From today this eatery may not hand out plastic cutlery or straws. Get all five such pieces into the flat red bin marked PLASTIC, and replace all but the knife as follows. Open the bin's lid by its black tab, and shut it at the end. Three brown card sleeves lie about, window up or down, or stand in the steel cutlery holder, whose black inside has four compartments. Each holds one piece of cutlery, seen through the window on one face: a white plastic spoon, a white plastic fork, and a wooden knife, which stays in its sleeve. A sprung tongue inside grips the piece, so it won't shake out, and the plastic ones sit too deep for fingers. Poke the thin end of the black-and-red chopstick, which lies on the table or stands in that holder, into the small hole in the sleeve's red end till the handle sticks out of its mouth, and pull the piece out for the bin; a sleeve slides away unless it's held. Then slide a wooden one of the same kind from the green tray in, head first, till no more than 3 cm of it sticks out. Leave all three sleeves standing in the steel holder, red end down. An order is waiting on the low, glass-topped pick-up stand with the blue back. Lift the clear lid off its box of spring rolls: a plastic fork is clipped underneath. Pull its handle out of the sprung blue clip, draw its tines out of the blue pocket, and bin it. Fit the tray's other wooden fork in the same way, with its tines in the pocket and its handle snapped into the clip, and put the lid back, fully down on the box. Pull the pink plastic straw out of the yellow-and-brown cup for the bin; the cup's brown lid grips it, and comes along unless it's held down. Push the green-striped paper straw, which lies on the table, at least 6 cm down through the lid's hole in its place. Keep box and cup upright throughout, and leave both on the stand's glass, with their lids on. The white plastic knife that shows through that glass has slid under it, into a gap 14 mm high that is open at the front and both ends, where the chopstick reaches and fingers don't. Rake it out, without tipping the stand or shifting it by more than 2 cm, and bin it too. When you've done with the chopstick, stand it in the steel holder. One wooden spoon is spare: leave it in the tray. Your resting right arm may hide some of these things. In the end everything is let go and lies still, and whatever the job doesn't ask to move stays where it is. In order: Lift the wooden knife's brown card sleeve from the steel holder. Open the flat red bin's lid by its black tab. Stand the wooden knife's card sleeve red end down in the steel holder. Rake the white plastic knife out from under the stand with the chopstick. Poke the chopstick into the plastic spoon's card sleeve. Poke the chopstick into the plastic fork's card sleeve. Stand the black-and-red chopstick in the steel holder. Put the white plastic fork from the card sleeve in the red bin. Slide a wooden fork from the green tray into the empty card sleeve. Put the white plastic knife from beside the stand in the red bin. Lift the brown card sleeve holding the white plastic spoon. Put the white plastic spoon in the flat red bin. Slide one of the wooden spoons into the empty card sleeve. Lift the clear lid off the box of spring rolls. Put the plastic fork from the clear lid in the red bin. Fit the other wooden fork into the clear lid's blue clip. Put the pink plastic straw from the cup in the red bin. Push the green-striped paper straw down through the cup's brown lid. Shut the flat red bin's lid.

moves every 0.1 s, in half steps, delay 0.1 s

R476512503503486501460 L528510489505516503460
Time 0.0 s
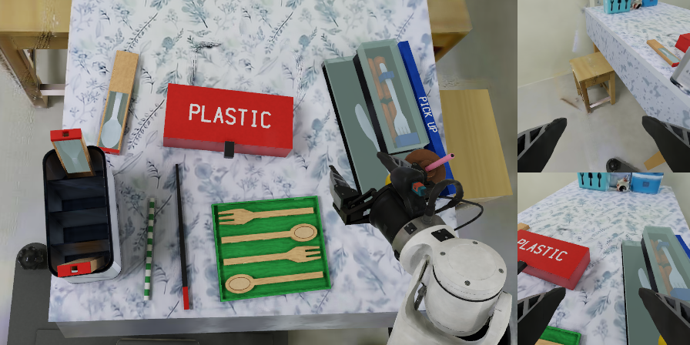C571 R570678309475559577595499532083e563666190 L393678275525558577595501468083e430654167

R452524507503474503460 L554518479508530506460
R419544509504456507460 L586530460513550508466
R394554510507442508460 L610532449521566512484e495456458
R388560512505440509464 L605522446526572511494e473450462
R389558514505440509481 L593506450530574509500
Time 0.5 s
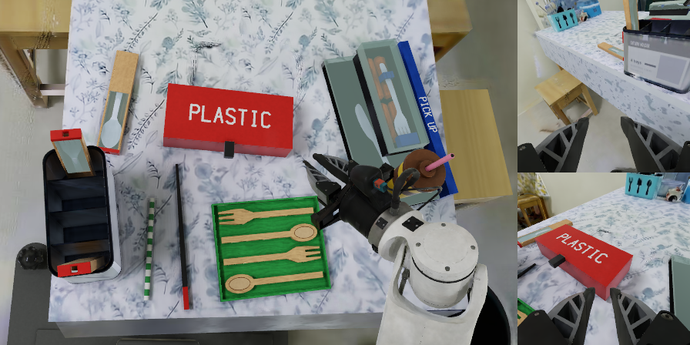C571 R555685310450554568581500559020e567666193 L410682268548552571576515437035e432649162

R406548513506448506500 L593478471531568490500
R421542510504458507500 L599456488525566473500e415482529
R445528507504470505500 L610458503514558458500e398478542
R464518507501480504500 L621472506500550446500
R482508503501492502500 L609482508496538449500
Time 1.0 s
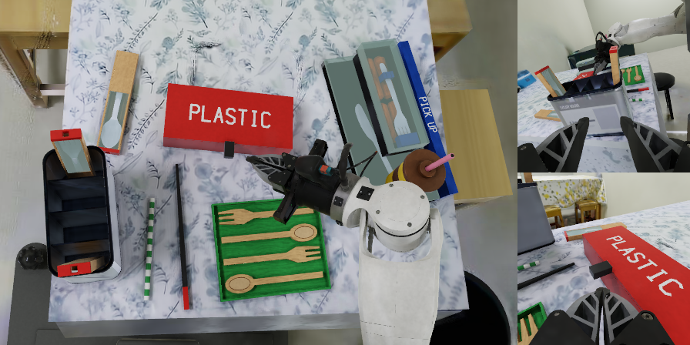C571 R531697313422547541547500588000e574667207 L441674262592520534528526408035e413644168

R494502502 L593490509495530458500e457516564
Re516494499 L565496507495520470500e465506549
Re519492500 L542498506496512480500
L520500502498506492500
L504500501e492496507
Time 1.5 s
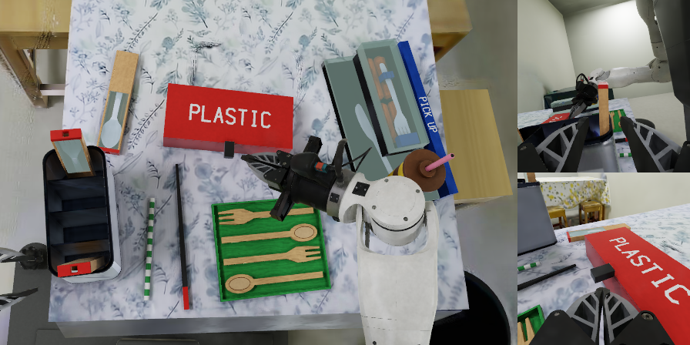C571 R530698313421547540545500589000e576667209 L460672264599492514515516402035e405648180

Le490494503
hold
hold
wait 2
R489506506 L520496504499498498500
R479514513 L540494508
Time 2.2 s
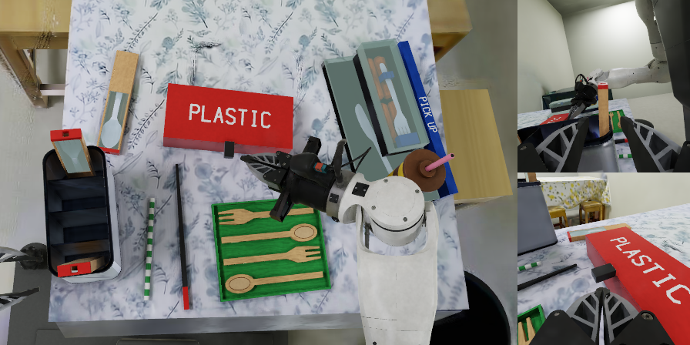C571 R530698313421547540545500589000e576667209 L460672264599492513514516402035e404647181

R472518517 L552492507e485488505
R468518518 L554490506e474484512
R473514515 L544494501
R482510510 L536496501
R491504505 L518496503500500500465e492496507
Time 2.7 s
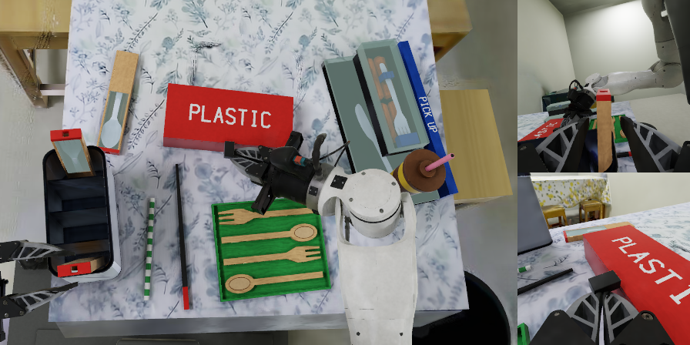C571 R523702316421547540545500589000e573668212 L471670265599492514515515402035e402646182

R497500503 L506496500499500498465e487492506
L500500500500500500480
L502500499500500500488
L500500500500500500487
L500500500500500500487
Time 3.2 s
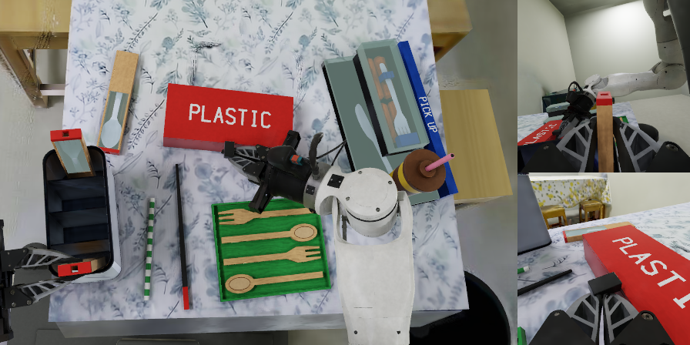C571 R522702317421547540545500589000e572668213 L473670266599491514516515402013e401646183

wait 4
R500482500 L501472502497500499490
R500462500 L500444506494500500490
R502438508 L499412509494500500490
R502426514 L500392508491502499490
R501420529 L503378510489502499490e470456499
R501422537 L501370510489500499490
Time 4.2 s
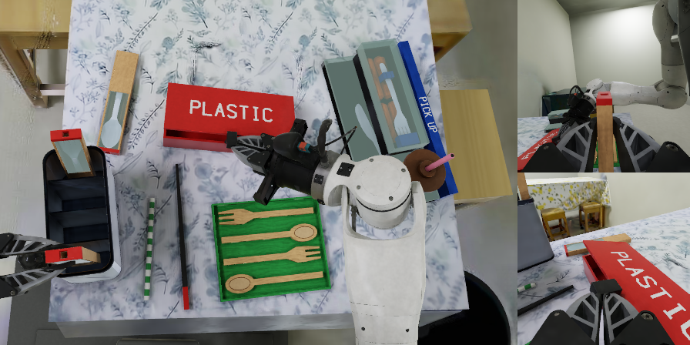C571 R523691319421547539545501589000e574668216 L473650268598491516516507402013e395638182

R500428548 L507378521504500505490
R498434555 L510388532519498513490
R499446563e520480576 L518414557548494527490
R501454569e518476578 L528444577570492537490
R504470574 L535466583573490538490
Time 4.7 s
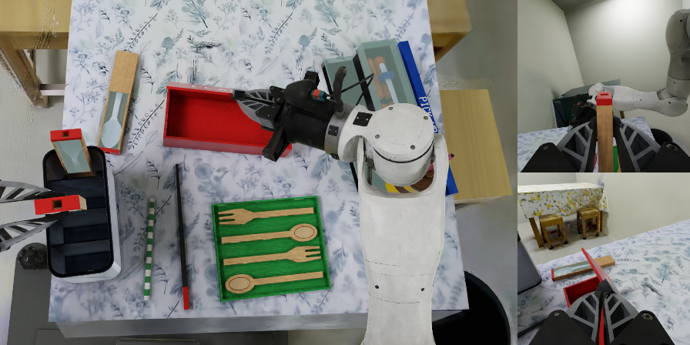C571 R523675332421547540545501589000e577665231 L476624279598501519518529406013e388632191

R503476577 L537478583573486538490
R502486560 L535498573573486538490e477462566
R501492544 L537512564573488540490e484468557
R500498521 L530530547573494538490
R500498506e513490508 L522540531573500540490
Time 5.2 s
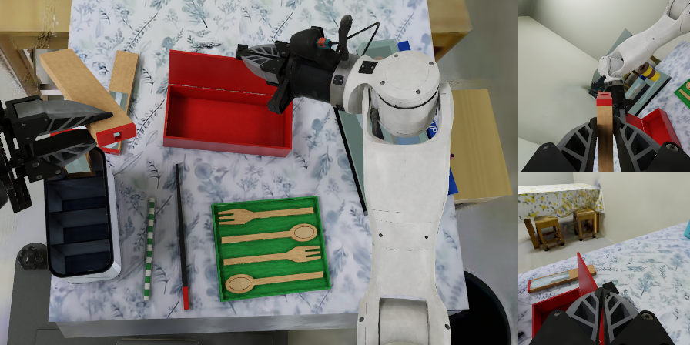C571 R523671346421547540545500589000e577660244 L484624300590518539504586450013e381623209

R519486486502498499500e528490489 L513550515572504536490
R541476470 L508552500572510534490
R527470431527490498534 L498560486567514532490
R502470394550480499534 L488558483566516530490e523544459
R494476374554478498524 L480558477567518527490e524540457
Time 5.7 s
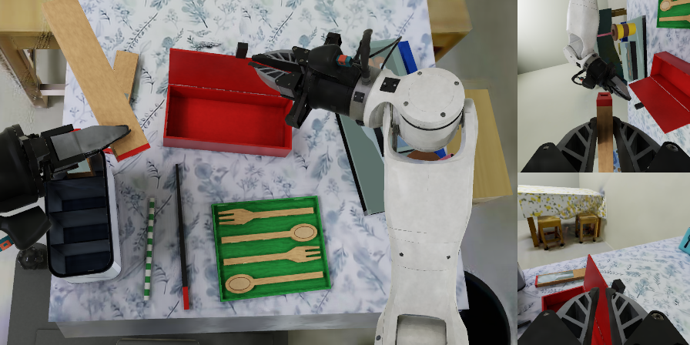C571 R528665341420543541542491590010e582660239 L486637302587519545474596511013e383629208

R499472377554478498505 L476558472569522525490
R503464377549478497500e517492379 L471562461570526524490
R508458380543480497500e517482388 L466562458574528523490
R515448386534480494500 L463560455574530521490
R518440392525480494500 L460558454571530520490
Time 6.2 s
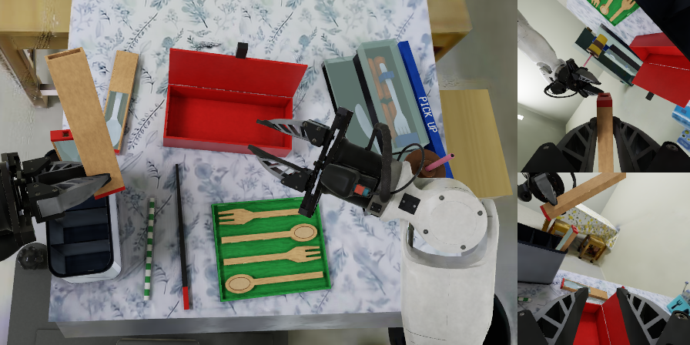C571 R528654306411524538521446581034e587660207 L480652291594511533466553578013e386633200

R507424410505480494500 L463550457564526516490
R492412423485480492500e579436496 L467544462556524512490
R450418449468480491500e604420549 L477530474540518506490
R412440467451480490500 L483518486526512502490
R390456478453480492500 L492506496513506502490
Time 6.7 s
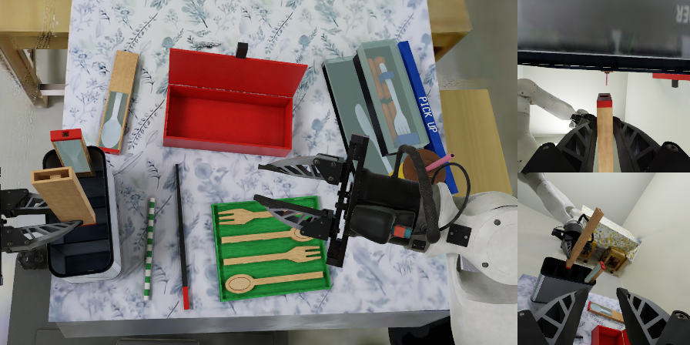C571 R522635287406530519504456590034e600648207 L472663281598509516483504598013e386634200

R386468485462482493500 L497502503
R386480483467484494500
R387484487469484495500
R395486487475486495500
R407488490480488498500
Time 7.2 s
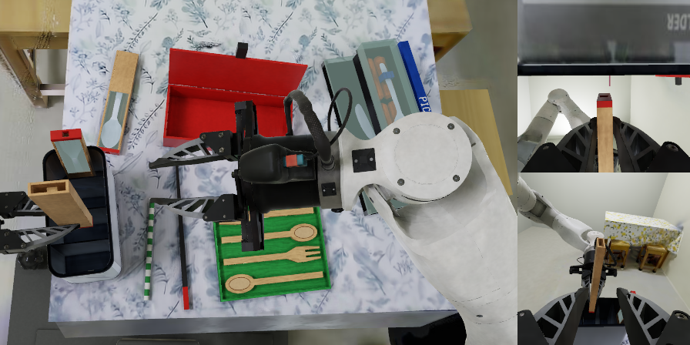C571 R494628284407537494490491599034e604641239 L471664280598509515485501599013e386635200

R434492491487490498500
R456496495491494499500
R479498500
R494500500e504490505
Re509490501
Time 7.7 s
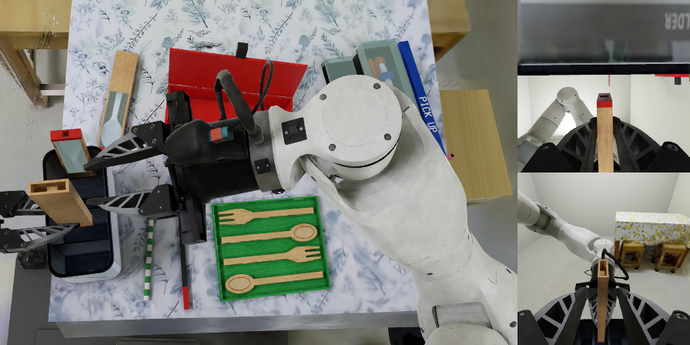C571 R481627282408537485484500599034e593644253 L471664281598509515485501599013e386635201

hold
hold
hold
R483510499
R466518498496500501500
R456520493
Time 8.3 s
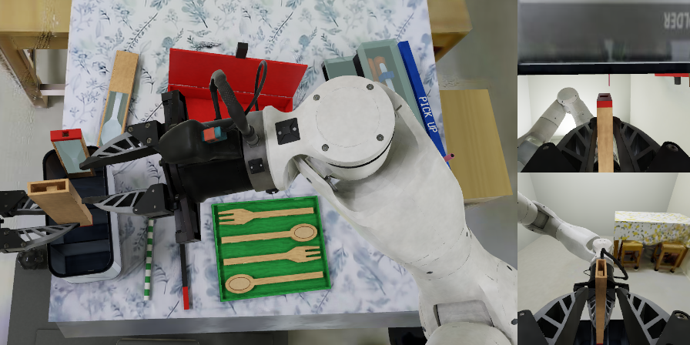C571 R480628282408538486484500599034e593643253 L471664281598509515484500599013e386635201

R451520492e476506518
R459516490e486498517
R470512491
R486506494500500500466
R496502499500500500466
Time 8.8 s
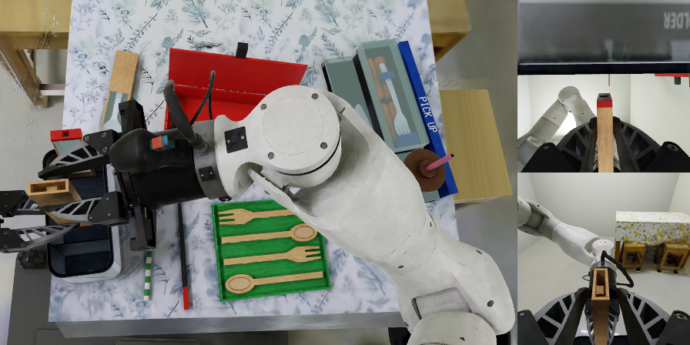C571 R469632281408537485484502599027e588646257 L471664281598509515484500599013e386635201

R500502500500500500481
R500502500500500500488
R499502498499500498488
R499502498499500498488
hold
hold
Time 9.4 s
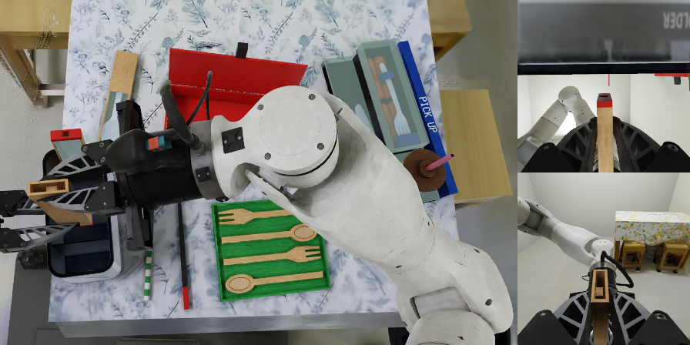C571 R469632281408537485484501599013e587646257 L471664281598509516484500599013e386635201

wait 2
L500500500500500500539
L500500500500500500539
L500500500500500500530
L500500500500500500511
hold
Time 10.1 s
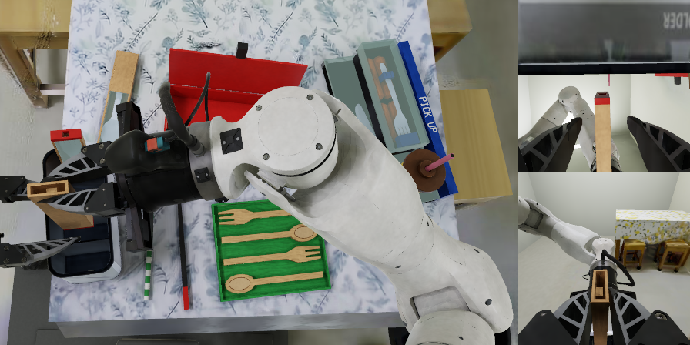C571 R469633280409538485484502599013e587646257 L471664281598509515484500599050e386634200

hold
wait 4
L469496495
L436494489
L428470518477492495500
Re514484504 L438442549454484487500
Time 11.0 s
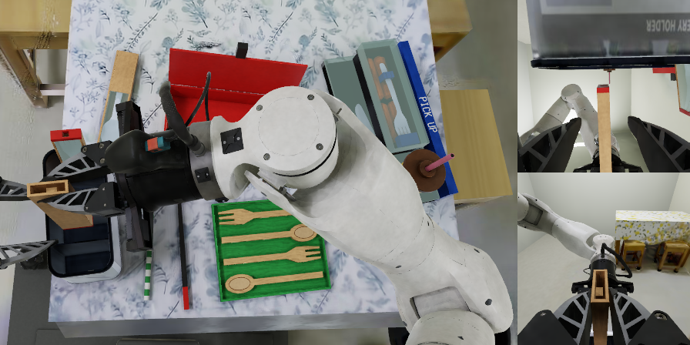C571 R469632281408537485484502599013e587646257 L463661281598508516484503599051e384630200

R500522500e520486496 L463420570445482484500
R499546498504500499490 L487414579440482481500
R498572494504500499490 L509406583445484484500
R500586492 L523408579447488485500
R501602491502500499490 L538412574454490487500
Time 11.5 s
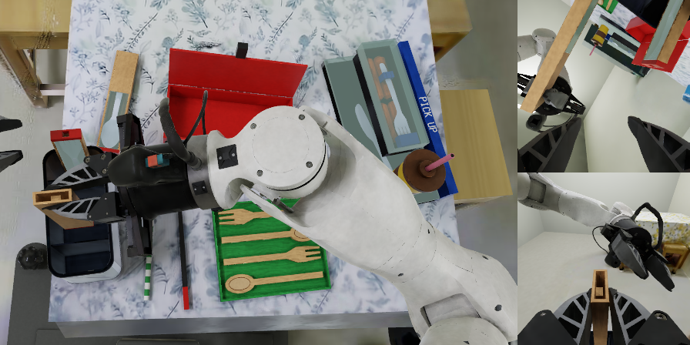C571 R468642280408537486484498599013e591645254 L458638301596504529474555579051e381622208

R503608491504500499490 L548418573459490490500
R503598489501500497490 L560426565467494494500
R501582491502500499490 L569436560472496496500
R503558495 L578450555475496501500e526522588
R503542497499500498490e497514482 L584464553477496507500e526504595
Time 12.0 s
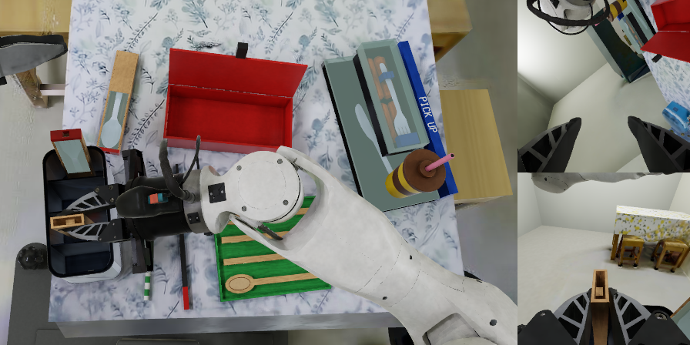C571 R469663278408537487484493598013e594648246 L470621318593508535472579554051e384631222

R500522500e494512487 L592496553477496522500
R498506501 L598522553479496532500
R501500502500502500518 L581564544478498545500
R501502502500502500518 L559598536477498553500
R500502500500500500514 L525622528476498556500
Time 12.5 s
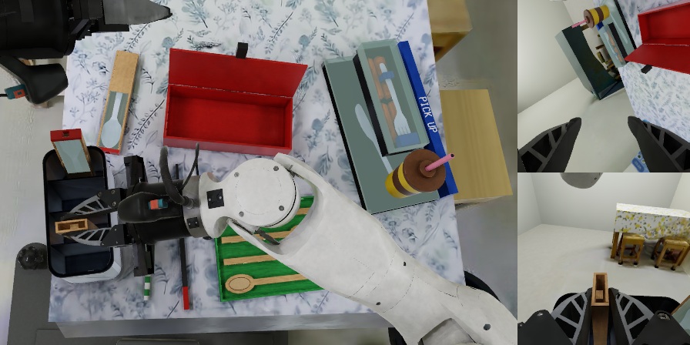C571 R469668278408538488484493598022e593650244 L494627332583543534446578533051e396630251

L504628520478500555500
L481632514478498555500
L475630508478498551500
L463628508478498551500
L458628505476498550500
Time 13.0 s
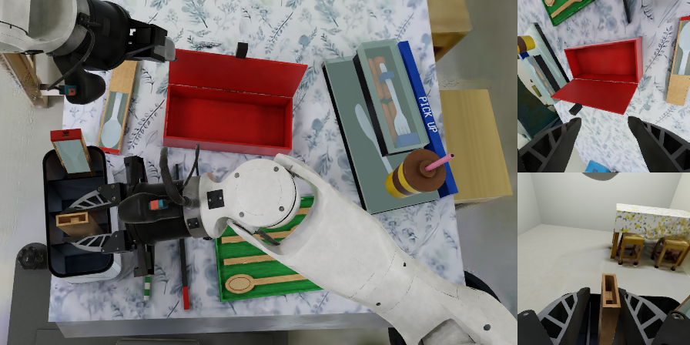C571 R469668278408537488484493598030e593650243 L492661336550584522414547518051e407625265

L450624507478498549500
L445624505478498549500
L449608504482498541500
L453594502484496536500e549486529
L463568501488496527500e539478523
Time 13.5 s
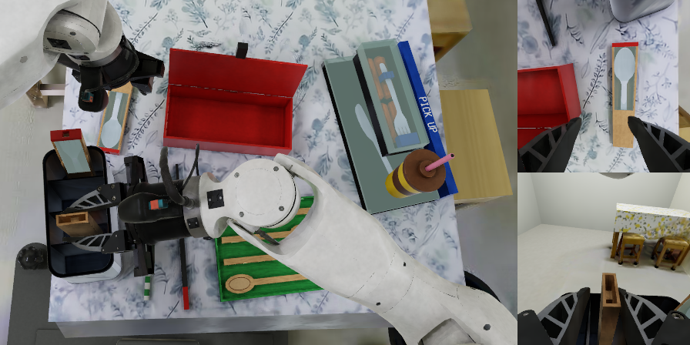C571 R469668278408538488484493598030e593650243 L481688337515599506402514512051e419624273

L474544504491498519500
L487522504497500509500
L496508499
L497504499
L499504498
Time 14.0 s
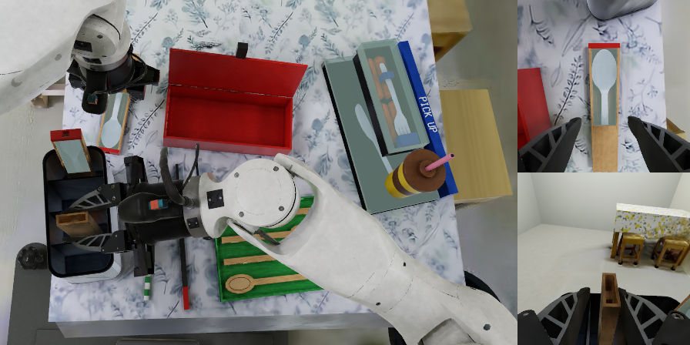C571 R469668278408538488484493598030e594650243 L476699338500600500400500510051e425622277

hold
L501504497
L501504497
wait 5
R528488504
R555478508
R568490502504488474494
R570504489509476447494
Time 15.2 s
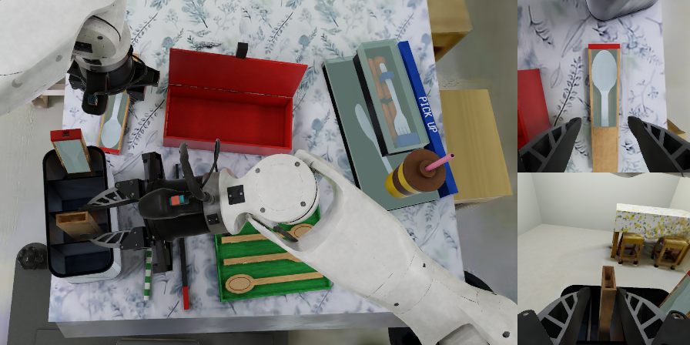C571 R476667278410542485482495598029e597645244 L476699337500600500401500510051e425622277

R555506487518468438500
R542518480521464433500
R527522473531460440500
R520526471544456446500
R520538464550450459500
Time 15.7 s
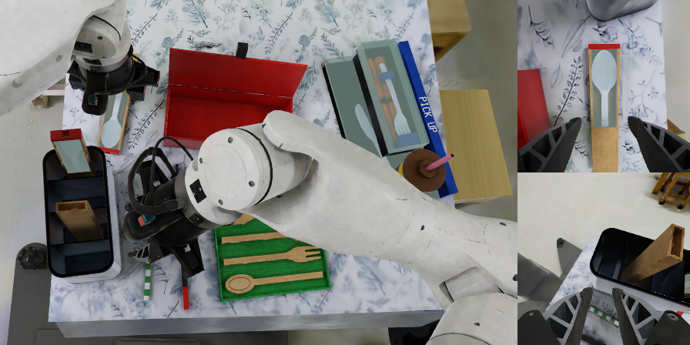C571 R489672273454586478450495587025e592632264 L476699337500600500401500510051e425622277

R522548464554444471500
R533560465546436473500
R542564466538432473500e474444538
R550568474533430473500e477444532
R558570478531428471500
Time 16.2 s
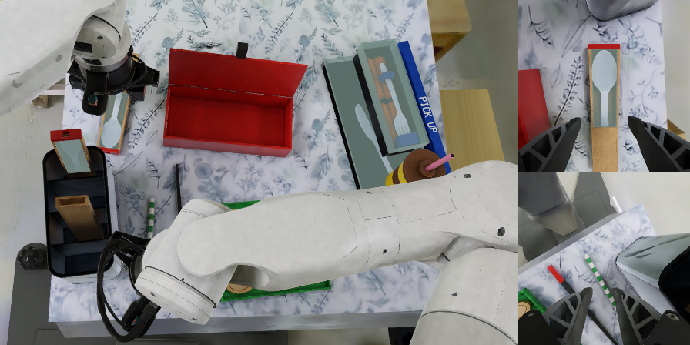C571 R497687266484599503410484541025e583620276 L476699337500600500401500510051e425622277

R554562477521436474500
R548552479514444477500
R534536487510462484500e472468519
R524524490507476489500e474466519
R514510498505488494500
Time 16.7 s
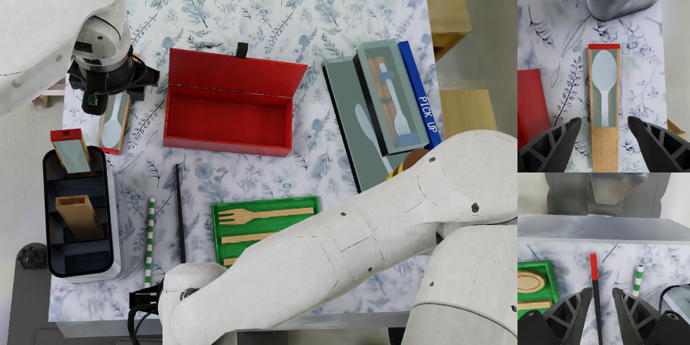C571 R507700263498599516400499493025e577613281 L476699337500600500401500510051e425622276

R505502496
hold
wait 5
R498524501 L499514498
R499546503 L499528496
R504546499 L500540494
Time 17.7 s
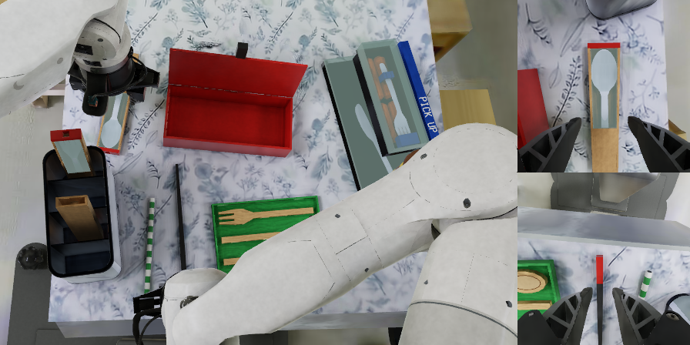C571 R508704263498598518401500489025e575612282 L476701337500600500401500510051e426623276

R504536499 L501544496e509500503
R500520500 L499534498e508492506
R499508498e489492506 L494518506
R499502498500500500476e491490505 L497506505500500500460
R501500504500500500476 L500502500500500500460
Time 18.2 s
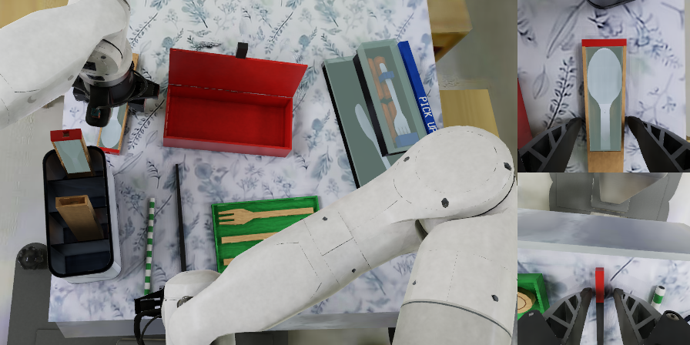C571 R508710262498599517401500489018e573614283 L476709337500600500401500511045e427624277

R501500502500500500490 L500500500500500500462
R501500502500500500494 L500500500500500500463
R500500500500500500494 L500500500500500500463
R500500500500500500494 L500500500500500500463
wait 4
R500492500 L500484500
R500482500 L500470500
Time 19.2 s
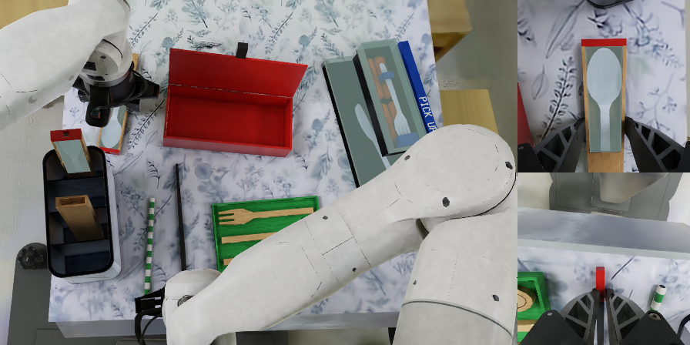C571 R508709262498599517401500489007e574613283 L476709336500600499401500511037e426624276

R495464504501498502494 L497456509507492483490
R490452507499494504494 L495452516515484466490
R477468526502482518494 L490458520518480457490
R467490542503472529494 L500468515516480451490e419506450
R485498547502478533494 L495470516515478449490e426508446
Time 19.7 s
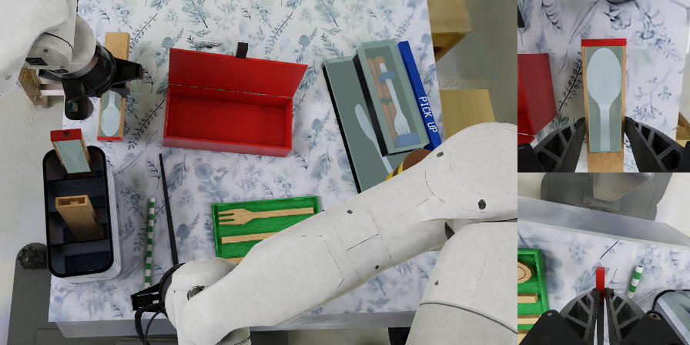C571 R504702265487598516403490478007e580608280 L475699340525596511403525500037e413623270

R495498550502484539494 L493468519515480449490
R503494535499488538494 L491468519513484448490
R504488520498492534494 L490468520511484448490
R494482506495494523494 L488476521506488452490
R488480502493494513494 L489484518500492454490
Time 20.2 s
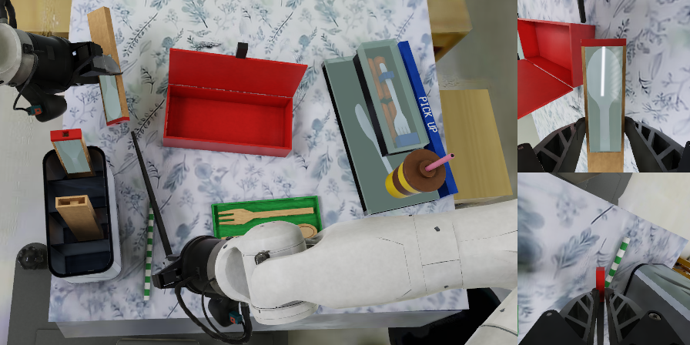C571 R501700273454588512415461465007e599604268 L474692344561575527424564492037e399626257

R483484514498496507494 L492490513503490463490
R490494528 L495494510506490473490
R493498523 L499496504505494482490
R495498518 L495496506505494488490
R496498508 L497494505503496495490
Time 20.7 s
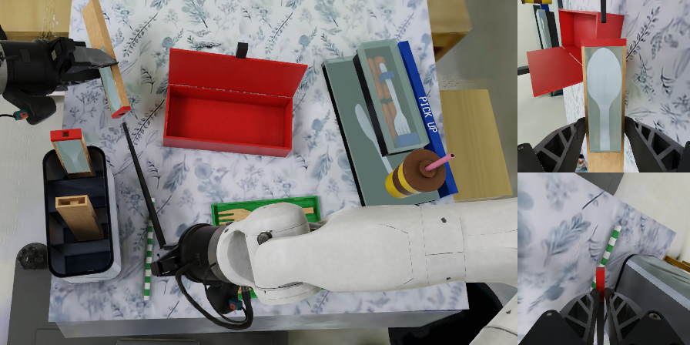C571 R499697276449586508418455464007e600602267 L473689347579551534449585491037e399632253

R497498505 L495498504
L499494504
L499494504
L499494503
L499494503
L499494504
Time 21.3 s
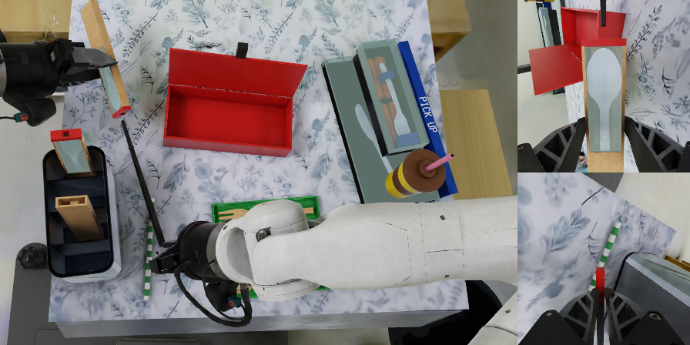C571 R498697277449586508418455464007e599602267 L473690347579550534450586490037e398632253

L497494505
L497494505
L497494505
L497494505
L499494504
L499496503
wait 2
L499498498
L498498494
L500500492
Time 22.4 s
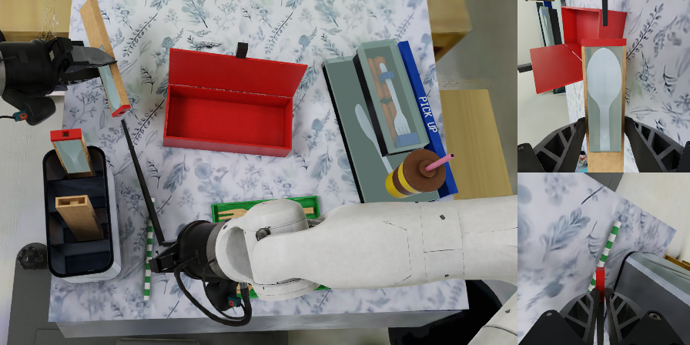C571 R498697277449586509418455464007e599602267 L473689347579550535450586491037e398632253

L500504492
L501504491
L501502491
L503502491
L503502491
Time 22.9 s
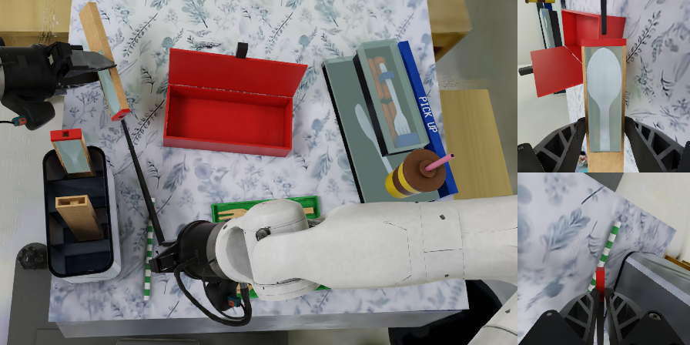C571 R498697277449586509418455464007e599602267 L473689345579550535450586491037e397632251

L502502493
L503502495
L502502493e496490501
L503502491e494490500
L504500492
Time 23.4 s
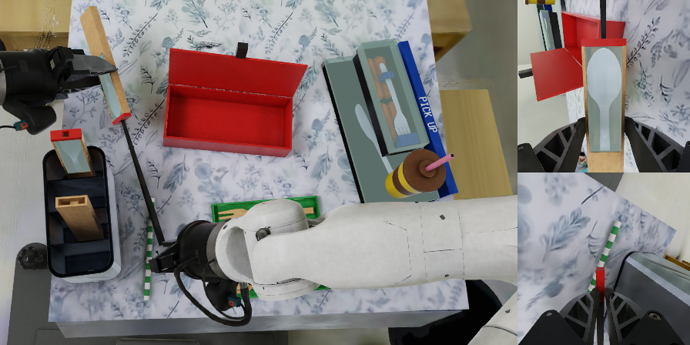C571 R498697277449586509418455464007e599602267 L473689344579550535450586490037e396631251

L503500497
hold
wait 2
R495498512
R491498524
R486496536
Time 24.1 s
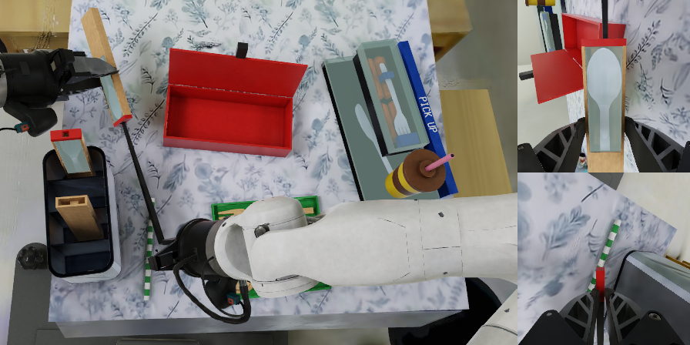C571 R498697278449586508418455464007e599602268 L474689343579550535450586490037e396631251

R485494540
R486494542
R486494542
R489494537
R489494533
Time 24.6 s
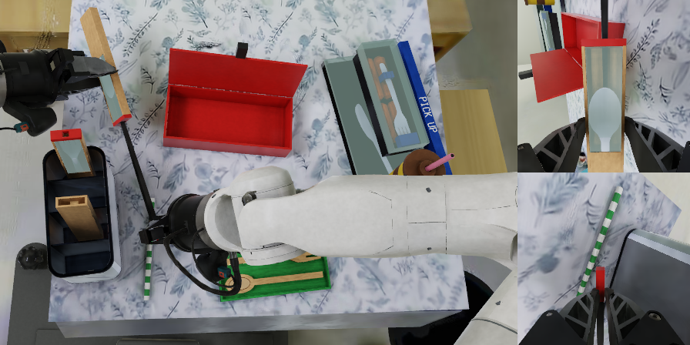C571 R494696287449586508418455464007e595601271 L474689343579550535450586490037e396631251

R493496519
R499498509
hold
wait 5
R510502478
R519506452
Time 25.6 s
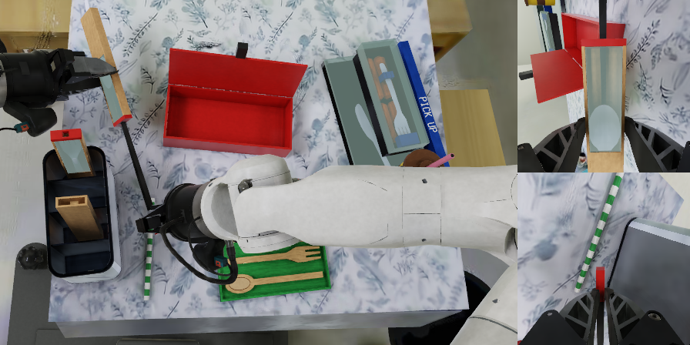C571 R493696289449586508418455464007e594601272 L474689343579550535450586491037e396631251

R526510423
R532512408
R554514418494498502494
R573514433495498504494e575514405
R601514460497500503494e587508364 L499504503493506513490
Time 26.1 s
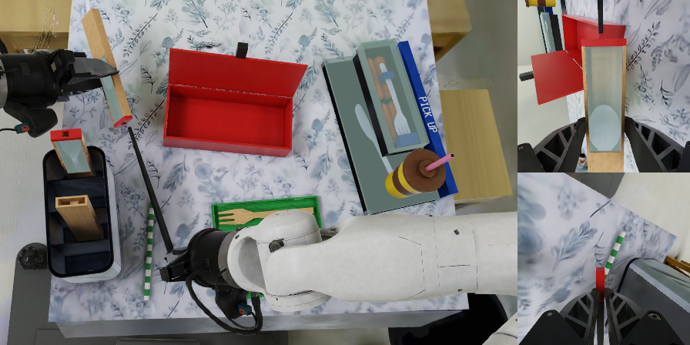C571 R504697274448585509419455463007e604603259 L474689343579550535450586491037e396630251

R616514470495502504494 L501510504488514527490
R624510476497504499494 L505502509488518548490
R624508474 L500506508489520566490
R620504469502504493494 L507506496492522569490
R622504468503506489494 L512518484492522569490
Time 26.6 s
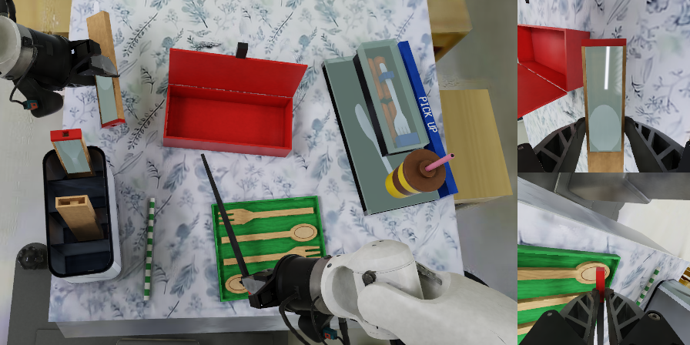C571 R531700267447585508420454462007e620605221 L473693344559578520422562490037e401625260

R618500463504504486494e474468372 L513530475488526569490
R622500460503504484494e473442408 L516536472485528566490
R624502453502502480494 L509546481486522550490
R624502455502504479494 L507550487489516533490
R623500457502504479494 L496542495495506516490
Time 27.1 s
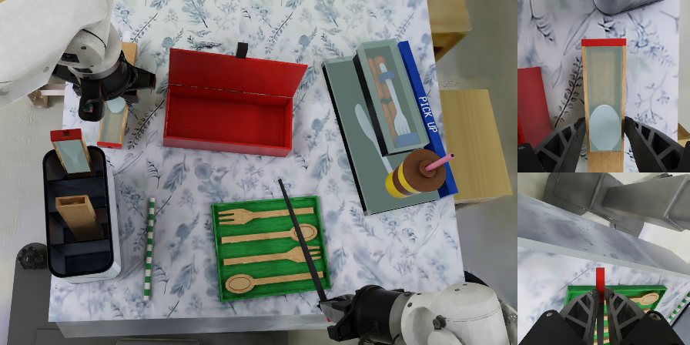C571 R566700257461591514413469462007e613597187 L476703337505600502400505509037e422619276

R623498459504502478494e476428476 L497534497
R625498465502502479494e484430495 L496518499
R628502462499502477494 L503506497e506488506
R629502476499502477494 L504500499500502500515e506482506
R629502483498502480494e503470522 L503500501500502500515
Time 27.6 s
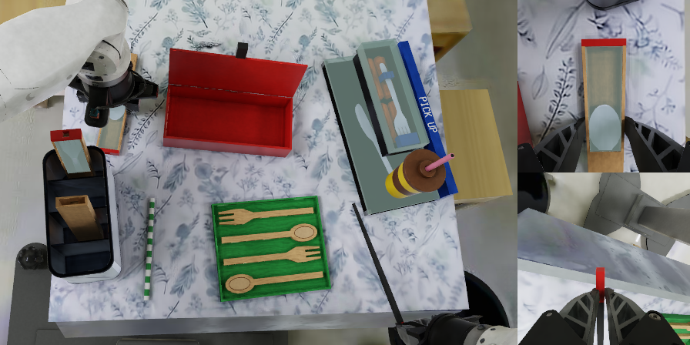C571 R598699249480596518408488462007e607584180 L475709337500600500400500510038e427620278

R629502497497500482494e514474539 L503500501500500500513
R629506497493500483494
R603520507494500487494
R578534509495500491494
R537540503e522512543 Le504482505
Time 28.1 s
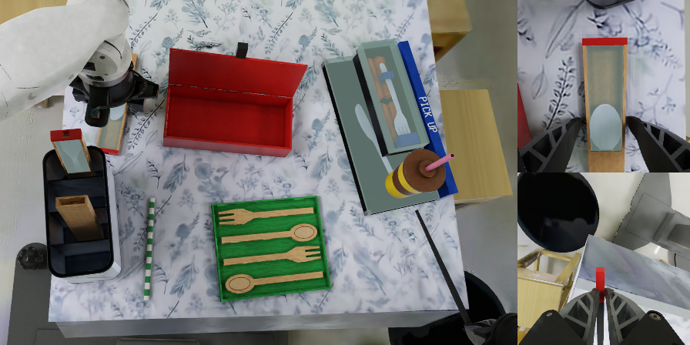C571 R628702249493599516407500462007e611582187 L475709337500600500401500510051e427619278

R511538496e515508535 Le504480505
R497524490
R498510492
R499504496
R499502496
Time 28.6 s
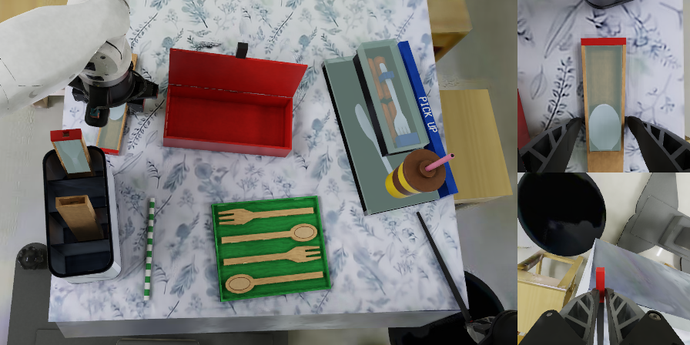C571 R631708250494599515407500462007e614584193 L475709337500600500401500510051e428617279

R499502496
R499502496
R499502496
R497502497
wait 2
R496502501
R495502506
R494500508
R495498512
R495498510
R495500512
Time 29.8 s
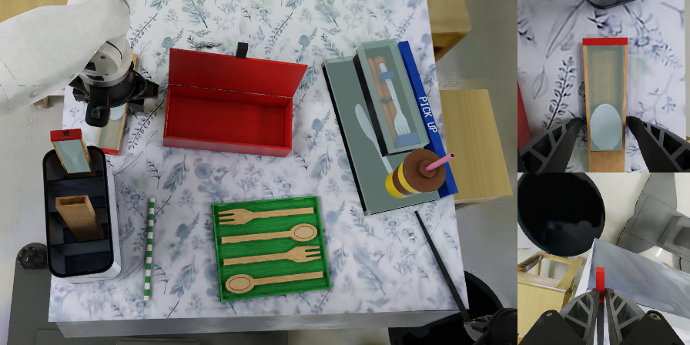C571 R630708250494599514407500462007e614584194 L476709337500600500401500510051e428616279

R495500512
R495498512
R495498512
R493498513
R494498514
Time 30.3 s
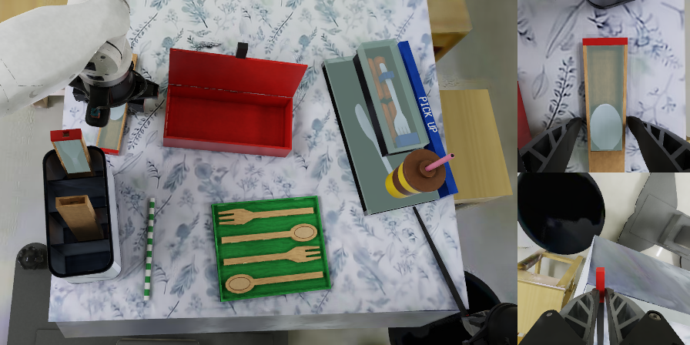C571 R629708253494599514407500462007e615585195 L476709337500600500401500510051e428616279

R496500514
R495498516
R500500500500500500494
hold
hold
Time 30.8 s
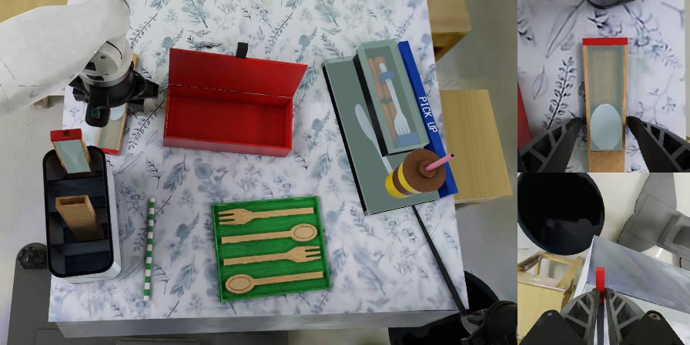C571 R629708253495599513407500463007e615585195 L476709337500600500401500510051e428616279

hold
hold
R502498499
R503496497503500501494
R505496494504500501494
R503498495
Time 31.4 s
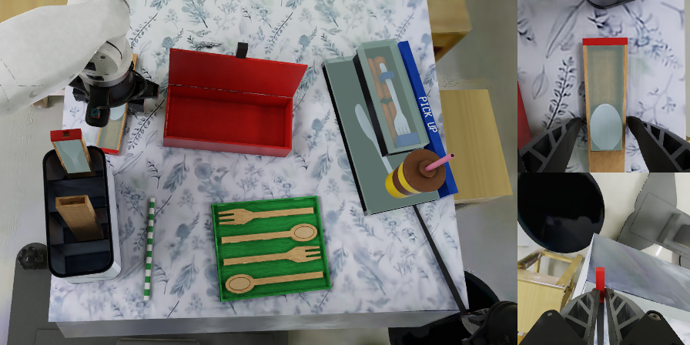C571 R629708253494599515407500462007e615585195 L476709337500600500401500510051e428616279

R499500503
R496500508
R495500512
R497500509
R497500509
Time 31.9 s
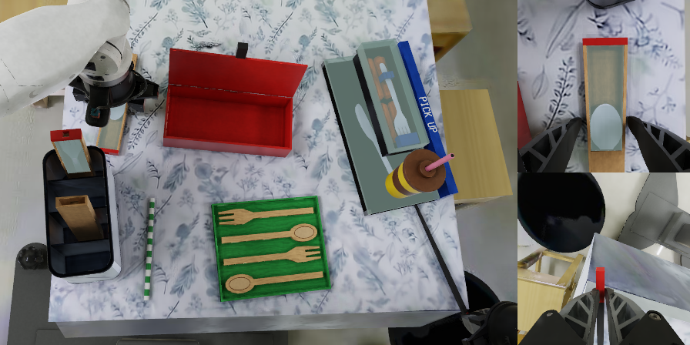C571 R629707253494599515407500463007e615585194 L476709337500600500401500510051e428616279

R497500509
R495500512
R495500510
R496500508
hold
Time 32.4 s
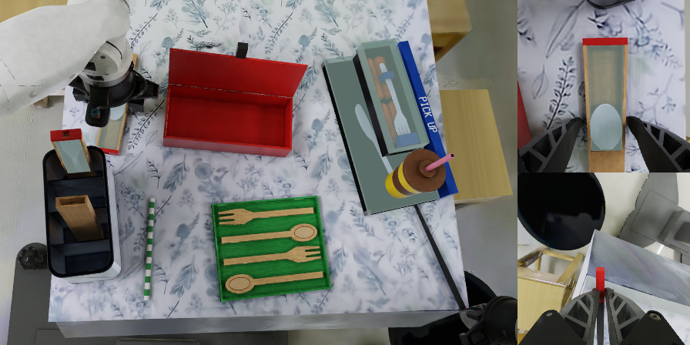C571 R628708255494599515407500463007e615585195 L476709337500600500401500510051e428616279

hold
hold
hold
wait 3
R494500514 L500470500
R489500531 L500442500499498498500
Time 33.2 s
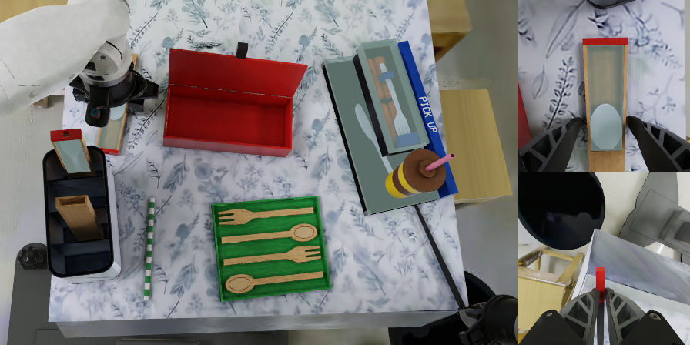C571 R628708256494599515407500463007e615586196 L476708336500600500401500510051e427616279

R482500543 L491436499486472483500
R482500543 L483448493473448469500
R482500543 L465458496470438465500
R482500543503500501494 L467462494470438463500
R485500545 L467462487469440462500
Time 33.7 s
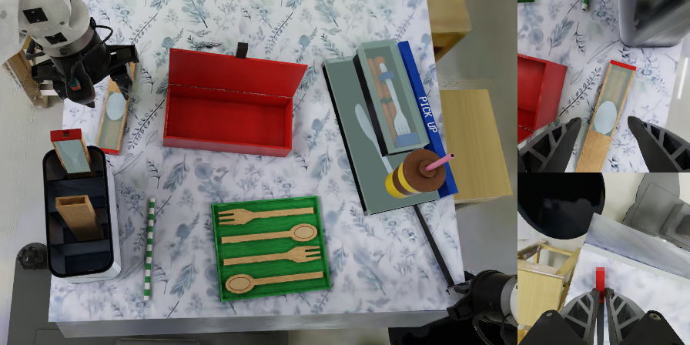C571 R624708266494599515407500463007e617589200 L473694334526595485407521471051e418612276

R486502542 L465462482467440460500
R485500545 L461458477467442460500
R487500544e506508532 L461456470466444458500
R487500544e506508532 L458452461465448454500
R486504536 L457450455462450453500
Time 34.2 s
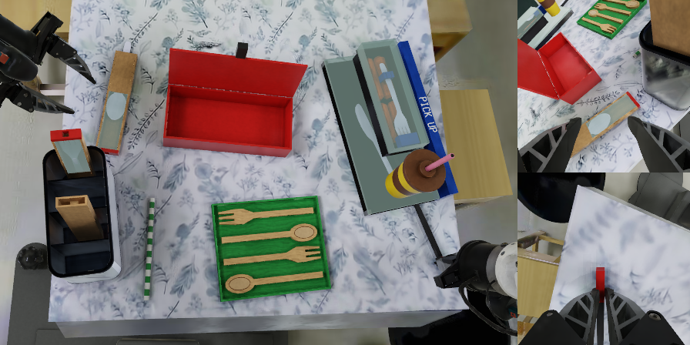C571 R619708278493598517407500463007e619593207 L464682329570570485450533420051e401614263

R487502533 L454450445460454452500
R488500535497500499494 L454448435459458450500
R491498532497498499494 L462462426457462449500
R491498532497496499494 L470470419456466447500e460516406
R493498517495492497494 L490496428462472453500e474518424
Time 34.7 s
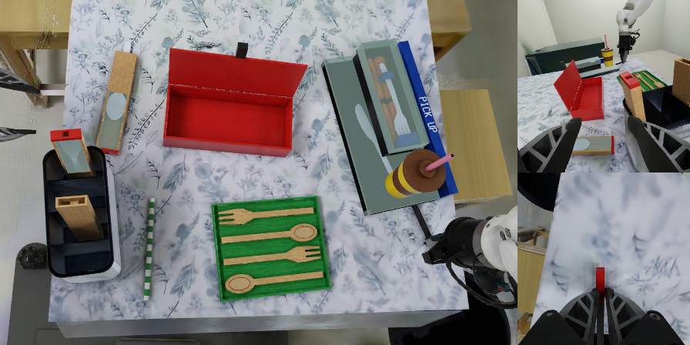C571 R616708286494599515407500462007e620597213 L454669317595531501497513401051e386616243

R488498508495490497494 L504510444468474460500
R480500498497490497494 L511516461478482471500
R469502495497488499494 L509518474486488483500
R465502496498488501494 L507506489495494491483
R467500496498488501494 L502502493497500499483
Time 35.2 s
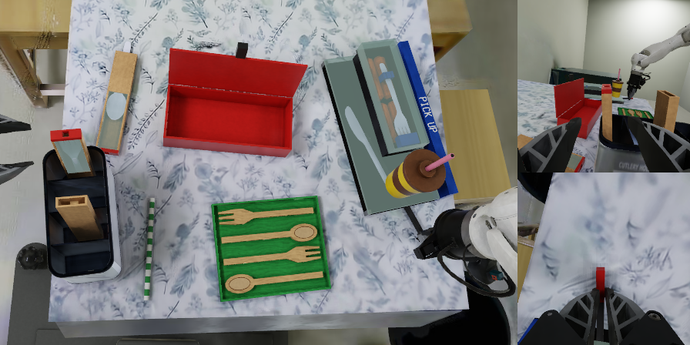C571 R611708288495599511411500454007e620598216 L453670305598501518518486403048e382620230

R467500494497488499494 L499500498500500500490
R467502496497486499494 L499498498
R466502498497486499494
R468500498496486499494
R472500498497488499494
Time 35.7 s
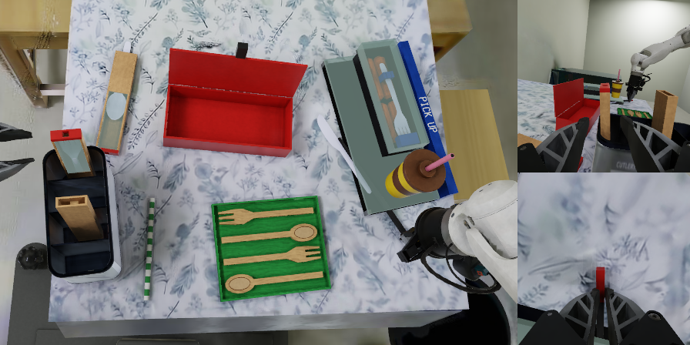C571 R602708287495600508417500444007e620599217 L454670304598500518518485403035e382620230

R477502499500492500494
R487502498
R495502497
hold
hold
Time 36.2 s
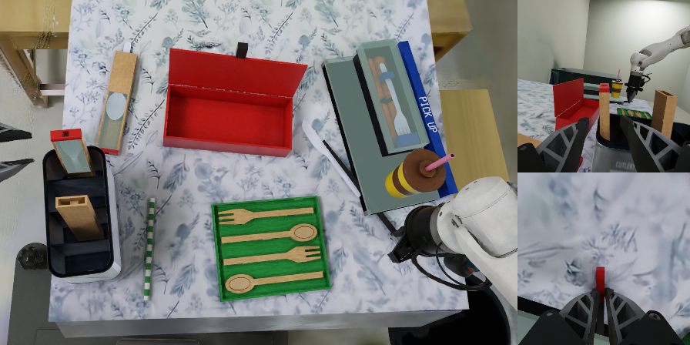C571 R599708287494600508420500440007e620600218 L454670304598500518518485403035e382620230

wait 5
R510502484503500503494
R520504471508502506494
R540504448
R547502435
R551500429
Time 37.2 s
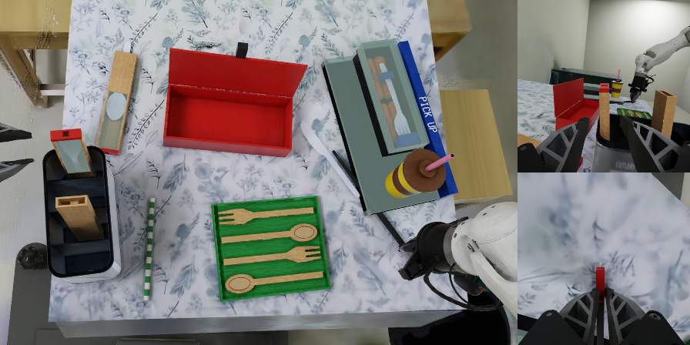C571 R602708282492599512420500440007e620596213 L453670304598500518518485403035e382620230

R551500428
R551502428
R551502428e489458478
R555500428e489458485
R557500428
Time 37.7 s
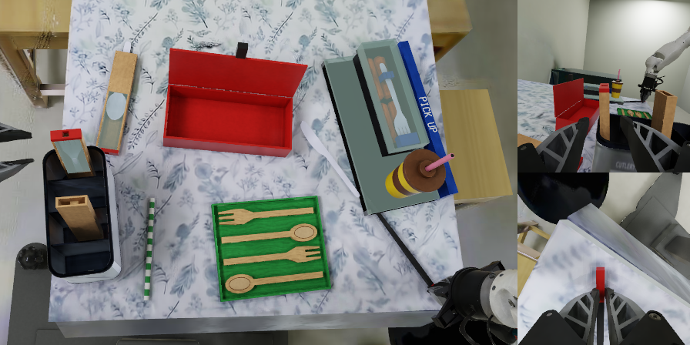C571 R616708263491599512420500440007e617586203 L453670304598500518518485403035e382620230

R557500428
R554500426
R510486446497512509494
R465472467498522520494
R420458500499530530494e485470486
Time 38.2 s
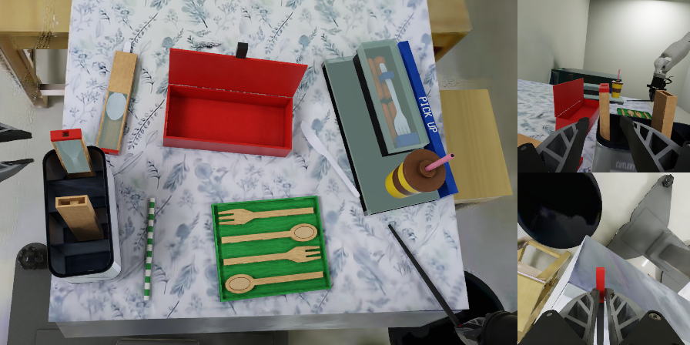C571 R623706248487599511417495445007e614579198 L453670304598500518518485403035e382620230

R395450518496534535494e484470490
R385444528494532535494 L518500503499502498500
R386442530495532537494 L536500508499504498500
R386440536495532537494 L553500509
R389440539491530537494e494486500 L555498510
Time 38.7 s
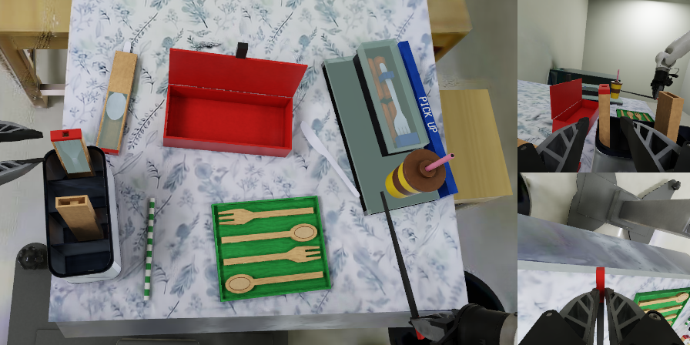C571 R596693252460590515410465474007e611574194 L458670305598500517517485403035e383621232

R390436543489528537494e497486509 L548498506
R392438538487526538494 L539498503
R393436540487526538494 L520500502
R395434546484524536494 L508500500
R395432548484522535494 L502500499498502501465
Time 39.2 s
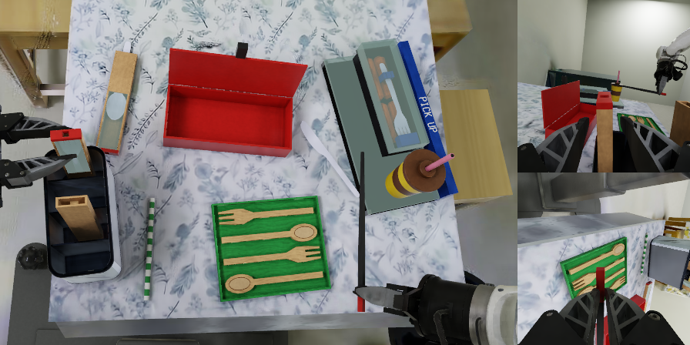C571 R567676263435574519425434505007e611573194 L467670306599499517517485403035e384623234

R396432549482520535494e510500532 L502500499498502501465
R398430549480518536494e514500544 L502500499500500500480
R401432544477516534494 L500500500500500500487
R403430545475514533494 L500500500500500500488
R403428545475514533494 L500500500500500500488
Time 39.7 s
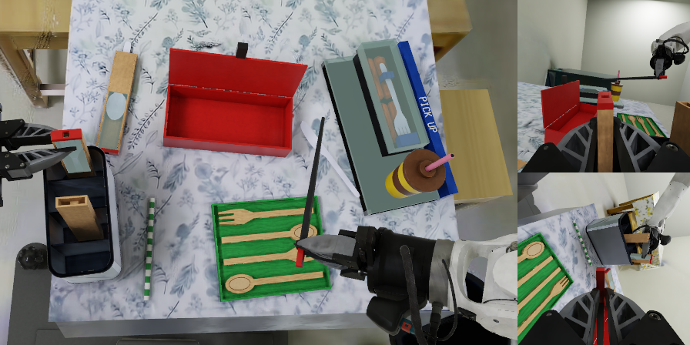C571 R541658276418554521454417533007e614577203 L467670306599500517516485403013e384622234

R404424547474512531494
R404424547470510530494
R404422549470508530494 L501490496503500501490
R406420548469508529494 L503480491507502502490
R410416547464506526494 L505470488511502501490
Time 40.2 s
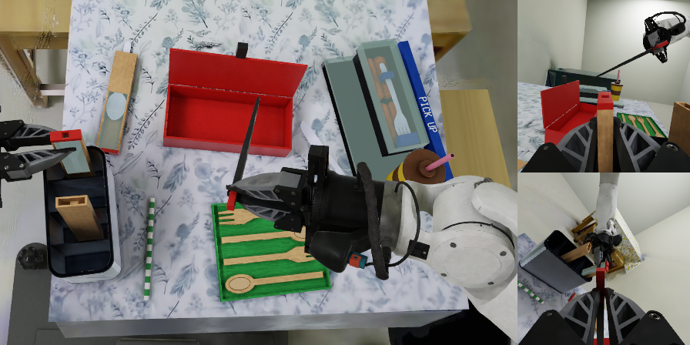C571 R515639288408534518483422561007e618591218 L467669306599500517516486402013e383622233

R409414545462504527494 L505466490513500500490
R408408548462504525494 L504472492511500501490
R409408543459502521494 L504478492507502502490
R408402540456498520494e421614623 L503486497
R409404537453496517494e404588627 L503492501
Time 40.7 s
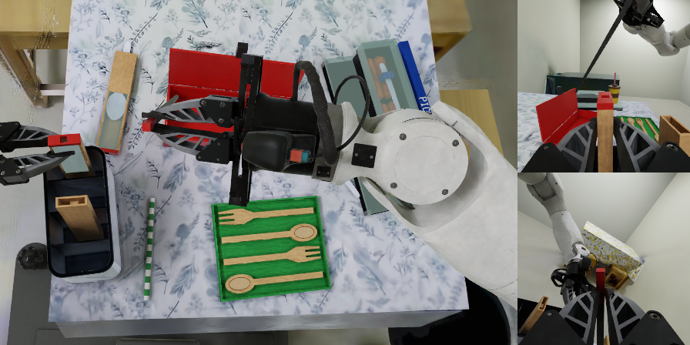C571 R491619299403521511499452588007e612619242 L468663303599500516516494401013e382618230

R408400533448494514494
R408404529446492509494
R417426522451492505494
R428448516454492502494
R461492510475496500494
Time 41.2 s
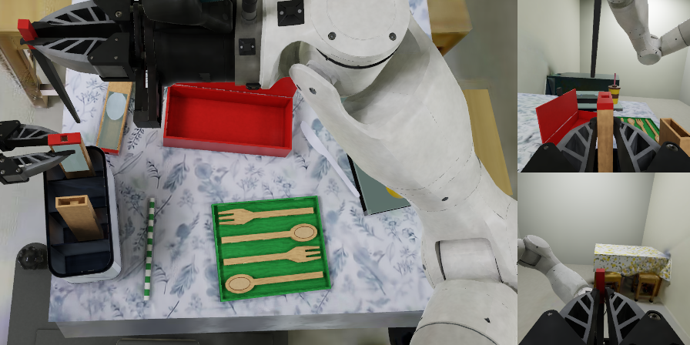C571 R470599305401515497496494600007e588630269 L468662303599500516516494401013e381618230

R489524504
R501526504
R502510499
hold
hold
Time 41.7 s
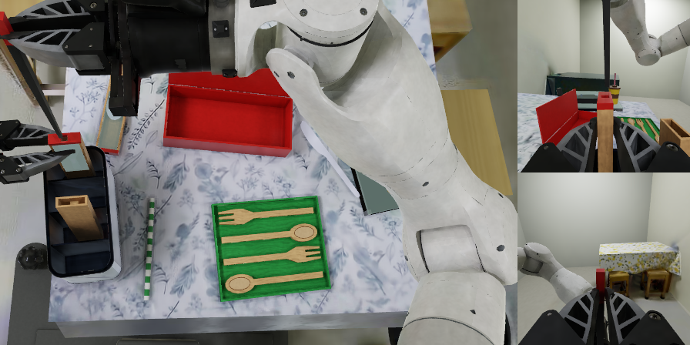C571 R465600306401515494494506600007e583631272 L468662303599500516516494401013e381618230

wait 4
L499498498
L499494496
L497494497
L496496499
L498494501
L498492501
L498492501
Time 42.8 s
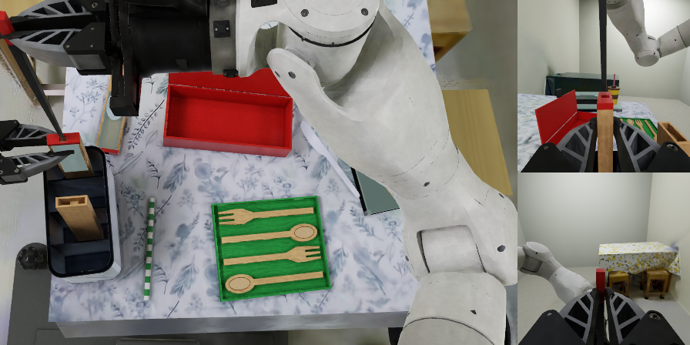C571 R465600306401515494494505600007e583631272 L468661303599500515515495401013e381617229

L498494501
L498492501
L498492501
L498492501
L498496501
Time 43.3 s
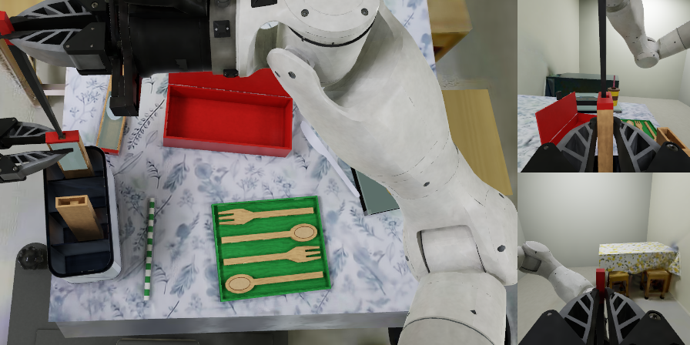C571 R465600306401515494494505600007e583631272 L468659303599500515515495401013e381617229

hold
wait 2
R499514498
R499528498
R499538498
R499544498
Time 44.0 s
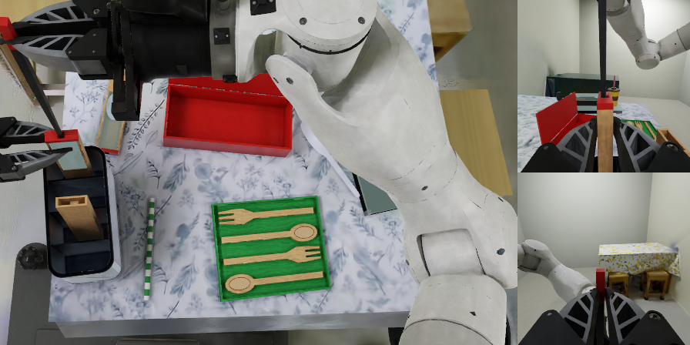C571 R465603306401514494494505600007e584632271 L468659303599500516516494401013e381616229

R499546498
R499546498
R499540498
R501534497
R499522498
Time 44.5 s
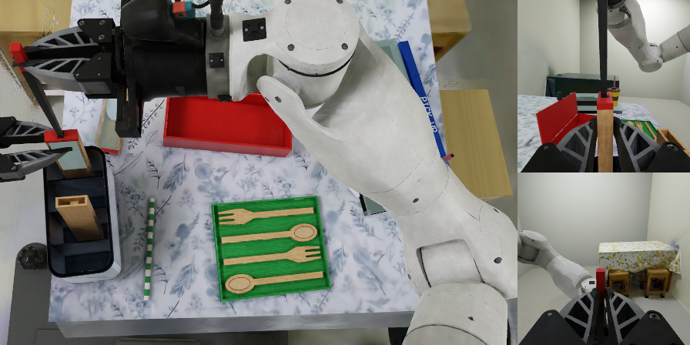C571 R465612305401514494494505600007e586635268 L468659303599500516516494401013e381616229

R499512498
R500506500
R500506500
R500506500
R498506501
R498506501
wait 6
R501476502
R501452502
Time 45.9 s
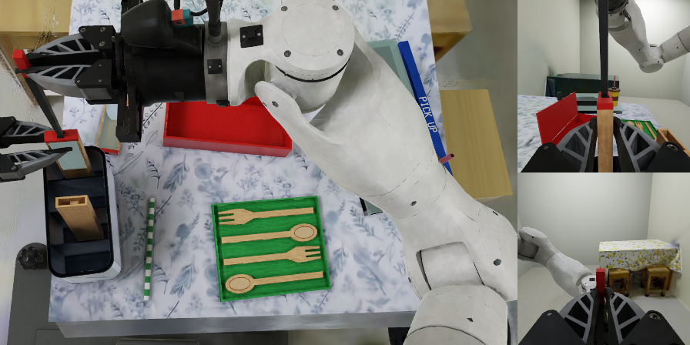C571 R465614305401515494494506600007e586635268 L468659303599500516516495401013e381616229

R501424504
R499414504
R499410503
R500410500
R495468458501492497494
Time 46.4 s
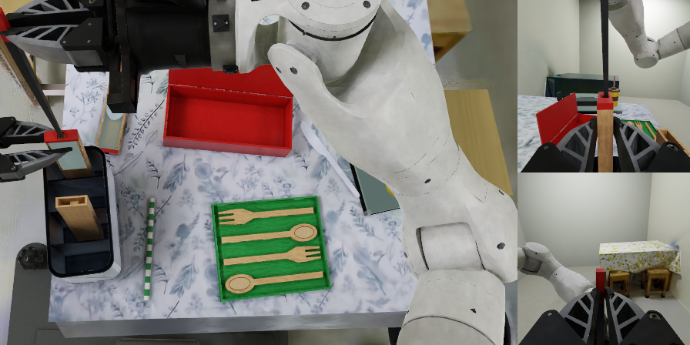C571 R465597306401516493494507600007e583630273 L468659303599500516516495401013e381616229

R488524416503486495494
R483556392500488494494
R480560389498492494494e523526472
R476562390505484490494e517504486
R475568395512476484494
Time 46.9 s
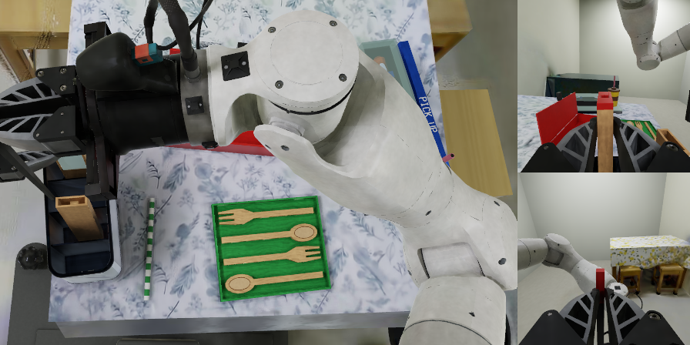C571 R461603287403520487488507599007e584632271 L468659303599500516516495401013e381616229

R477558413511474482494
R481550426511474482494
R486532450508482487494e494466521
R491520465506488492494e499464517
R497508484505494496494
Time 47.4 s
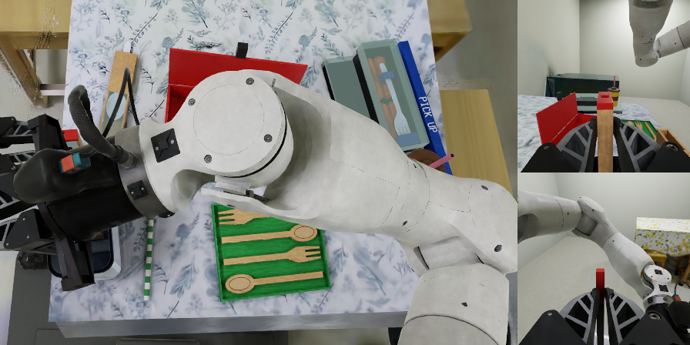C571 R456618267411536470469502595007e582629274 L468659303599500516516494401013e381616229

R500500494
R501496497
R499496498
R499496498
R499494498
R499494498
R499494498
R499494498
R499496498
R502496499
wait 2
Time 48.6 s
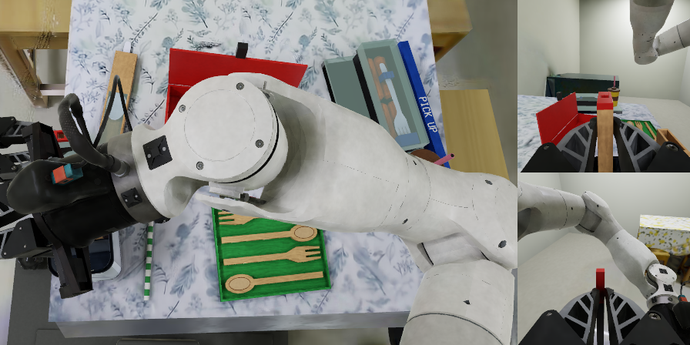C571 R456619265413538469467501594007e582626275 L468659303599500516516494401013e381616229

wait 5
R503518501
R507538502
R511562503
R513572502
R515584502
R515592502
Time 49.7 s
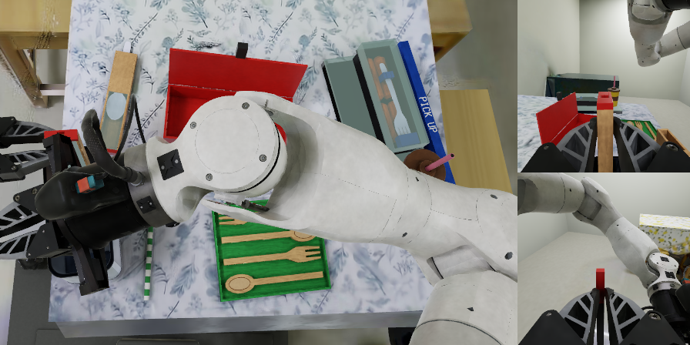C571 R458629266412537469467499594007e587629271 L468659303599500516516494401013e381616229

R518594503
R518594505
R514580504
R511566503e507526475
R509548503e502522480
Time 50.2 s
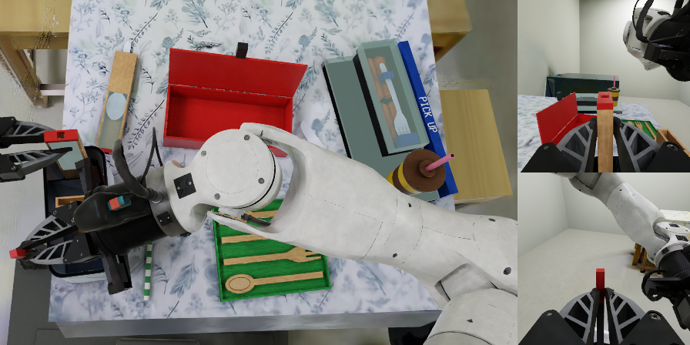C571 R462650267413537469467500594007e592633263 L468659303599500516516494401013e381616229

R507534502
R503518501499502498520
R502510499499500498520
R500504500500500500514
R500504500
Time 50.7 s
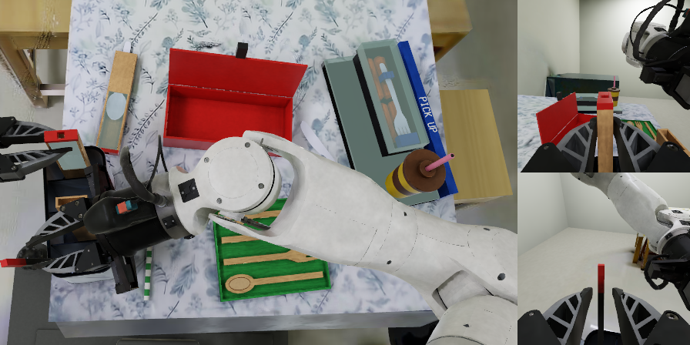C571 R463657268413538469467500594025e593636261 L468659303599500516516494401013e381616229

R500506500
R500506500
R500504500
hold
R500504500
R500504500
R500504500
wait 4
R488510495503500495500
R474518489506500492500
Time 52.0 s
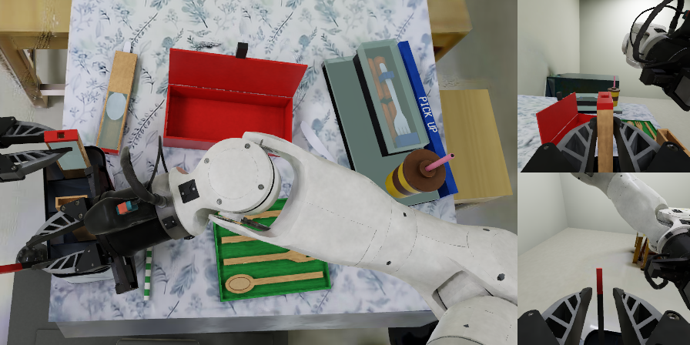C571 R463657268413538469467500594026e593636261 L468659303599500516516494401013e381616229

R465518484507498489500
R465520482507496489500
R468518485506496492500
R474516489506498492500
R486508496503500495474
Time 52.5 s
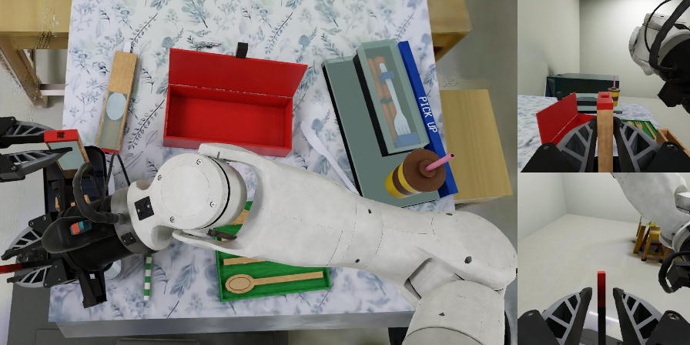C571 R455663264417548471466498594026e585639266 L468659303599500516516494401013e381616229

R497500499502500499474
R501498502500500500488
R500498500500500500494
R500498500500500500494
R500498500500500500494
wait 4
R508486500500500508494
R514474498500500515494
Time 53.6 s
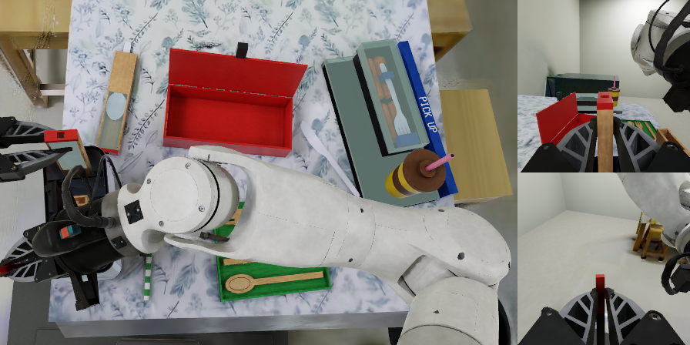C571 R454664264418549471466498594007e583639267 L468659303599500516516494401013e381616229

R529472493500500527494
R539470490501502537494
R550480491501502542494
R551480488500502546494
R551486490499502542494
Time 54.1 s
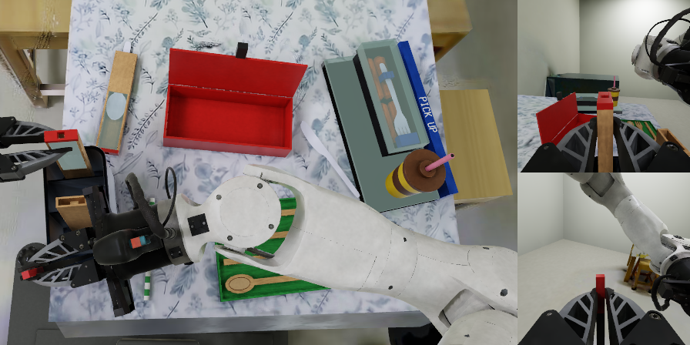C571 R461655262407524472468486594007e596639255 L468659303599500516516494401013e381616229

R548490493499502538494
R529510497498502521494e513514460
R510528499e499518477
R500514500499502503528
R500504500501500502528
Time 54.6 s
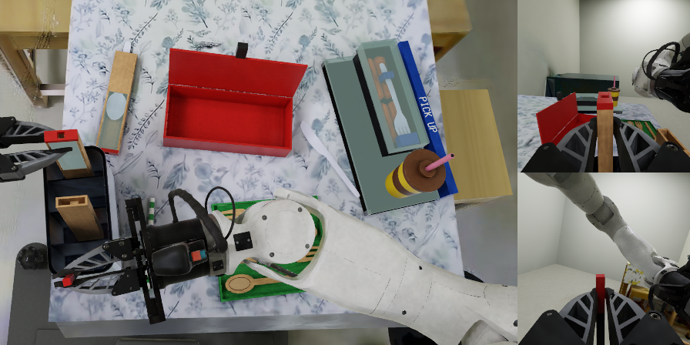C571 R470655261404499473474479594011e602640244 L468659303599500516516494401013e381616229

R500502500500500500520
hold
hold
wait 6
R511500503 L500476500
R521500506 L500452500
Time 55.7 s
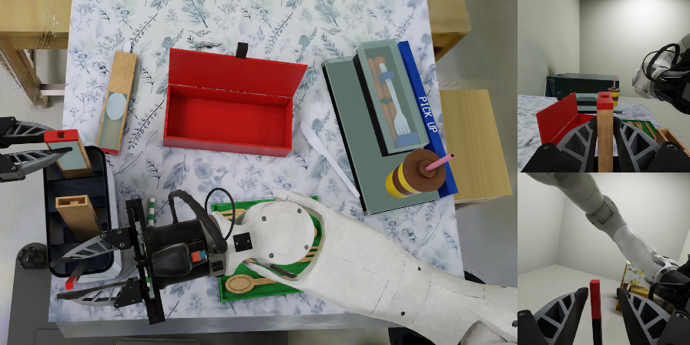C571 R471655261404499473474479594034e602640243 L468658303599501516516494401013e380616228

R542500512 L501412502
R558500517 L503390501
R556504539491506492506 L503380501
R546504555481510485506 L503382497
R536502568475514481500 L503420510486484496490
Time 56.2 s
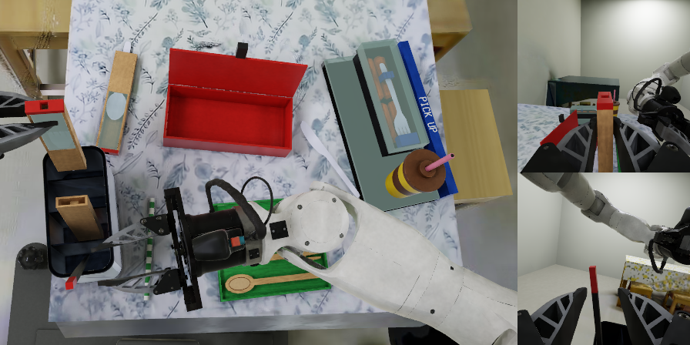C571 R482656266403500476476486596038e608634240 L467635304599501516516493402013e378608221

R528502575472516477500 L502456520468468491490
R526500576472516477500 L501496529457458490490
R526498576472516477500e500494506 L500514540453454490490
R526500576471516475500e497500509 L498530547450452488490
R524498576470516478500 L496536554450452488490
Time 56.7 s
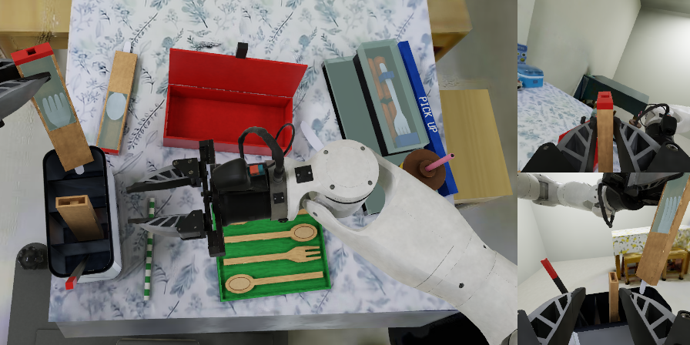C571 R490657285402517487490517598040e609629242 L465629314586505550548460422013e377603213

R524496576470516478500 L495540558450452488490
R525496578470516478500 L496540560453452490490
R524496576473516479500 L495534556453454490490
R523496574473516479500 L496532554452454488490
R520496565475514481500 L497528549455452489490
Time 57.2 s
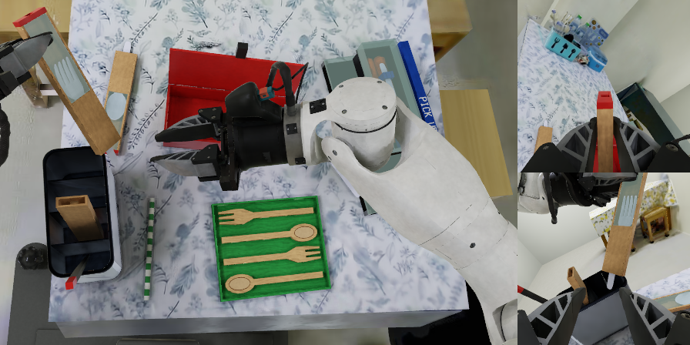C571 R496658303406535493511545589040e607628248 L462641330556529578567429479013e378607220

R516494558480512483500 L499524542455454489490e521552575
R512496546484510488500 L500516534463462491490e526552569
R510496539487508492500 L498518528468466491490
R508498527489506493500 L500512519477476495490
R503496518494504495500 L498500515488486495490
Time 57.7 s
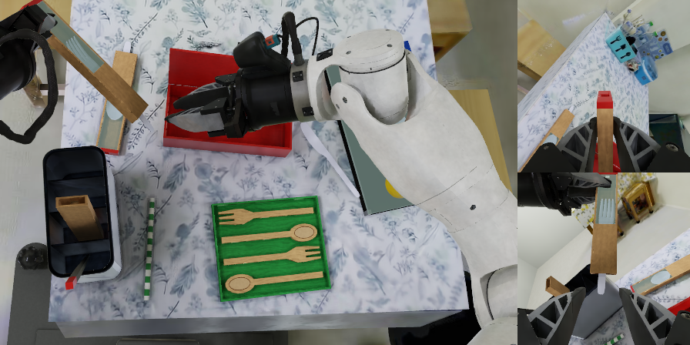C571 R500658315411546495525557578040e603628255 L461648339529555578559426530013e383616236

R500498508 L496500508493492498490
L499496504
L501494504
L501496502
L501496502
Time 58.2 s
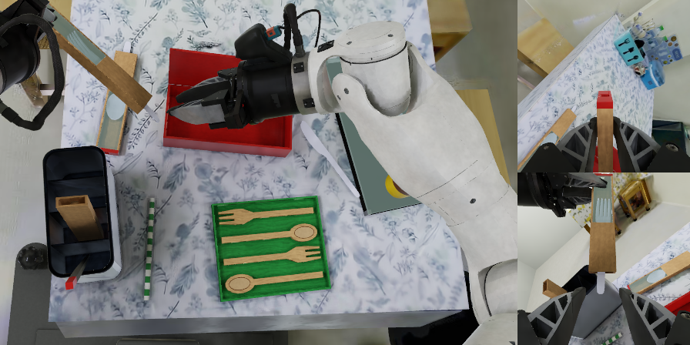C571 R501658317412547496527557577040e602627256 L460648340526559577557426537013e385617240

hold
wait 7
R479514500
R458526499498500501500
R456526493
R465522496
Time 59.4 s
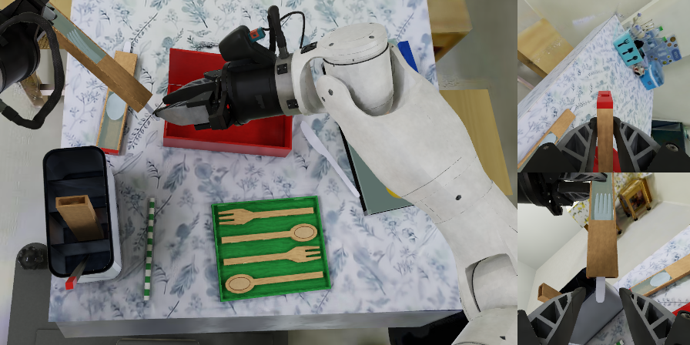C571 R496660317412547495527558577040e600629258 L460648340526558577557426536013e385617240

R483512499500500500461e494496508
R496506499500500500461e502490506
R503500503500500500476
R501500502500500500492
R501500504500502500492
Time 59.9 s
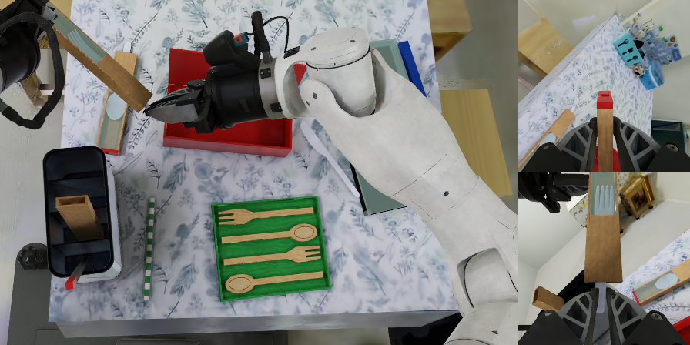C571 R492662316412546494526559576009e598630260 L460648340526558577557426537013e385617240

R501500502502502499492
hold
hold
hold
hold
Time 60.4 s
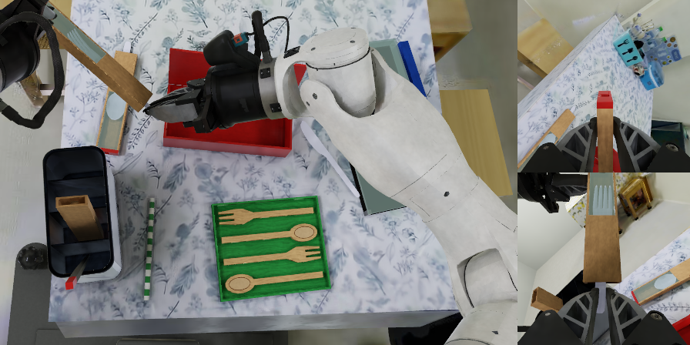C571 R492663317412547495527559577009e598630260 L460648340526558577557426537013e385617240

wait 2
R517508488
R536516476
R556526464
R563532455
R574538448
R580544441
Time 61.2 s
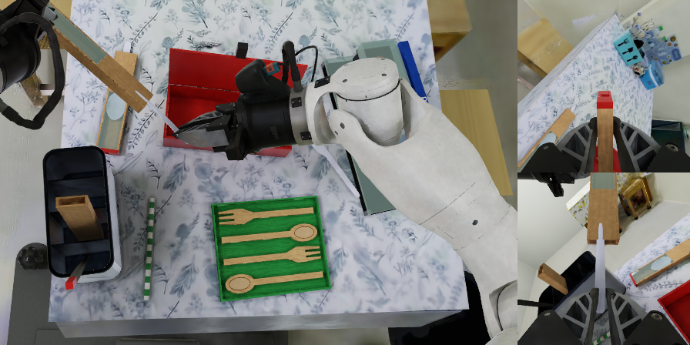C571 R504667309411546496526558577009e607626250 L460648340526558577557426537013e385617240

R583546438
R583544438
R574546475512494486492
R566550509529490472492
R548540558549486462492
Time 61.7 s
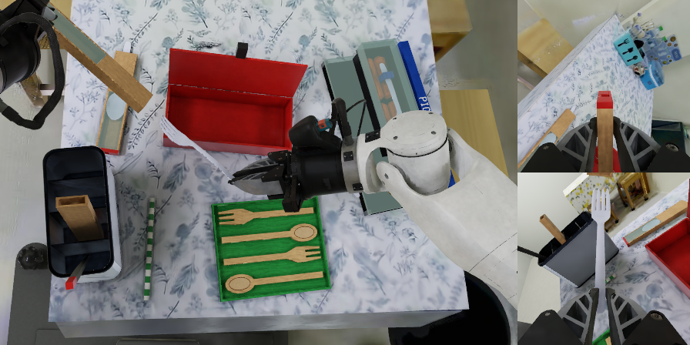C571 R524678298415553497528550582009e615618238 L460648340526558577557426536013e385617240

R536538589560482452492
R524530604564480451492
R525530601564480451492
R524534597562478451492
R521538594561480454492e479532526
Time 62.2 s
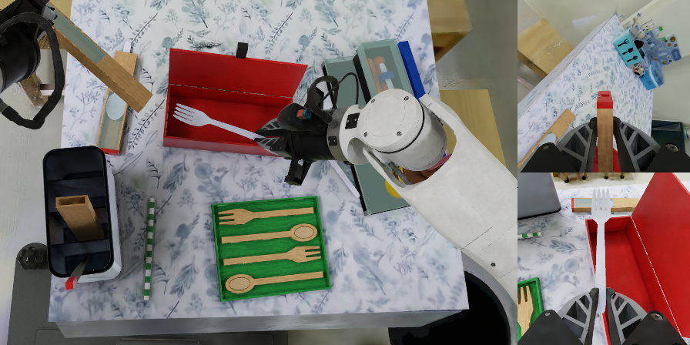C571 R535689322446580524520485597009e612620243 L460648340526558577557426536013e385617240

R512556565537488472492e476542518
R502576533512496490492
R505568517
R504552507
R504526505499500498514
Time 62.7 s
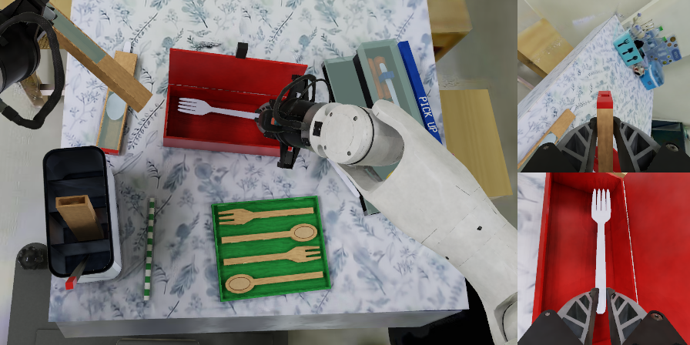C571 R537702335458581540508460591009e607627248 L460648340526558577557426536013e385617240

R500510500500500500510
R500502500500500500507
hold
hold
hold
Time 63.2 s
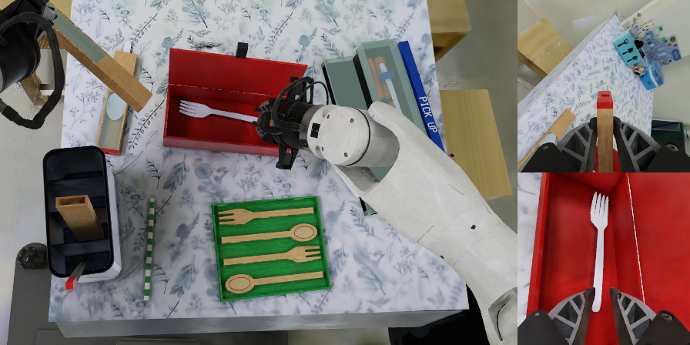C571 R537705335458582540507460591019e607628248 L460648340526558577557426536013e385617240

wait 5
R500476494
R500450487
R514432464492496502505
R527430439485494505505
R548458420475486508500
R557490402466478511500
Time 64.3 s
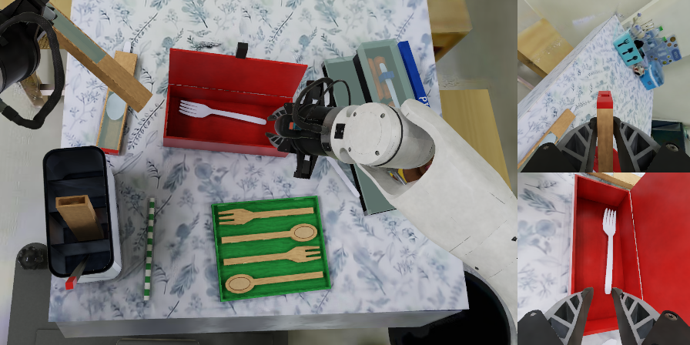C571 R541694327456584533506467594023e612621243 L460648340526558577557426536013e385617240

R571522404473486506500
R567538406482490503500
R553540410486492502500
R543530424492494500500
R529520445
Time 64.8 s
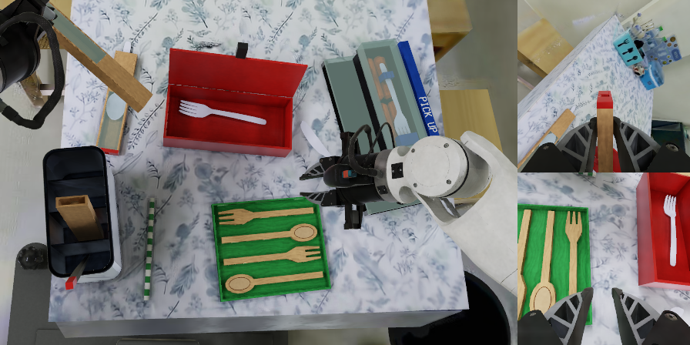C571 R557698302448585508494487599023e618611231 L460648340526558577557426536013e385617240

R519514460496498499500
R507506481
R502502493
hold
hold
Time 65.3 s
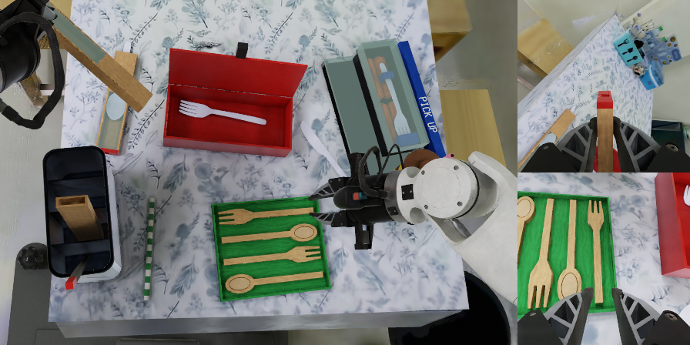C571 R560700295448586505492489599023e619608228 L460648340526558577557426536013e385617240

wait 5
R496520499
R492540500
R491542499
R494534500
R496518501500500500477
R500506500500500500477
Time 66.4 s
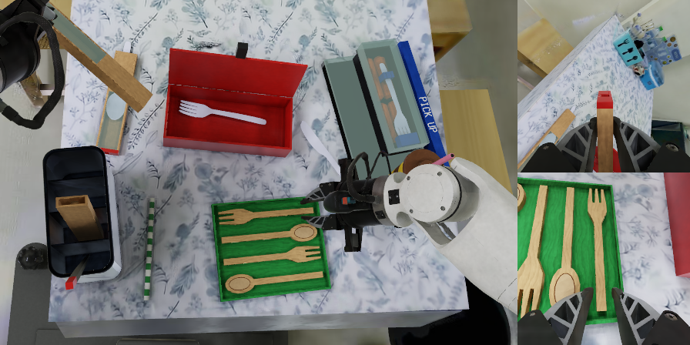C571 R559708295448585505492490599017e618611230 L460648340526558577557426536013e385617240

R501502502500500500490
R501502502500500500492
R501500502500500500492
R500500500500500500492
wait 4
R500476500
R498450501
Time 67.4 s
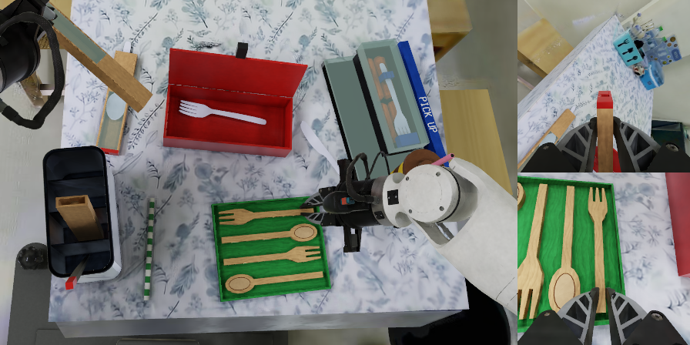C571 R559708295448585504492490599009e618612230 L460648340526558577557426536013e385617240

R464426505484518516492
R430418503463534530492
R415424504457540537492
R413432504456542539492
R415438502453542538492
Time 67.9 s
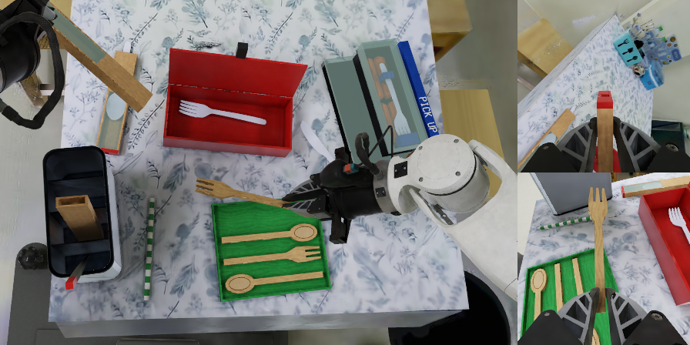C571 R546691294433574498513515598009e618610230 L460648340526558577557426536013e385617240

R415440502453542538492
R420448506465530530492
R430460511475520520492
R450472516488508510492
R469484514
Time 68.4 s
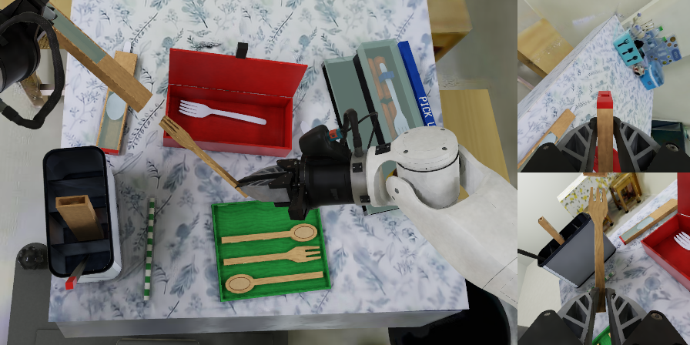C571 R524676296413550501532556577009e617614233 L460648340526558577557426536013e385617240

R485490511e495518504
R495494506e497512499
hold
hold
hold
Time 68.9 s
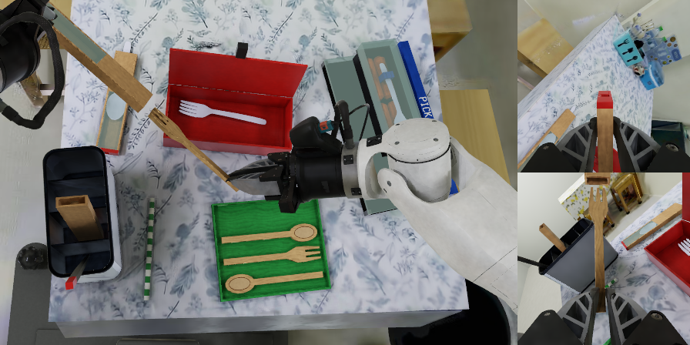C571 R521675298413550500532556577009e616617235 L460648340526558577557426537013e385617240

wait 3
L501504497
L503506497
L505506494497500503490
L506508492
L507502496
L507504496
L508504493
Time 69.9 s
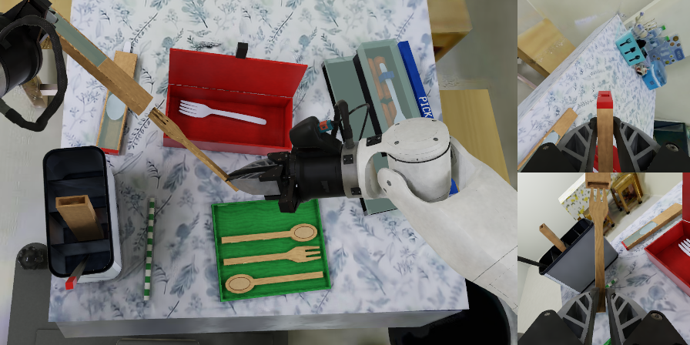C571 R521675298413550500532556577009e616617235 L461649340525559576557427538013e385617241

L510506493498500501490
L510508493
L508506493
L506504494
L508506493
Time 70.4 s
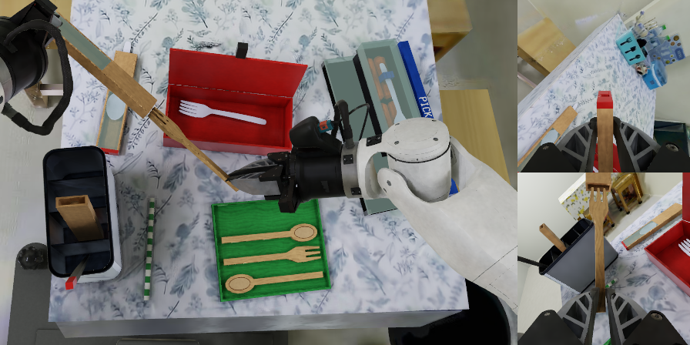C571 R521675298413550500532556577009e616617235 L462649339525560576557427538013e385617241

L510506493
L510506493
L508504493
L509504495
L507504496
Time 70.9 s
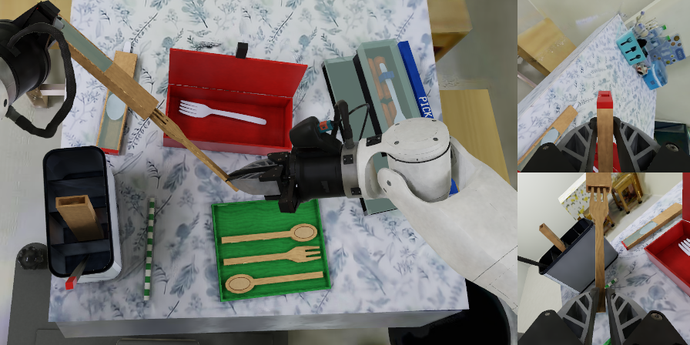C571 R521675298413550500532556577009e616617235 L462650338524560577557427538013e385617241

L507504496
L505504496
L505504496
L505504496
L505504496
L503502497
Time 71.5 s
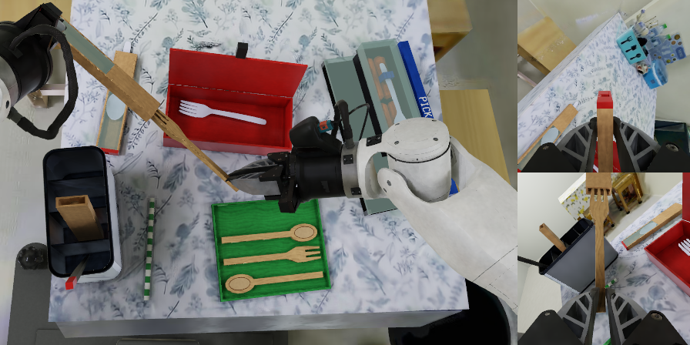C571 R521675298413550500532556577009e616617235 L463650338525560576557427538013e385618241

hold
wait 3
R490496507
R478492515499498503492
R472488524
R471486528
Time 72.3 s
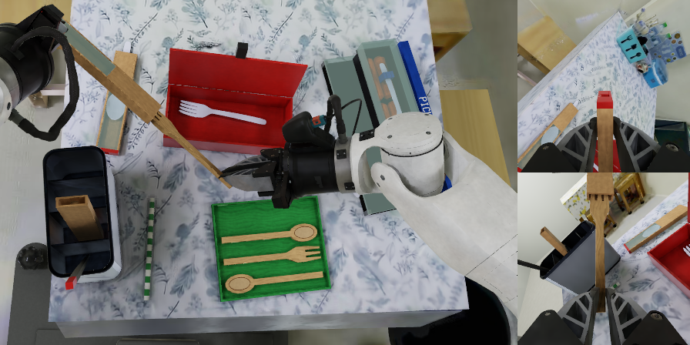C571 R518674299413549499531557576009e615620237 L463650338525560576557428538013e385618241

R465484530501500502492
R463480530
R462480533
R457474537
R455474537
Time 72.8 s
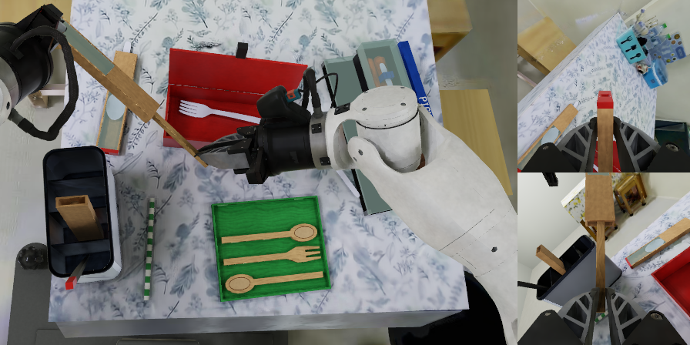C571 R509670306412548498530557576009e610626245 L463650338525560576557428538013e385618241

R455474537
R456476535
R456476535
R467480529
R476484522
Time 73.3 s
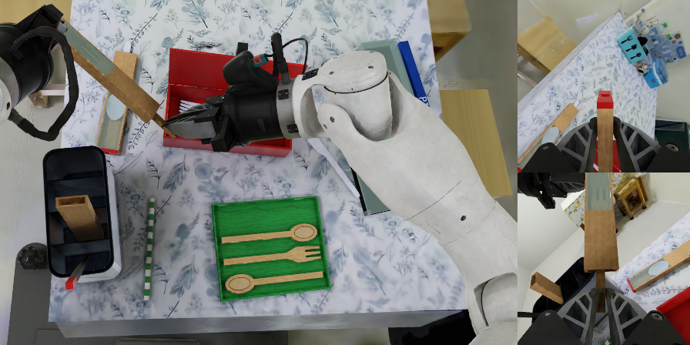C571 R497665313412548498530557576009e603630254 L463650338525560576557428538013e385618241

R488492514
R496494508e499490509
R501498504e504488505
R503498503
R501498504
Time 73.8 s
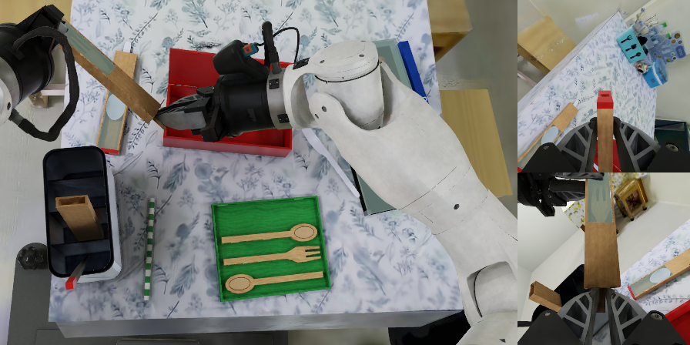C571 R495664315412548498530557576009e601630256 L463650338525560576557428538013e385618241

R501498504
R501498504
R501498504
R501498504
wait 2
L498500501500500500522
L498500501500500500522
L498500501500500500516
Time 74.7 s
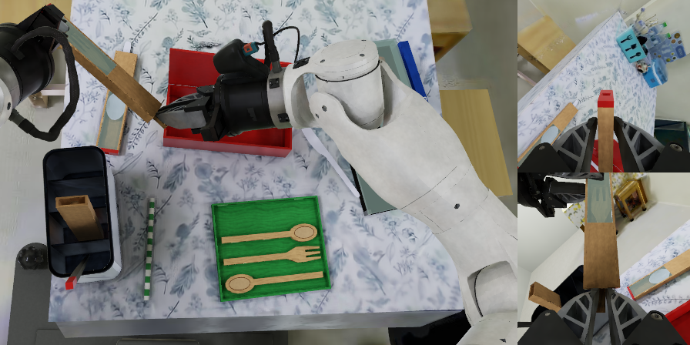C571 R495664316412548499530557577009e601630257 L464650338525560576557428538017e386618242

hold
hold
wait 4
L491480478
L483462453
L457474457513528515519
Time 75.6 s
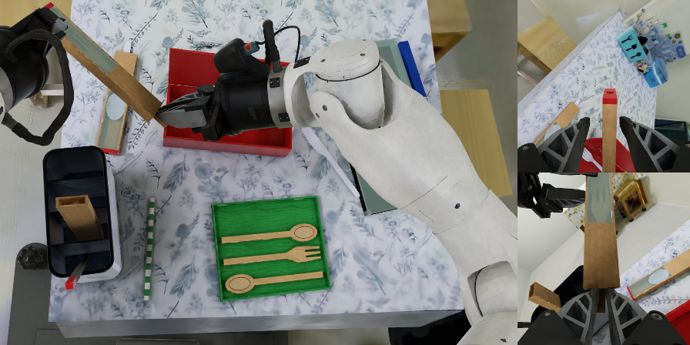C571 R495664316412548499530557577009e601630257 L462649336525560576557428539033e385617240

L432498469524556530519
Re504482507 L419522483527562538510
Re506480506 L429530495527566540500
L442532503524564543500
L453528511524562543500
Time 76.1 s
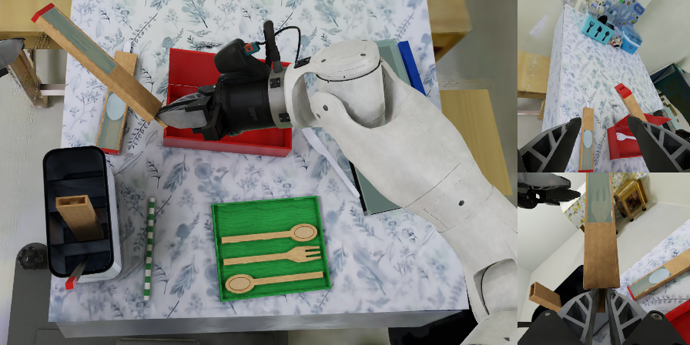C571 R495664316412548499530557576009e602627257 L447648329549554569583447482051e378606218

R503494497517488493492 L472524517523564545500
R505488494533478485492 L477520522521562548500
R501474491550466480492 L491508524518554543500
R500470487562458476492 L493504523514544538500e514528552
R494464487567456473492 L498502515508532527500e513522540
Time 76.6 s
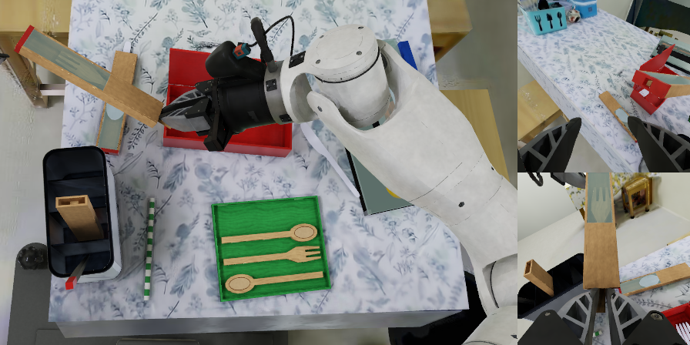C571 R496661315419559498519529594009e602622260 L442654332557566549570491430051e379609226

R489462485567456473492 L499502509503520516500
R481456485567454473492 L500500506502510508500
R475456487565456473492 L501498504
R464450486565454473492
R460450487566454471492
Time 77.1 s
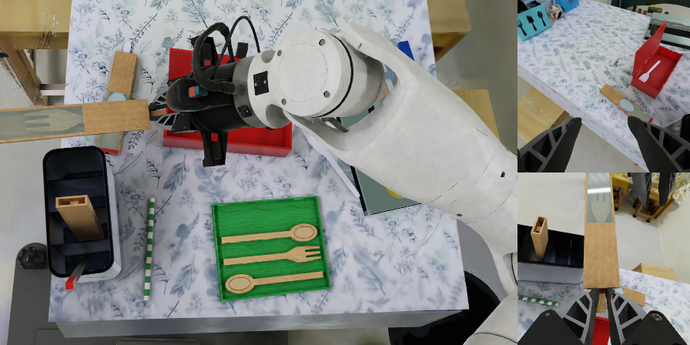C571 R493652313436576511480469593009e600611265 L442654334556571543561499421051e380612231

R454448487567454473492e468464537
R450446486567456473492e461464537
R445444486564456471492
R445446484566456469492
R447450485566456469492
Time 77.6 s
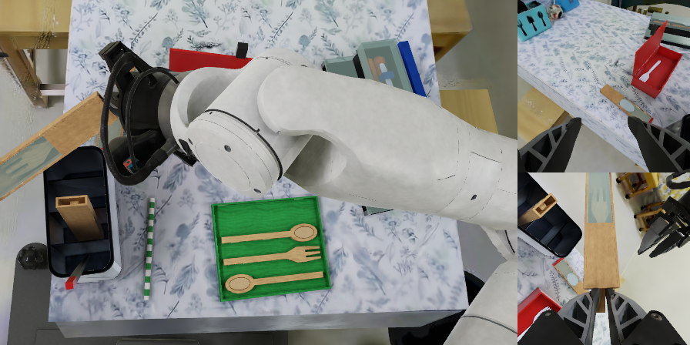C571 R483640311447578533441438551009e592601274 L442654334556571543561500421051e380612231

R448452483565456467492
R455456483564456465492
R460460479564456463492e454452514
R470466478562458464492e464460507
R475470474559456462492
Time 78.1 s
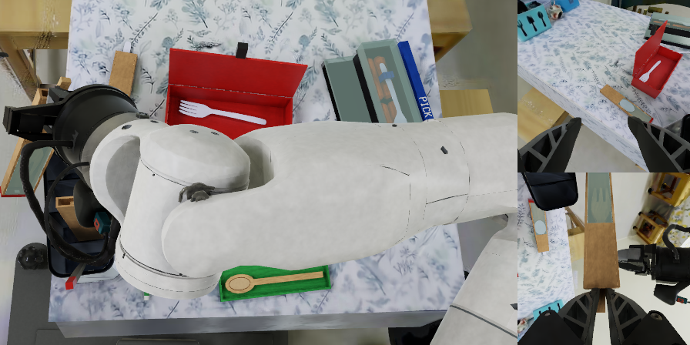C571 R470626307451564559414454478009e579585279 L442654334556571543561500421051e380612231

R486478477552460465492
R492484480545466469492
R497490484533476477492
R498494488521484485492
R500498494510492493492
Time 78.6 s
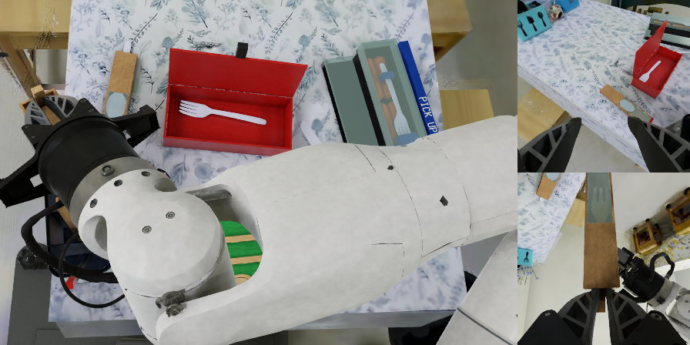C571 R467621303447552568419493442009e576575278 L442654334556571543561500421051e380612231

hold
hold
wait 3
R498518501
R498536501497500499492
R499558498
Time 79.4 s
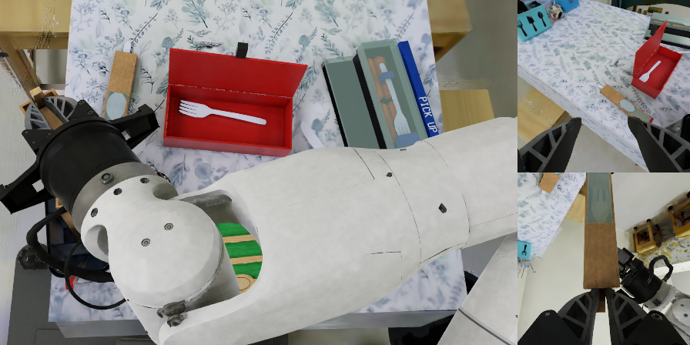C571 R467622303447550568420497440009e576575278 L442654334556571543561500421051e380612231

R499566503
R498582501495498497492
R500588500493500498492
R501590502e488560521
R501592502e489566518
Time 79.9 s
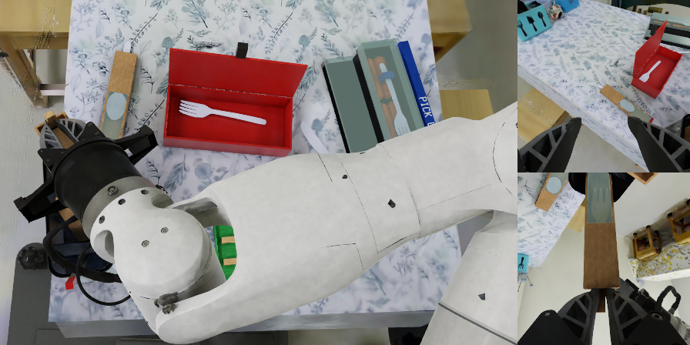C571 R466640304447552567420496440009e572583282 L442654334556571543561500421051e380612231

R502586499494500500492
R502572499
R500552500
R499538498
R499520498498500501516
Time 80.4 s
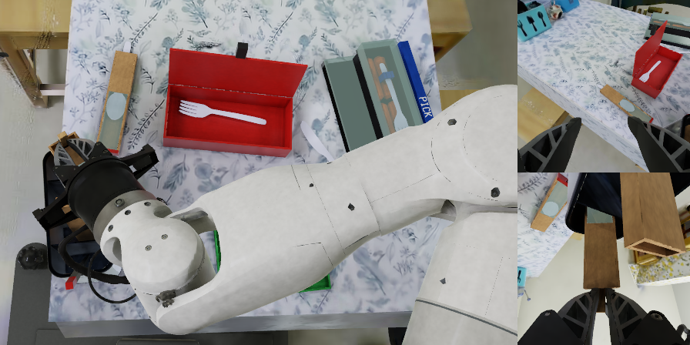C571 R467656304447553566420495440009e570593285 L442654334556571543561500421051e381612231

R499508498500500500516
R498502501500500500512
hold
hold
hold
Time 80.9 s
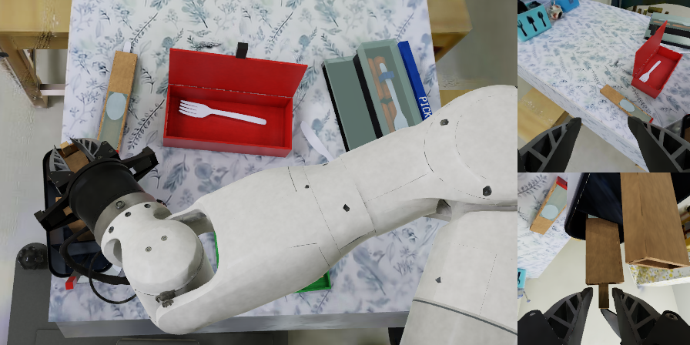C571 R466659304447553566420495440024e569595285 L442654334556571543561500421051e381612231

hold
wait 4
R519482479
R537466459
R567482494473504506500
R594510538445508513500
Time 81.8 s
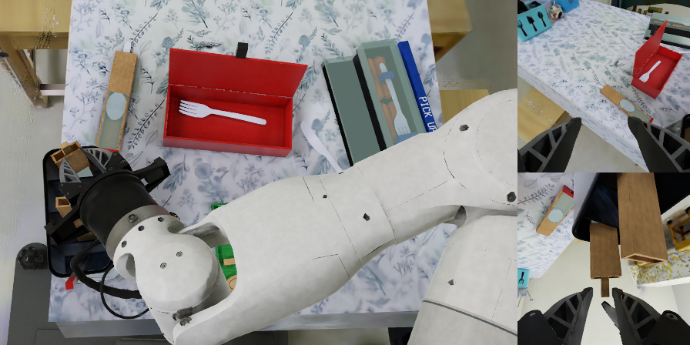C571 R472657299447557563420492440024e575593282 L442654334556571543561500421051e381612231

R613514573440518515500
R613520578439522513500
R616520575441528512500e571522427 L522516504499512509500
R620520569444532509500e552526444 L544534505495524516500
R625522551446542509500 L573556506491540526500
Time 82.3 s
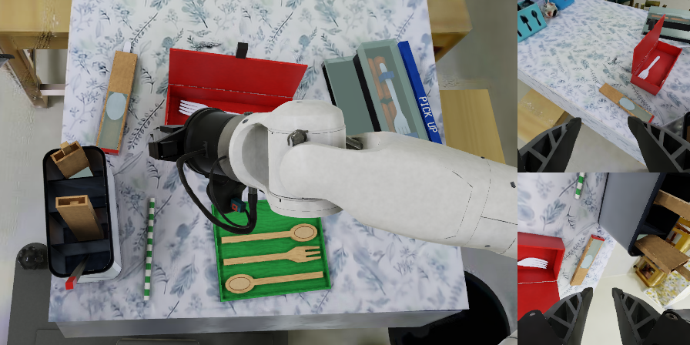C571 R500663313447579531416455469024e604594261 L445657334555574539556502417051e383613236

R630518539450552509500 L583572512494552535500
R629516512457562511500 L589576510497562537500
R628512495466572511500 L575578512499564538500
R608510470473576515500 L560574511502566539500
R591506457481578519500 L549568508503566537500
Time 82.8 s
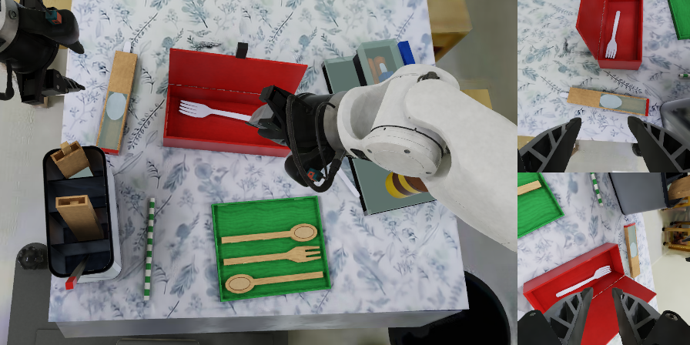C571 R532667317452584526425445537024e615598242 L467676336541591510501511401051e399614261

R575508445482576524500 L533560506506566534500
R566510444485576526500 L522556504506568534500
R559518446484576528500 L513548502507570529500
R551522448480576531500 L507542502506572525500
R549534462476574531500e493484437 L499536503505572523500
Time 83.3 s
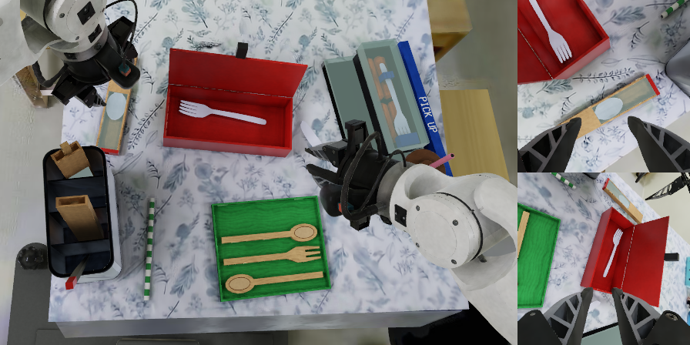C571 R552670306459579546485444581024e620604213 L476691337514599499436508423051e418612275

R546540473474572529500e496478468 L498530501506574519500
R550558491462570520500 L494524500504574513500
R545566511457568518500 L494520500502574508500
R544572541455562510500 L494514502503564503500
R545576555451558503500 L496510501503556501500
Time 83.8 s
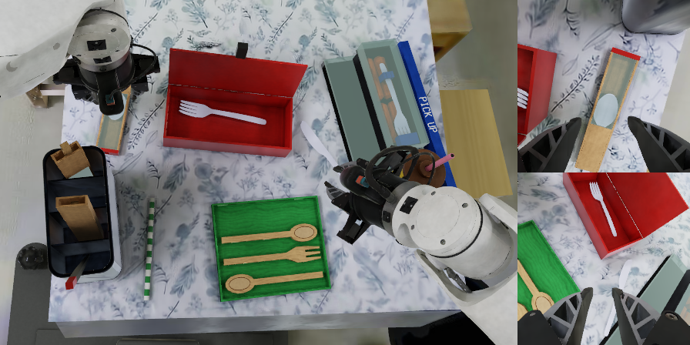C571 R564683304473586543552475582024e619603213 L476698337500600499401500483051e425612279

R541570565454550494500 L498506501502540499500
R539566565457542490500 L498504501500524500500
R528548550468528491500 L497502499500510500500
R522532537479518492500 L496502501
R512516517491510497500
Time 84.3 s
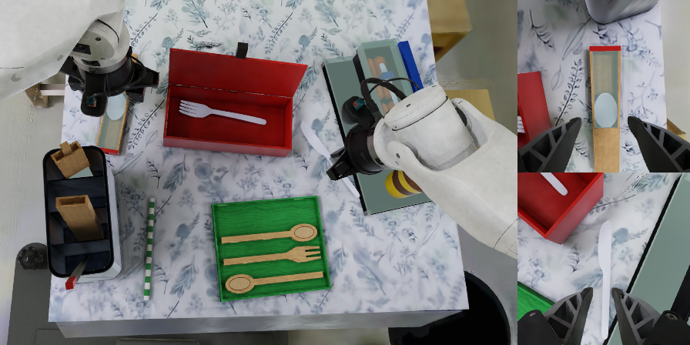C571 R571699317488598516579500561024e614603245 L476699337500600500401500510051e425612279

R506506506 L496502499
L496502499
hold
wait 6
R496518501 L500514500
R493536504 L500528500
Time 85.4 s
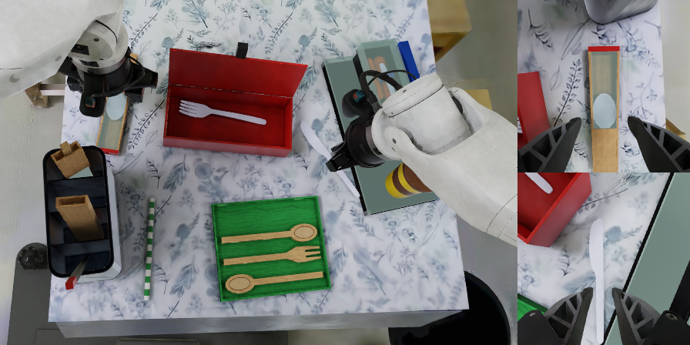C571 R572701319489598515581500558024e613604249 L475699337500600500401500510051e425612279

R492542502 L500540500
R496540501 L500546500
R498530501 L497536499
R500522500e491494518 L499522498
R500512500e493490513 L501508502
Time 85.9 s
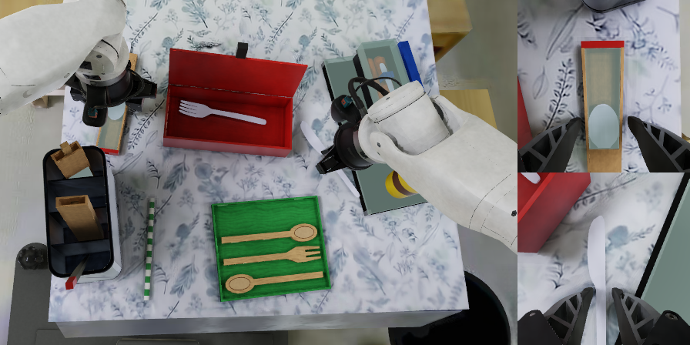C571 R571708320489598515581500558024e610606253 L475708336500600500400500510051e426617278

R504502501
R500500500500500500500
R500500500
hold
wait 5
R500502500499500498476 L500500500500500500460
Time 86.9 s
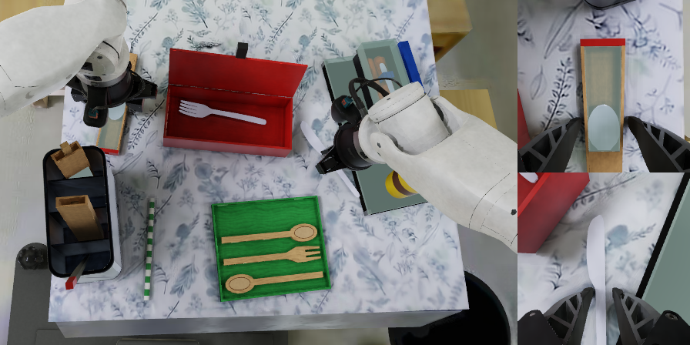C571 R571709320489598515582501558024e610606253 L475709337500600500400500510051e427617278

R500502500499500498476 L500500500500500500460
R499500498500500500490 L498500501500500500462
R501500497500500500494 L498500501500500500464
R499500498500500500494 L500500500500500500463
R499500498500500500494 L500500500500500500463
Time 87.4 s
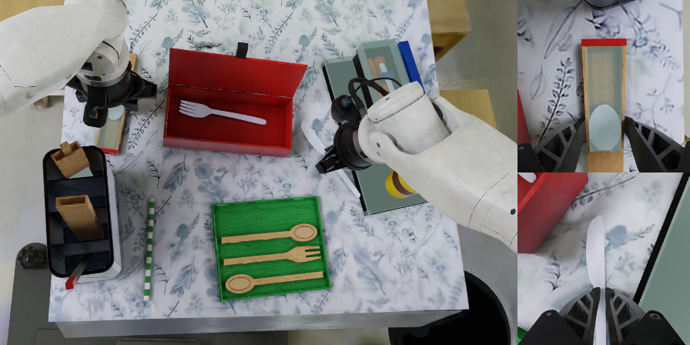C571 R571709321489598515582500558008e610606253 L475709337500600500401500510037e427617278

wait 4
R486490496
R473480494
R474470496
R483464499
R492476502
R497490503e499488504
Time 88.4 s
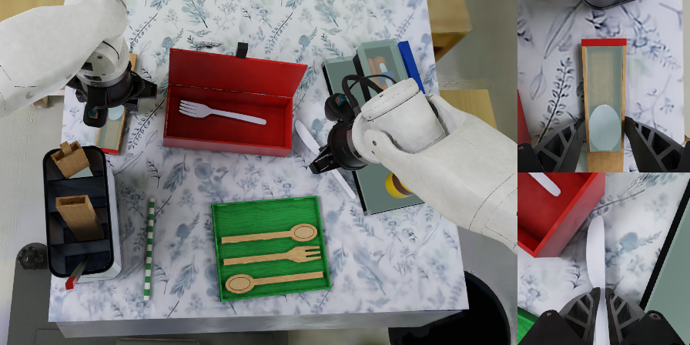C571 R567704319489598515582500558008e611605252 L475709337500600500401500510037e427617278

Re497490505
hold
hold
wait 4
R499474503501498502494
R499446503503496501494
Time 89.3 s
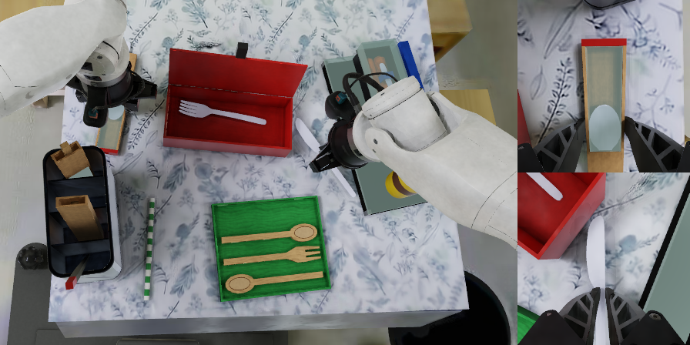C571 R567703319489598514581501558008e611603252 L475709337500600500401500510037e427617278

R489446518525472507494
R475462529543448516494
R464476518541438510494
R455478518541436504494
R424482518527434494494
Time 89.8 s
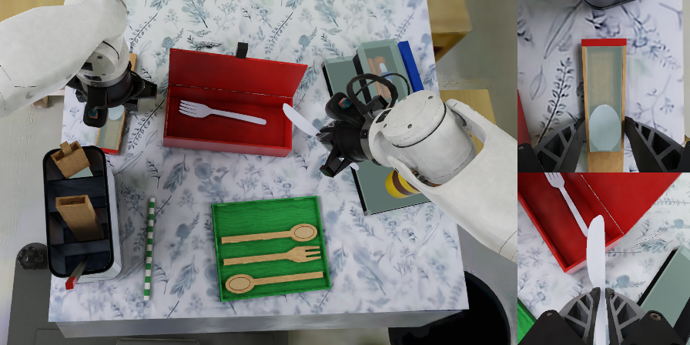C571 R560692325472590535553485583008e614601245 L475709337500600500401500510037e427617278

R404488515516434478494
R381488516503438470494
R382494510492446463494e418486620
R390500524502446466494e412496605
R394512531511446476494
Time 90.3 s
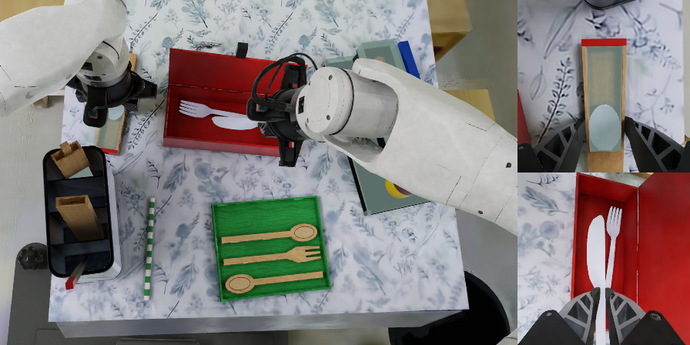C571 R533689328476594524495474596008e603597263 L475709337500600500401500510037e427617278

R444544522508468487494
R485566513503492495494
R510564505
R503544503
R503522503500500500514
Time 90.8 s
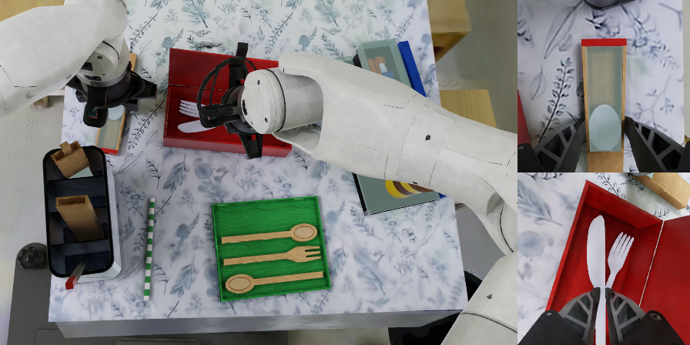C571 R523700333479595524474470592008e590601275 L475709337500600500401500510037e427617278

R504510501500500500510
R503502501500500500507
R504502501
R504502501
R504502501
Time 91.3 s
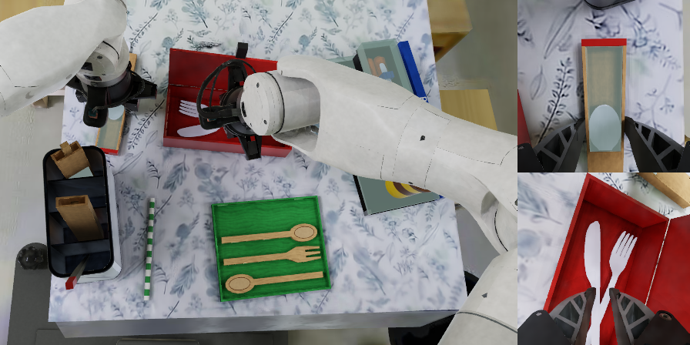C571 R522702333478595524474470592018e590602275 L475709337500600500401500510037e427617278

R504502501
R504502501
R503502501
hold
hold
hold
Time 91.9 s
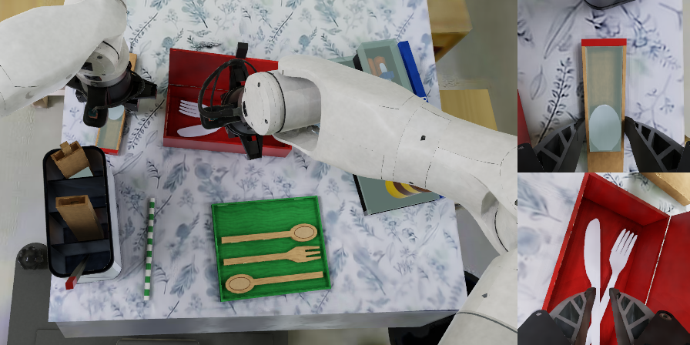C571 R523702333479595524474471592018e590602275 L475709337500600500401500510037e426617278

hold
R499480496 L501472502502500499490
R500458494 L499446504504502499490
R494420487499510509523 L504442532528522489490
R487396479495520518523 L510454551550540480490
R478394471493534530512 L510456545549550483490
R474404464489546539500e559520442 L514452539544556488490
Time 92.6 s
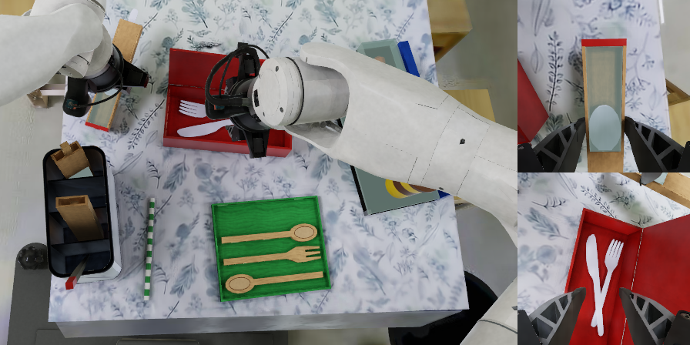C571 R523689329475594523483472595039e595597271 L474699344508598520403503525037e417614275

R477424467489542537500e552530444 L504436534537562499490
R480440471491534532500 L494426529530568507490e474432491
R487460479494522521500 L493422513516570516490e497410503
R493474485496514514500 L487426500508570525490
R496488493498506507500 L495434485501570529490
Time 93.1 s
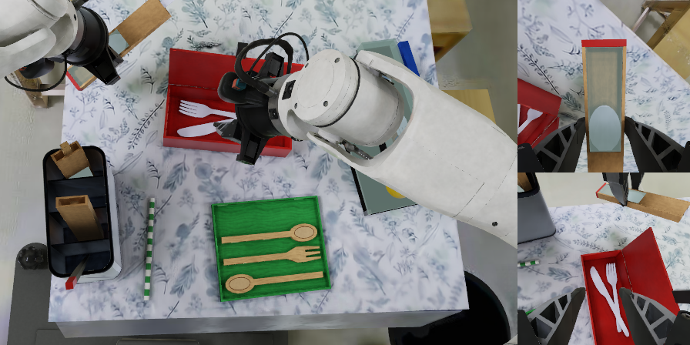C571 R518671322457586527523482596040e606602259 L475684351527590536436489576037e408602271

R499496496 L499446469493568532490
L515466455492568534490
L525484446494566535490
Re499484503 L540506439499554532490
Re499482503 L545522442505544528490
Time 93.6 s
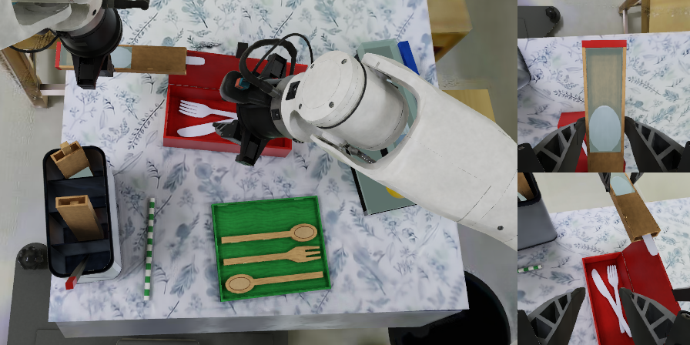C571 R517669321455585527526484595040e607602258 L478673340514598516504483599037e421582275

L538524453504530520490
L525516471504518511490
L510506491504508505490
L505502496
hold
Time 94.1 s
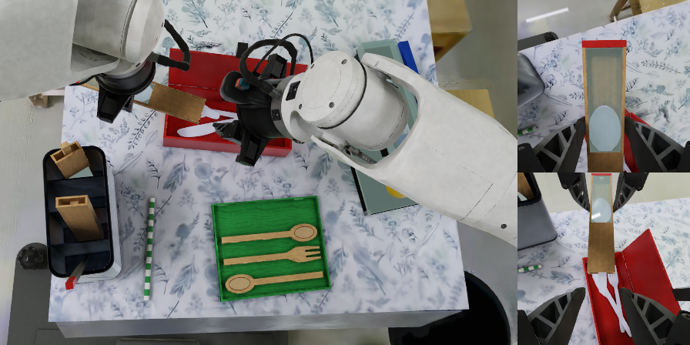C571 R517669321455585527526483595040e607600258 L485677332505598517526483595037e427579277

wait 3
R490522507
R482544516502500499500
R485550511
R488540510
R494522506499502498460
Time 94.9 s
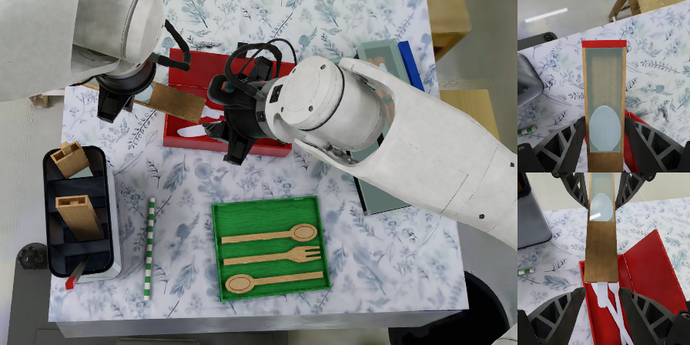C571 R514676324455585528525482595040e604602262 L485677332505598517526482595037e427579276

R501510502499502498460
R502502499500500500476
R502502499500500500492
R502502499500500500492
R502502499498500501492
hold
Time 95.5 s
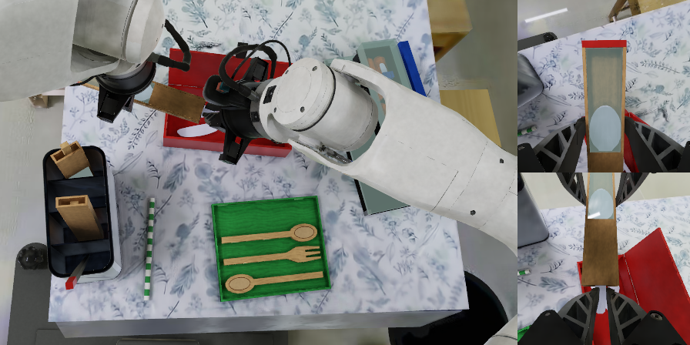C571 R513678324456585528526482595009e603603263 L485677332505598517526482595037e427579276

hold
hold
hold
R523502495
R543502489
R564502484
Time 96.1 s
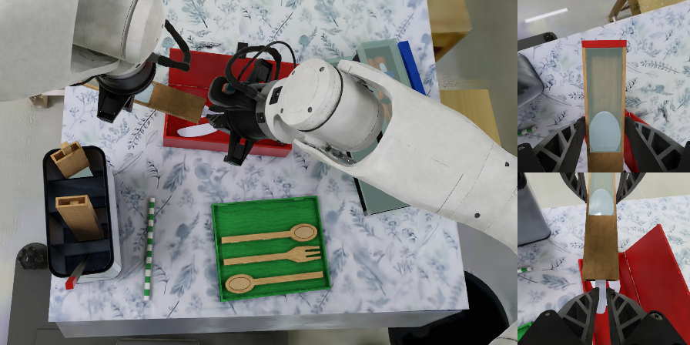C571 R516678324455585527525483595009e605603260 L485677332505598517526482595037e427579276

R576502480
R587502477
R595500474
R599500473
R597502474
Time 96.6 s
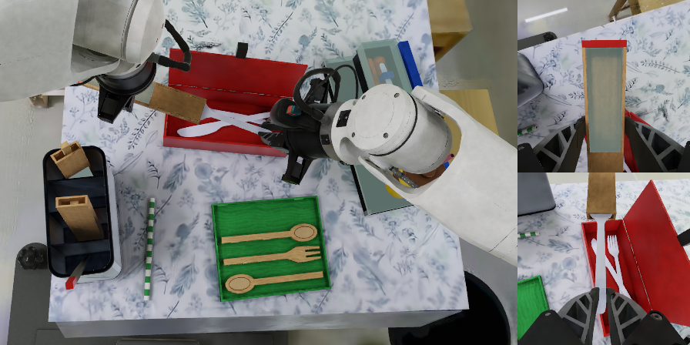C571 R537678318455585527525483595009e614601245 L485677332505598517526482595037e427579276

R576508489506498498492
R559516502510492497492
R500534540517482493492
R447552573524476490492
R425562574524472490492e463532596
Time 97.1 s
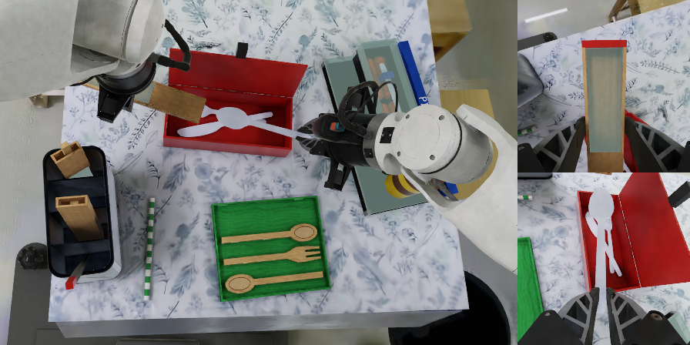C571 R550681320456584531519474595009e617602236 L485677332505598517526482595037e427579276

R437568568520476492492e459544582
R462572546511486496492
R489576526
R504562513
R502544506
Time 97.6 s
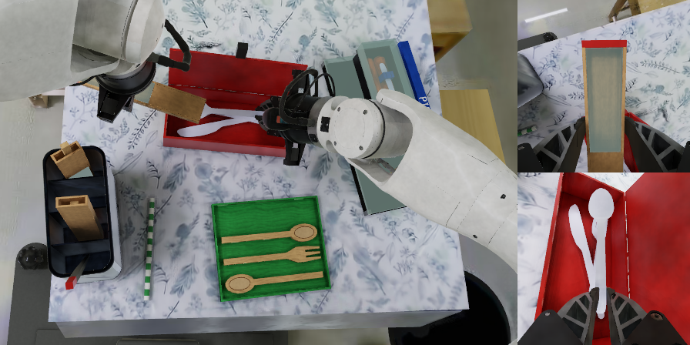C571 R536699335454581536500459591009e608610255 L485677332505598517526482595037e427579276

R501520504500500500514
R502508499500500500510
R501502502500500500507
hold
hold
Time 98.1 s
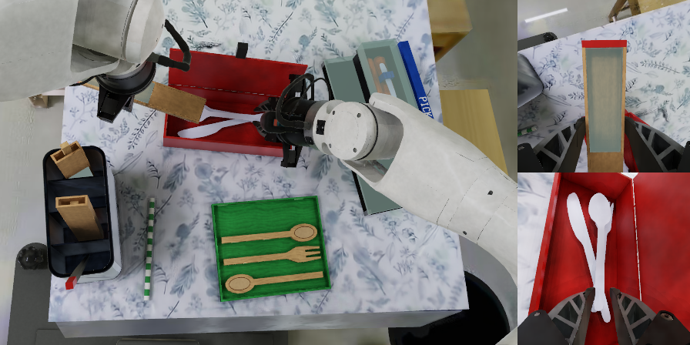C571 R537703335454581536500460592019e607612257 L485677332505598517526482595037e427579276

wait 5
R500474494
R501448489
R511434463497498503505
R521436435492496507505
R536464409487494511500
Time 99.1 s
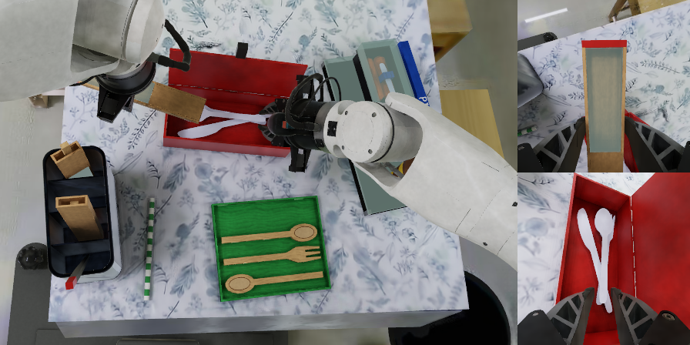C571 R539695329453582533500463593022e611608251 L485677332505598517526482595037e427579276

R541488397483492514500
R547510389479492515500
R546516387478490517500
R548524386476490518500
R549528390476490518500
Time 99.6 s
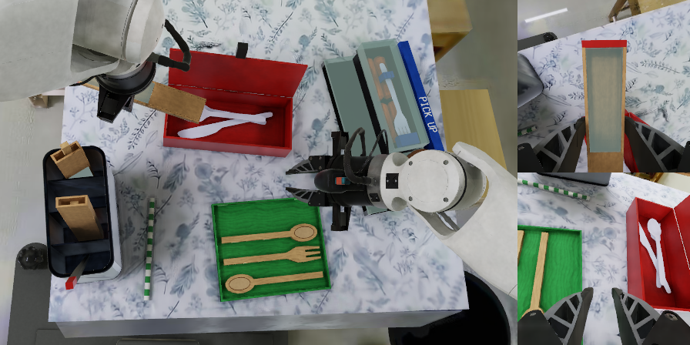C571 R548693304441579516495477597023e618605232 L485677332505598517526482595037e427579276

R552528391478492515500
R552528393477494514500
R544522407480496510500
R538518421486496509500
R527512445490498507500
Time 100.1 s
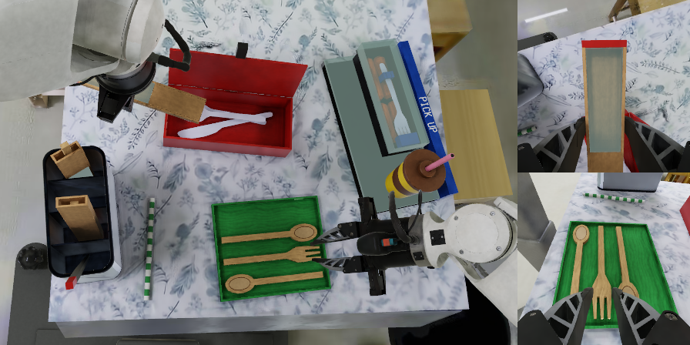C571 R561699274429570495488496599023e620603220 L485677332505598517526482595037e427579276

R518508465492500502500
R508504485
R503502495e500492506
Re500492508
hold
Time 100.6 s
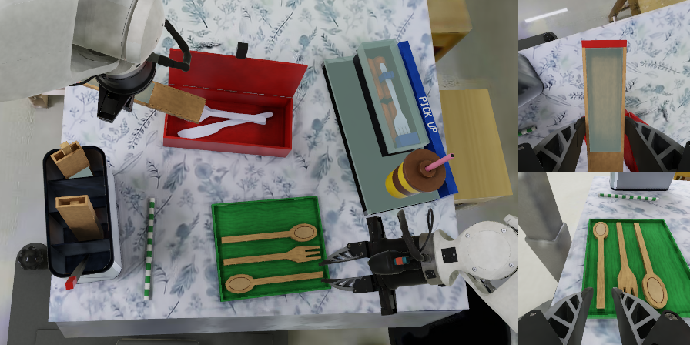C571 R564701268428569491488500599023e620602218 L485677332505598517526482595037e427579276

hold
hold
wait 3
R494516502
R488534502
R490538495
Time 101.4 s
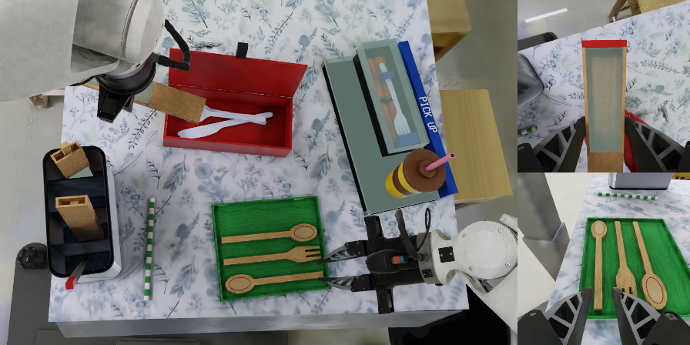C571 R563703269428568492488499599023e620602219 L485677332505598517526482595037e427579276

R492530494
R496516495498498501477
R501506496498498501477
R503502497500500500490
R501502497500500500492
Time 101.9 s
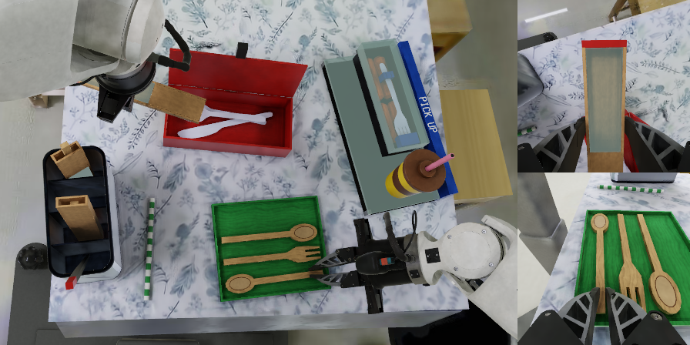C571 R562707269427568491487500599009e620604223 L485677332505598517526482595037e427579276

R501502496497500499492
R501502496497500499492
R501502497
R501502497
R501502497
R501502497
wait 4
R502472499
R501442502500502500492
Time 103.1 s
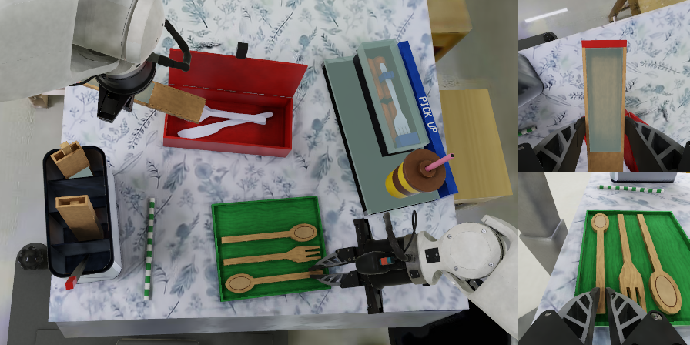C571 R562707268428568490487501599009e620604223 L485677332505598517526482595037e427579276

R491424557511514501492
R483424600515524500492
R481426619517528501492
R481430621517528501492
R481432621516530499492
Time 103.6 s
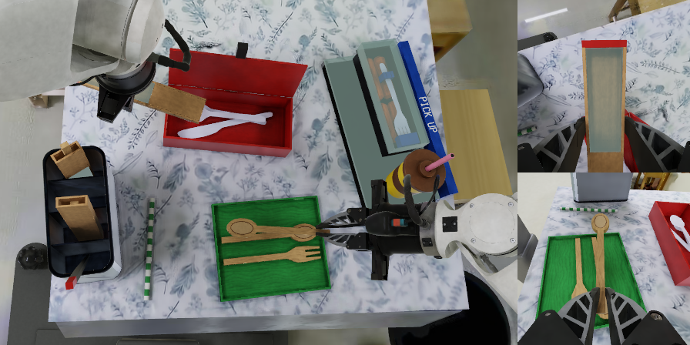C571 R560690287428569508505494600009e620601218 L485677332505598517526482595037e427579276

R480432622519530500492
R469442602515522502492
R461454583511516501492
R459472551506508500492
R461486523
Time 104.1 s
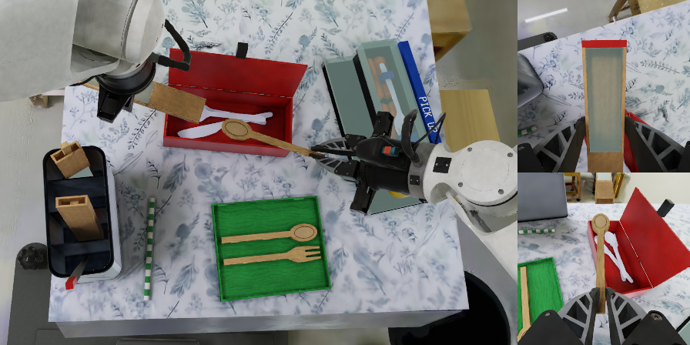C571 R554678311433567530526483595009e620603223 L485677332505598517526482595037e427579276

R477494507
R490494503
R499496503
R499496503
R499496503
R498496501
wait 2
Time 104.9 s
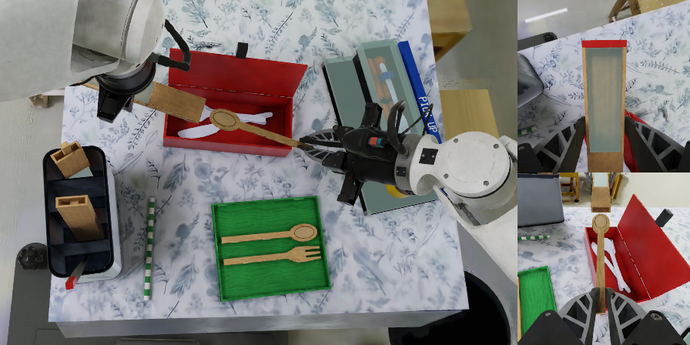C571 R549677314433567532527482595009e619603226 L485677332505598517526482595037e427579276

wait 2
L504502499
L506502500
L508504500
L508504500
L510502499
L510500499
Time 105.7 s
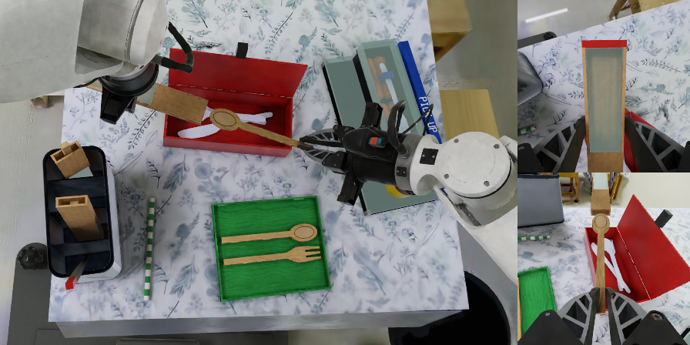C571 R549676314433567532527482595009e619603226 L486678332504598517526482595037e428579277

L510500499
L510500499
L510500499
L510500499
L510500497
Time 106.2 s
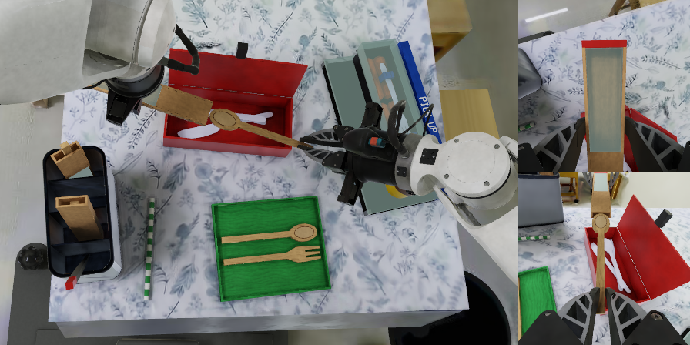C571 R549676314433567532527482595009e619603226 L488678331504598517526482595037e429579277

L510500497
L506500498
L504500499
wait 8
R487500506
R474500510
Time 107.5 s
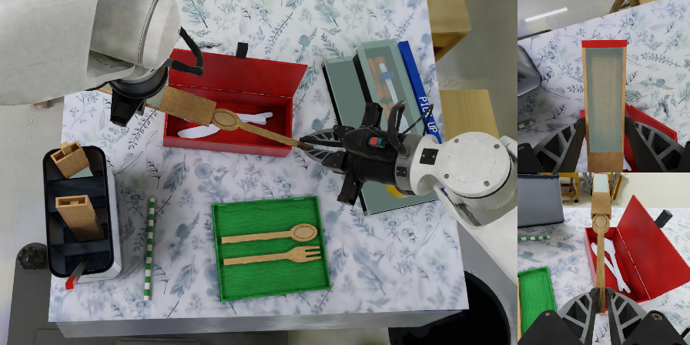C571 R549676314433567532527482595009e619604227 L489678331504598517526482595037e430579277

R461500510
R459502511501498502492
R454500512
R452502513
R447500512
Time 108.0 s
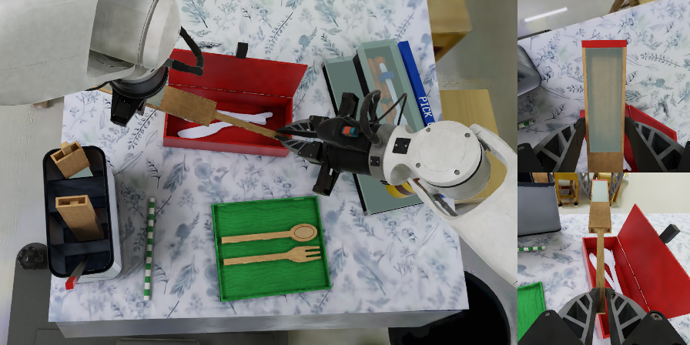C571 R539677318432566532527482595009e618605233 L489678331504598518526482595037e430579277

R443498514
R440498515
R442498514
R442498514
R442498514
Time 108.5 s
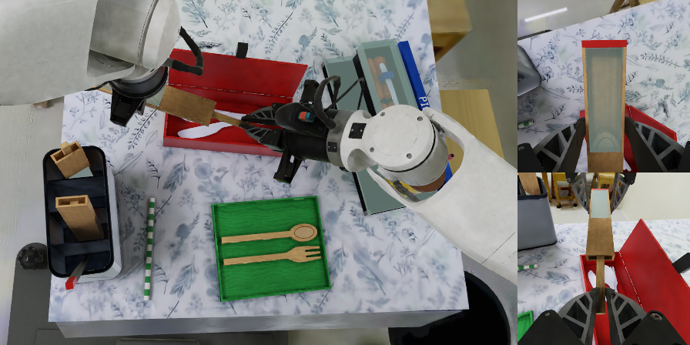C571 R527677321432566532527482595009e615608242 L489678331504598518526482595037e430579277

R454498512
R466500511e486522523
R481500506e493518511
R494500502
R500500500
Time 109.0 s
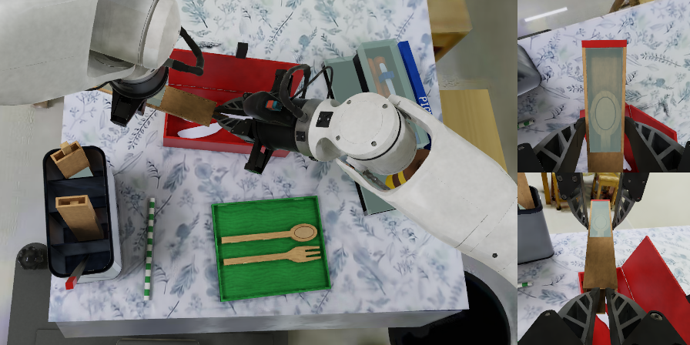C571 R516676324432566532526482595009e612612248 L489678331505598517526482595037e430579277

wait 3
L500500500500500500522
L500500500500500500522
L500500500500500500518
hold
hold
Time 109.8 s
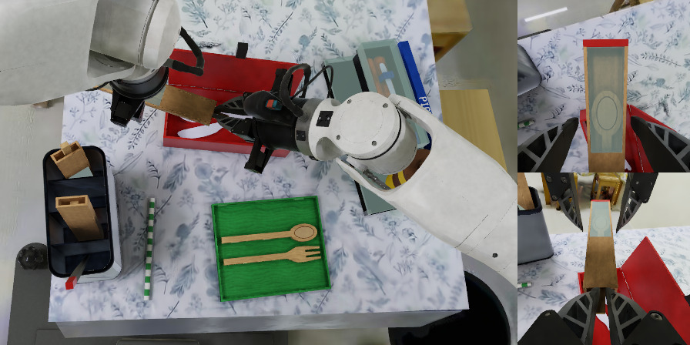C571 R516676324432566532527482595009e612612249 L489678331505598517526482595057e430579277

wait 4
L499472496
L497444490
R502478508509488489492 L495410506488486476472
R505456515519476479492 L493396519472474452472
R501416525532462469492 L486392542469466441484
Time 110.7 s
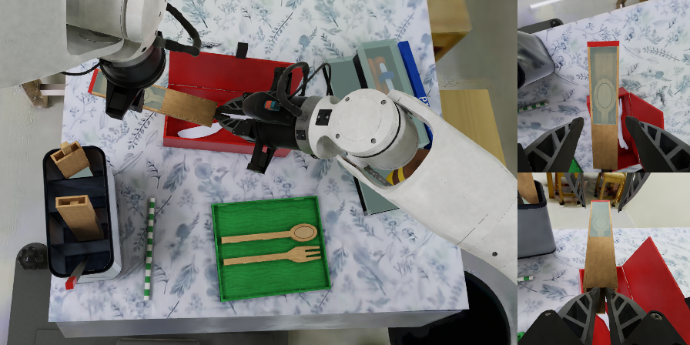C571 R517676323434568530522480595009e612612249 L490668328511599512522486597046e426575275

R503398524542452460492 L490400543467466435500
R497388518546448460492 L487418538469470443500
R494394506544448461492 L486428536472472452500
R485402492544448459492e488472521 L491450526482482468500
R478408484544448459492e486476521 L491470519490488480500
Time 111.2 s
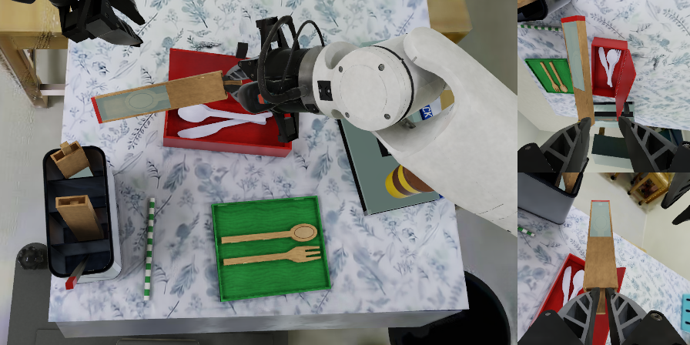C571 R518652326449581530464448578009e609602255 L488642337561579493493514599031e414583272

R466416471542446462492 L497484509494494489500
R463422463544446461492 L494496506
R452430454544444461492
R446438448542444462492
R435448441542442462492
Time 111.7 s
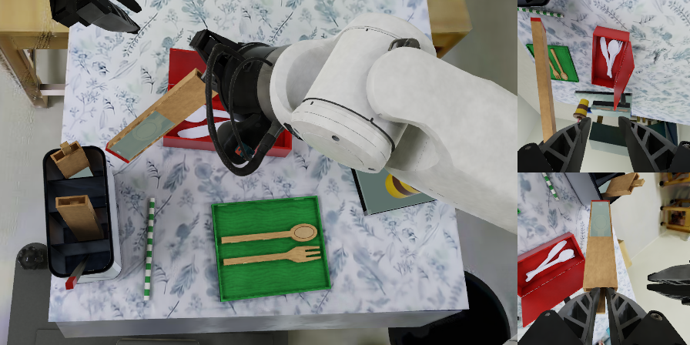C571 R510635319462584539420449532009e605594261 L487640338567574492491518598031e414585272

R428454437543442463492
R418462432543442463492
R413468429544442465492
R419478435537450472492
R430486444530458476492
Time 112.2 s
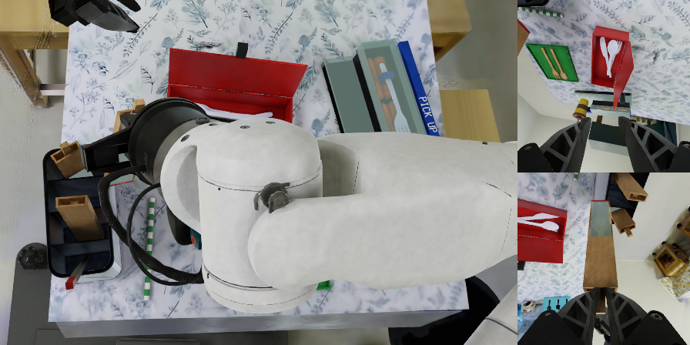C571 R488624301465577553408483465009e590582272 L487639339567574493491518598031e414585272

R451492463522470483492e450444507
R468496477515482489492e467446494
R489496491508492493492
R497496497
hold
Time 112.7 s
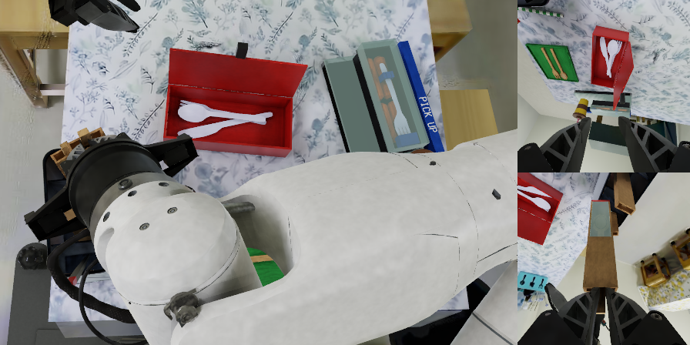C571 R479623293463573557416499446009e579572275 L487639339567574493490518598031e414585272

hold
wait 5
R478502496
R456504493
R443508491
R441510493e428464506
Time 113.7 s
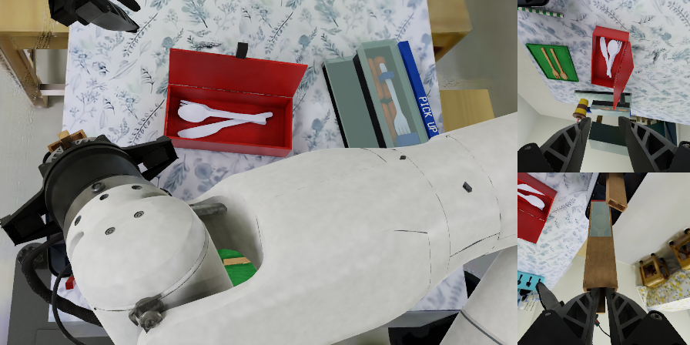C571 R474623292463574557416499446009e574570276 L487639339567574493490518598031e414585272

R465532494e452474500
R494550500
R503574497
R502586493
R504596492
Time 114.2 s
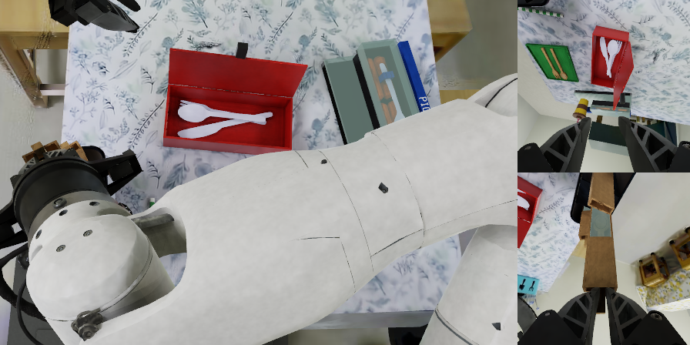C571 R466632292462572558416499446009e564568279 L487639339567574493490518598031e414585272

R505602494
R505596494
R504584492
R505562494
R503546497
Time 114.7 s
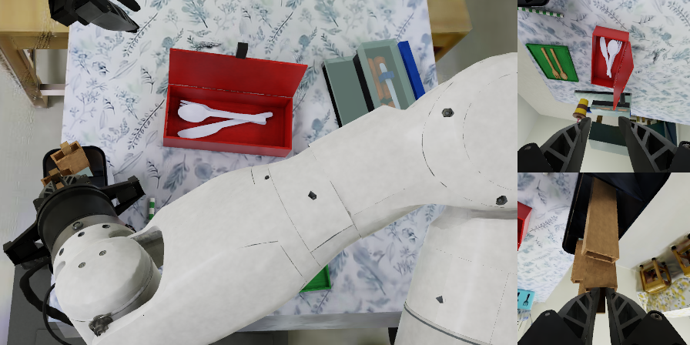C571 R467655291463573557416499446009e557577284 L487639339567574493490518598031e414585272

R502524499497500499516
R501510497497500499516
R502502499500500500512
hold
hold
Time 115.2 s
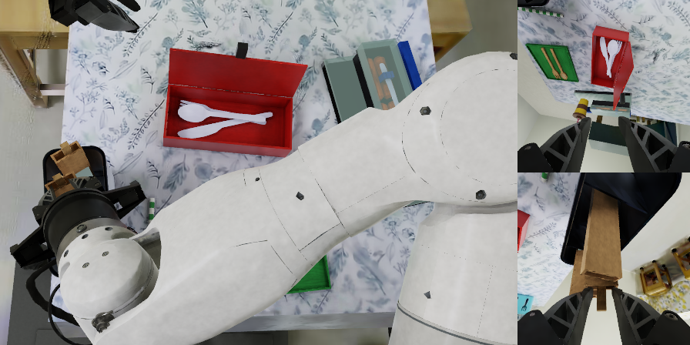C571 R467659291463574557416499446024e555579285 L487639339567574493490518598031e414585272

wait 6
R503470495
R505440490
R536442520501504497540
R570464549502508493540
R593492569504512492540
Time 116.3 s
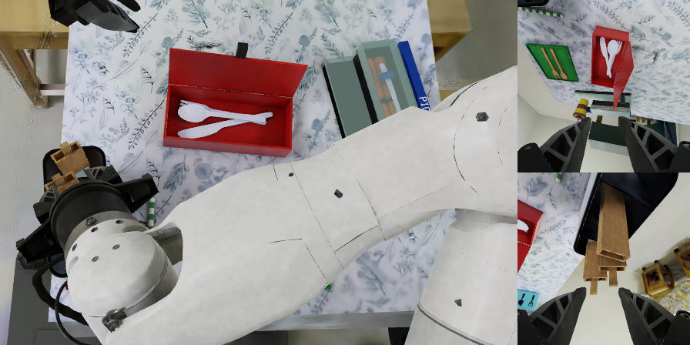C571 R473651293466575557415501448048e563575282 L487639339567574493490518598031e414585272

R601512575503512491525
R607522575503512489512
R606522576503512491500
R607526573502512493500e587536458
R609526573502512493500e584542453
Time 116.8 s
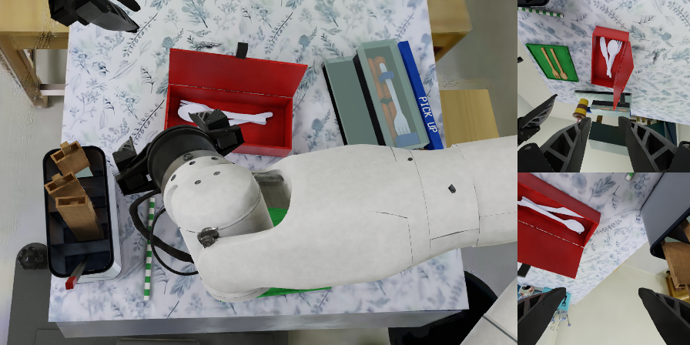C571 R496654310476575562411509455082e584576274 L487639339567574493490518598031e414585272

R611534566498510494500
R610534564498508494500
R615536560497506497500
R616538556496504499500e561544433
R620544548491504499500e554546433
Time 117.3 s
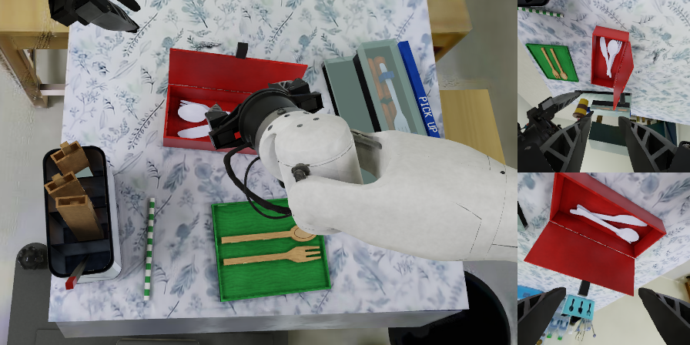C571 R524661327483576563409513460082e604585260 L487639339567574493490518598031e414585272

R619550538485502500500
R622546535482504502500
R625546532477506501500
R627538538477510501500
R628536541475514500500
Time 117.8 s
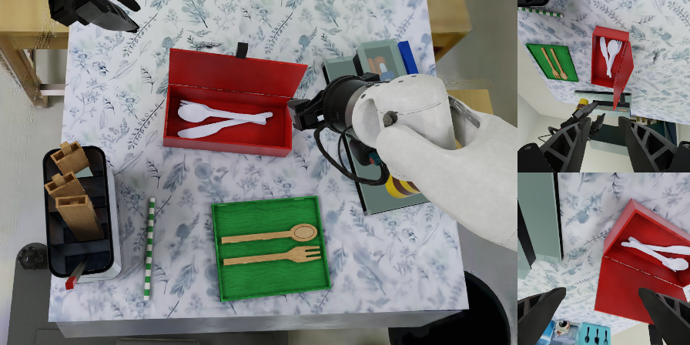C571 R553674336483584551409507459082e613593246 L487639339567574493490518598031e414585272

R627532544474516496500
R626530546473516494500e476502545
R612524544477516495500e472502551
R597520543482516495500
R570512530486512494500
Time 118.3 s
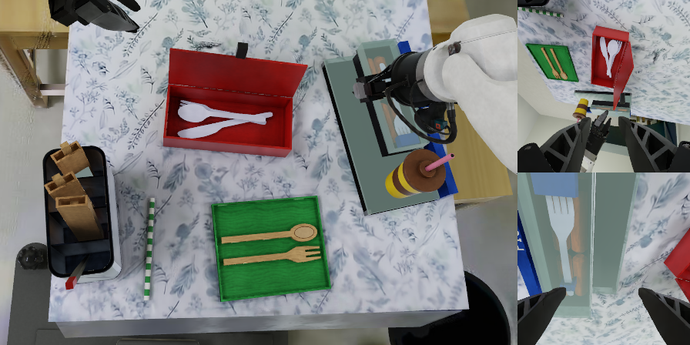C571 R584682347490594532405500470082e609593254 L487639339567574493490518598031e414585272

R550508520490510495500
R524504509496504499500
R509502503
hold
hold
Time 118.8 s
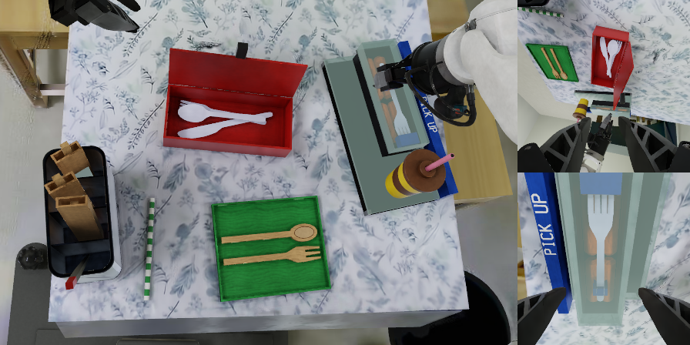C571 R594684351494597525403500475082e604593261 L487639339567574493490518598031e414585272

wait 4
R500514500
R501530502500502500500
R501540497
R501540497
R500532500e488502514
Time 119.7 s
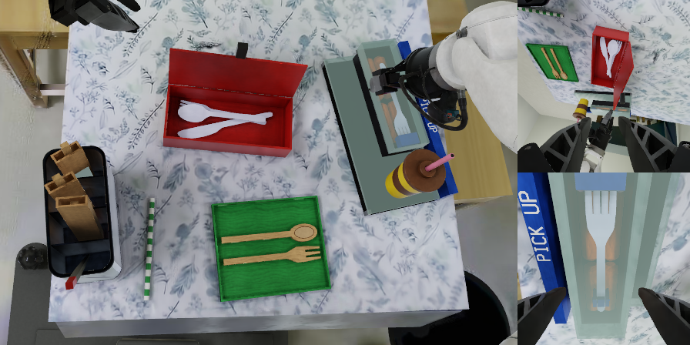C571 R594690351494596526403500476082e603595262 L487639339567574493490518598031e414585272

R500526500e488498514
R504510499
hold
R500500500500500500460
R500500500500500500460
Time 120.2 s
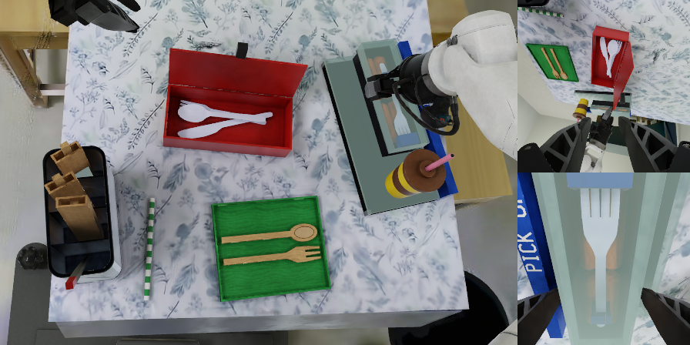C571 R594694351494597525403500476082e602595264 L487639339567574493490518598031e414585272

R500498500500500500460
R500498500500500500460
R502500499500500500460
hold
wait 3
R500474500
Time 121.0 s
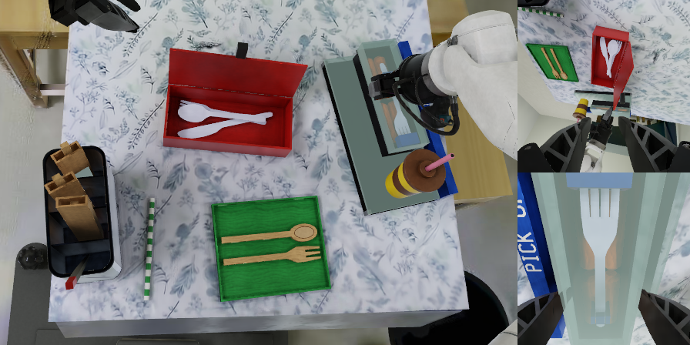C571 R594694351494597525403500476068e602595264 L487639339567574493490518598031e414585272

R500450500
R473420508511500513490
R445406511517500528490
R412406500522496550490 L530498489487498492493
R392412490526492563490 L560496477472496484493
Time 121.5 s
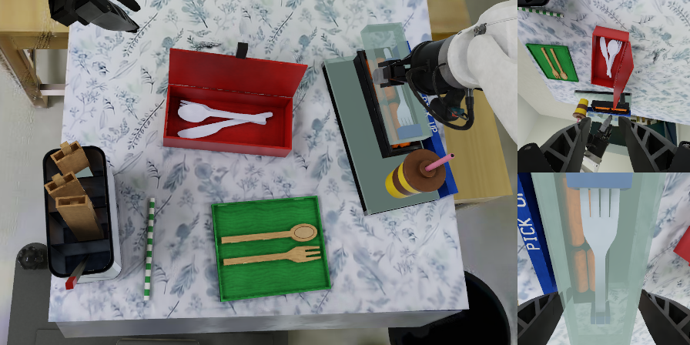C571 R587679351480593532404487476068e607592257 L488639338568573492490520597029e415586273

R400418462517492568490 L597498463457494476500
R407414443509488568490 L617494459446492469500
R424412432502488566490 L626496454441492466500
R436412422496486566490 L625496457441490466500
R448412416491486566490 L624498455441492466500
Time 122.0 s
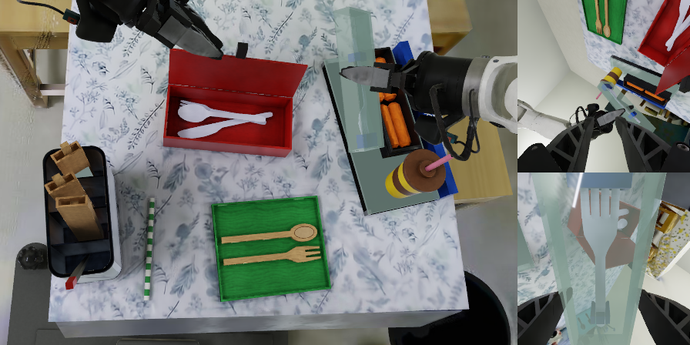C571 R565660340432564536427441466068e616596241 L512637329583548472494558581024e423595279

R453412412491486564490 L624498453441492466500
R463422422493486557490 L609498460449492470500
R470432432495486550490 L595496462454496475500
R481454453496490535490 L567498473469498480500
R487470471497494524490 L543500484479498488500
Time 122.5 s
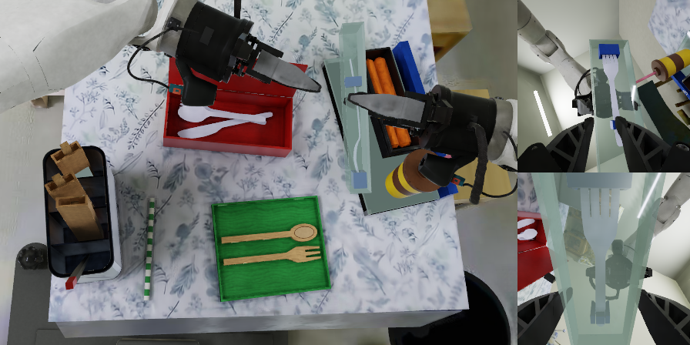C571 R554638318404517521476410464068e619601230 L544635318594503466513590541024e435615281

R492482488500496513490 L520500496490498495500
R497494497 L509500495
hold
hold
hold
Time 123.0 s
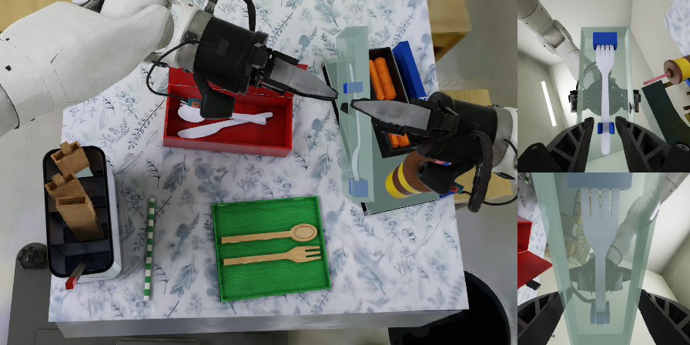C571 R553635315402510518484408465068e619601229 L547635317594497466516592535024e438618281

hold
L518502490
L536502482
L538502480
L529500487
L515500493502500499476
L505500496502500499476
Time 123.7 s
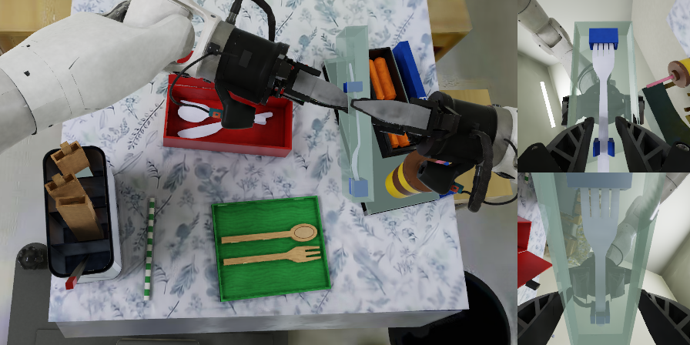C571 R552635315402509518484408464068e619601229 L554636314594497466515592535024e441619281

L502500499501500502490
L500500500501500502492
L499500498500500500492
L499502498500500500492
hold
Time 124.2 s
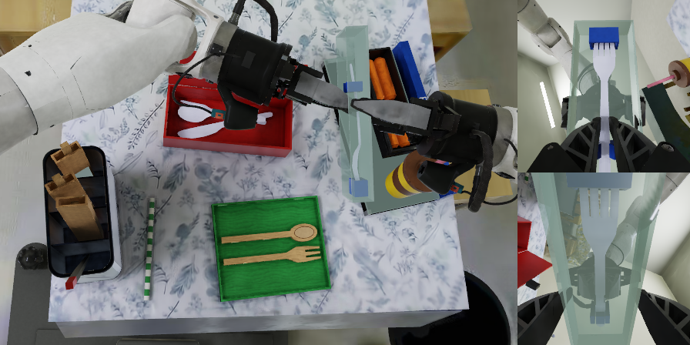C571 R552635315402509518484408464068e619601229 L555635314594497466515592535009e440619281

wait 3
L494502500499494498492
L487504500498488494492
L484504497498486492492
L486504494496484495492
L486504494496484495492
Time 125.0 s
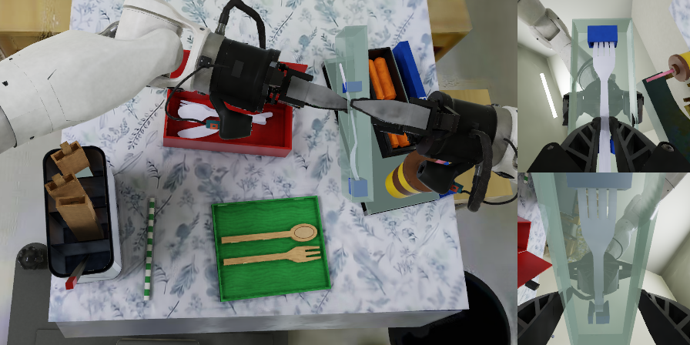C571 R552635315402509518485408464068e619601229 L553636314596494474516592536009e435622279

L486502494498486492492
L483498507498488494492
L481494519497490497492
L470492530499492496492
L463496530
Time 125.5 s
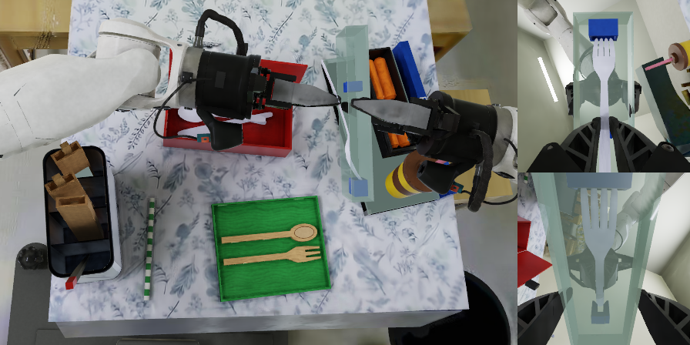C571 R552635315402509518485408464068e619601229 L549636316598489487515592535009e426625276

L444516530488490508492
L429534528476480518492
L446548521461470529492
L474556512451462536492
L484554501449460537492e451494469
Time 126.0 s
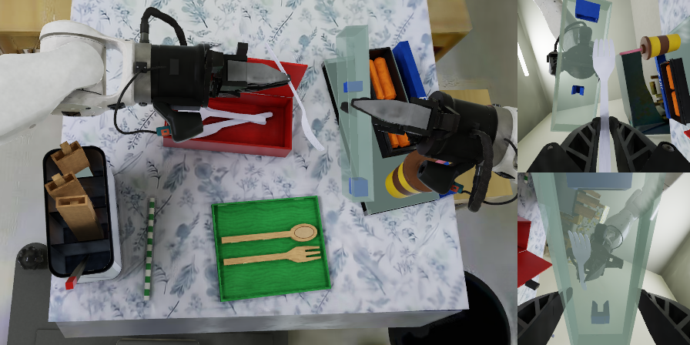C571 R552635315402509518485408464068e619601229 L534645326599505509494599514009e413623270

L483552499451458538492e466494477
L484550497453456536492
L484552495453454536492
L481560500453454538492
L484566501453456538492
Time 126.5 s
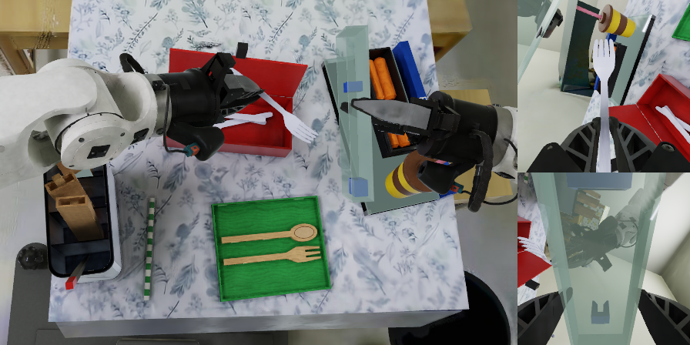C571 R552635315402509518485408464068e619601229 L528662327578550537466584458009e408621267

L480578508454454535492e559512534
L474590519453452538492e574518535
L472604524454456535492
L472604532460460532492
L477596528475476520492
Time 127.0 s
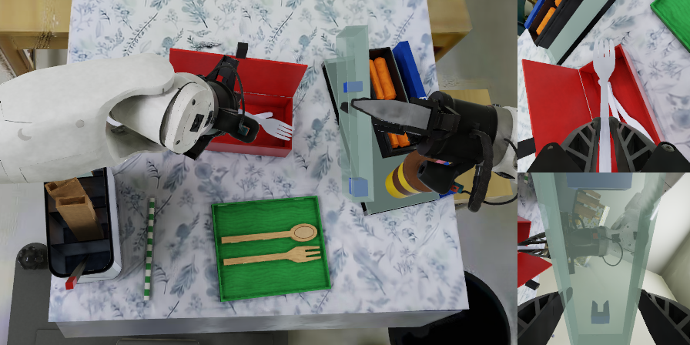C571 R552635315402509518485408464068e619601229 L522686330540587531470544415009e424623276

L491580524494492506492
L494562514
L498544507
L500520506500500500514
L499508503500500500510
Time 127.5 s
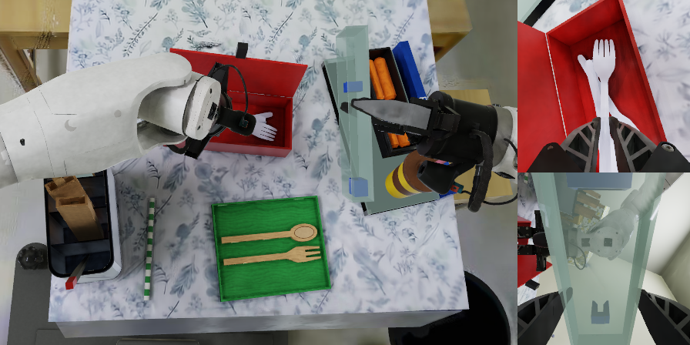C571 R552635315402509518485408464068e619601229 L520702334532591527474536411010e432627277

L501500502500500500507
hold
hold
hold
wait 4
L501470496
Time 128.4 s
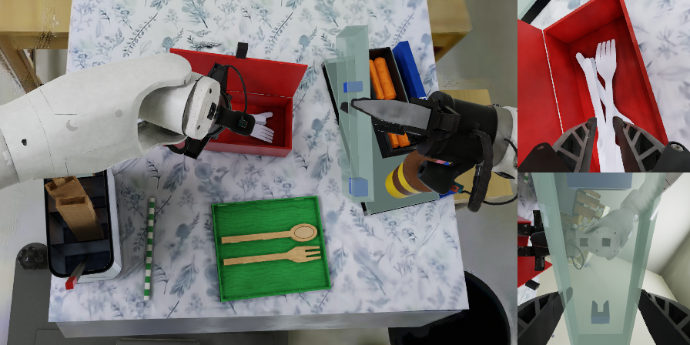C571 R552635315402509518485408464068e619601229 L519702334532591527474536410018e432627277

L500440492
L501434489517524501508
L500448485534548502508
L497478478540562502500
L498492480540568502500
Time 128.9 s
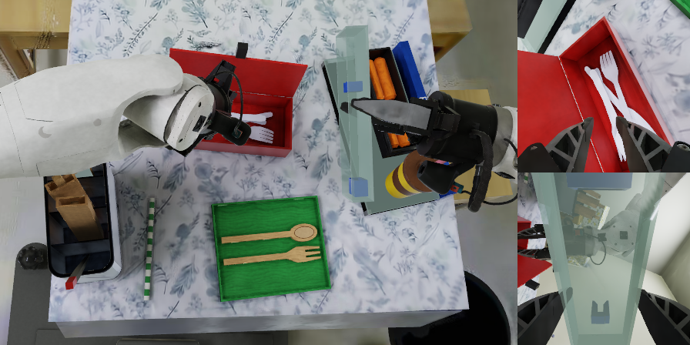C571 R552635315402509518485408464068e619601229 L519691332538586533454549426025e425621276

L492494475535570499500e444496474
L492484473532572494500e443498472
L490470461519574488500
L486458454510576484500
L478428450483562480500
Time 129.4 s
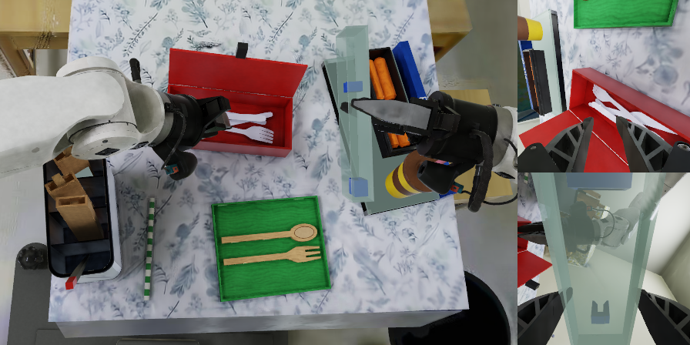C571 R552635315402509518485408464068e619601229 L518686322564574518427567487025e412617271

L474414437457548482500
L485410444444524488500e507478510
L490428447434504496500e514484512
L500446441431490501500
L501464443430478511500
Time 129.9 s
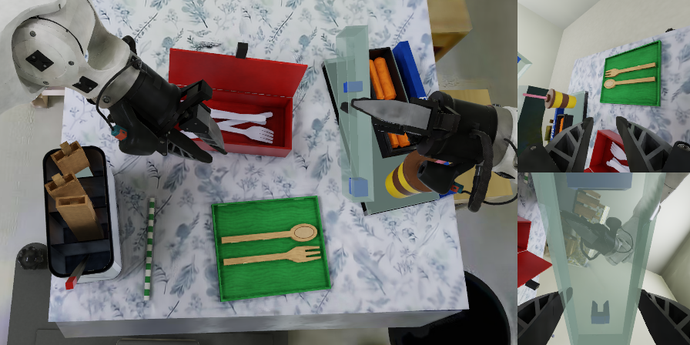C571 R552635315402509518485408464068e619601229 L515665304573559466432568472025e410611272

L512486438432468517500
L520502437436460522500e478518482
L525528433444454530500e472526477
L534542435453448531500
L539562437466444538500
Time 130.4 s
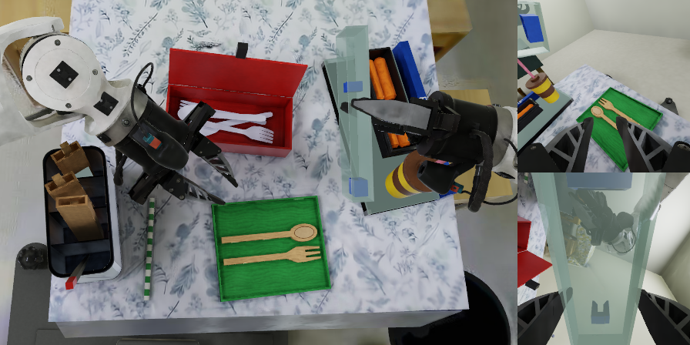C571 R552635315402509518485408464068e619601229 L520666290577553464446523419025e408612270

L540582439475444546500
L544592440486446550500
L545598444495448552500e565580519
L539588452502458546500e582598514
L538578461504464541500
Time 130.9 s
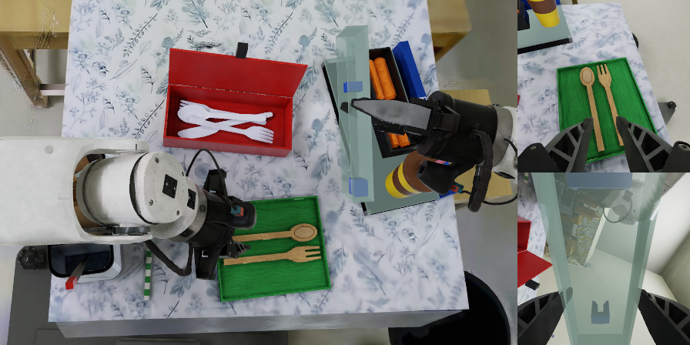C571 R552635315402509518485408464068e619601229 L530690279559581494495496400025e415621272

L528556476505474530500
L519540481503484518500
L504520499503492510500
L499508498e509492508
L497502505e502490506
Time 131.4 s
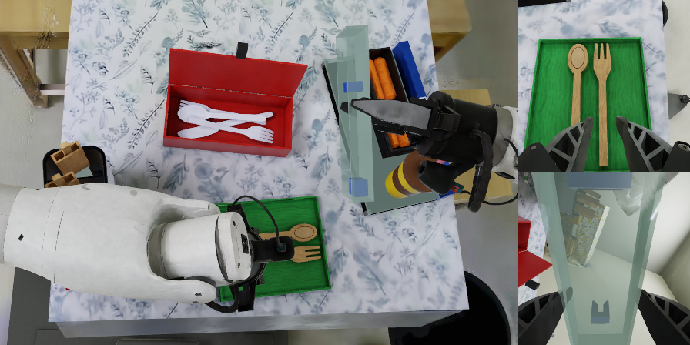C571 R552635315402509518485408464068e619601229 L535700273542590505512500401025e431635273

hold
hold
hold
L509520503
L518538505
L516540499
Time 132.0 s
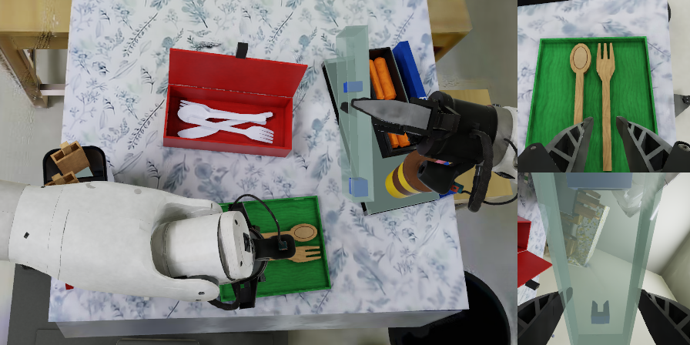C571 R552635315402509518485408464068e619601229 L536702275542590506513501401025e432634274

L513532500e524480516
L506518500500500500474e516476516
L498504507503500501474
L499500503500500500488
L498500501500500500492
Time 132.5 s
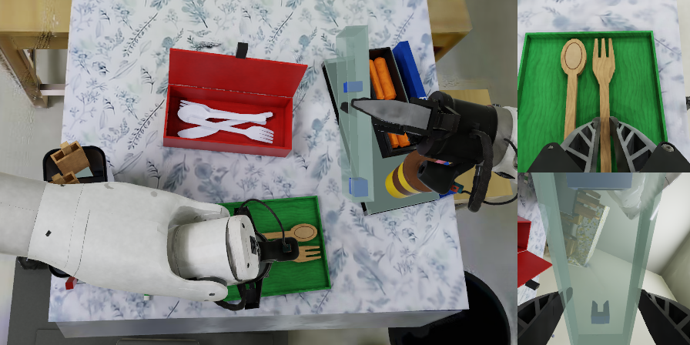C571 R552635315402509518485408464068e619601229 L539708274542591505512500401009e436632275

L498500501500500500492
L499502503500498500492
L501502502
L500500500
hold
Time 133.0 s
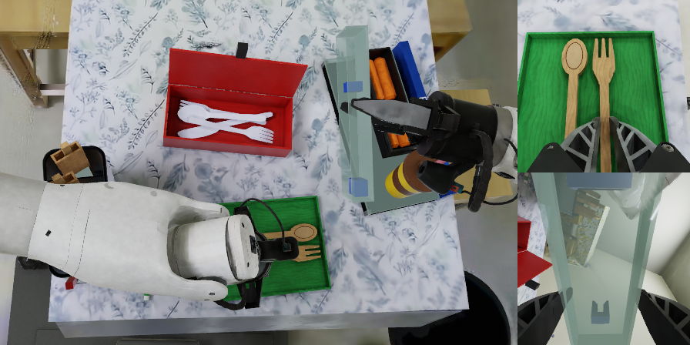C571 R552635315402509518485408464068e619601229 L539708275542590506513500401009e436632276

hold
L498468501504504499492
L497438503508506498492
L496420526533524483492
L488420542556540470492e436404516
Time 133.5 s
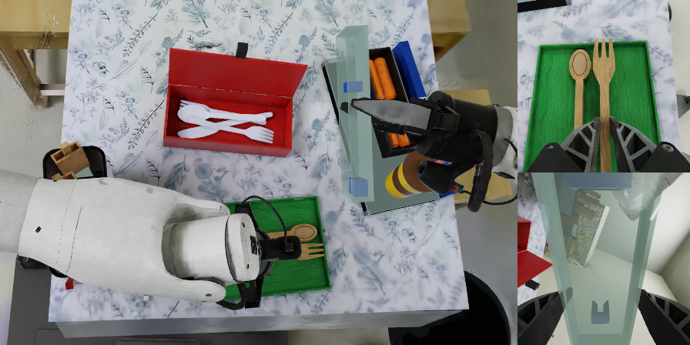C571 R552635315402509518485408464068e619601229 L539700276545589510508507401009e433627276

L476418543561546468492e424396505
L475412546562548470492
L476404556561544473492
L476396562561542473492
L480392569559542473492e433456460
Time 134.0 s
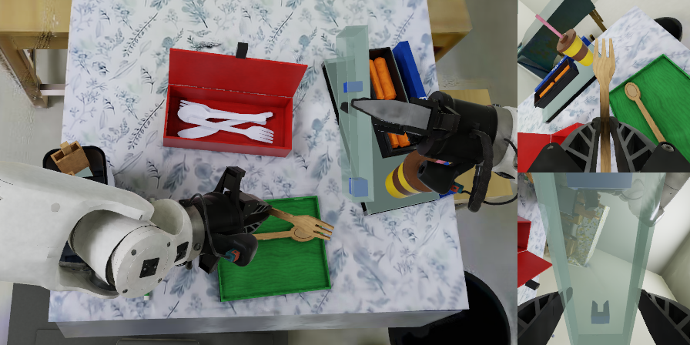C571 R552635315402509518485408464068e619601229 L535675291577558528481562424009e415605275

L480394571557540476492e444478463
L489396579560536471492
L496400581564538469492
L502420575566536469492
L509432568567536466492e534542523
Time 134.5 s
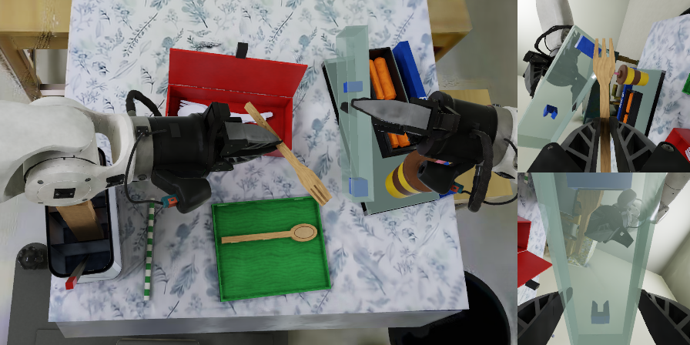C571 R552635315402509518485408464068e619601229 L533647308597519515484597480009e407600270

L515456554563536468492e552560532
L515464556563534468492
L535474539547524477492
L550482533529512485492
L550488512514506491492
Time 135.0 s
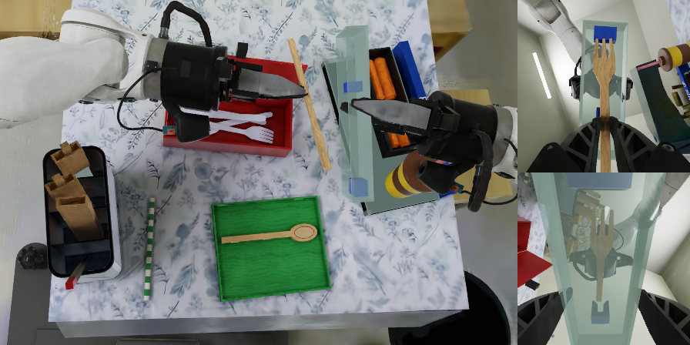C571 R552635315402509518485408464068e619601229 L540636318599491487513594533009e422610278

L538494507e529518506
L518498503e509514501
L506500498
hold
hold
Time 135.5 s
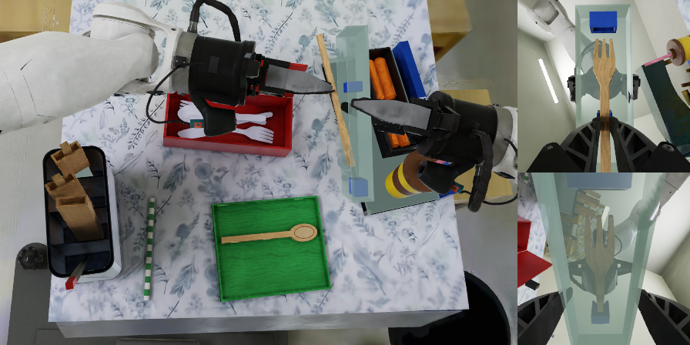C571 R552635315402509518485408464068e619601229 L546635319598489485515592536009e429613280

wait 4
L502500499
L505502496
L506502494
L507500489498502501492
L506500492
L505498494
L504500492
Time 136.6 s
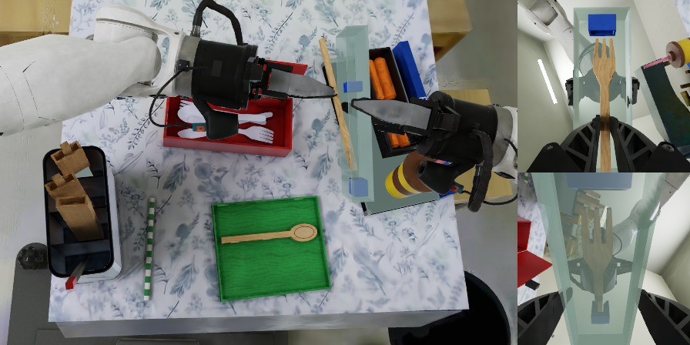C571 R552635315402509518485408464068e619601229 L547635318598490485515592535009e429613280

L506500492501502502492
L506500492
L506500492
L506500492
L505500494500502500492
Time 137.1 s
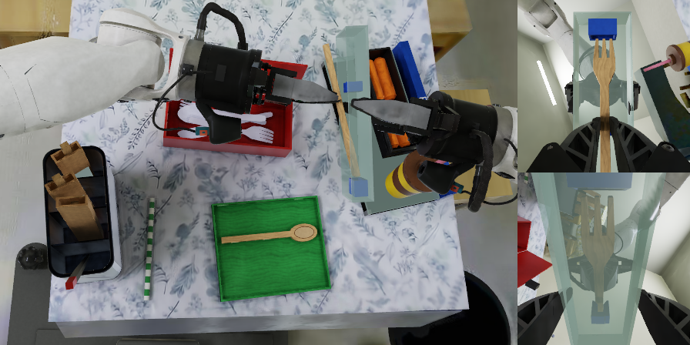C571 R552635315402509518485408464068e619601229 L549635316598491484514592536009e429613280

L504502492
L504502492500504500492
L503502491
L504502492501502502492
L503504491
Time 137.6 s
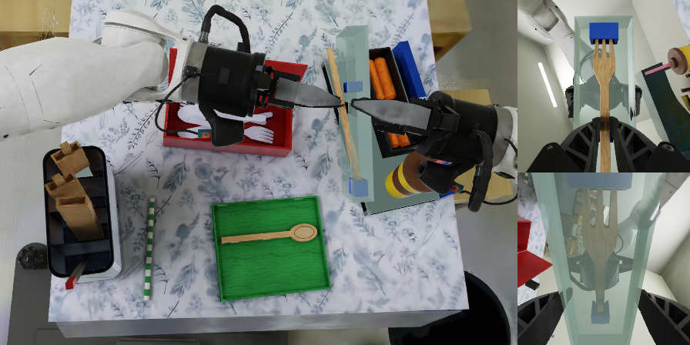C571 R552635315402509518485408464068e619601229 L550636315598491482515592535009e430613280

L504502492501502502492
L505500494501506502492
L507500496501508502492
L508500500503506501492
L506500498503506503492
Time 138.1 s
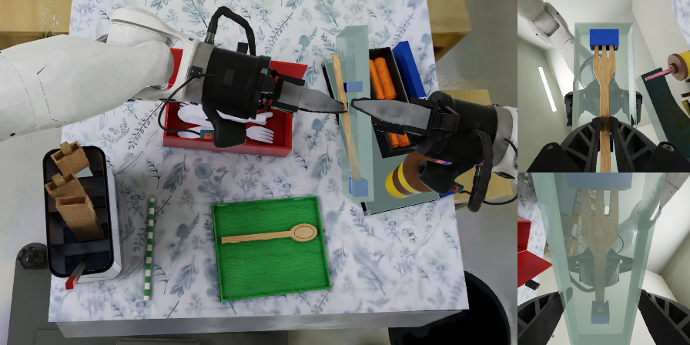C571 R552635315402509518485408464068e619601229 L551636313597492479515593535009e432613281

L506498500501506504492
L507498502501506502492
L507498502501508502492
L504498501501506504492
L507498502503506503492
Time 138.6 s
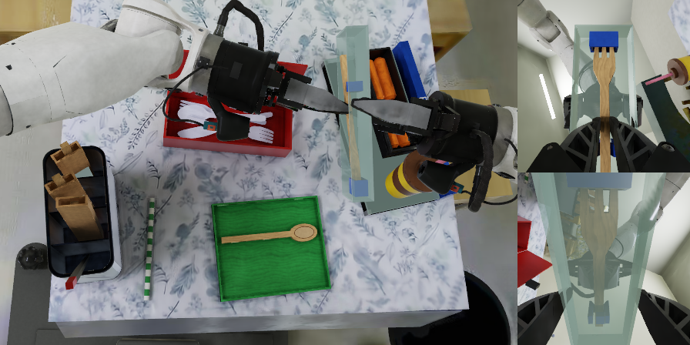C571 R553635315402509518484408464068e619601229 L552636313596495472515593535009e436612282

L507498502503506503492
L507498502501506502492
L505498503501506502492
L507498502503506501492
L507498502503506503492
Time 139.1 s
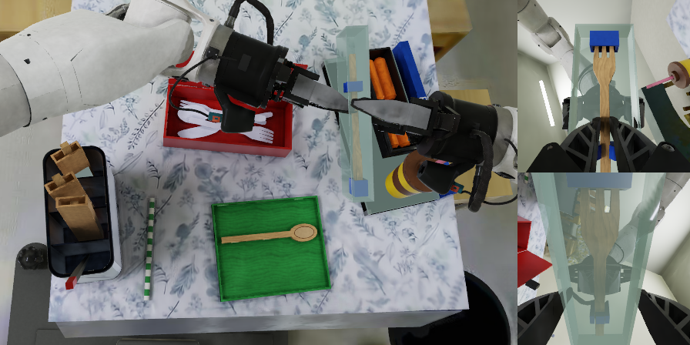C571 R553635315402509518484408464068e619601229 L554636313594497467515592535009e441611282

L507498502501506504492
L505498503
R497498499 L500500500
R495498497 L500500500
R495498497
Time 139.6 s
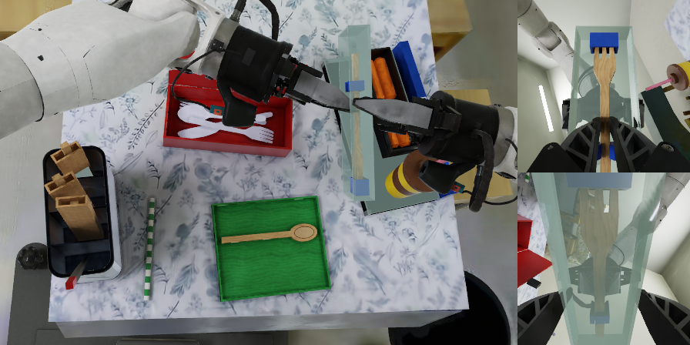C571 R553635315402510519484408464068e619601229 L554636314593499464514593535009e444611283

R497498497
R497498497 L500500500500500500516
R497498497 L500500500500500500516
L500500500500500500511
hold
hold
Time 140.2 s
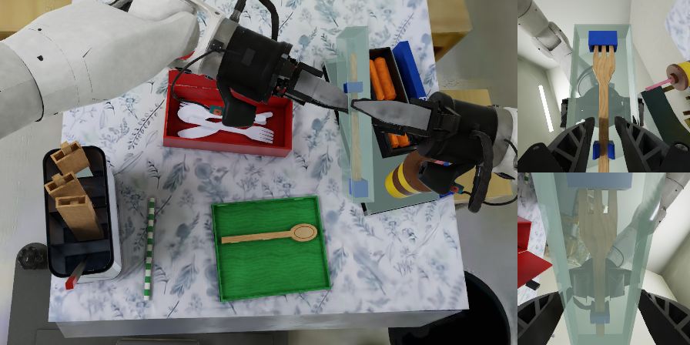C571 R553635315402509518484408465068e619601229 L554636314593499464514593535023e444611283

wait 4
L477502499
L451508497
R500522519496502487490 L449510499
R501544537494504473490 L463508495
R510562564497508457490 L482502495
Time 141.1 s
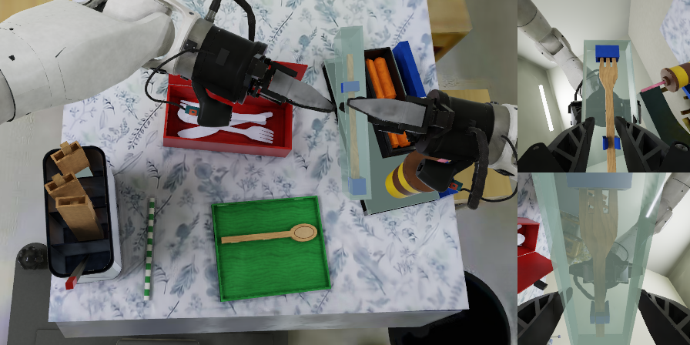C571 R552637316403514519480408466068e619601230 L547637314593499464514593535023e438610282

R518576584498512446490 L493502498
R533576590501512443490
R543576589502512441490
R560574584502512439490
R568570575502512439490
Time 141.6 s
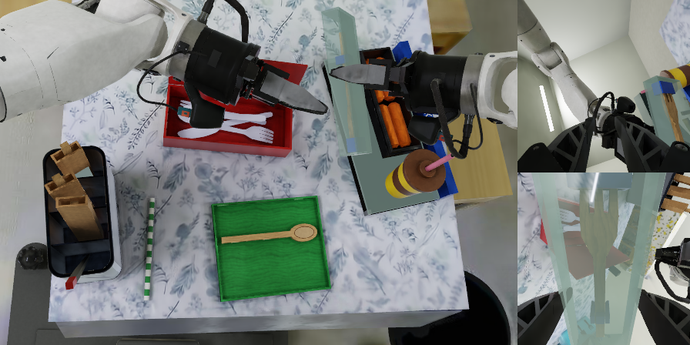C571 R559657336423558527436428472068e615595244 L545638313593499464514593535023e436610282

R586572561501510435490
R593572548499506435490
R602568531495502437490
R605568515490500436490
R587564504491500452490
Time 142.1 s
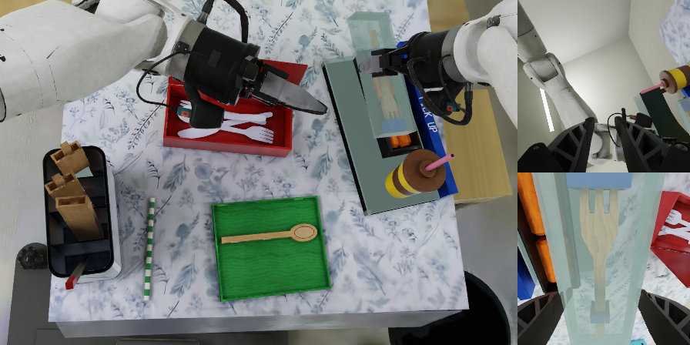C571 R584677351475592529405482477068e607591257 L545638313593499464514593535023e436610282

R561564495492498467490
R536556495495500483490
R512542498
R506522500 Le505490503
R504510499 Le505490503
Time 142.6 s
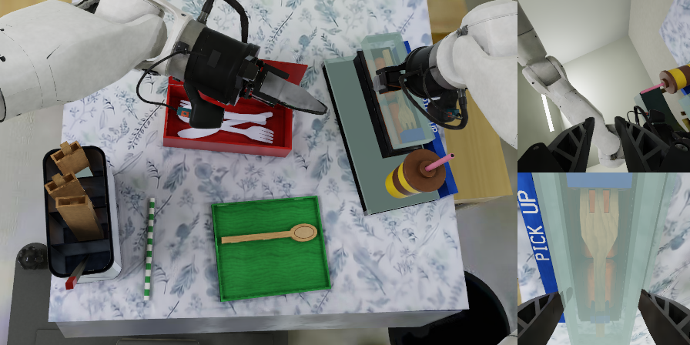C571 R594688351493597525403499476068e602592263 L545638313593499464514593535023e436610282

R503502501
R504502501
R504502501
R504502501
R504502501
R504502501
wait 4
R501504497
R501508497
R501510496
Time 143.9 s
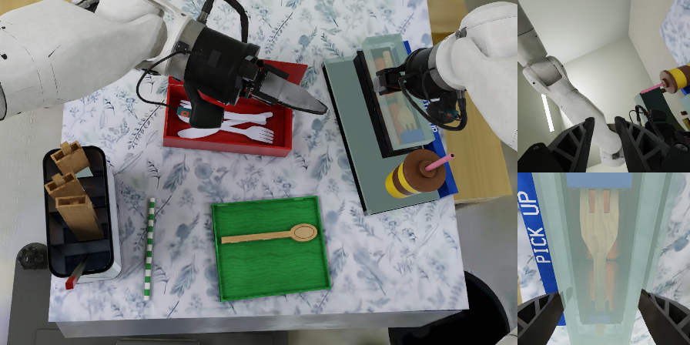C571 R595690351494597525403500476068e602593264 L545638313593499464514593535023e437609282

R500510494
R501508496
R499510496e492490507
R499510498e490488509
R502506499
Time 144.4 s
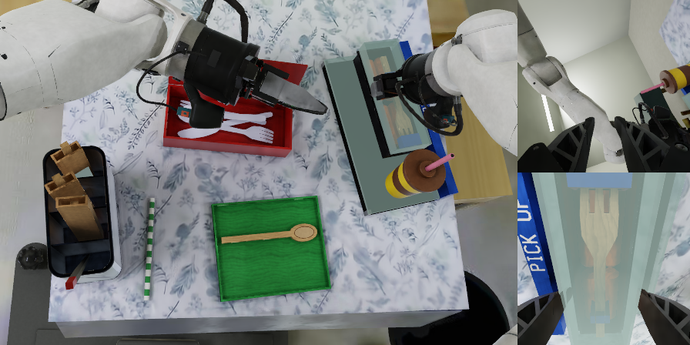C571 R594693350494597525403500476068e602593264 L545638313593499464514593535023e437609282

R502506499
R500506500
R500506500
R500508500
R500506500
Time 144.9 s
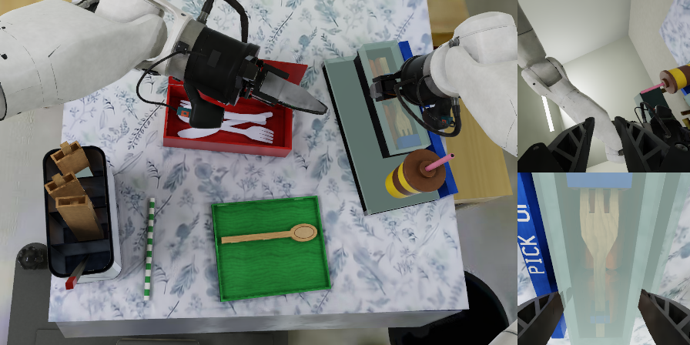C571 R595694351494597525403500476068e601593265 L545638313593499464514593535023e437609282

R499504498
R500500500
hold
hold
hold
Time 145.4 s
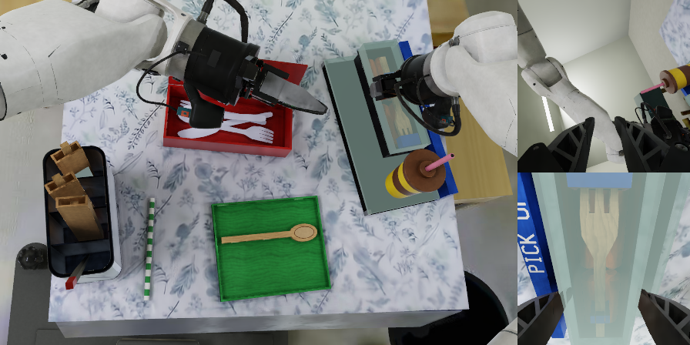C571 R595694351494597525403500476068e601593265 L545638313593499464514593535023e437609282

hold
R499500498500500500516
R499500498500500500516
R499500498500500500513
hold
hold
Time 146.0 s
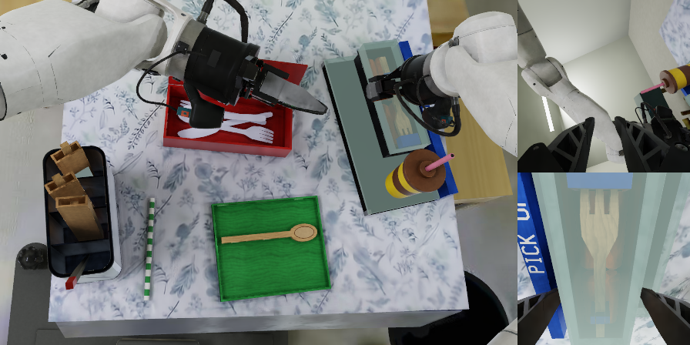C571 R595694351494597525403500476082e601593265 L545638313593499464514593535023e437609282

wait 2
L502500493482496503507
L505498488464492507507
R500480500 L507500477443490512500
R500458500 L512500471429488514500
R506436500503498503500 L518504469424490513500
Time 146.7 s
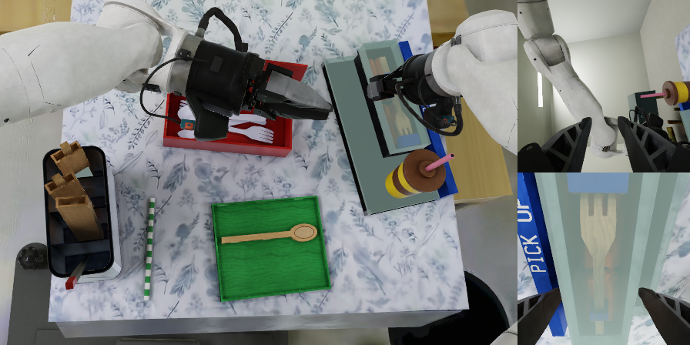C571 R595692350494597525403500477082e602592263 L546637312596494473507600504029e432608281

R513426494506498506500 L521506474424490513500
R549464464521492527460 L530512482424490513500
R579508437536482547460e573536391 L536516489424490513500e500504500
R602528403540484548472 L554526491424490513500e513522502
R595512401547484542492 L565530499424486511500
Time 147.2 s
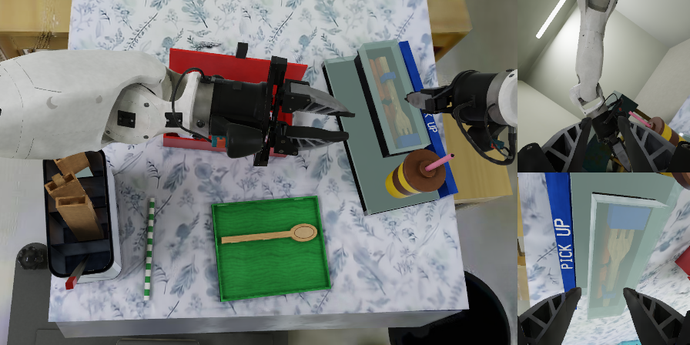C571 R603683344472588538407485467049e612592249 L553639309599492489500582442029e430606281

R573492393551484534500 L587544496429482514500
R563486380551484524500 L599554496431478515500
R520464385547482508500 L604562484437472513500e562566497
R494456387539482492500 L602562483445464513500e566578490
R451434431529480485500 L587554477452464509500
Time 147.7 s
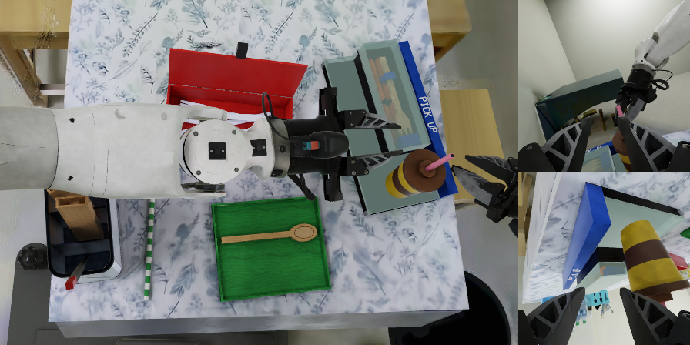C571 R618680312443554562421485440041e620607215 L578654310598507517514524404029e444616282

R434444458506482473500e483488413 L573542473462470506500
R438462482497484476500e493468458 L547532483475476506500
R454488487490488482500 L534520487484484503500
R477496495493494492500 L514508498494492500500
R493496498
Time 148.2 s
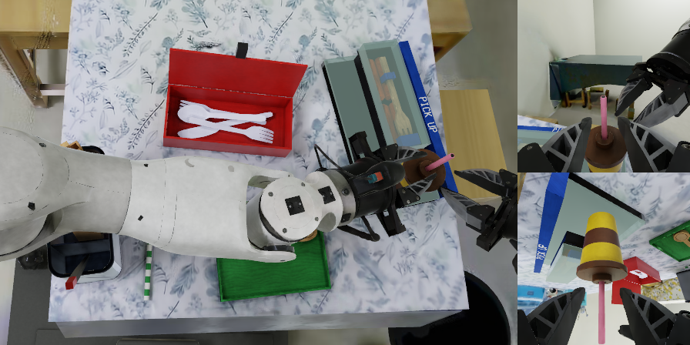C571 R606671303445561557428500430041e617610196 L592663305592519534535501406029e458626278

L499498504
hold
hold
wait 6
R491512511 L513502507
R481522521 L525504513498500501500
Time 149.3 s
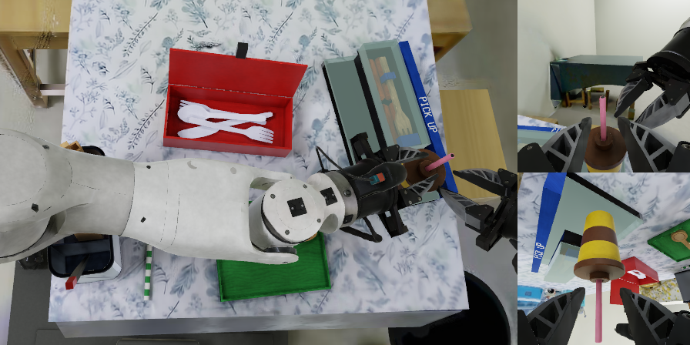C571 R605671304445562556429500430041e617609197 L593664305592519535536501407029e460626278

R474530525 L539506517
R473534527 L542510520
R484528516 L530508516
R493520504 L518506511
R499510503 L510504505499500503470e508514491
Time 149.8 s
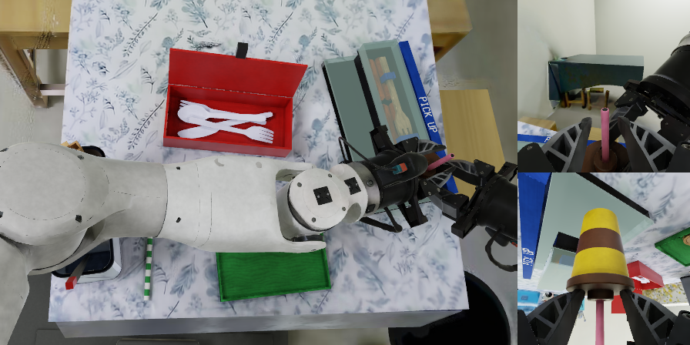C571 R601678308444562556429500429041e618609202 L601665309592519535535500406029e468627276

L504500499499500503470e500512494
L500500500498500501485
L500500500500500500493
L500500500500500500493
L500500500500500500493
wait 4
L500480500
L500460500
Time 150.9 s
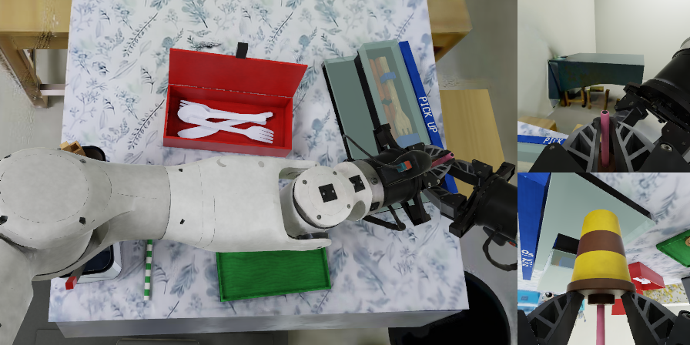C571 R601679309444562556429500429041e618609203 L602665309592520535535500406007e469629275

L502432499
L502418499
L502404499e487484511
L501398497e488486508
L492406500498502501493
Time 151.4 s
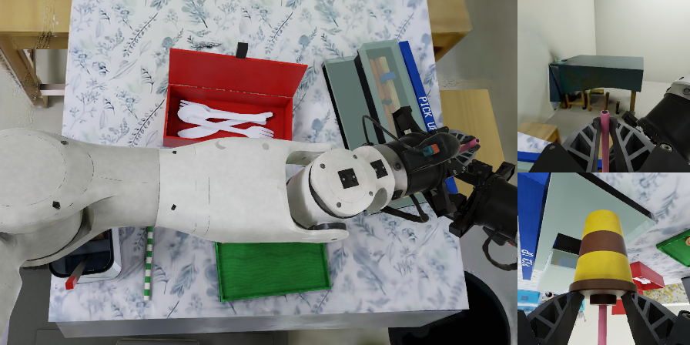C571 R601679309444561556429500429041e618609203 L602647310591521535535500406007e465623278

L484414501497508505493
L443482512493524525493
L405544517488538542493
L384566537493538550493e440448515
L386564532498540553493e469444508
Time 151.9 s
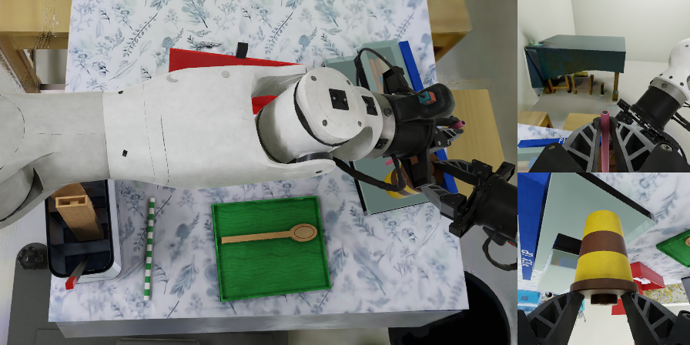C571 R601679309444562556429500429041e618609203 L588643312589543513515499401007e455611282

L390564537505534555493
L389570541514528557493
R506486494 L394578535520524559493
R511472488 L398584534524520562493
R521456481 L403588531526516563493
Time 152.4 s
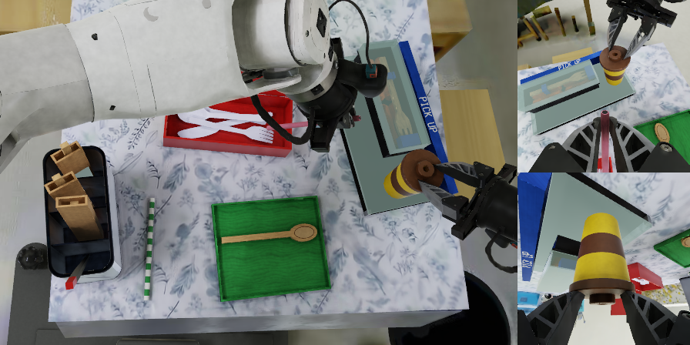C571 R602678307444562555429499429041e618609202 L559662319556583497484507402007e455596283

R530452474 L405590530528512562493e544490493
R528464481 L410594526525508561493e548510491
R518474490 L418598519522504558493
R509486495 L450594514513502536493
R504492501 L480586510507502515493
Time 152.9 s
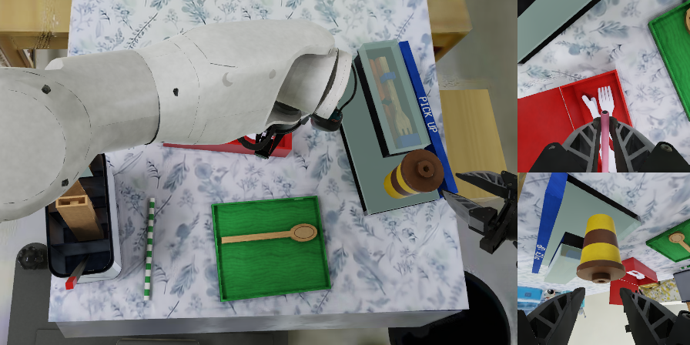C571 R606670302444562555429499429041e616609196 L537684326509599514470516406007e467594281

R501496502 L491564511
R501496504 L499546504
R501496504 L500522506500498500514e500526500
R501496504 L501506502500500500512e496514501
R499494503 L500498500499500498508
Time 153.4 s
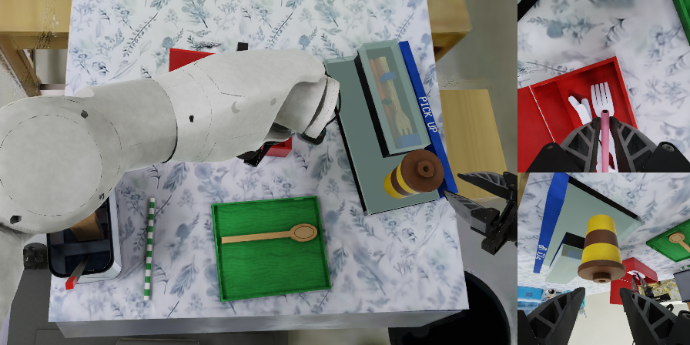C571 R607670302444562555429499429041e616609196 L535699328503599517468517407013e471604280

R499494503
R499496503
hold
hold
hold
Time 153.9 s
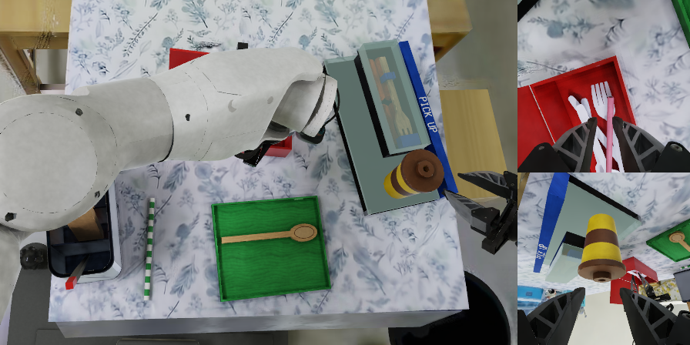C571 R607670302444562555429500429041e616609196 L534699328503599516468516407018e470603280

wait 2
L501474497
L500450494
L481446474490520503500
L460458452480542504500
L441488445477558505500
L432518437473568506500e444496509
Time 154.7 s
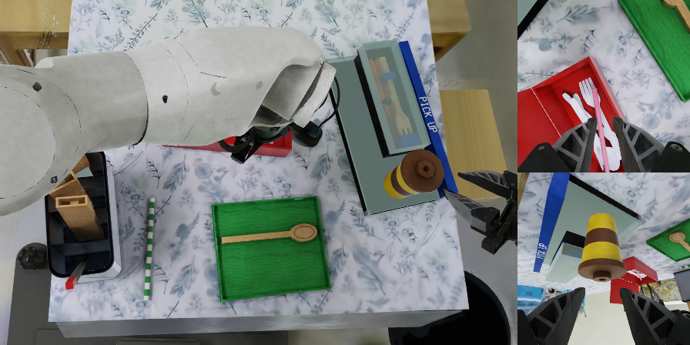C571 R607670302444562556429500429041e616609195 L531689323505599509454510412018e464594281

L428530432471570507500e452514509
L434528431470570505500
L432528431471570507500
L431528434471568507500
L432528436471568507500
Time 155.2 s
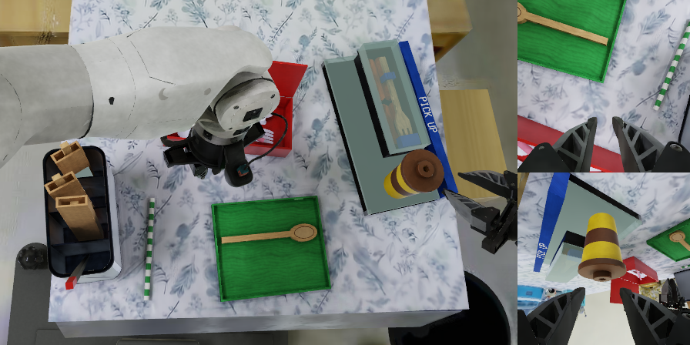C571 R607670302444562556429500429041e616609195 L512695304495598480407488466018e454595283

L432528437471568507500
L441524445477558505500
L448522455481548506500
L463514468485534505500
L476512476490522503500
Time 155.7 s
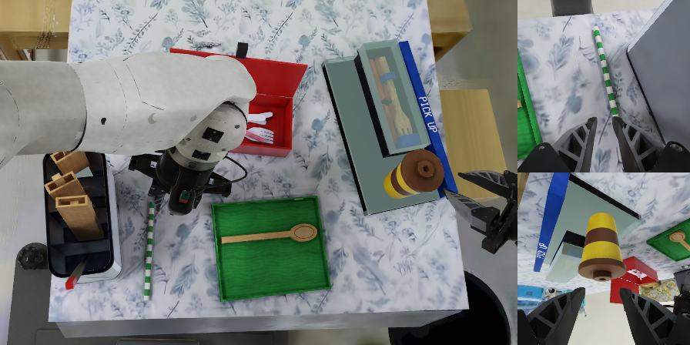C571 R607670302444562556429500429041e616609195 L498700291476591467404483522018e452598283

L488506489496510501500
L494504494e510492499
L497502499e510490499
hold
hold
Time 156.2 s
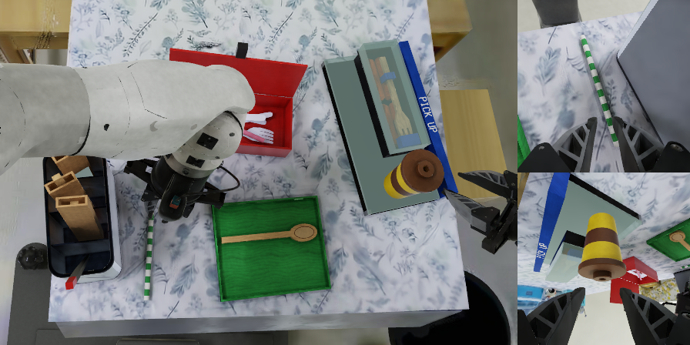C571 R607670302444562556429500429041e616609195 L496701289473590466406483529018e453598283

hold
L492516494
L488528489
L486532483
L489530487
L490524488
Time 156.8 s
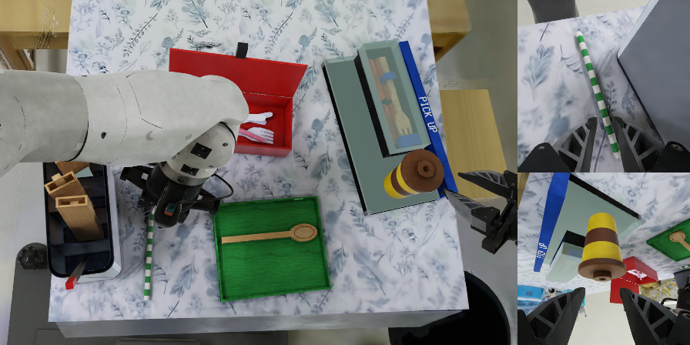C571 R607670302444562556429500429041e616609195 L494706287473590466406483529018e452600283

L493520490
L496510495500502500482e506500500
L497504497500502500482e508496500
L500500500501500502492
L499500498499500503492
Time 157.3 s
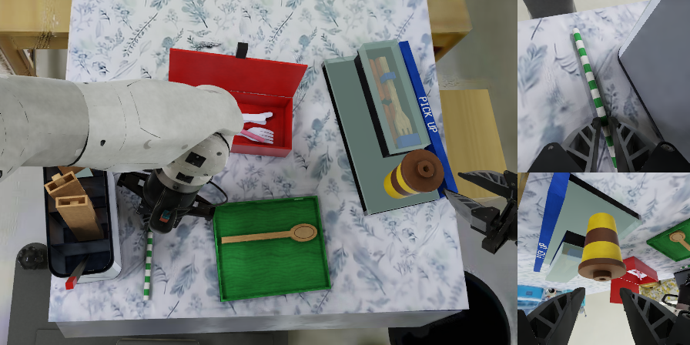C571 R607670302444562556429500429041e616609195 L493709286473590466406483530008e452601283

L498500501500500500492
hold
hold
hold
hold
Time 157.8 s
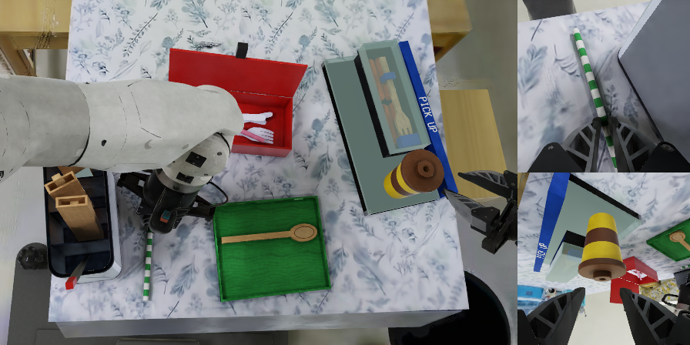C571 R607670302444562556429500429041e616609195 L493709286473590466406483530008e453600283

L507482508
L513462515
L514460519
L511468515
L505482509
L503494503
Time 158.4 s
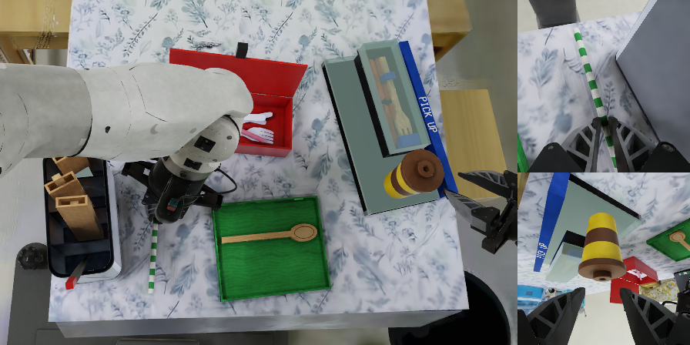C571 R607670302444562556429500429041e616609195 L495701288473590466406483530008e453596283

hold
hold
L518478505501504496492
L535456512503508489492
L573440513510522472492
L599436509516532457492
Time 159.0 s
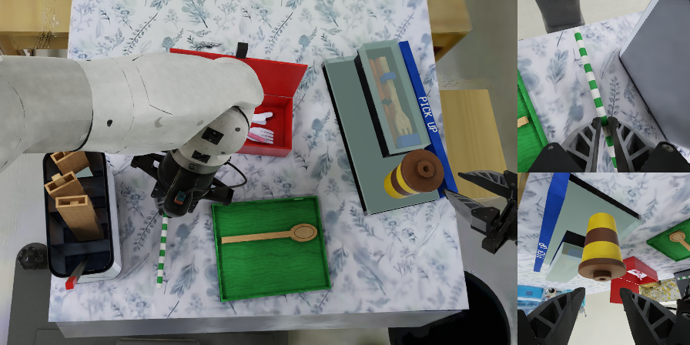C571 R607670302444562556429500429041e616609195 L501695291478593469407489534008e453594283

L609432506519536454492
L608432510522538455492e471506501
L609432512524540457492e474522504
L609436512526538456492
L609436514530538457492
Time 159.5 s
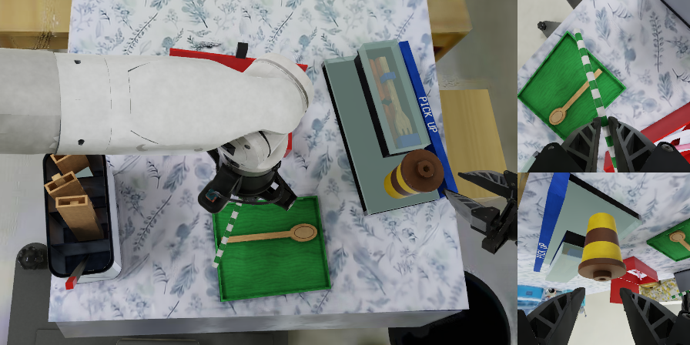C571 R607670302444562556429500429041e616610195 L526679295507599491422511562008e448591283

L608436516531538459492
L610438516533536458492
L608440518535532460493
L610440516535530460493
L612440517535528460493
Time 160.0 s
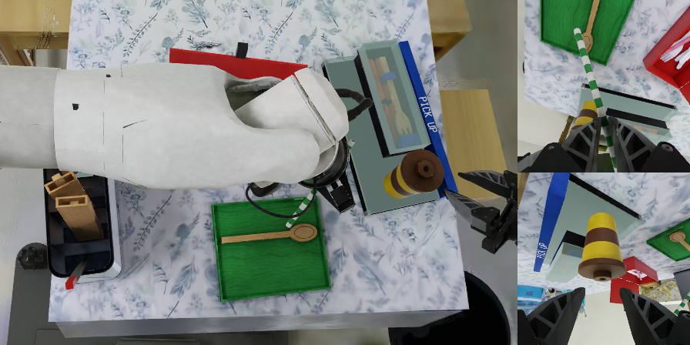C571 R607670302444562556429500429041e616610195 L555662302545588514453510588008e447599283

L610442518538524461493e534504500
L608442518542520462493e539500498
L608446518546514465493
L610450516544508465493
L592474511537504472493
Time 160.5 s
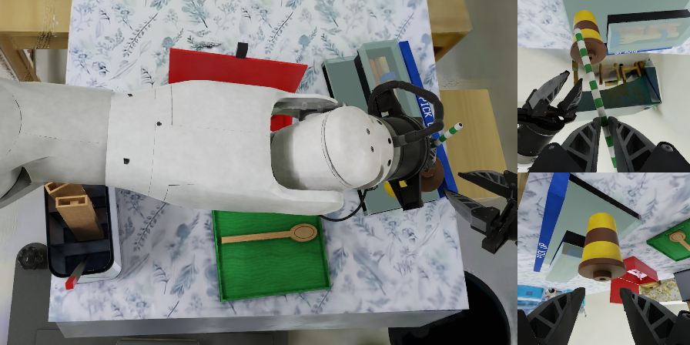C571 R607670302444562556429500429041e616610195 L585645307577556530472486595008e456602283

L571494513531498478493
L537520509515498489493
L509536503
L497526505e499524498
L499508498e499516498
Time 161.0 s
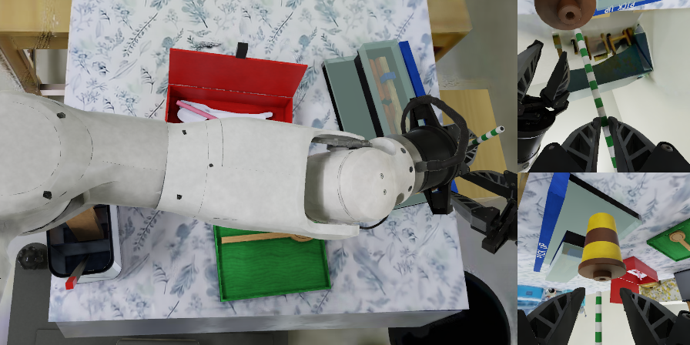C571 R607670302444562556429500429041e616610195 L601645309585534539470470591008e467608281

hold
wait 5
L499504498
L499506496
L497508497
L497508499
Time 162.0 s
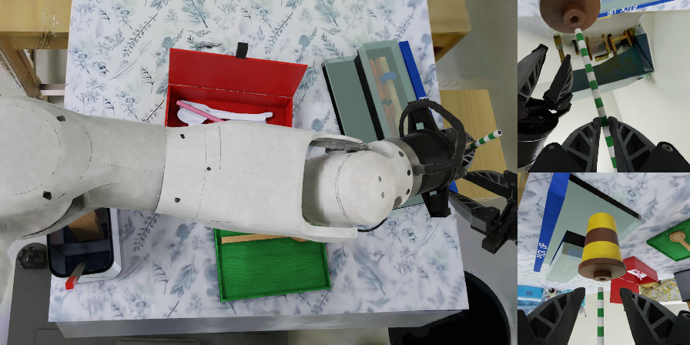C571 R607670302444562556429500429041e616610195 L600646308585535539471471591008e467610281

L497508499
L499508498
L497508499
L498508501
L500510500
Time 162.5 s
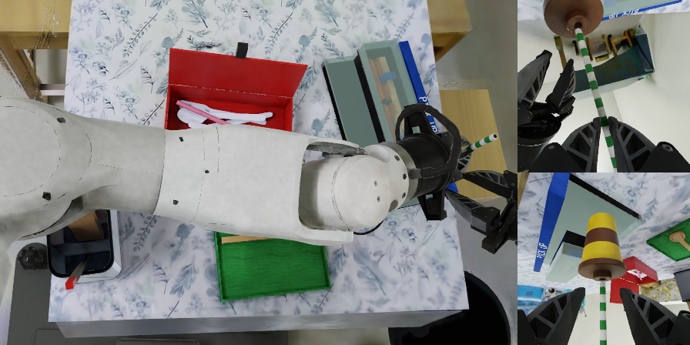C571 R607670302444562556429500429041e616610195 L600647307585535539471471591008e466611281

L501508502e499516498
L499508503e499516498
L499508503
L499510503
L501510502
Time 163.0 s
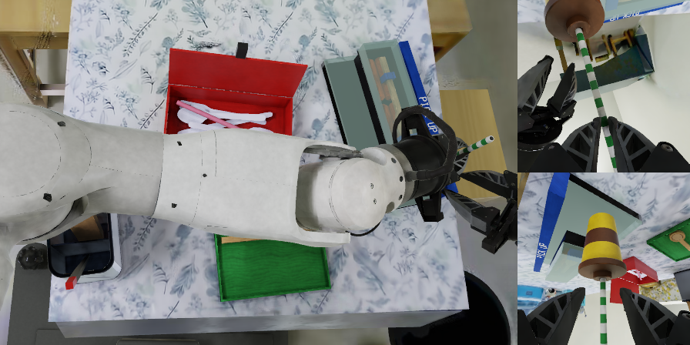C571 R607670302444562556429500429041e616610195 L600649307585534539470471591008e466613280

L501506502
hold
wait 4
L500514500
L500526500
L498536501
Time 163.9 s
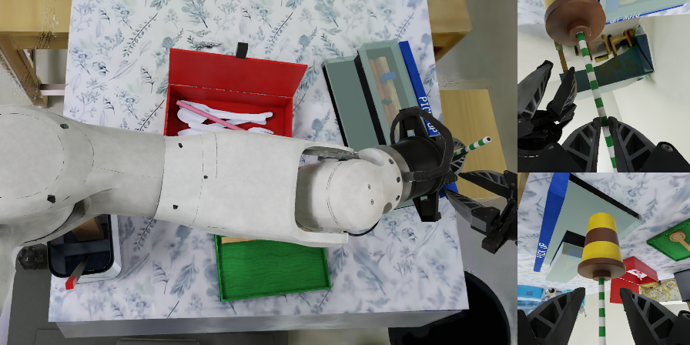C571 R607670302444562556429500429041e616610195 L600651308585534539470470591008e467615280

L499538503
L499546503
L499550503
L499552503
L499554503e507538487
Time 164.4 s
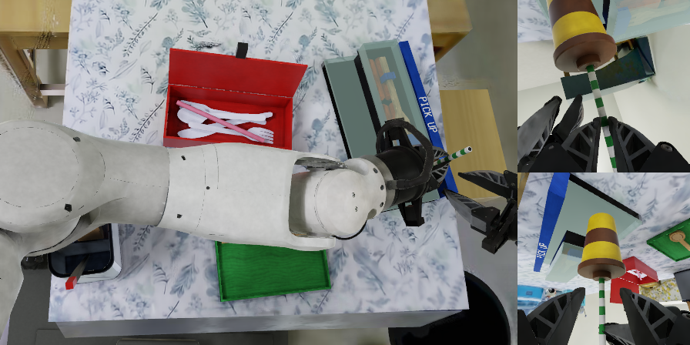C571 R607670302444562556429500429041e616610195 L600662308585534539470470591008e468620278

L499544503e505536488
L499534503
L501514502
L500508500
hold
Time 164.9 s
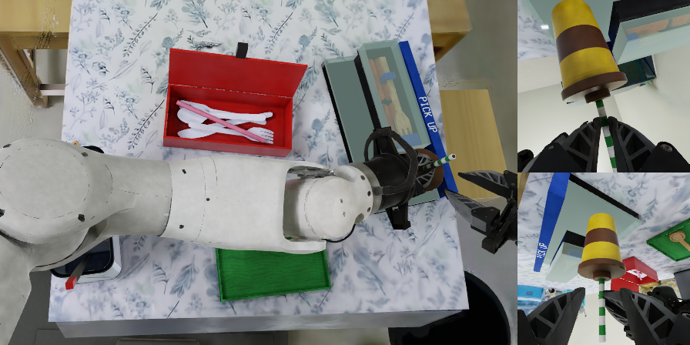C571 R607670302444562556429500429041e616609196 L600671308585535539470470591008e469625276

hold
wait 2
R501484525493514513460 L500500500500500500523
R500466548489524524460 L500500500500500500523
R493450578480534538475 L500498500500500500516
R486442597469544549500
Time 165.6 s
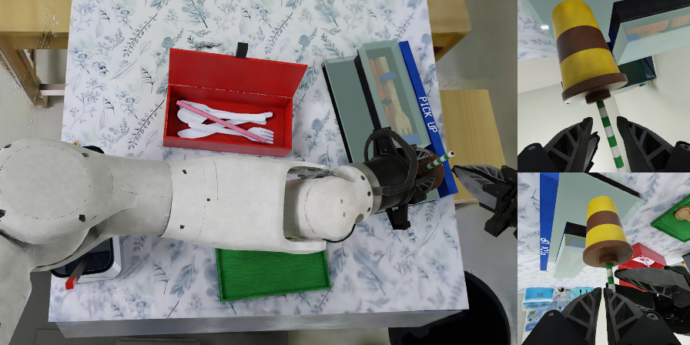C571 R607665309444558559421485440002e617609199 L600671308585535539470470591028e468625276

R472448599466544553500 L481490491
R464458593464542553500e510474564 L461482483
R452472580463538549500e507472561 L432466484
R444488568462534546500 L413454483499498498500e401492519
R436498558462530546500 L397448499e388486512
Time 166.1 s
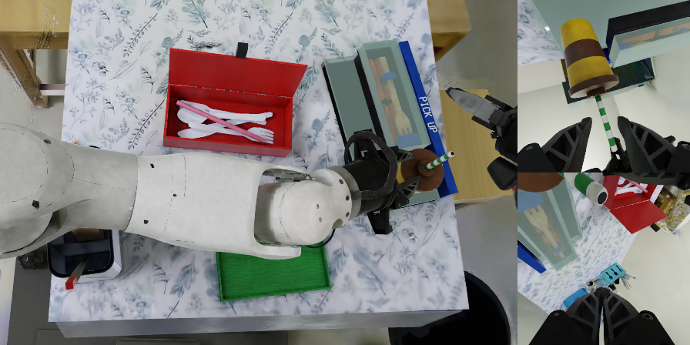C571 R598653334443550565427433487000e620605215 L589668306585535540470470591029e457623279

R431502553461526544500 L392446504499496498500
R421510548457526545500 L387444514
R413518544456526545500 L390442511501496497500
R401528539452526547500 L389444514501494497500
R396532537448526548500 L391444513501496497500
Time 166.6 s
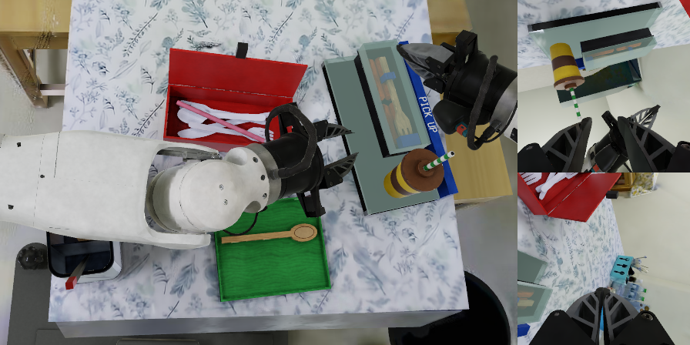C571 R581653347440548564461413529000e619601229 L562657310583535543466471589029e430618279

R390540530446526548500 L390444516502496499500
R391544526444526547500 L390444516502494499500
R391548520441522546500e470520570 L389446514e401478432
R392548517441522546500e467532567 L390446516500496500500e409482424
R393548513439522546500 L388446518499492498500
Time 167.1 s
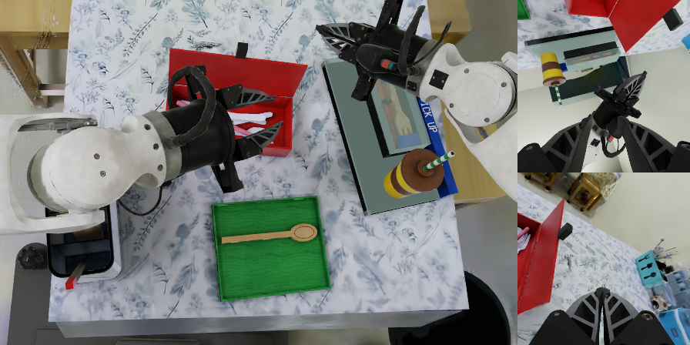C571 R550662356431549554517438577000e612601250 L529643315581535547461471587029e401608264

R395548508438520543500 L390444516501494497500
R414540508446518534500 L388446518504494499500
R428534506453514530500 L389446520502494499500
R451524505467510521500 L403450518
R467518502479506513500e482526516 L416454518504496499500
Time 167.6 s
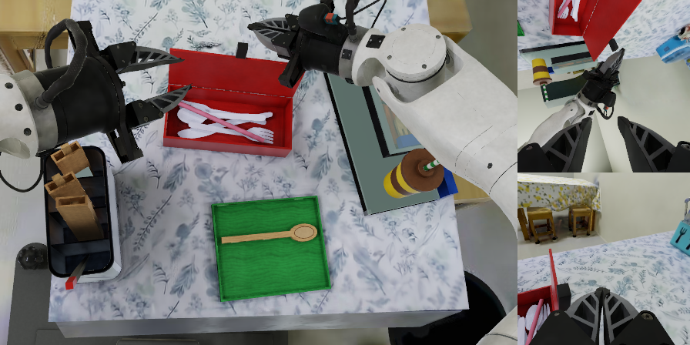C571 R527671358422547542544492590000e602607264 L500632319578536551457472586029e384603243

R488508502489502506500e493520504 L440468515504496499500e484504455
R496504501 L459476511e491506471
L480490504
L493494504
L500496500
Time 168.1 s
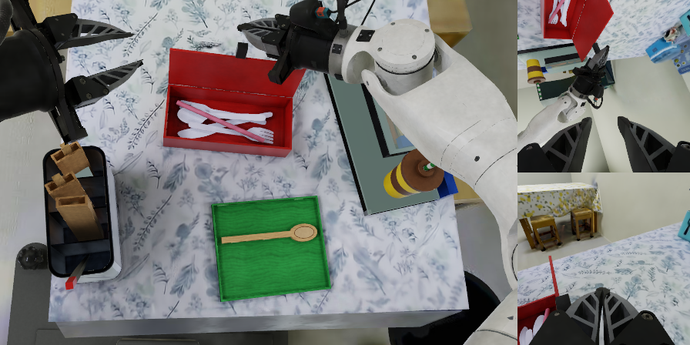C571 R524673358421547540545501589000e600610265 L488626321578535553456471585029e380603233

L498496501
L498496501
L500496500
L500496500
L500496500
L500496500
L500496500
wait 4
R499492475
R497484451
R495484430
R493488418
R491502413
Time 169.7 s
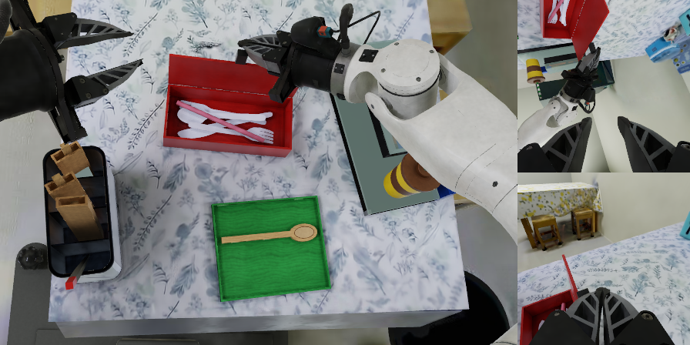C571 R524671350422547540546500589000e606609259 L488626321578534553455471585029e380603233

R492512414
R493528416e526512448
R493540418e521516454
R492550429
R493558437
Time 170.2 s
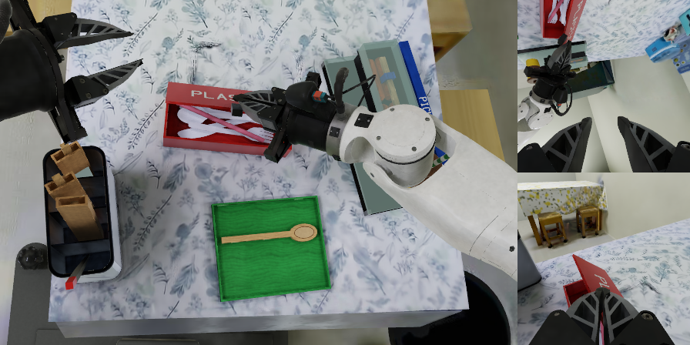C571 R523677328421547540545500589000e613610246 L488626321578534553455471585029e380603233

R496566447
R498568454
R499554471
R500542481
R500520494
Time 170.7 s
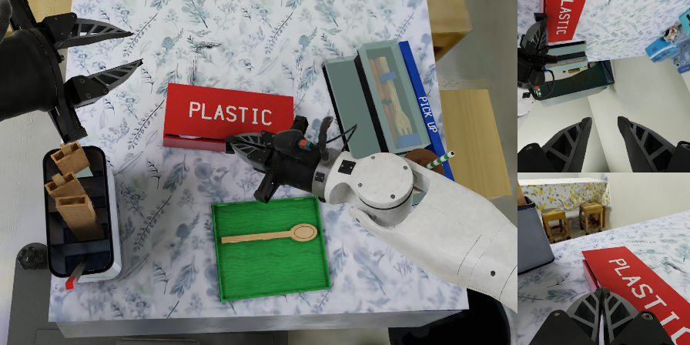C571 R522691318421547540545500589000e614613244 L488626321578534553455471585029e380603233

R501508496
hold
hold
R501504497
R501508497
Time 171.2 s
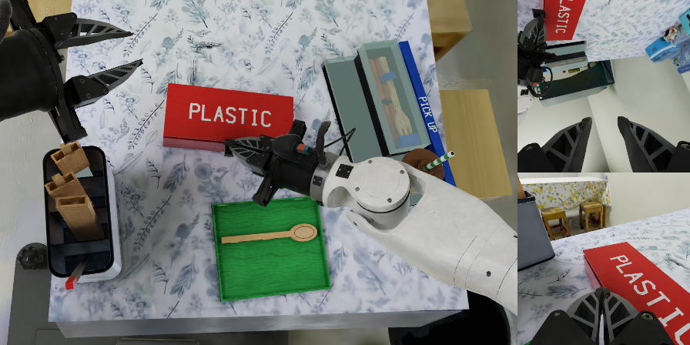C571 R522693317421547539545500589000e613614245 L488626321578534553455471585029e380603233

R501510497
R499510498
R499510498
R501510497
R501506497
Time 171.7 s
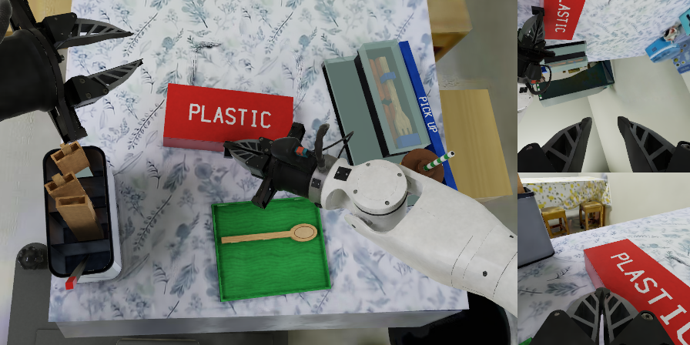C571 R522695317421547540545500589000e613614245 L488626321578534553455471585029e380603233

R501504497
R501502497
R501498497
R501494497
R502490499
R500488500
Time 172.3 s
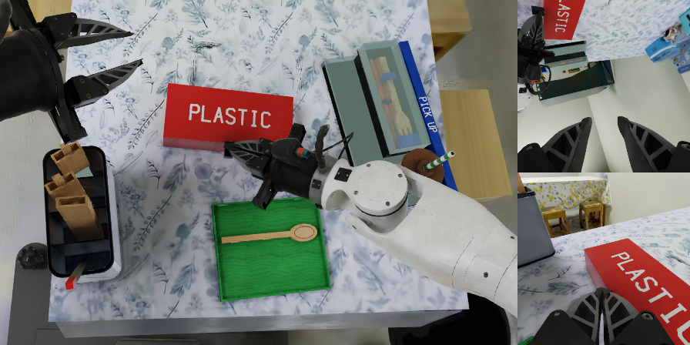C571 R522695317421547539545501589000e613614245 L488626321578534553455471585029e380603233

R500486500
R498486501
R499486503
R501486502
R501486502
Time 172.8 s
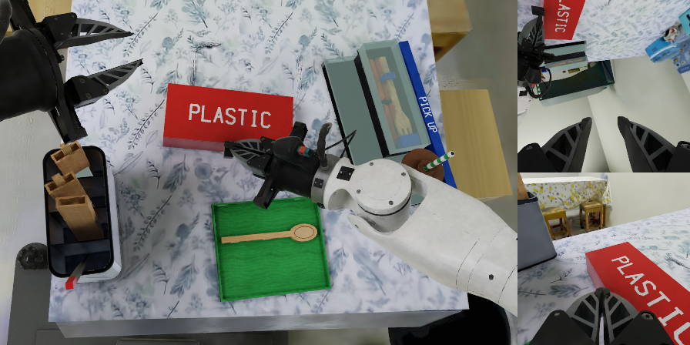C571 R523692316421547539545501589000e614613244 L488626321578534553455471585029e380603233

R499488503
R499486503
R500486500
R500490500
R500492500503500501540
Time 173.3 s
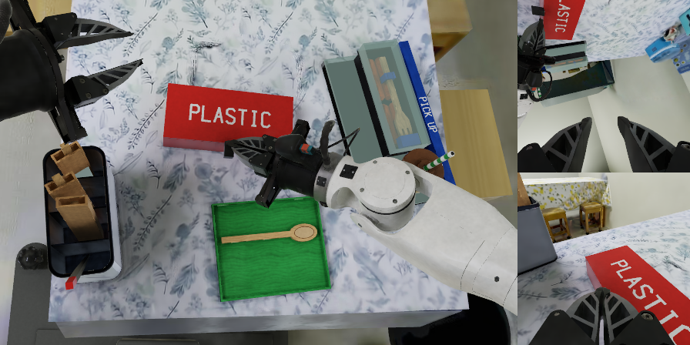C571 R523690316421547539545501589000e614612243 L488626321578534553455471585029e380603233

R503490501503500501540
R504488499500500500539
R504486499500500500519
R503486501501500502506
R502488499
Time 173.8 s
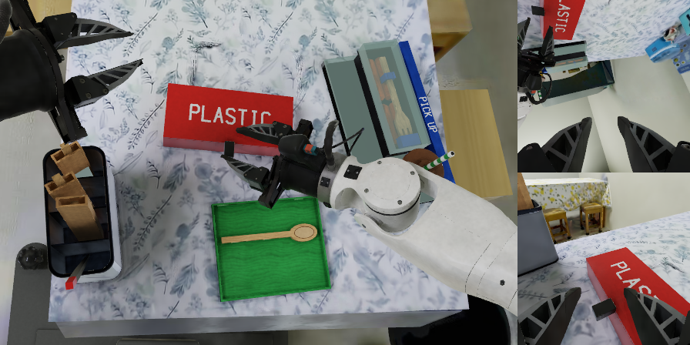C571 R524688316421547539545500589050e615611241 L488626321578534553455471585029e380603233

R504488499
R504488499
R504488501
R503486501
R502486499
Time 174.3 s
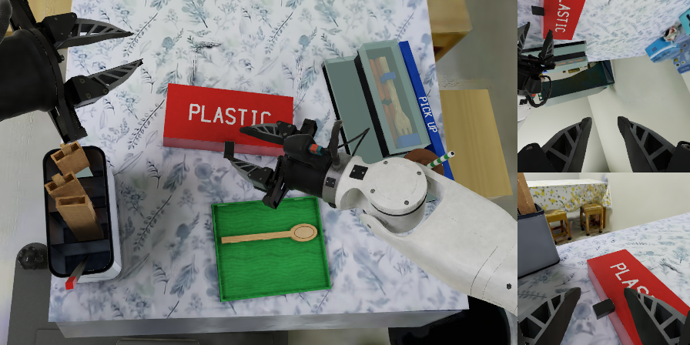C571 R525686315421547539545500589050e616610240 L488626321578534553455471585029e380603233

R502488499
R504488499
R504488499
R502488499
R502488499
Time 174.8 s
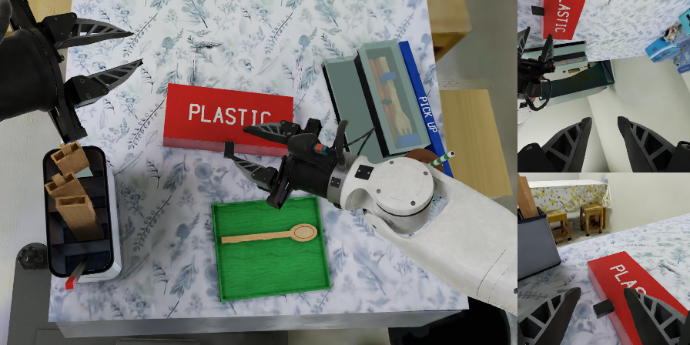C571 R526684315421547539545500589050e616609238 L488626321578534553455471585029e380603233

R504488499
R504488501
R503488501
R502486499
R502490499
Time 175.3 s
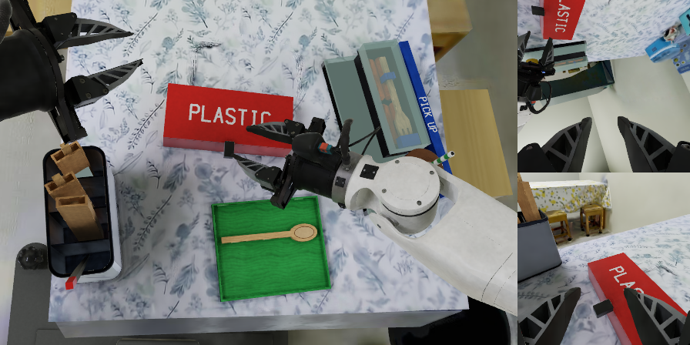C571 R527682315421547539545500589050e617608236 L488626321578534553455471585029e380603233

R502492499
R502490499
R504488499
R504486499
R504488499
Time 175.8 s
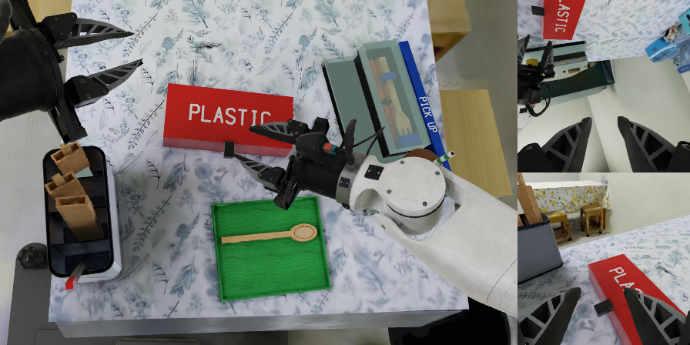C571 R528680314421547539545500589050e618608235 L488626321578534553455471585029e380603233

R502488499
R504488499
R504488499
R504488501
R502488499
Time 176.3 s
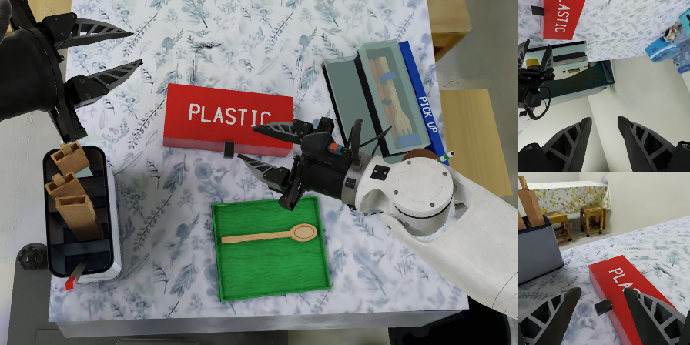C571 R529678313421547539545500589050e618607233 L488626321578534553455471585029e380603233

R502488499
R504488499
R504488499
R504488499
R502488499
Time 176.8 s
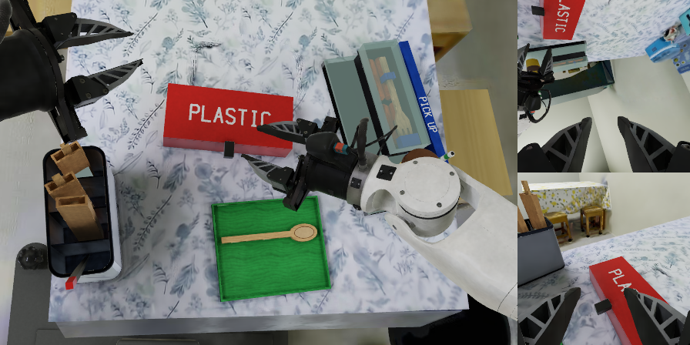C571 R530676313421547539545500589050e619606231 L488626321578534553455471585029e380603233

R502488499
R504488499
R504488499
R504488499
R502488499
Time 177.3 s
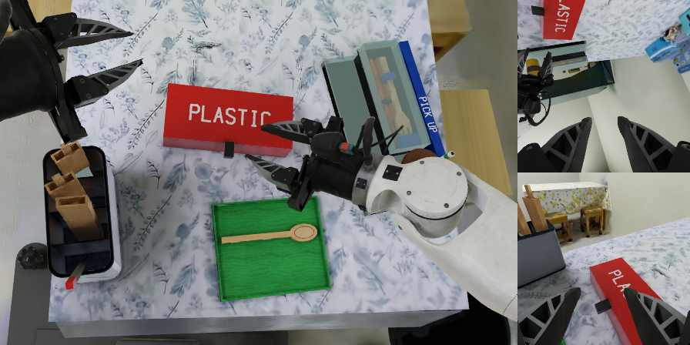C571 R531674312421547539545500589050e619605229 L488626321578534553455471585029e380603233

R502488499
R504486499
R504488499
R504488499
R502488499
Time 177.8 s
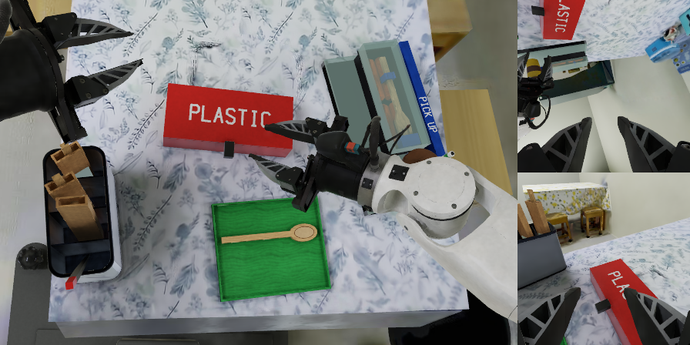C571 R532672312421547539545500589050e619604228 L488626321578534553455471585029e380603233

R501492502
R500494500
R500496500
hold
R498496501
R498496501
R498496501
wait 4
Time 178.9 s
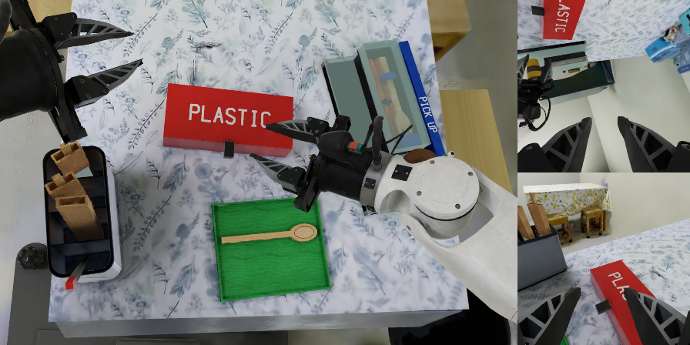C571 R532671312421547539545500589050e619604227 L488626321578534553455471585029e380603233

hold
hold
hold
hold
hold
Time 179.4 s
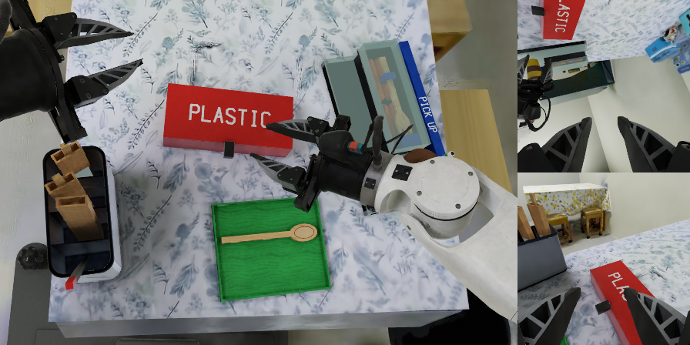C571 R532671312421547539545500589050e619604227 L488626321578534553455471585029e380603233

hold
hold
hold
hold
hold
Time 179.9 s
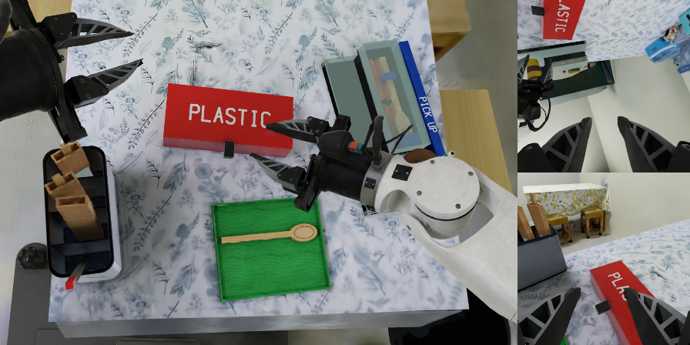C571 R532671312421547539545500589050e619604227 L488626321578534553455471585029e380603233

done
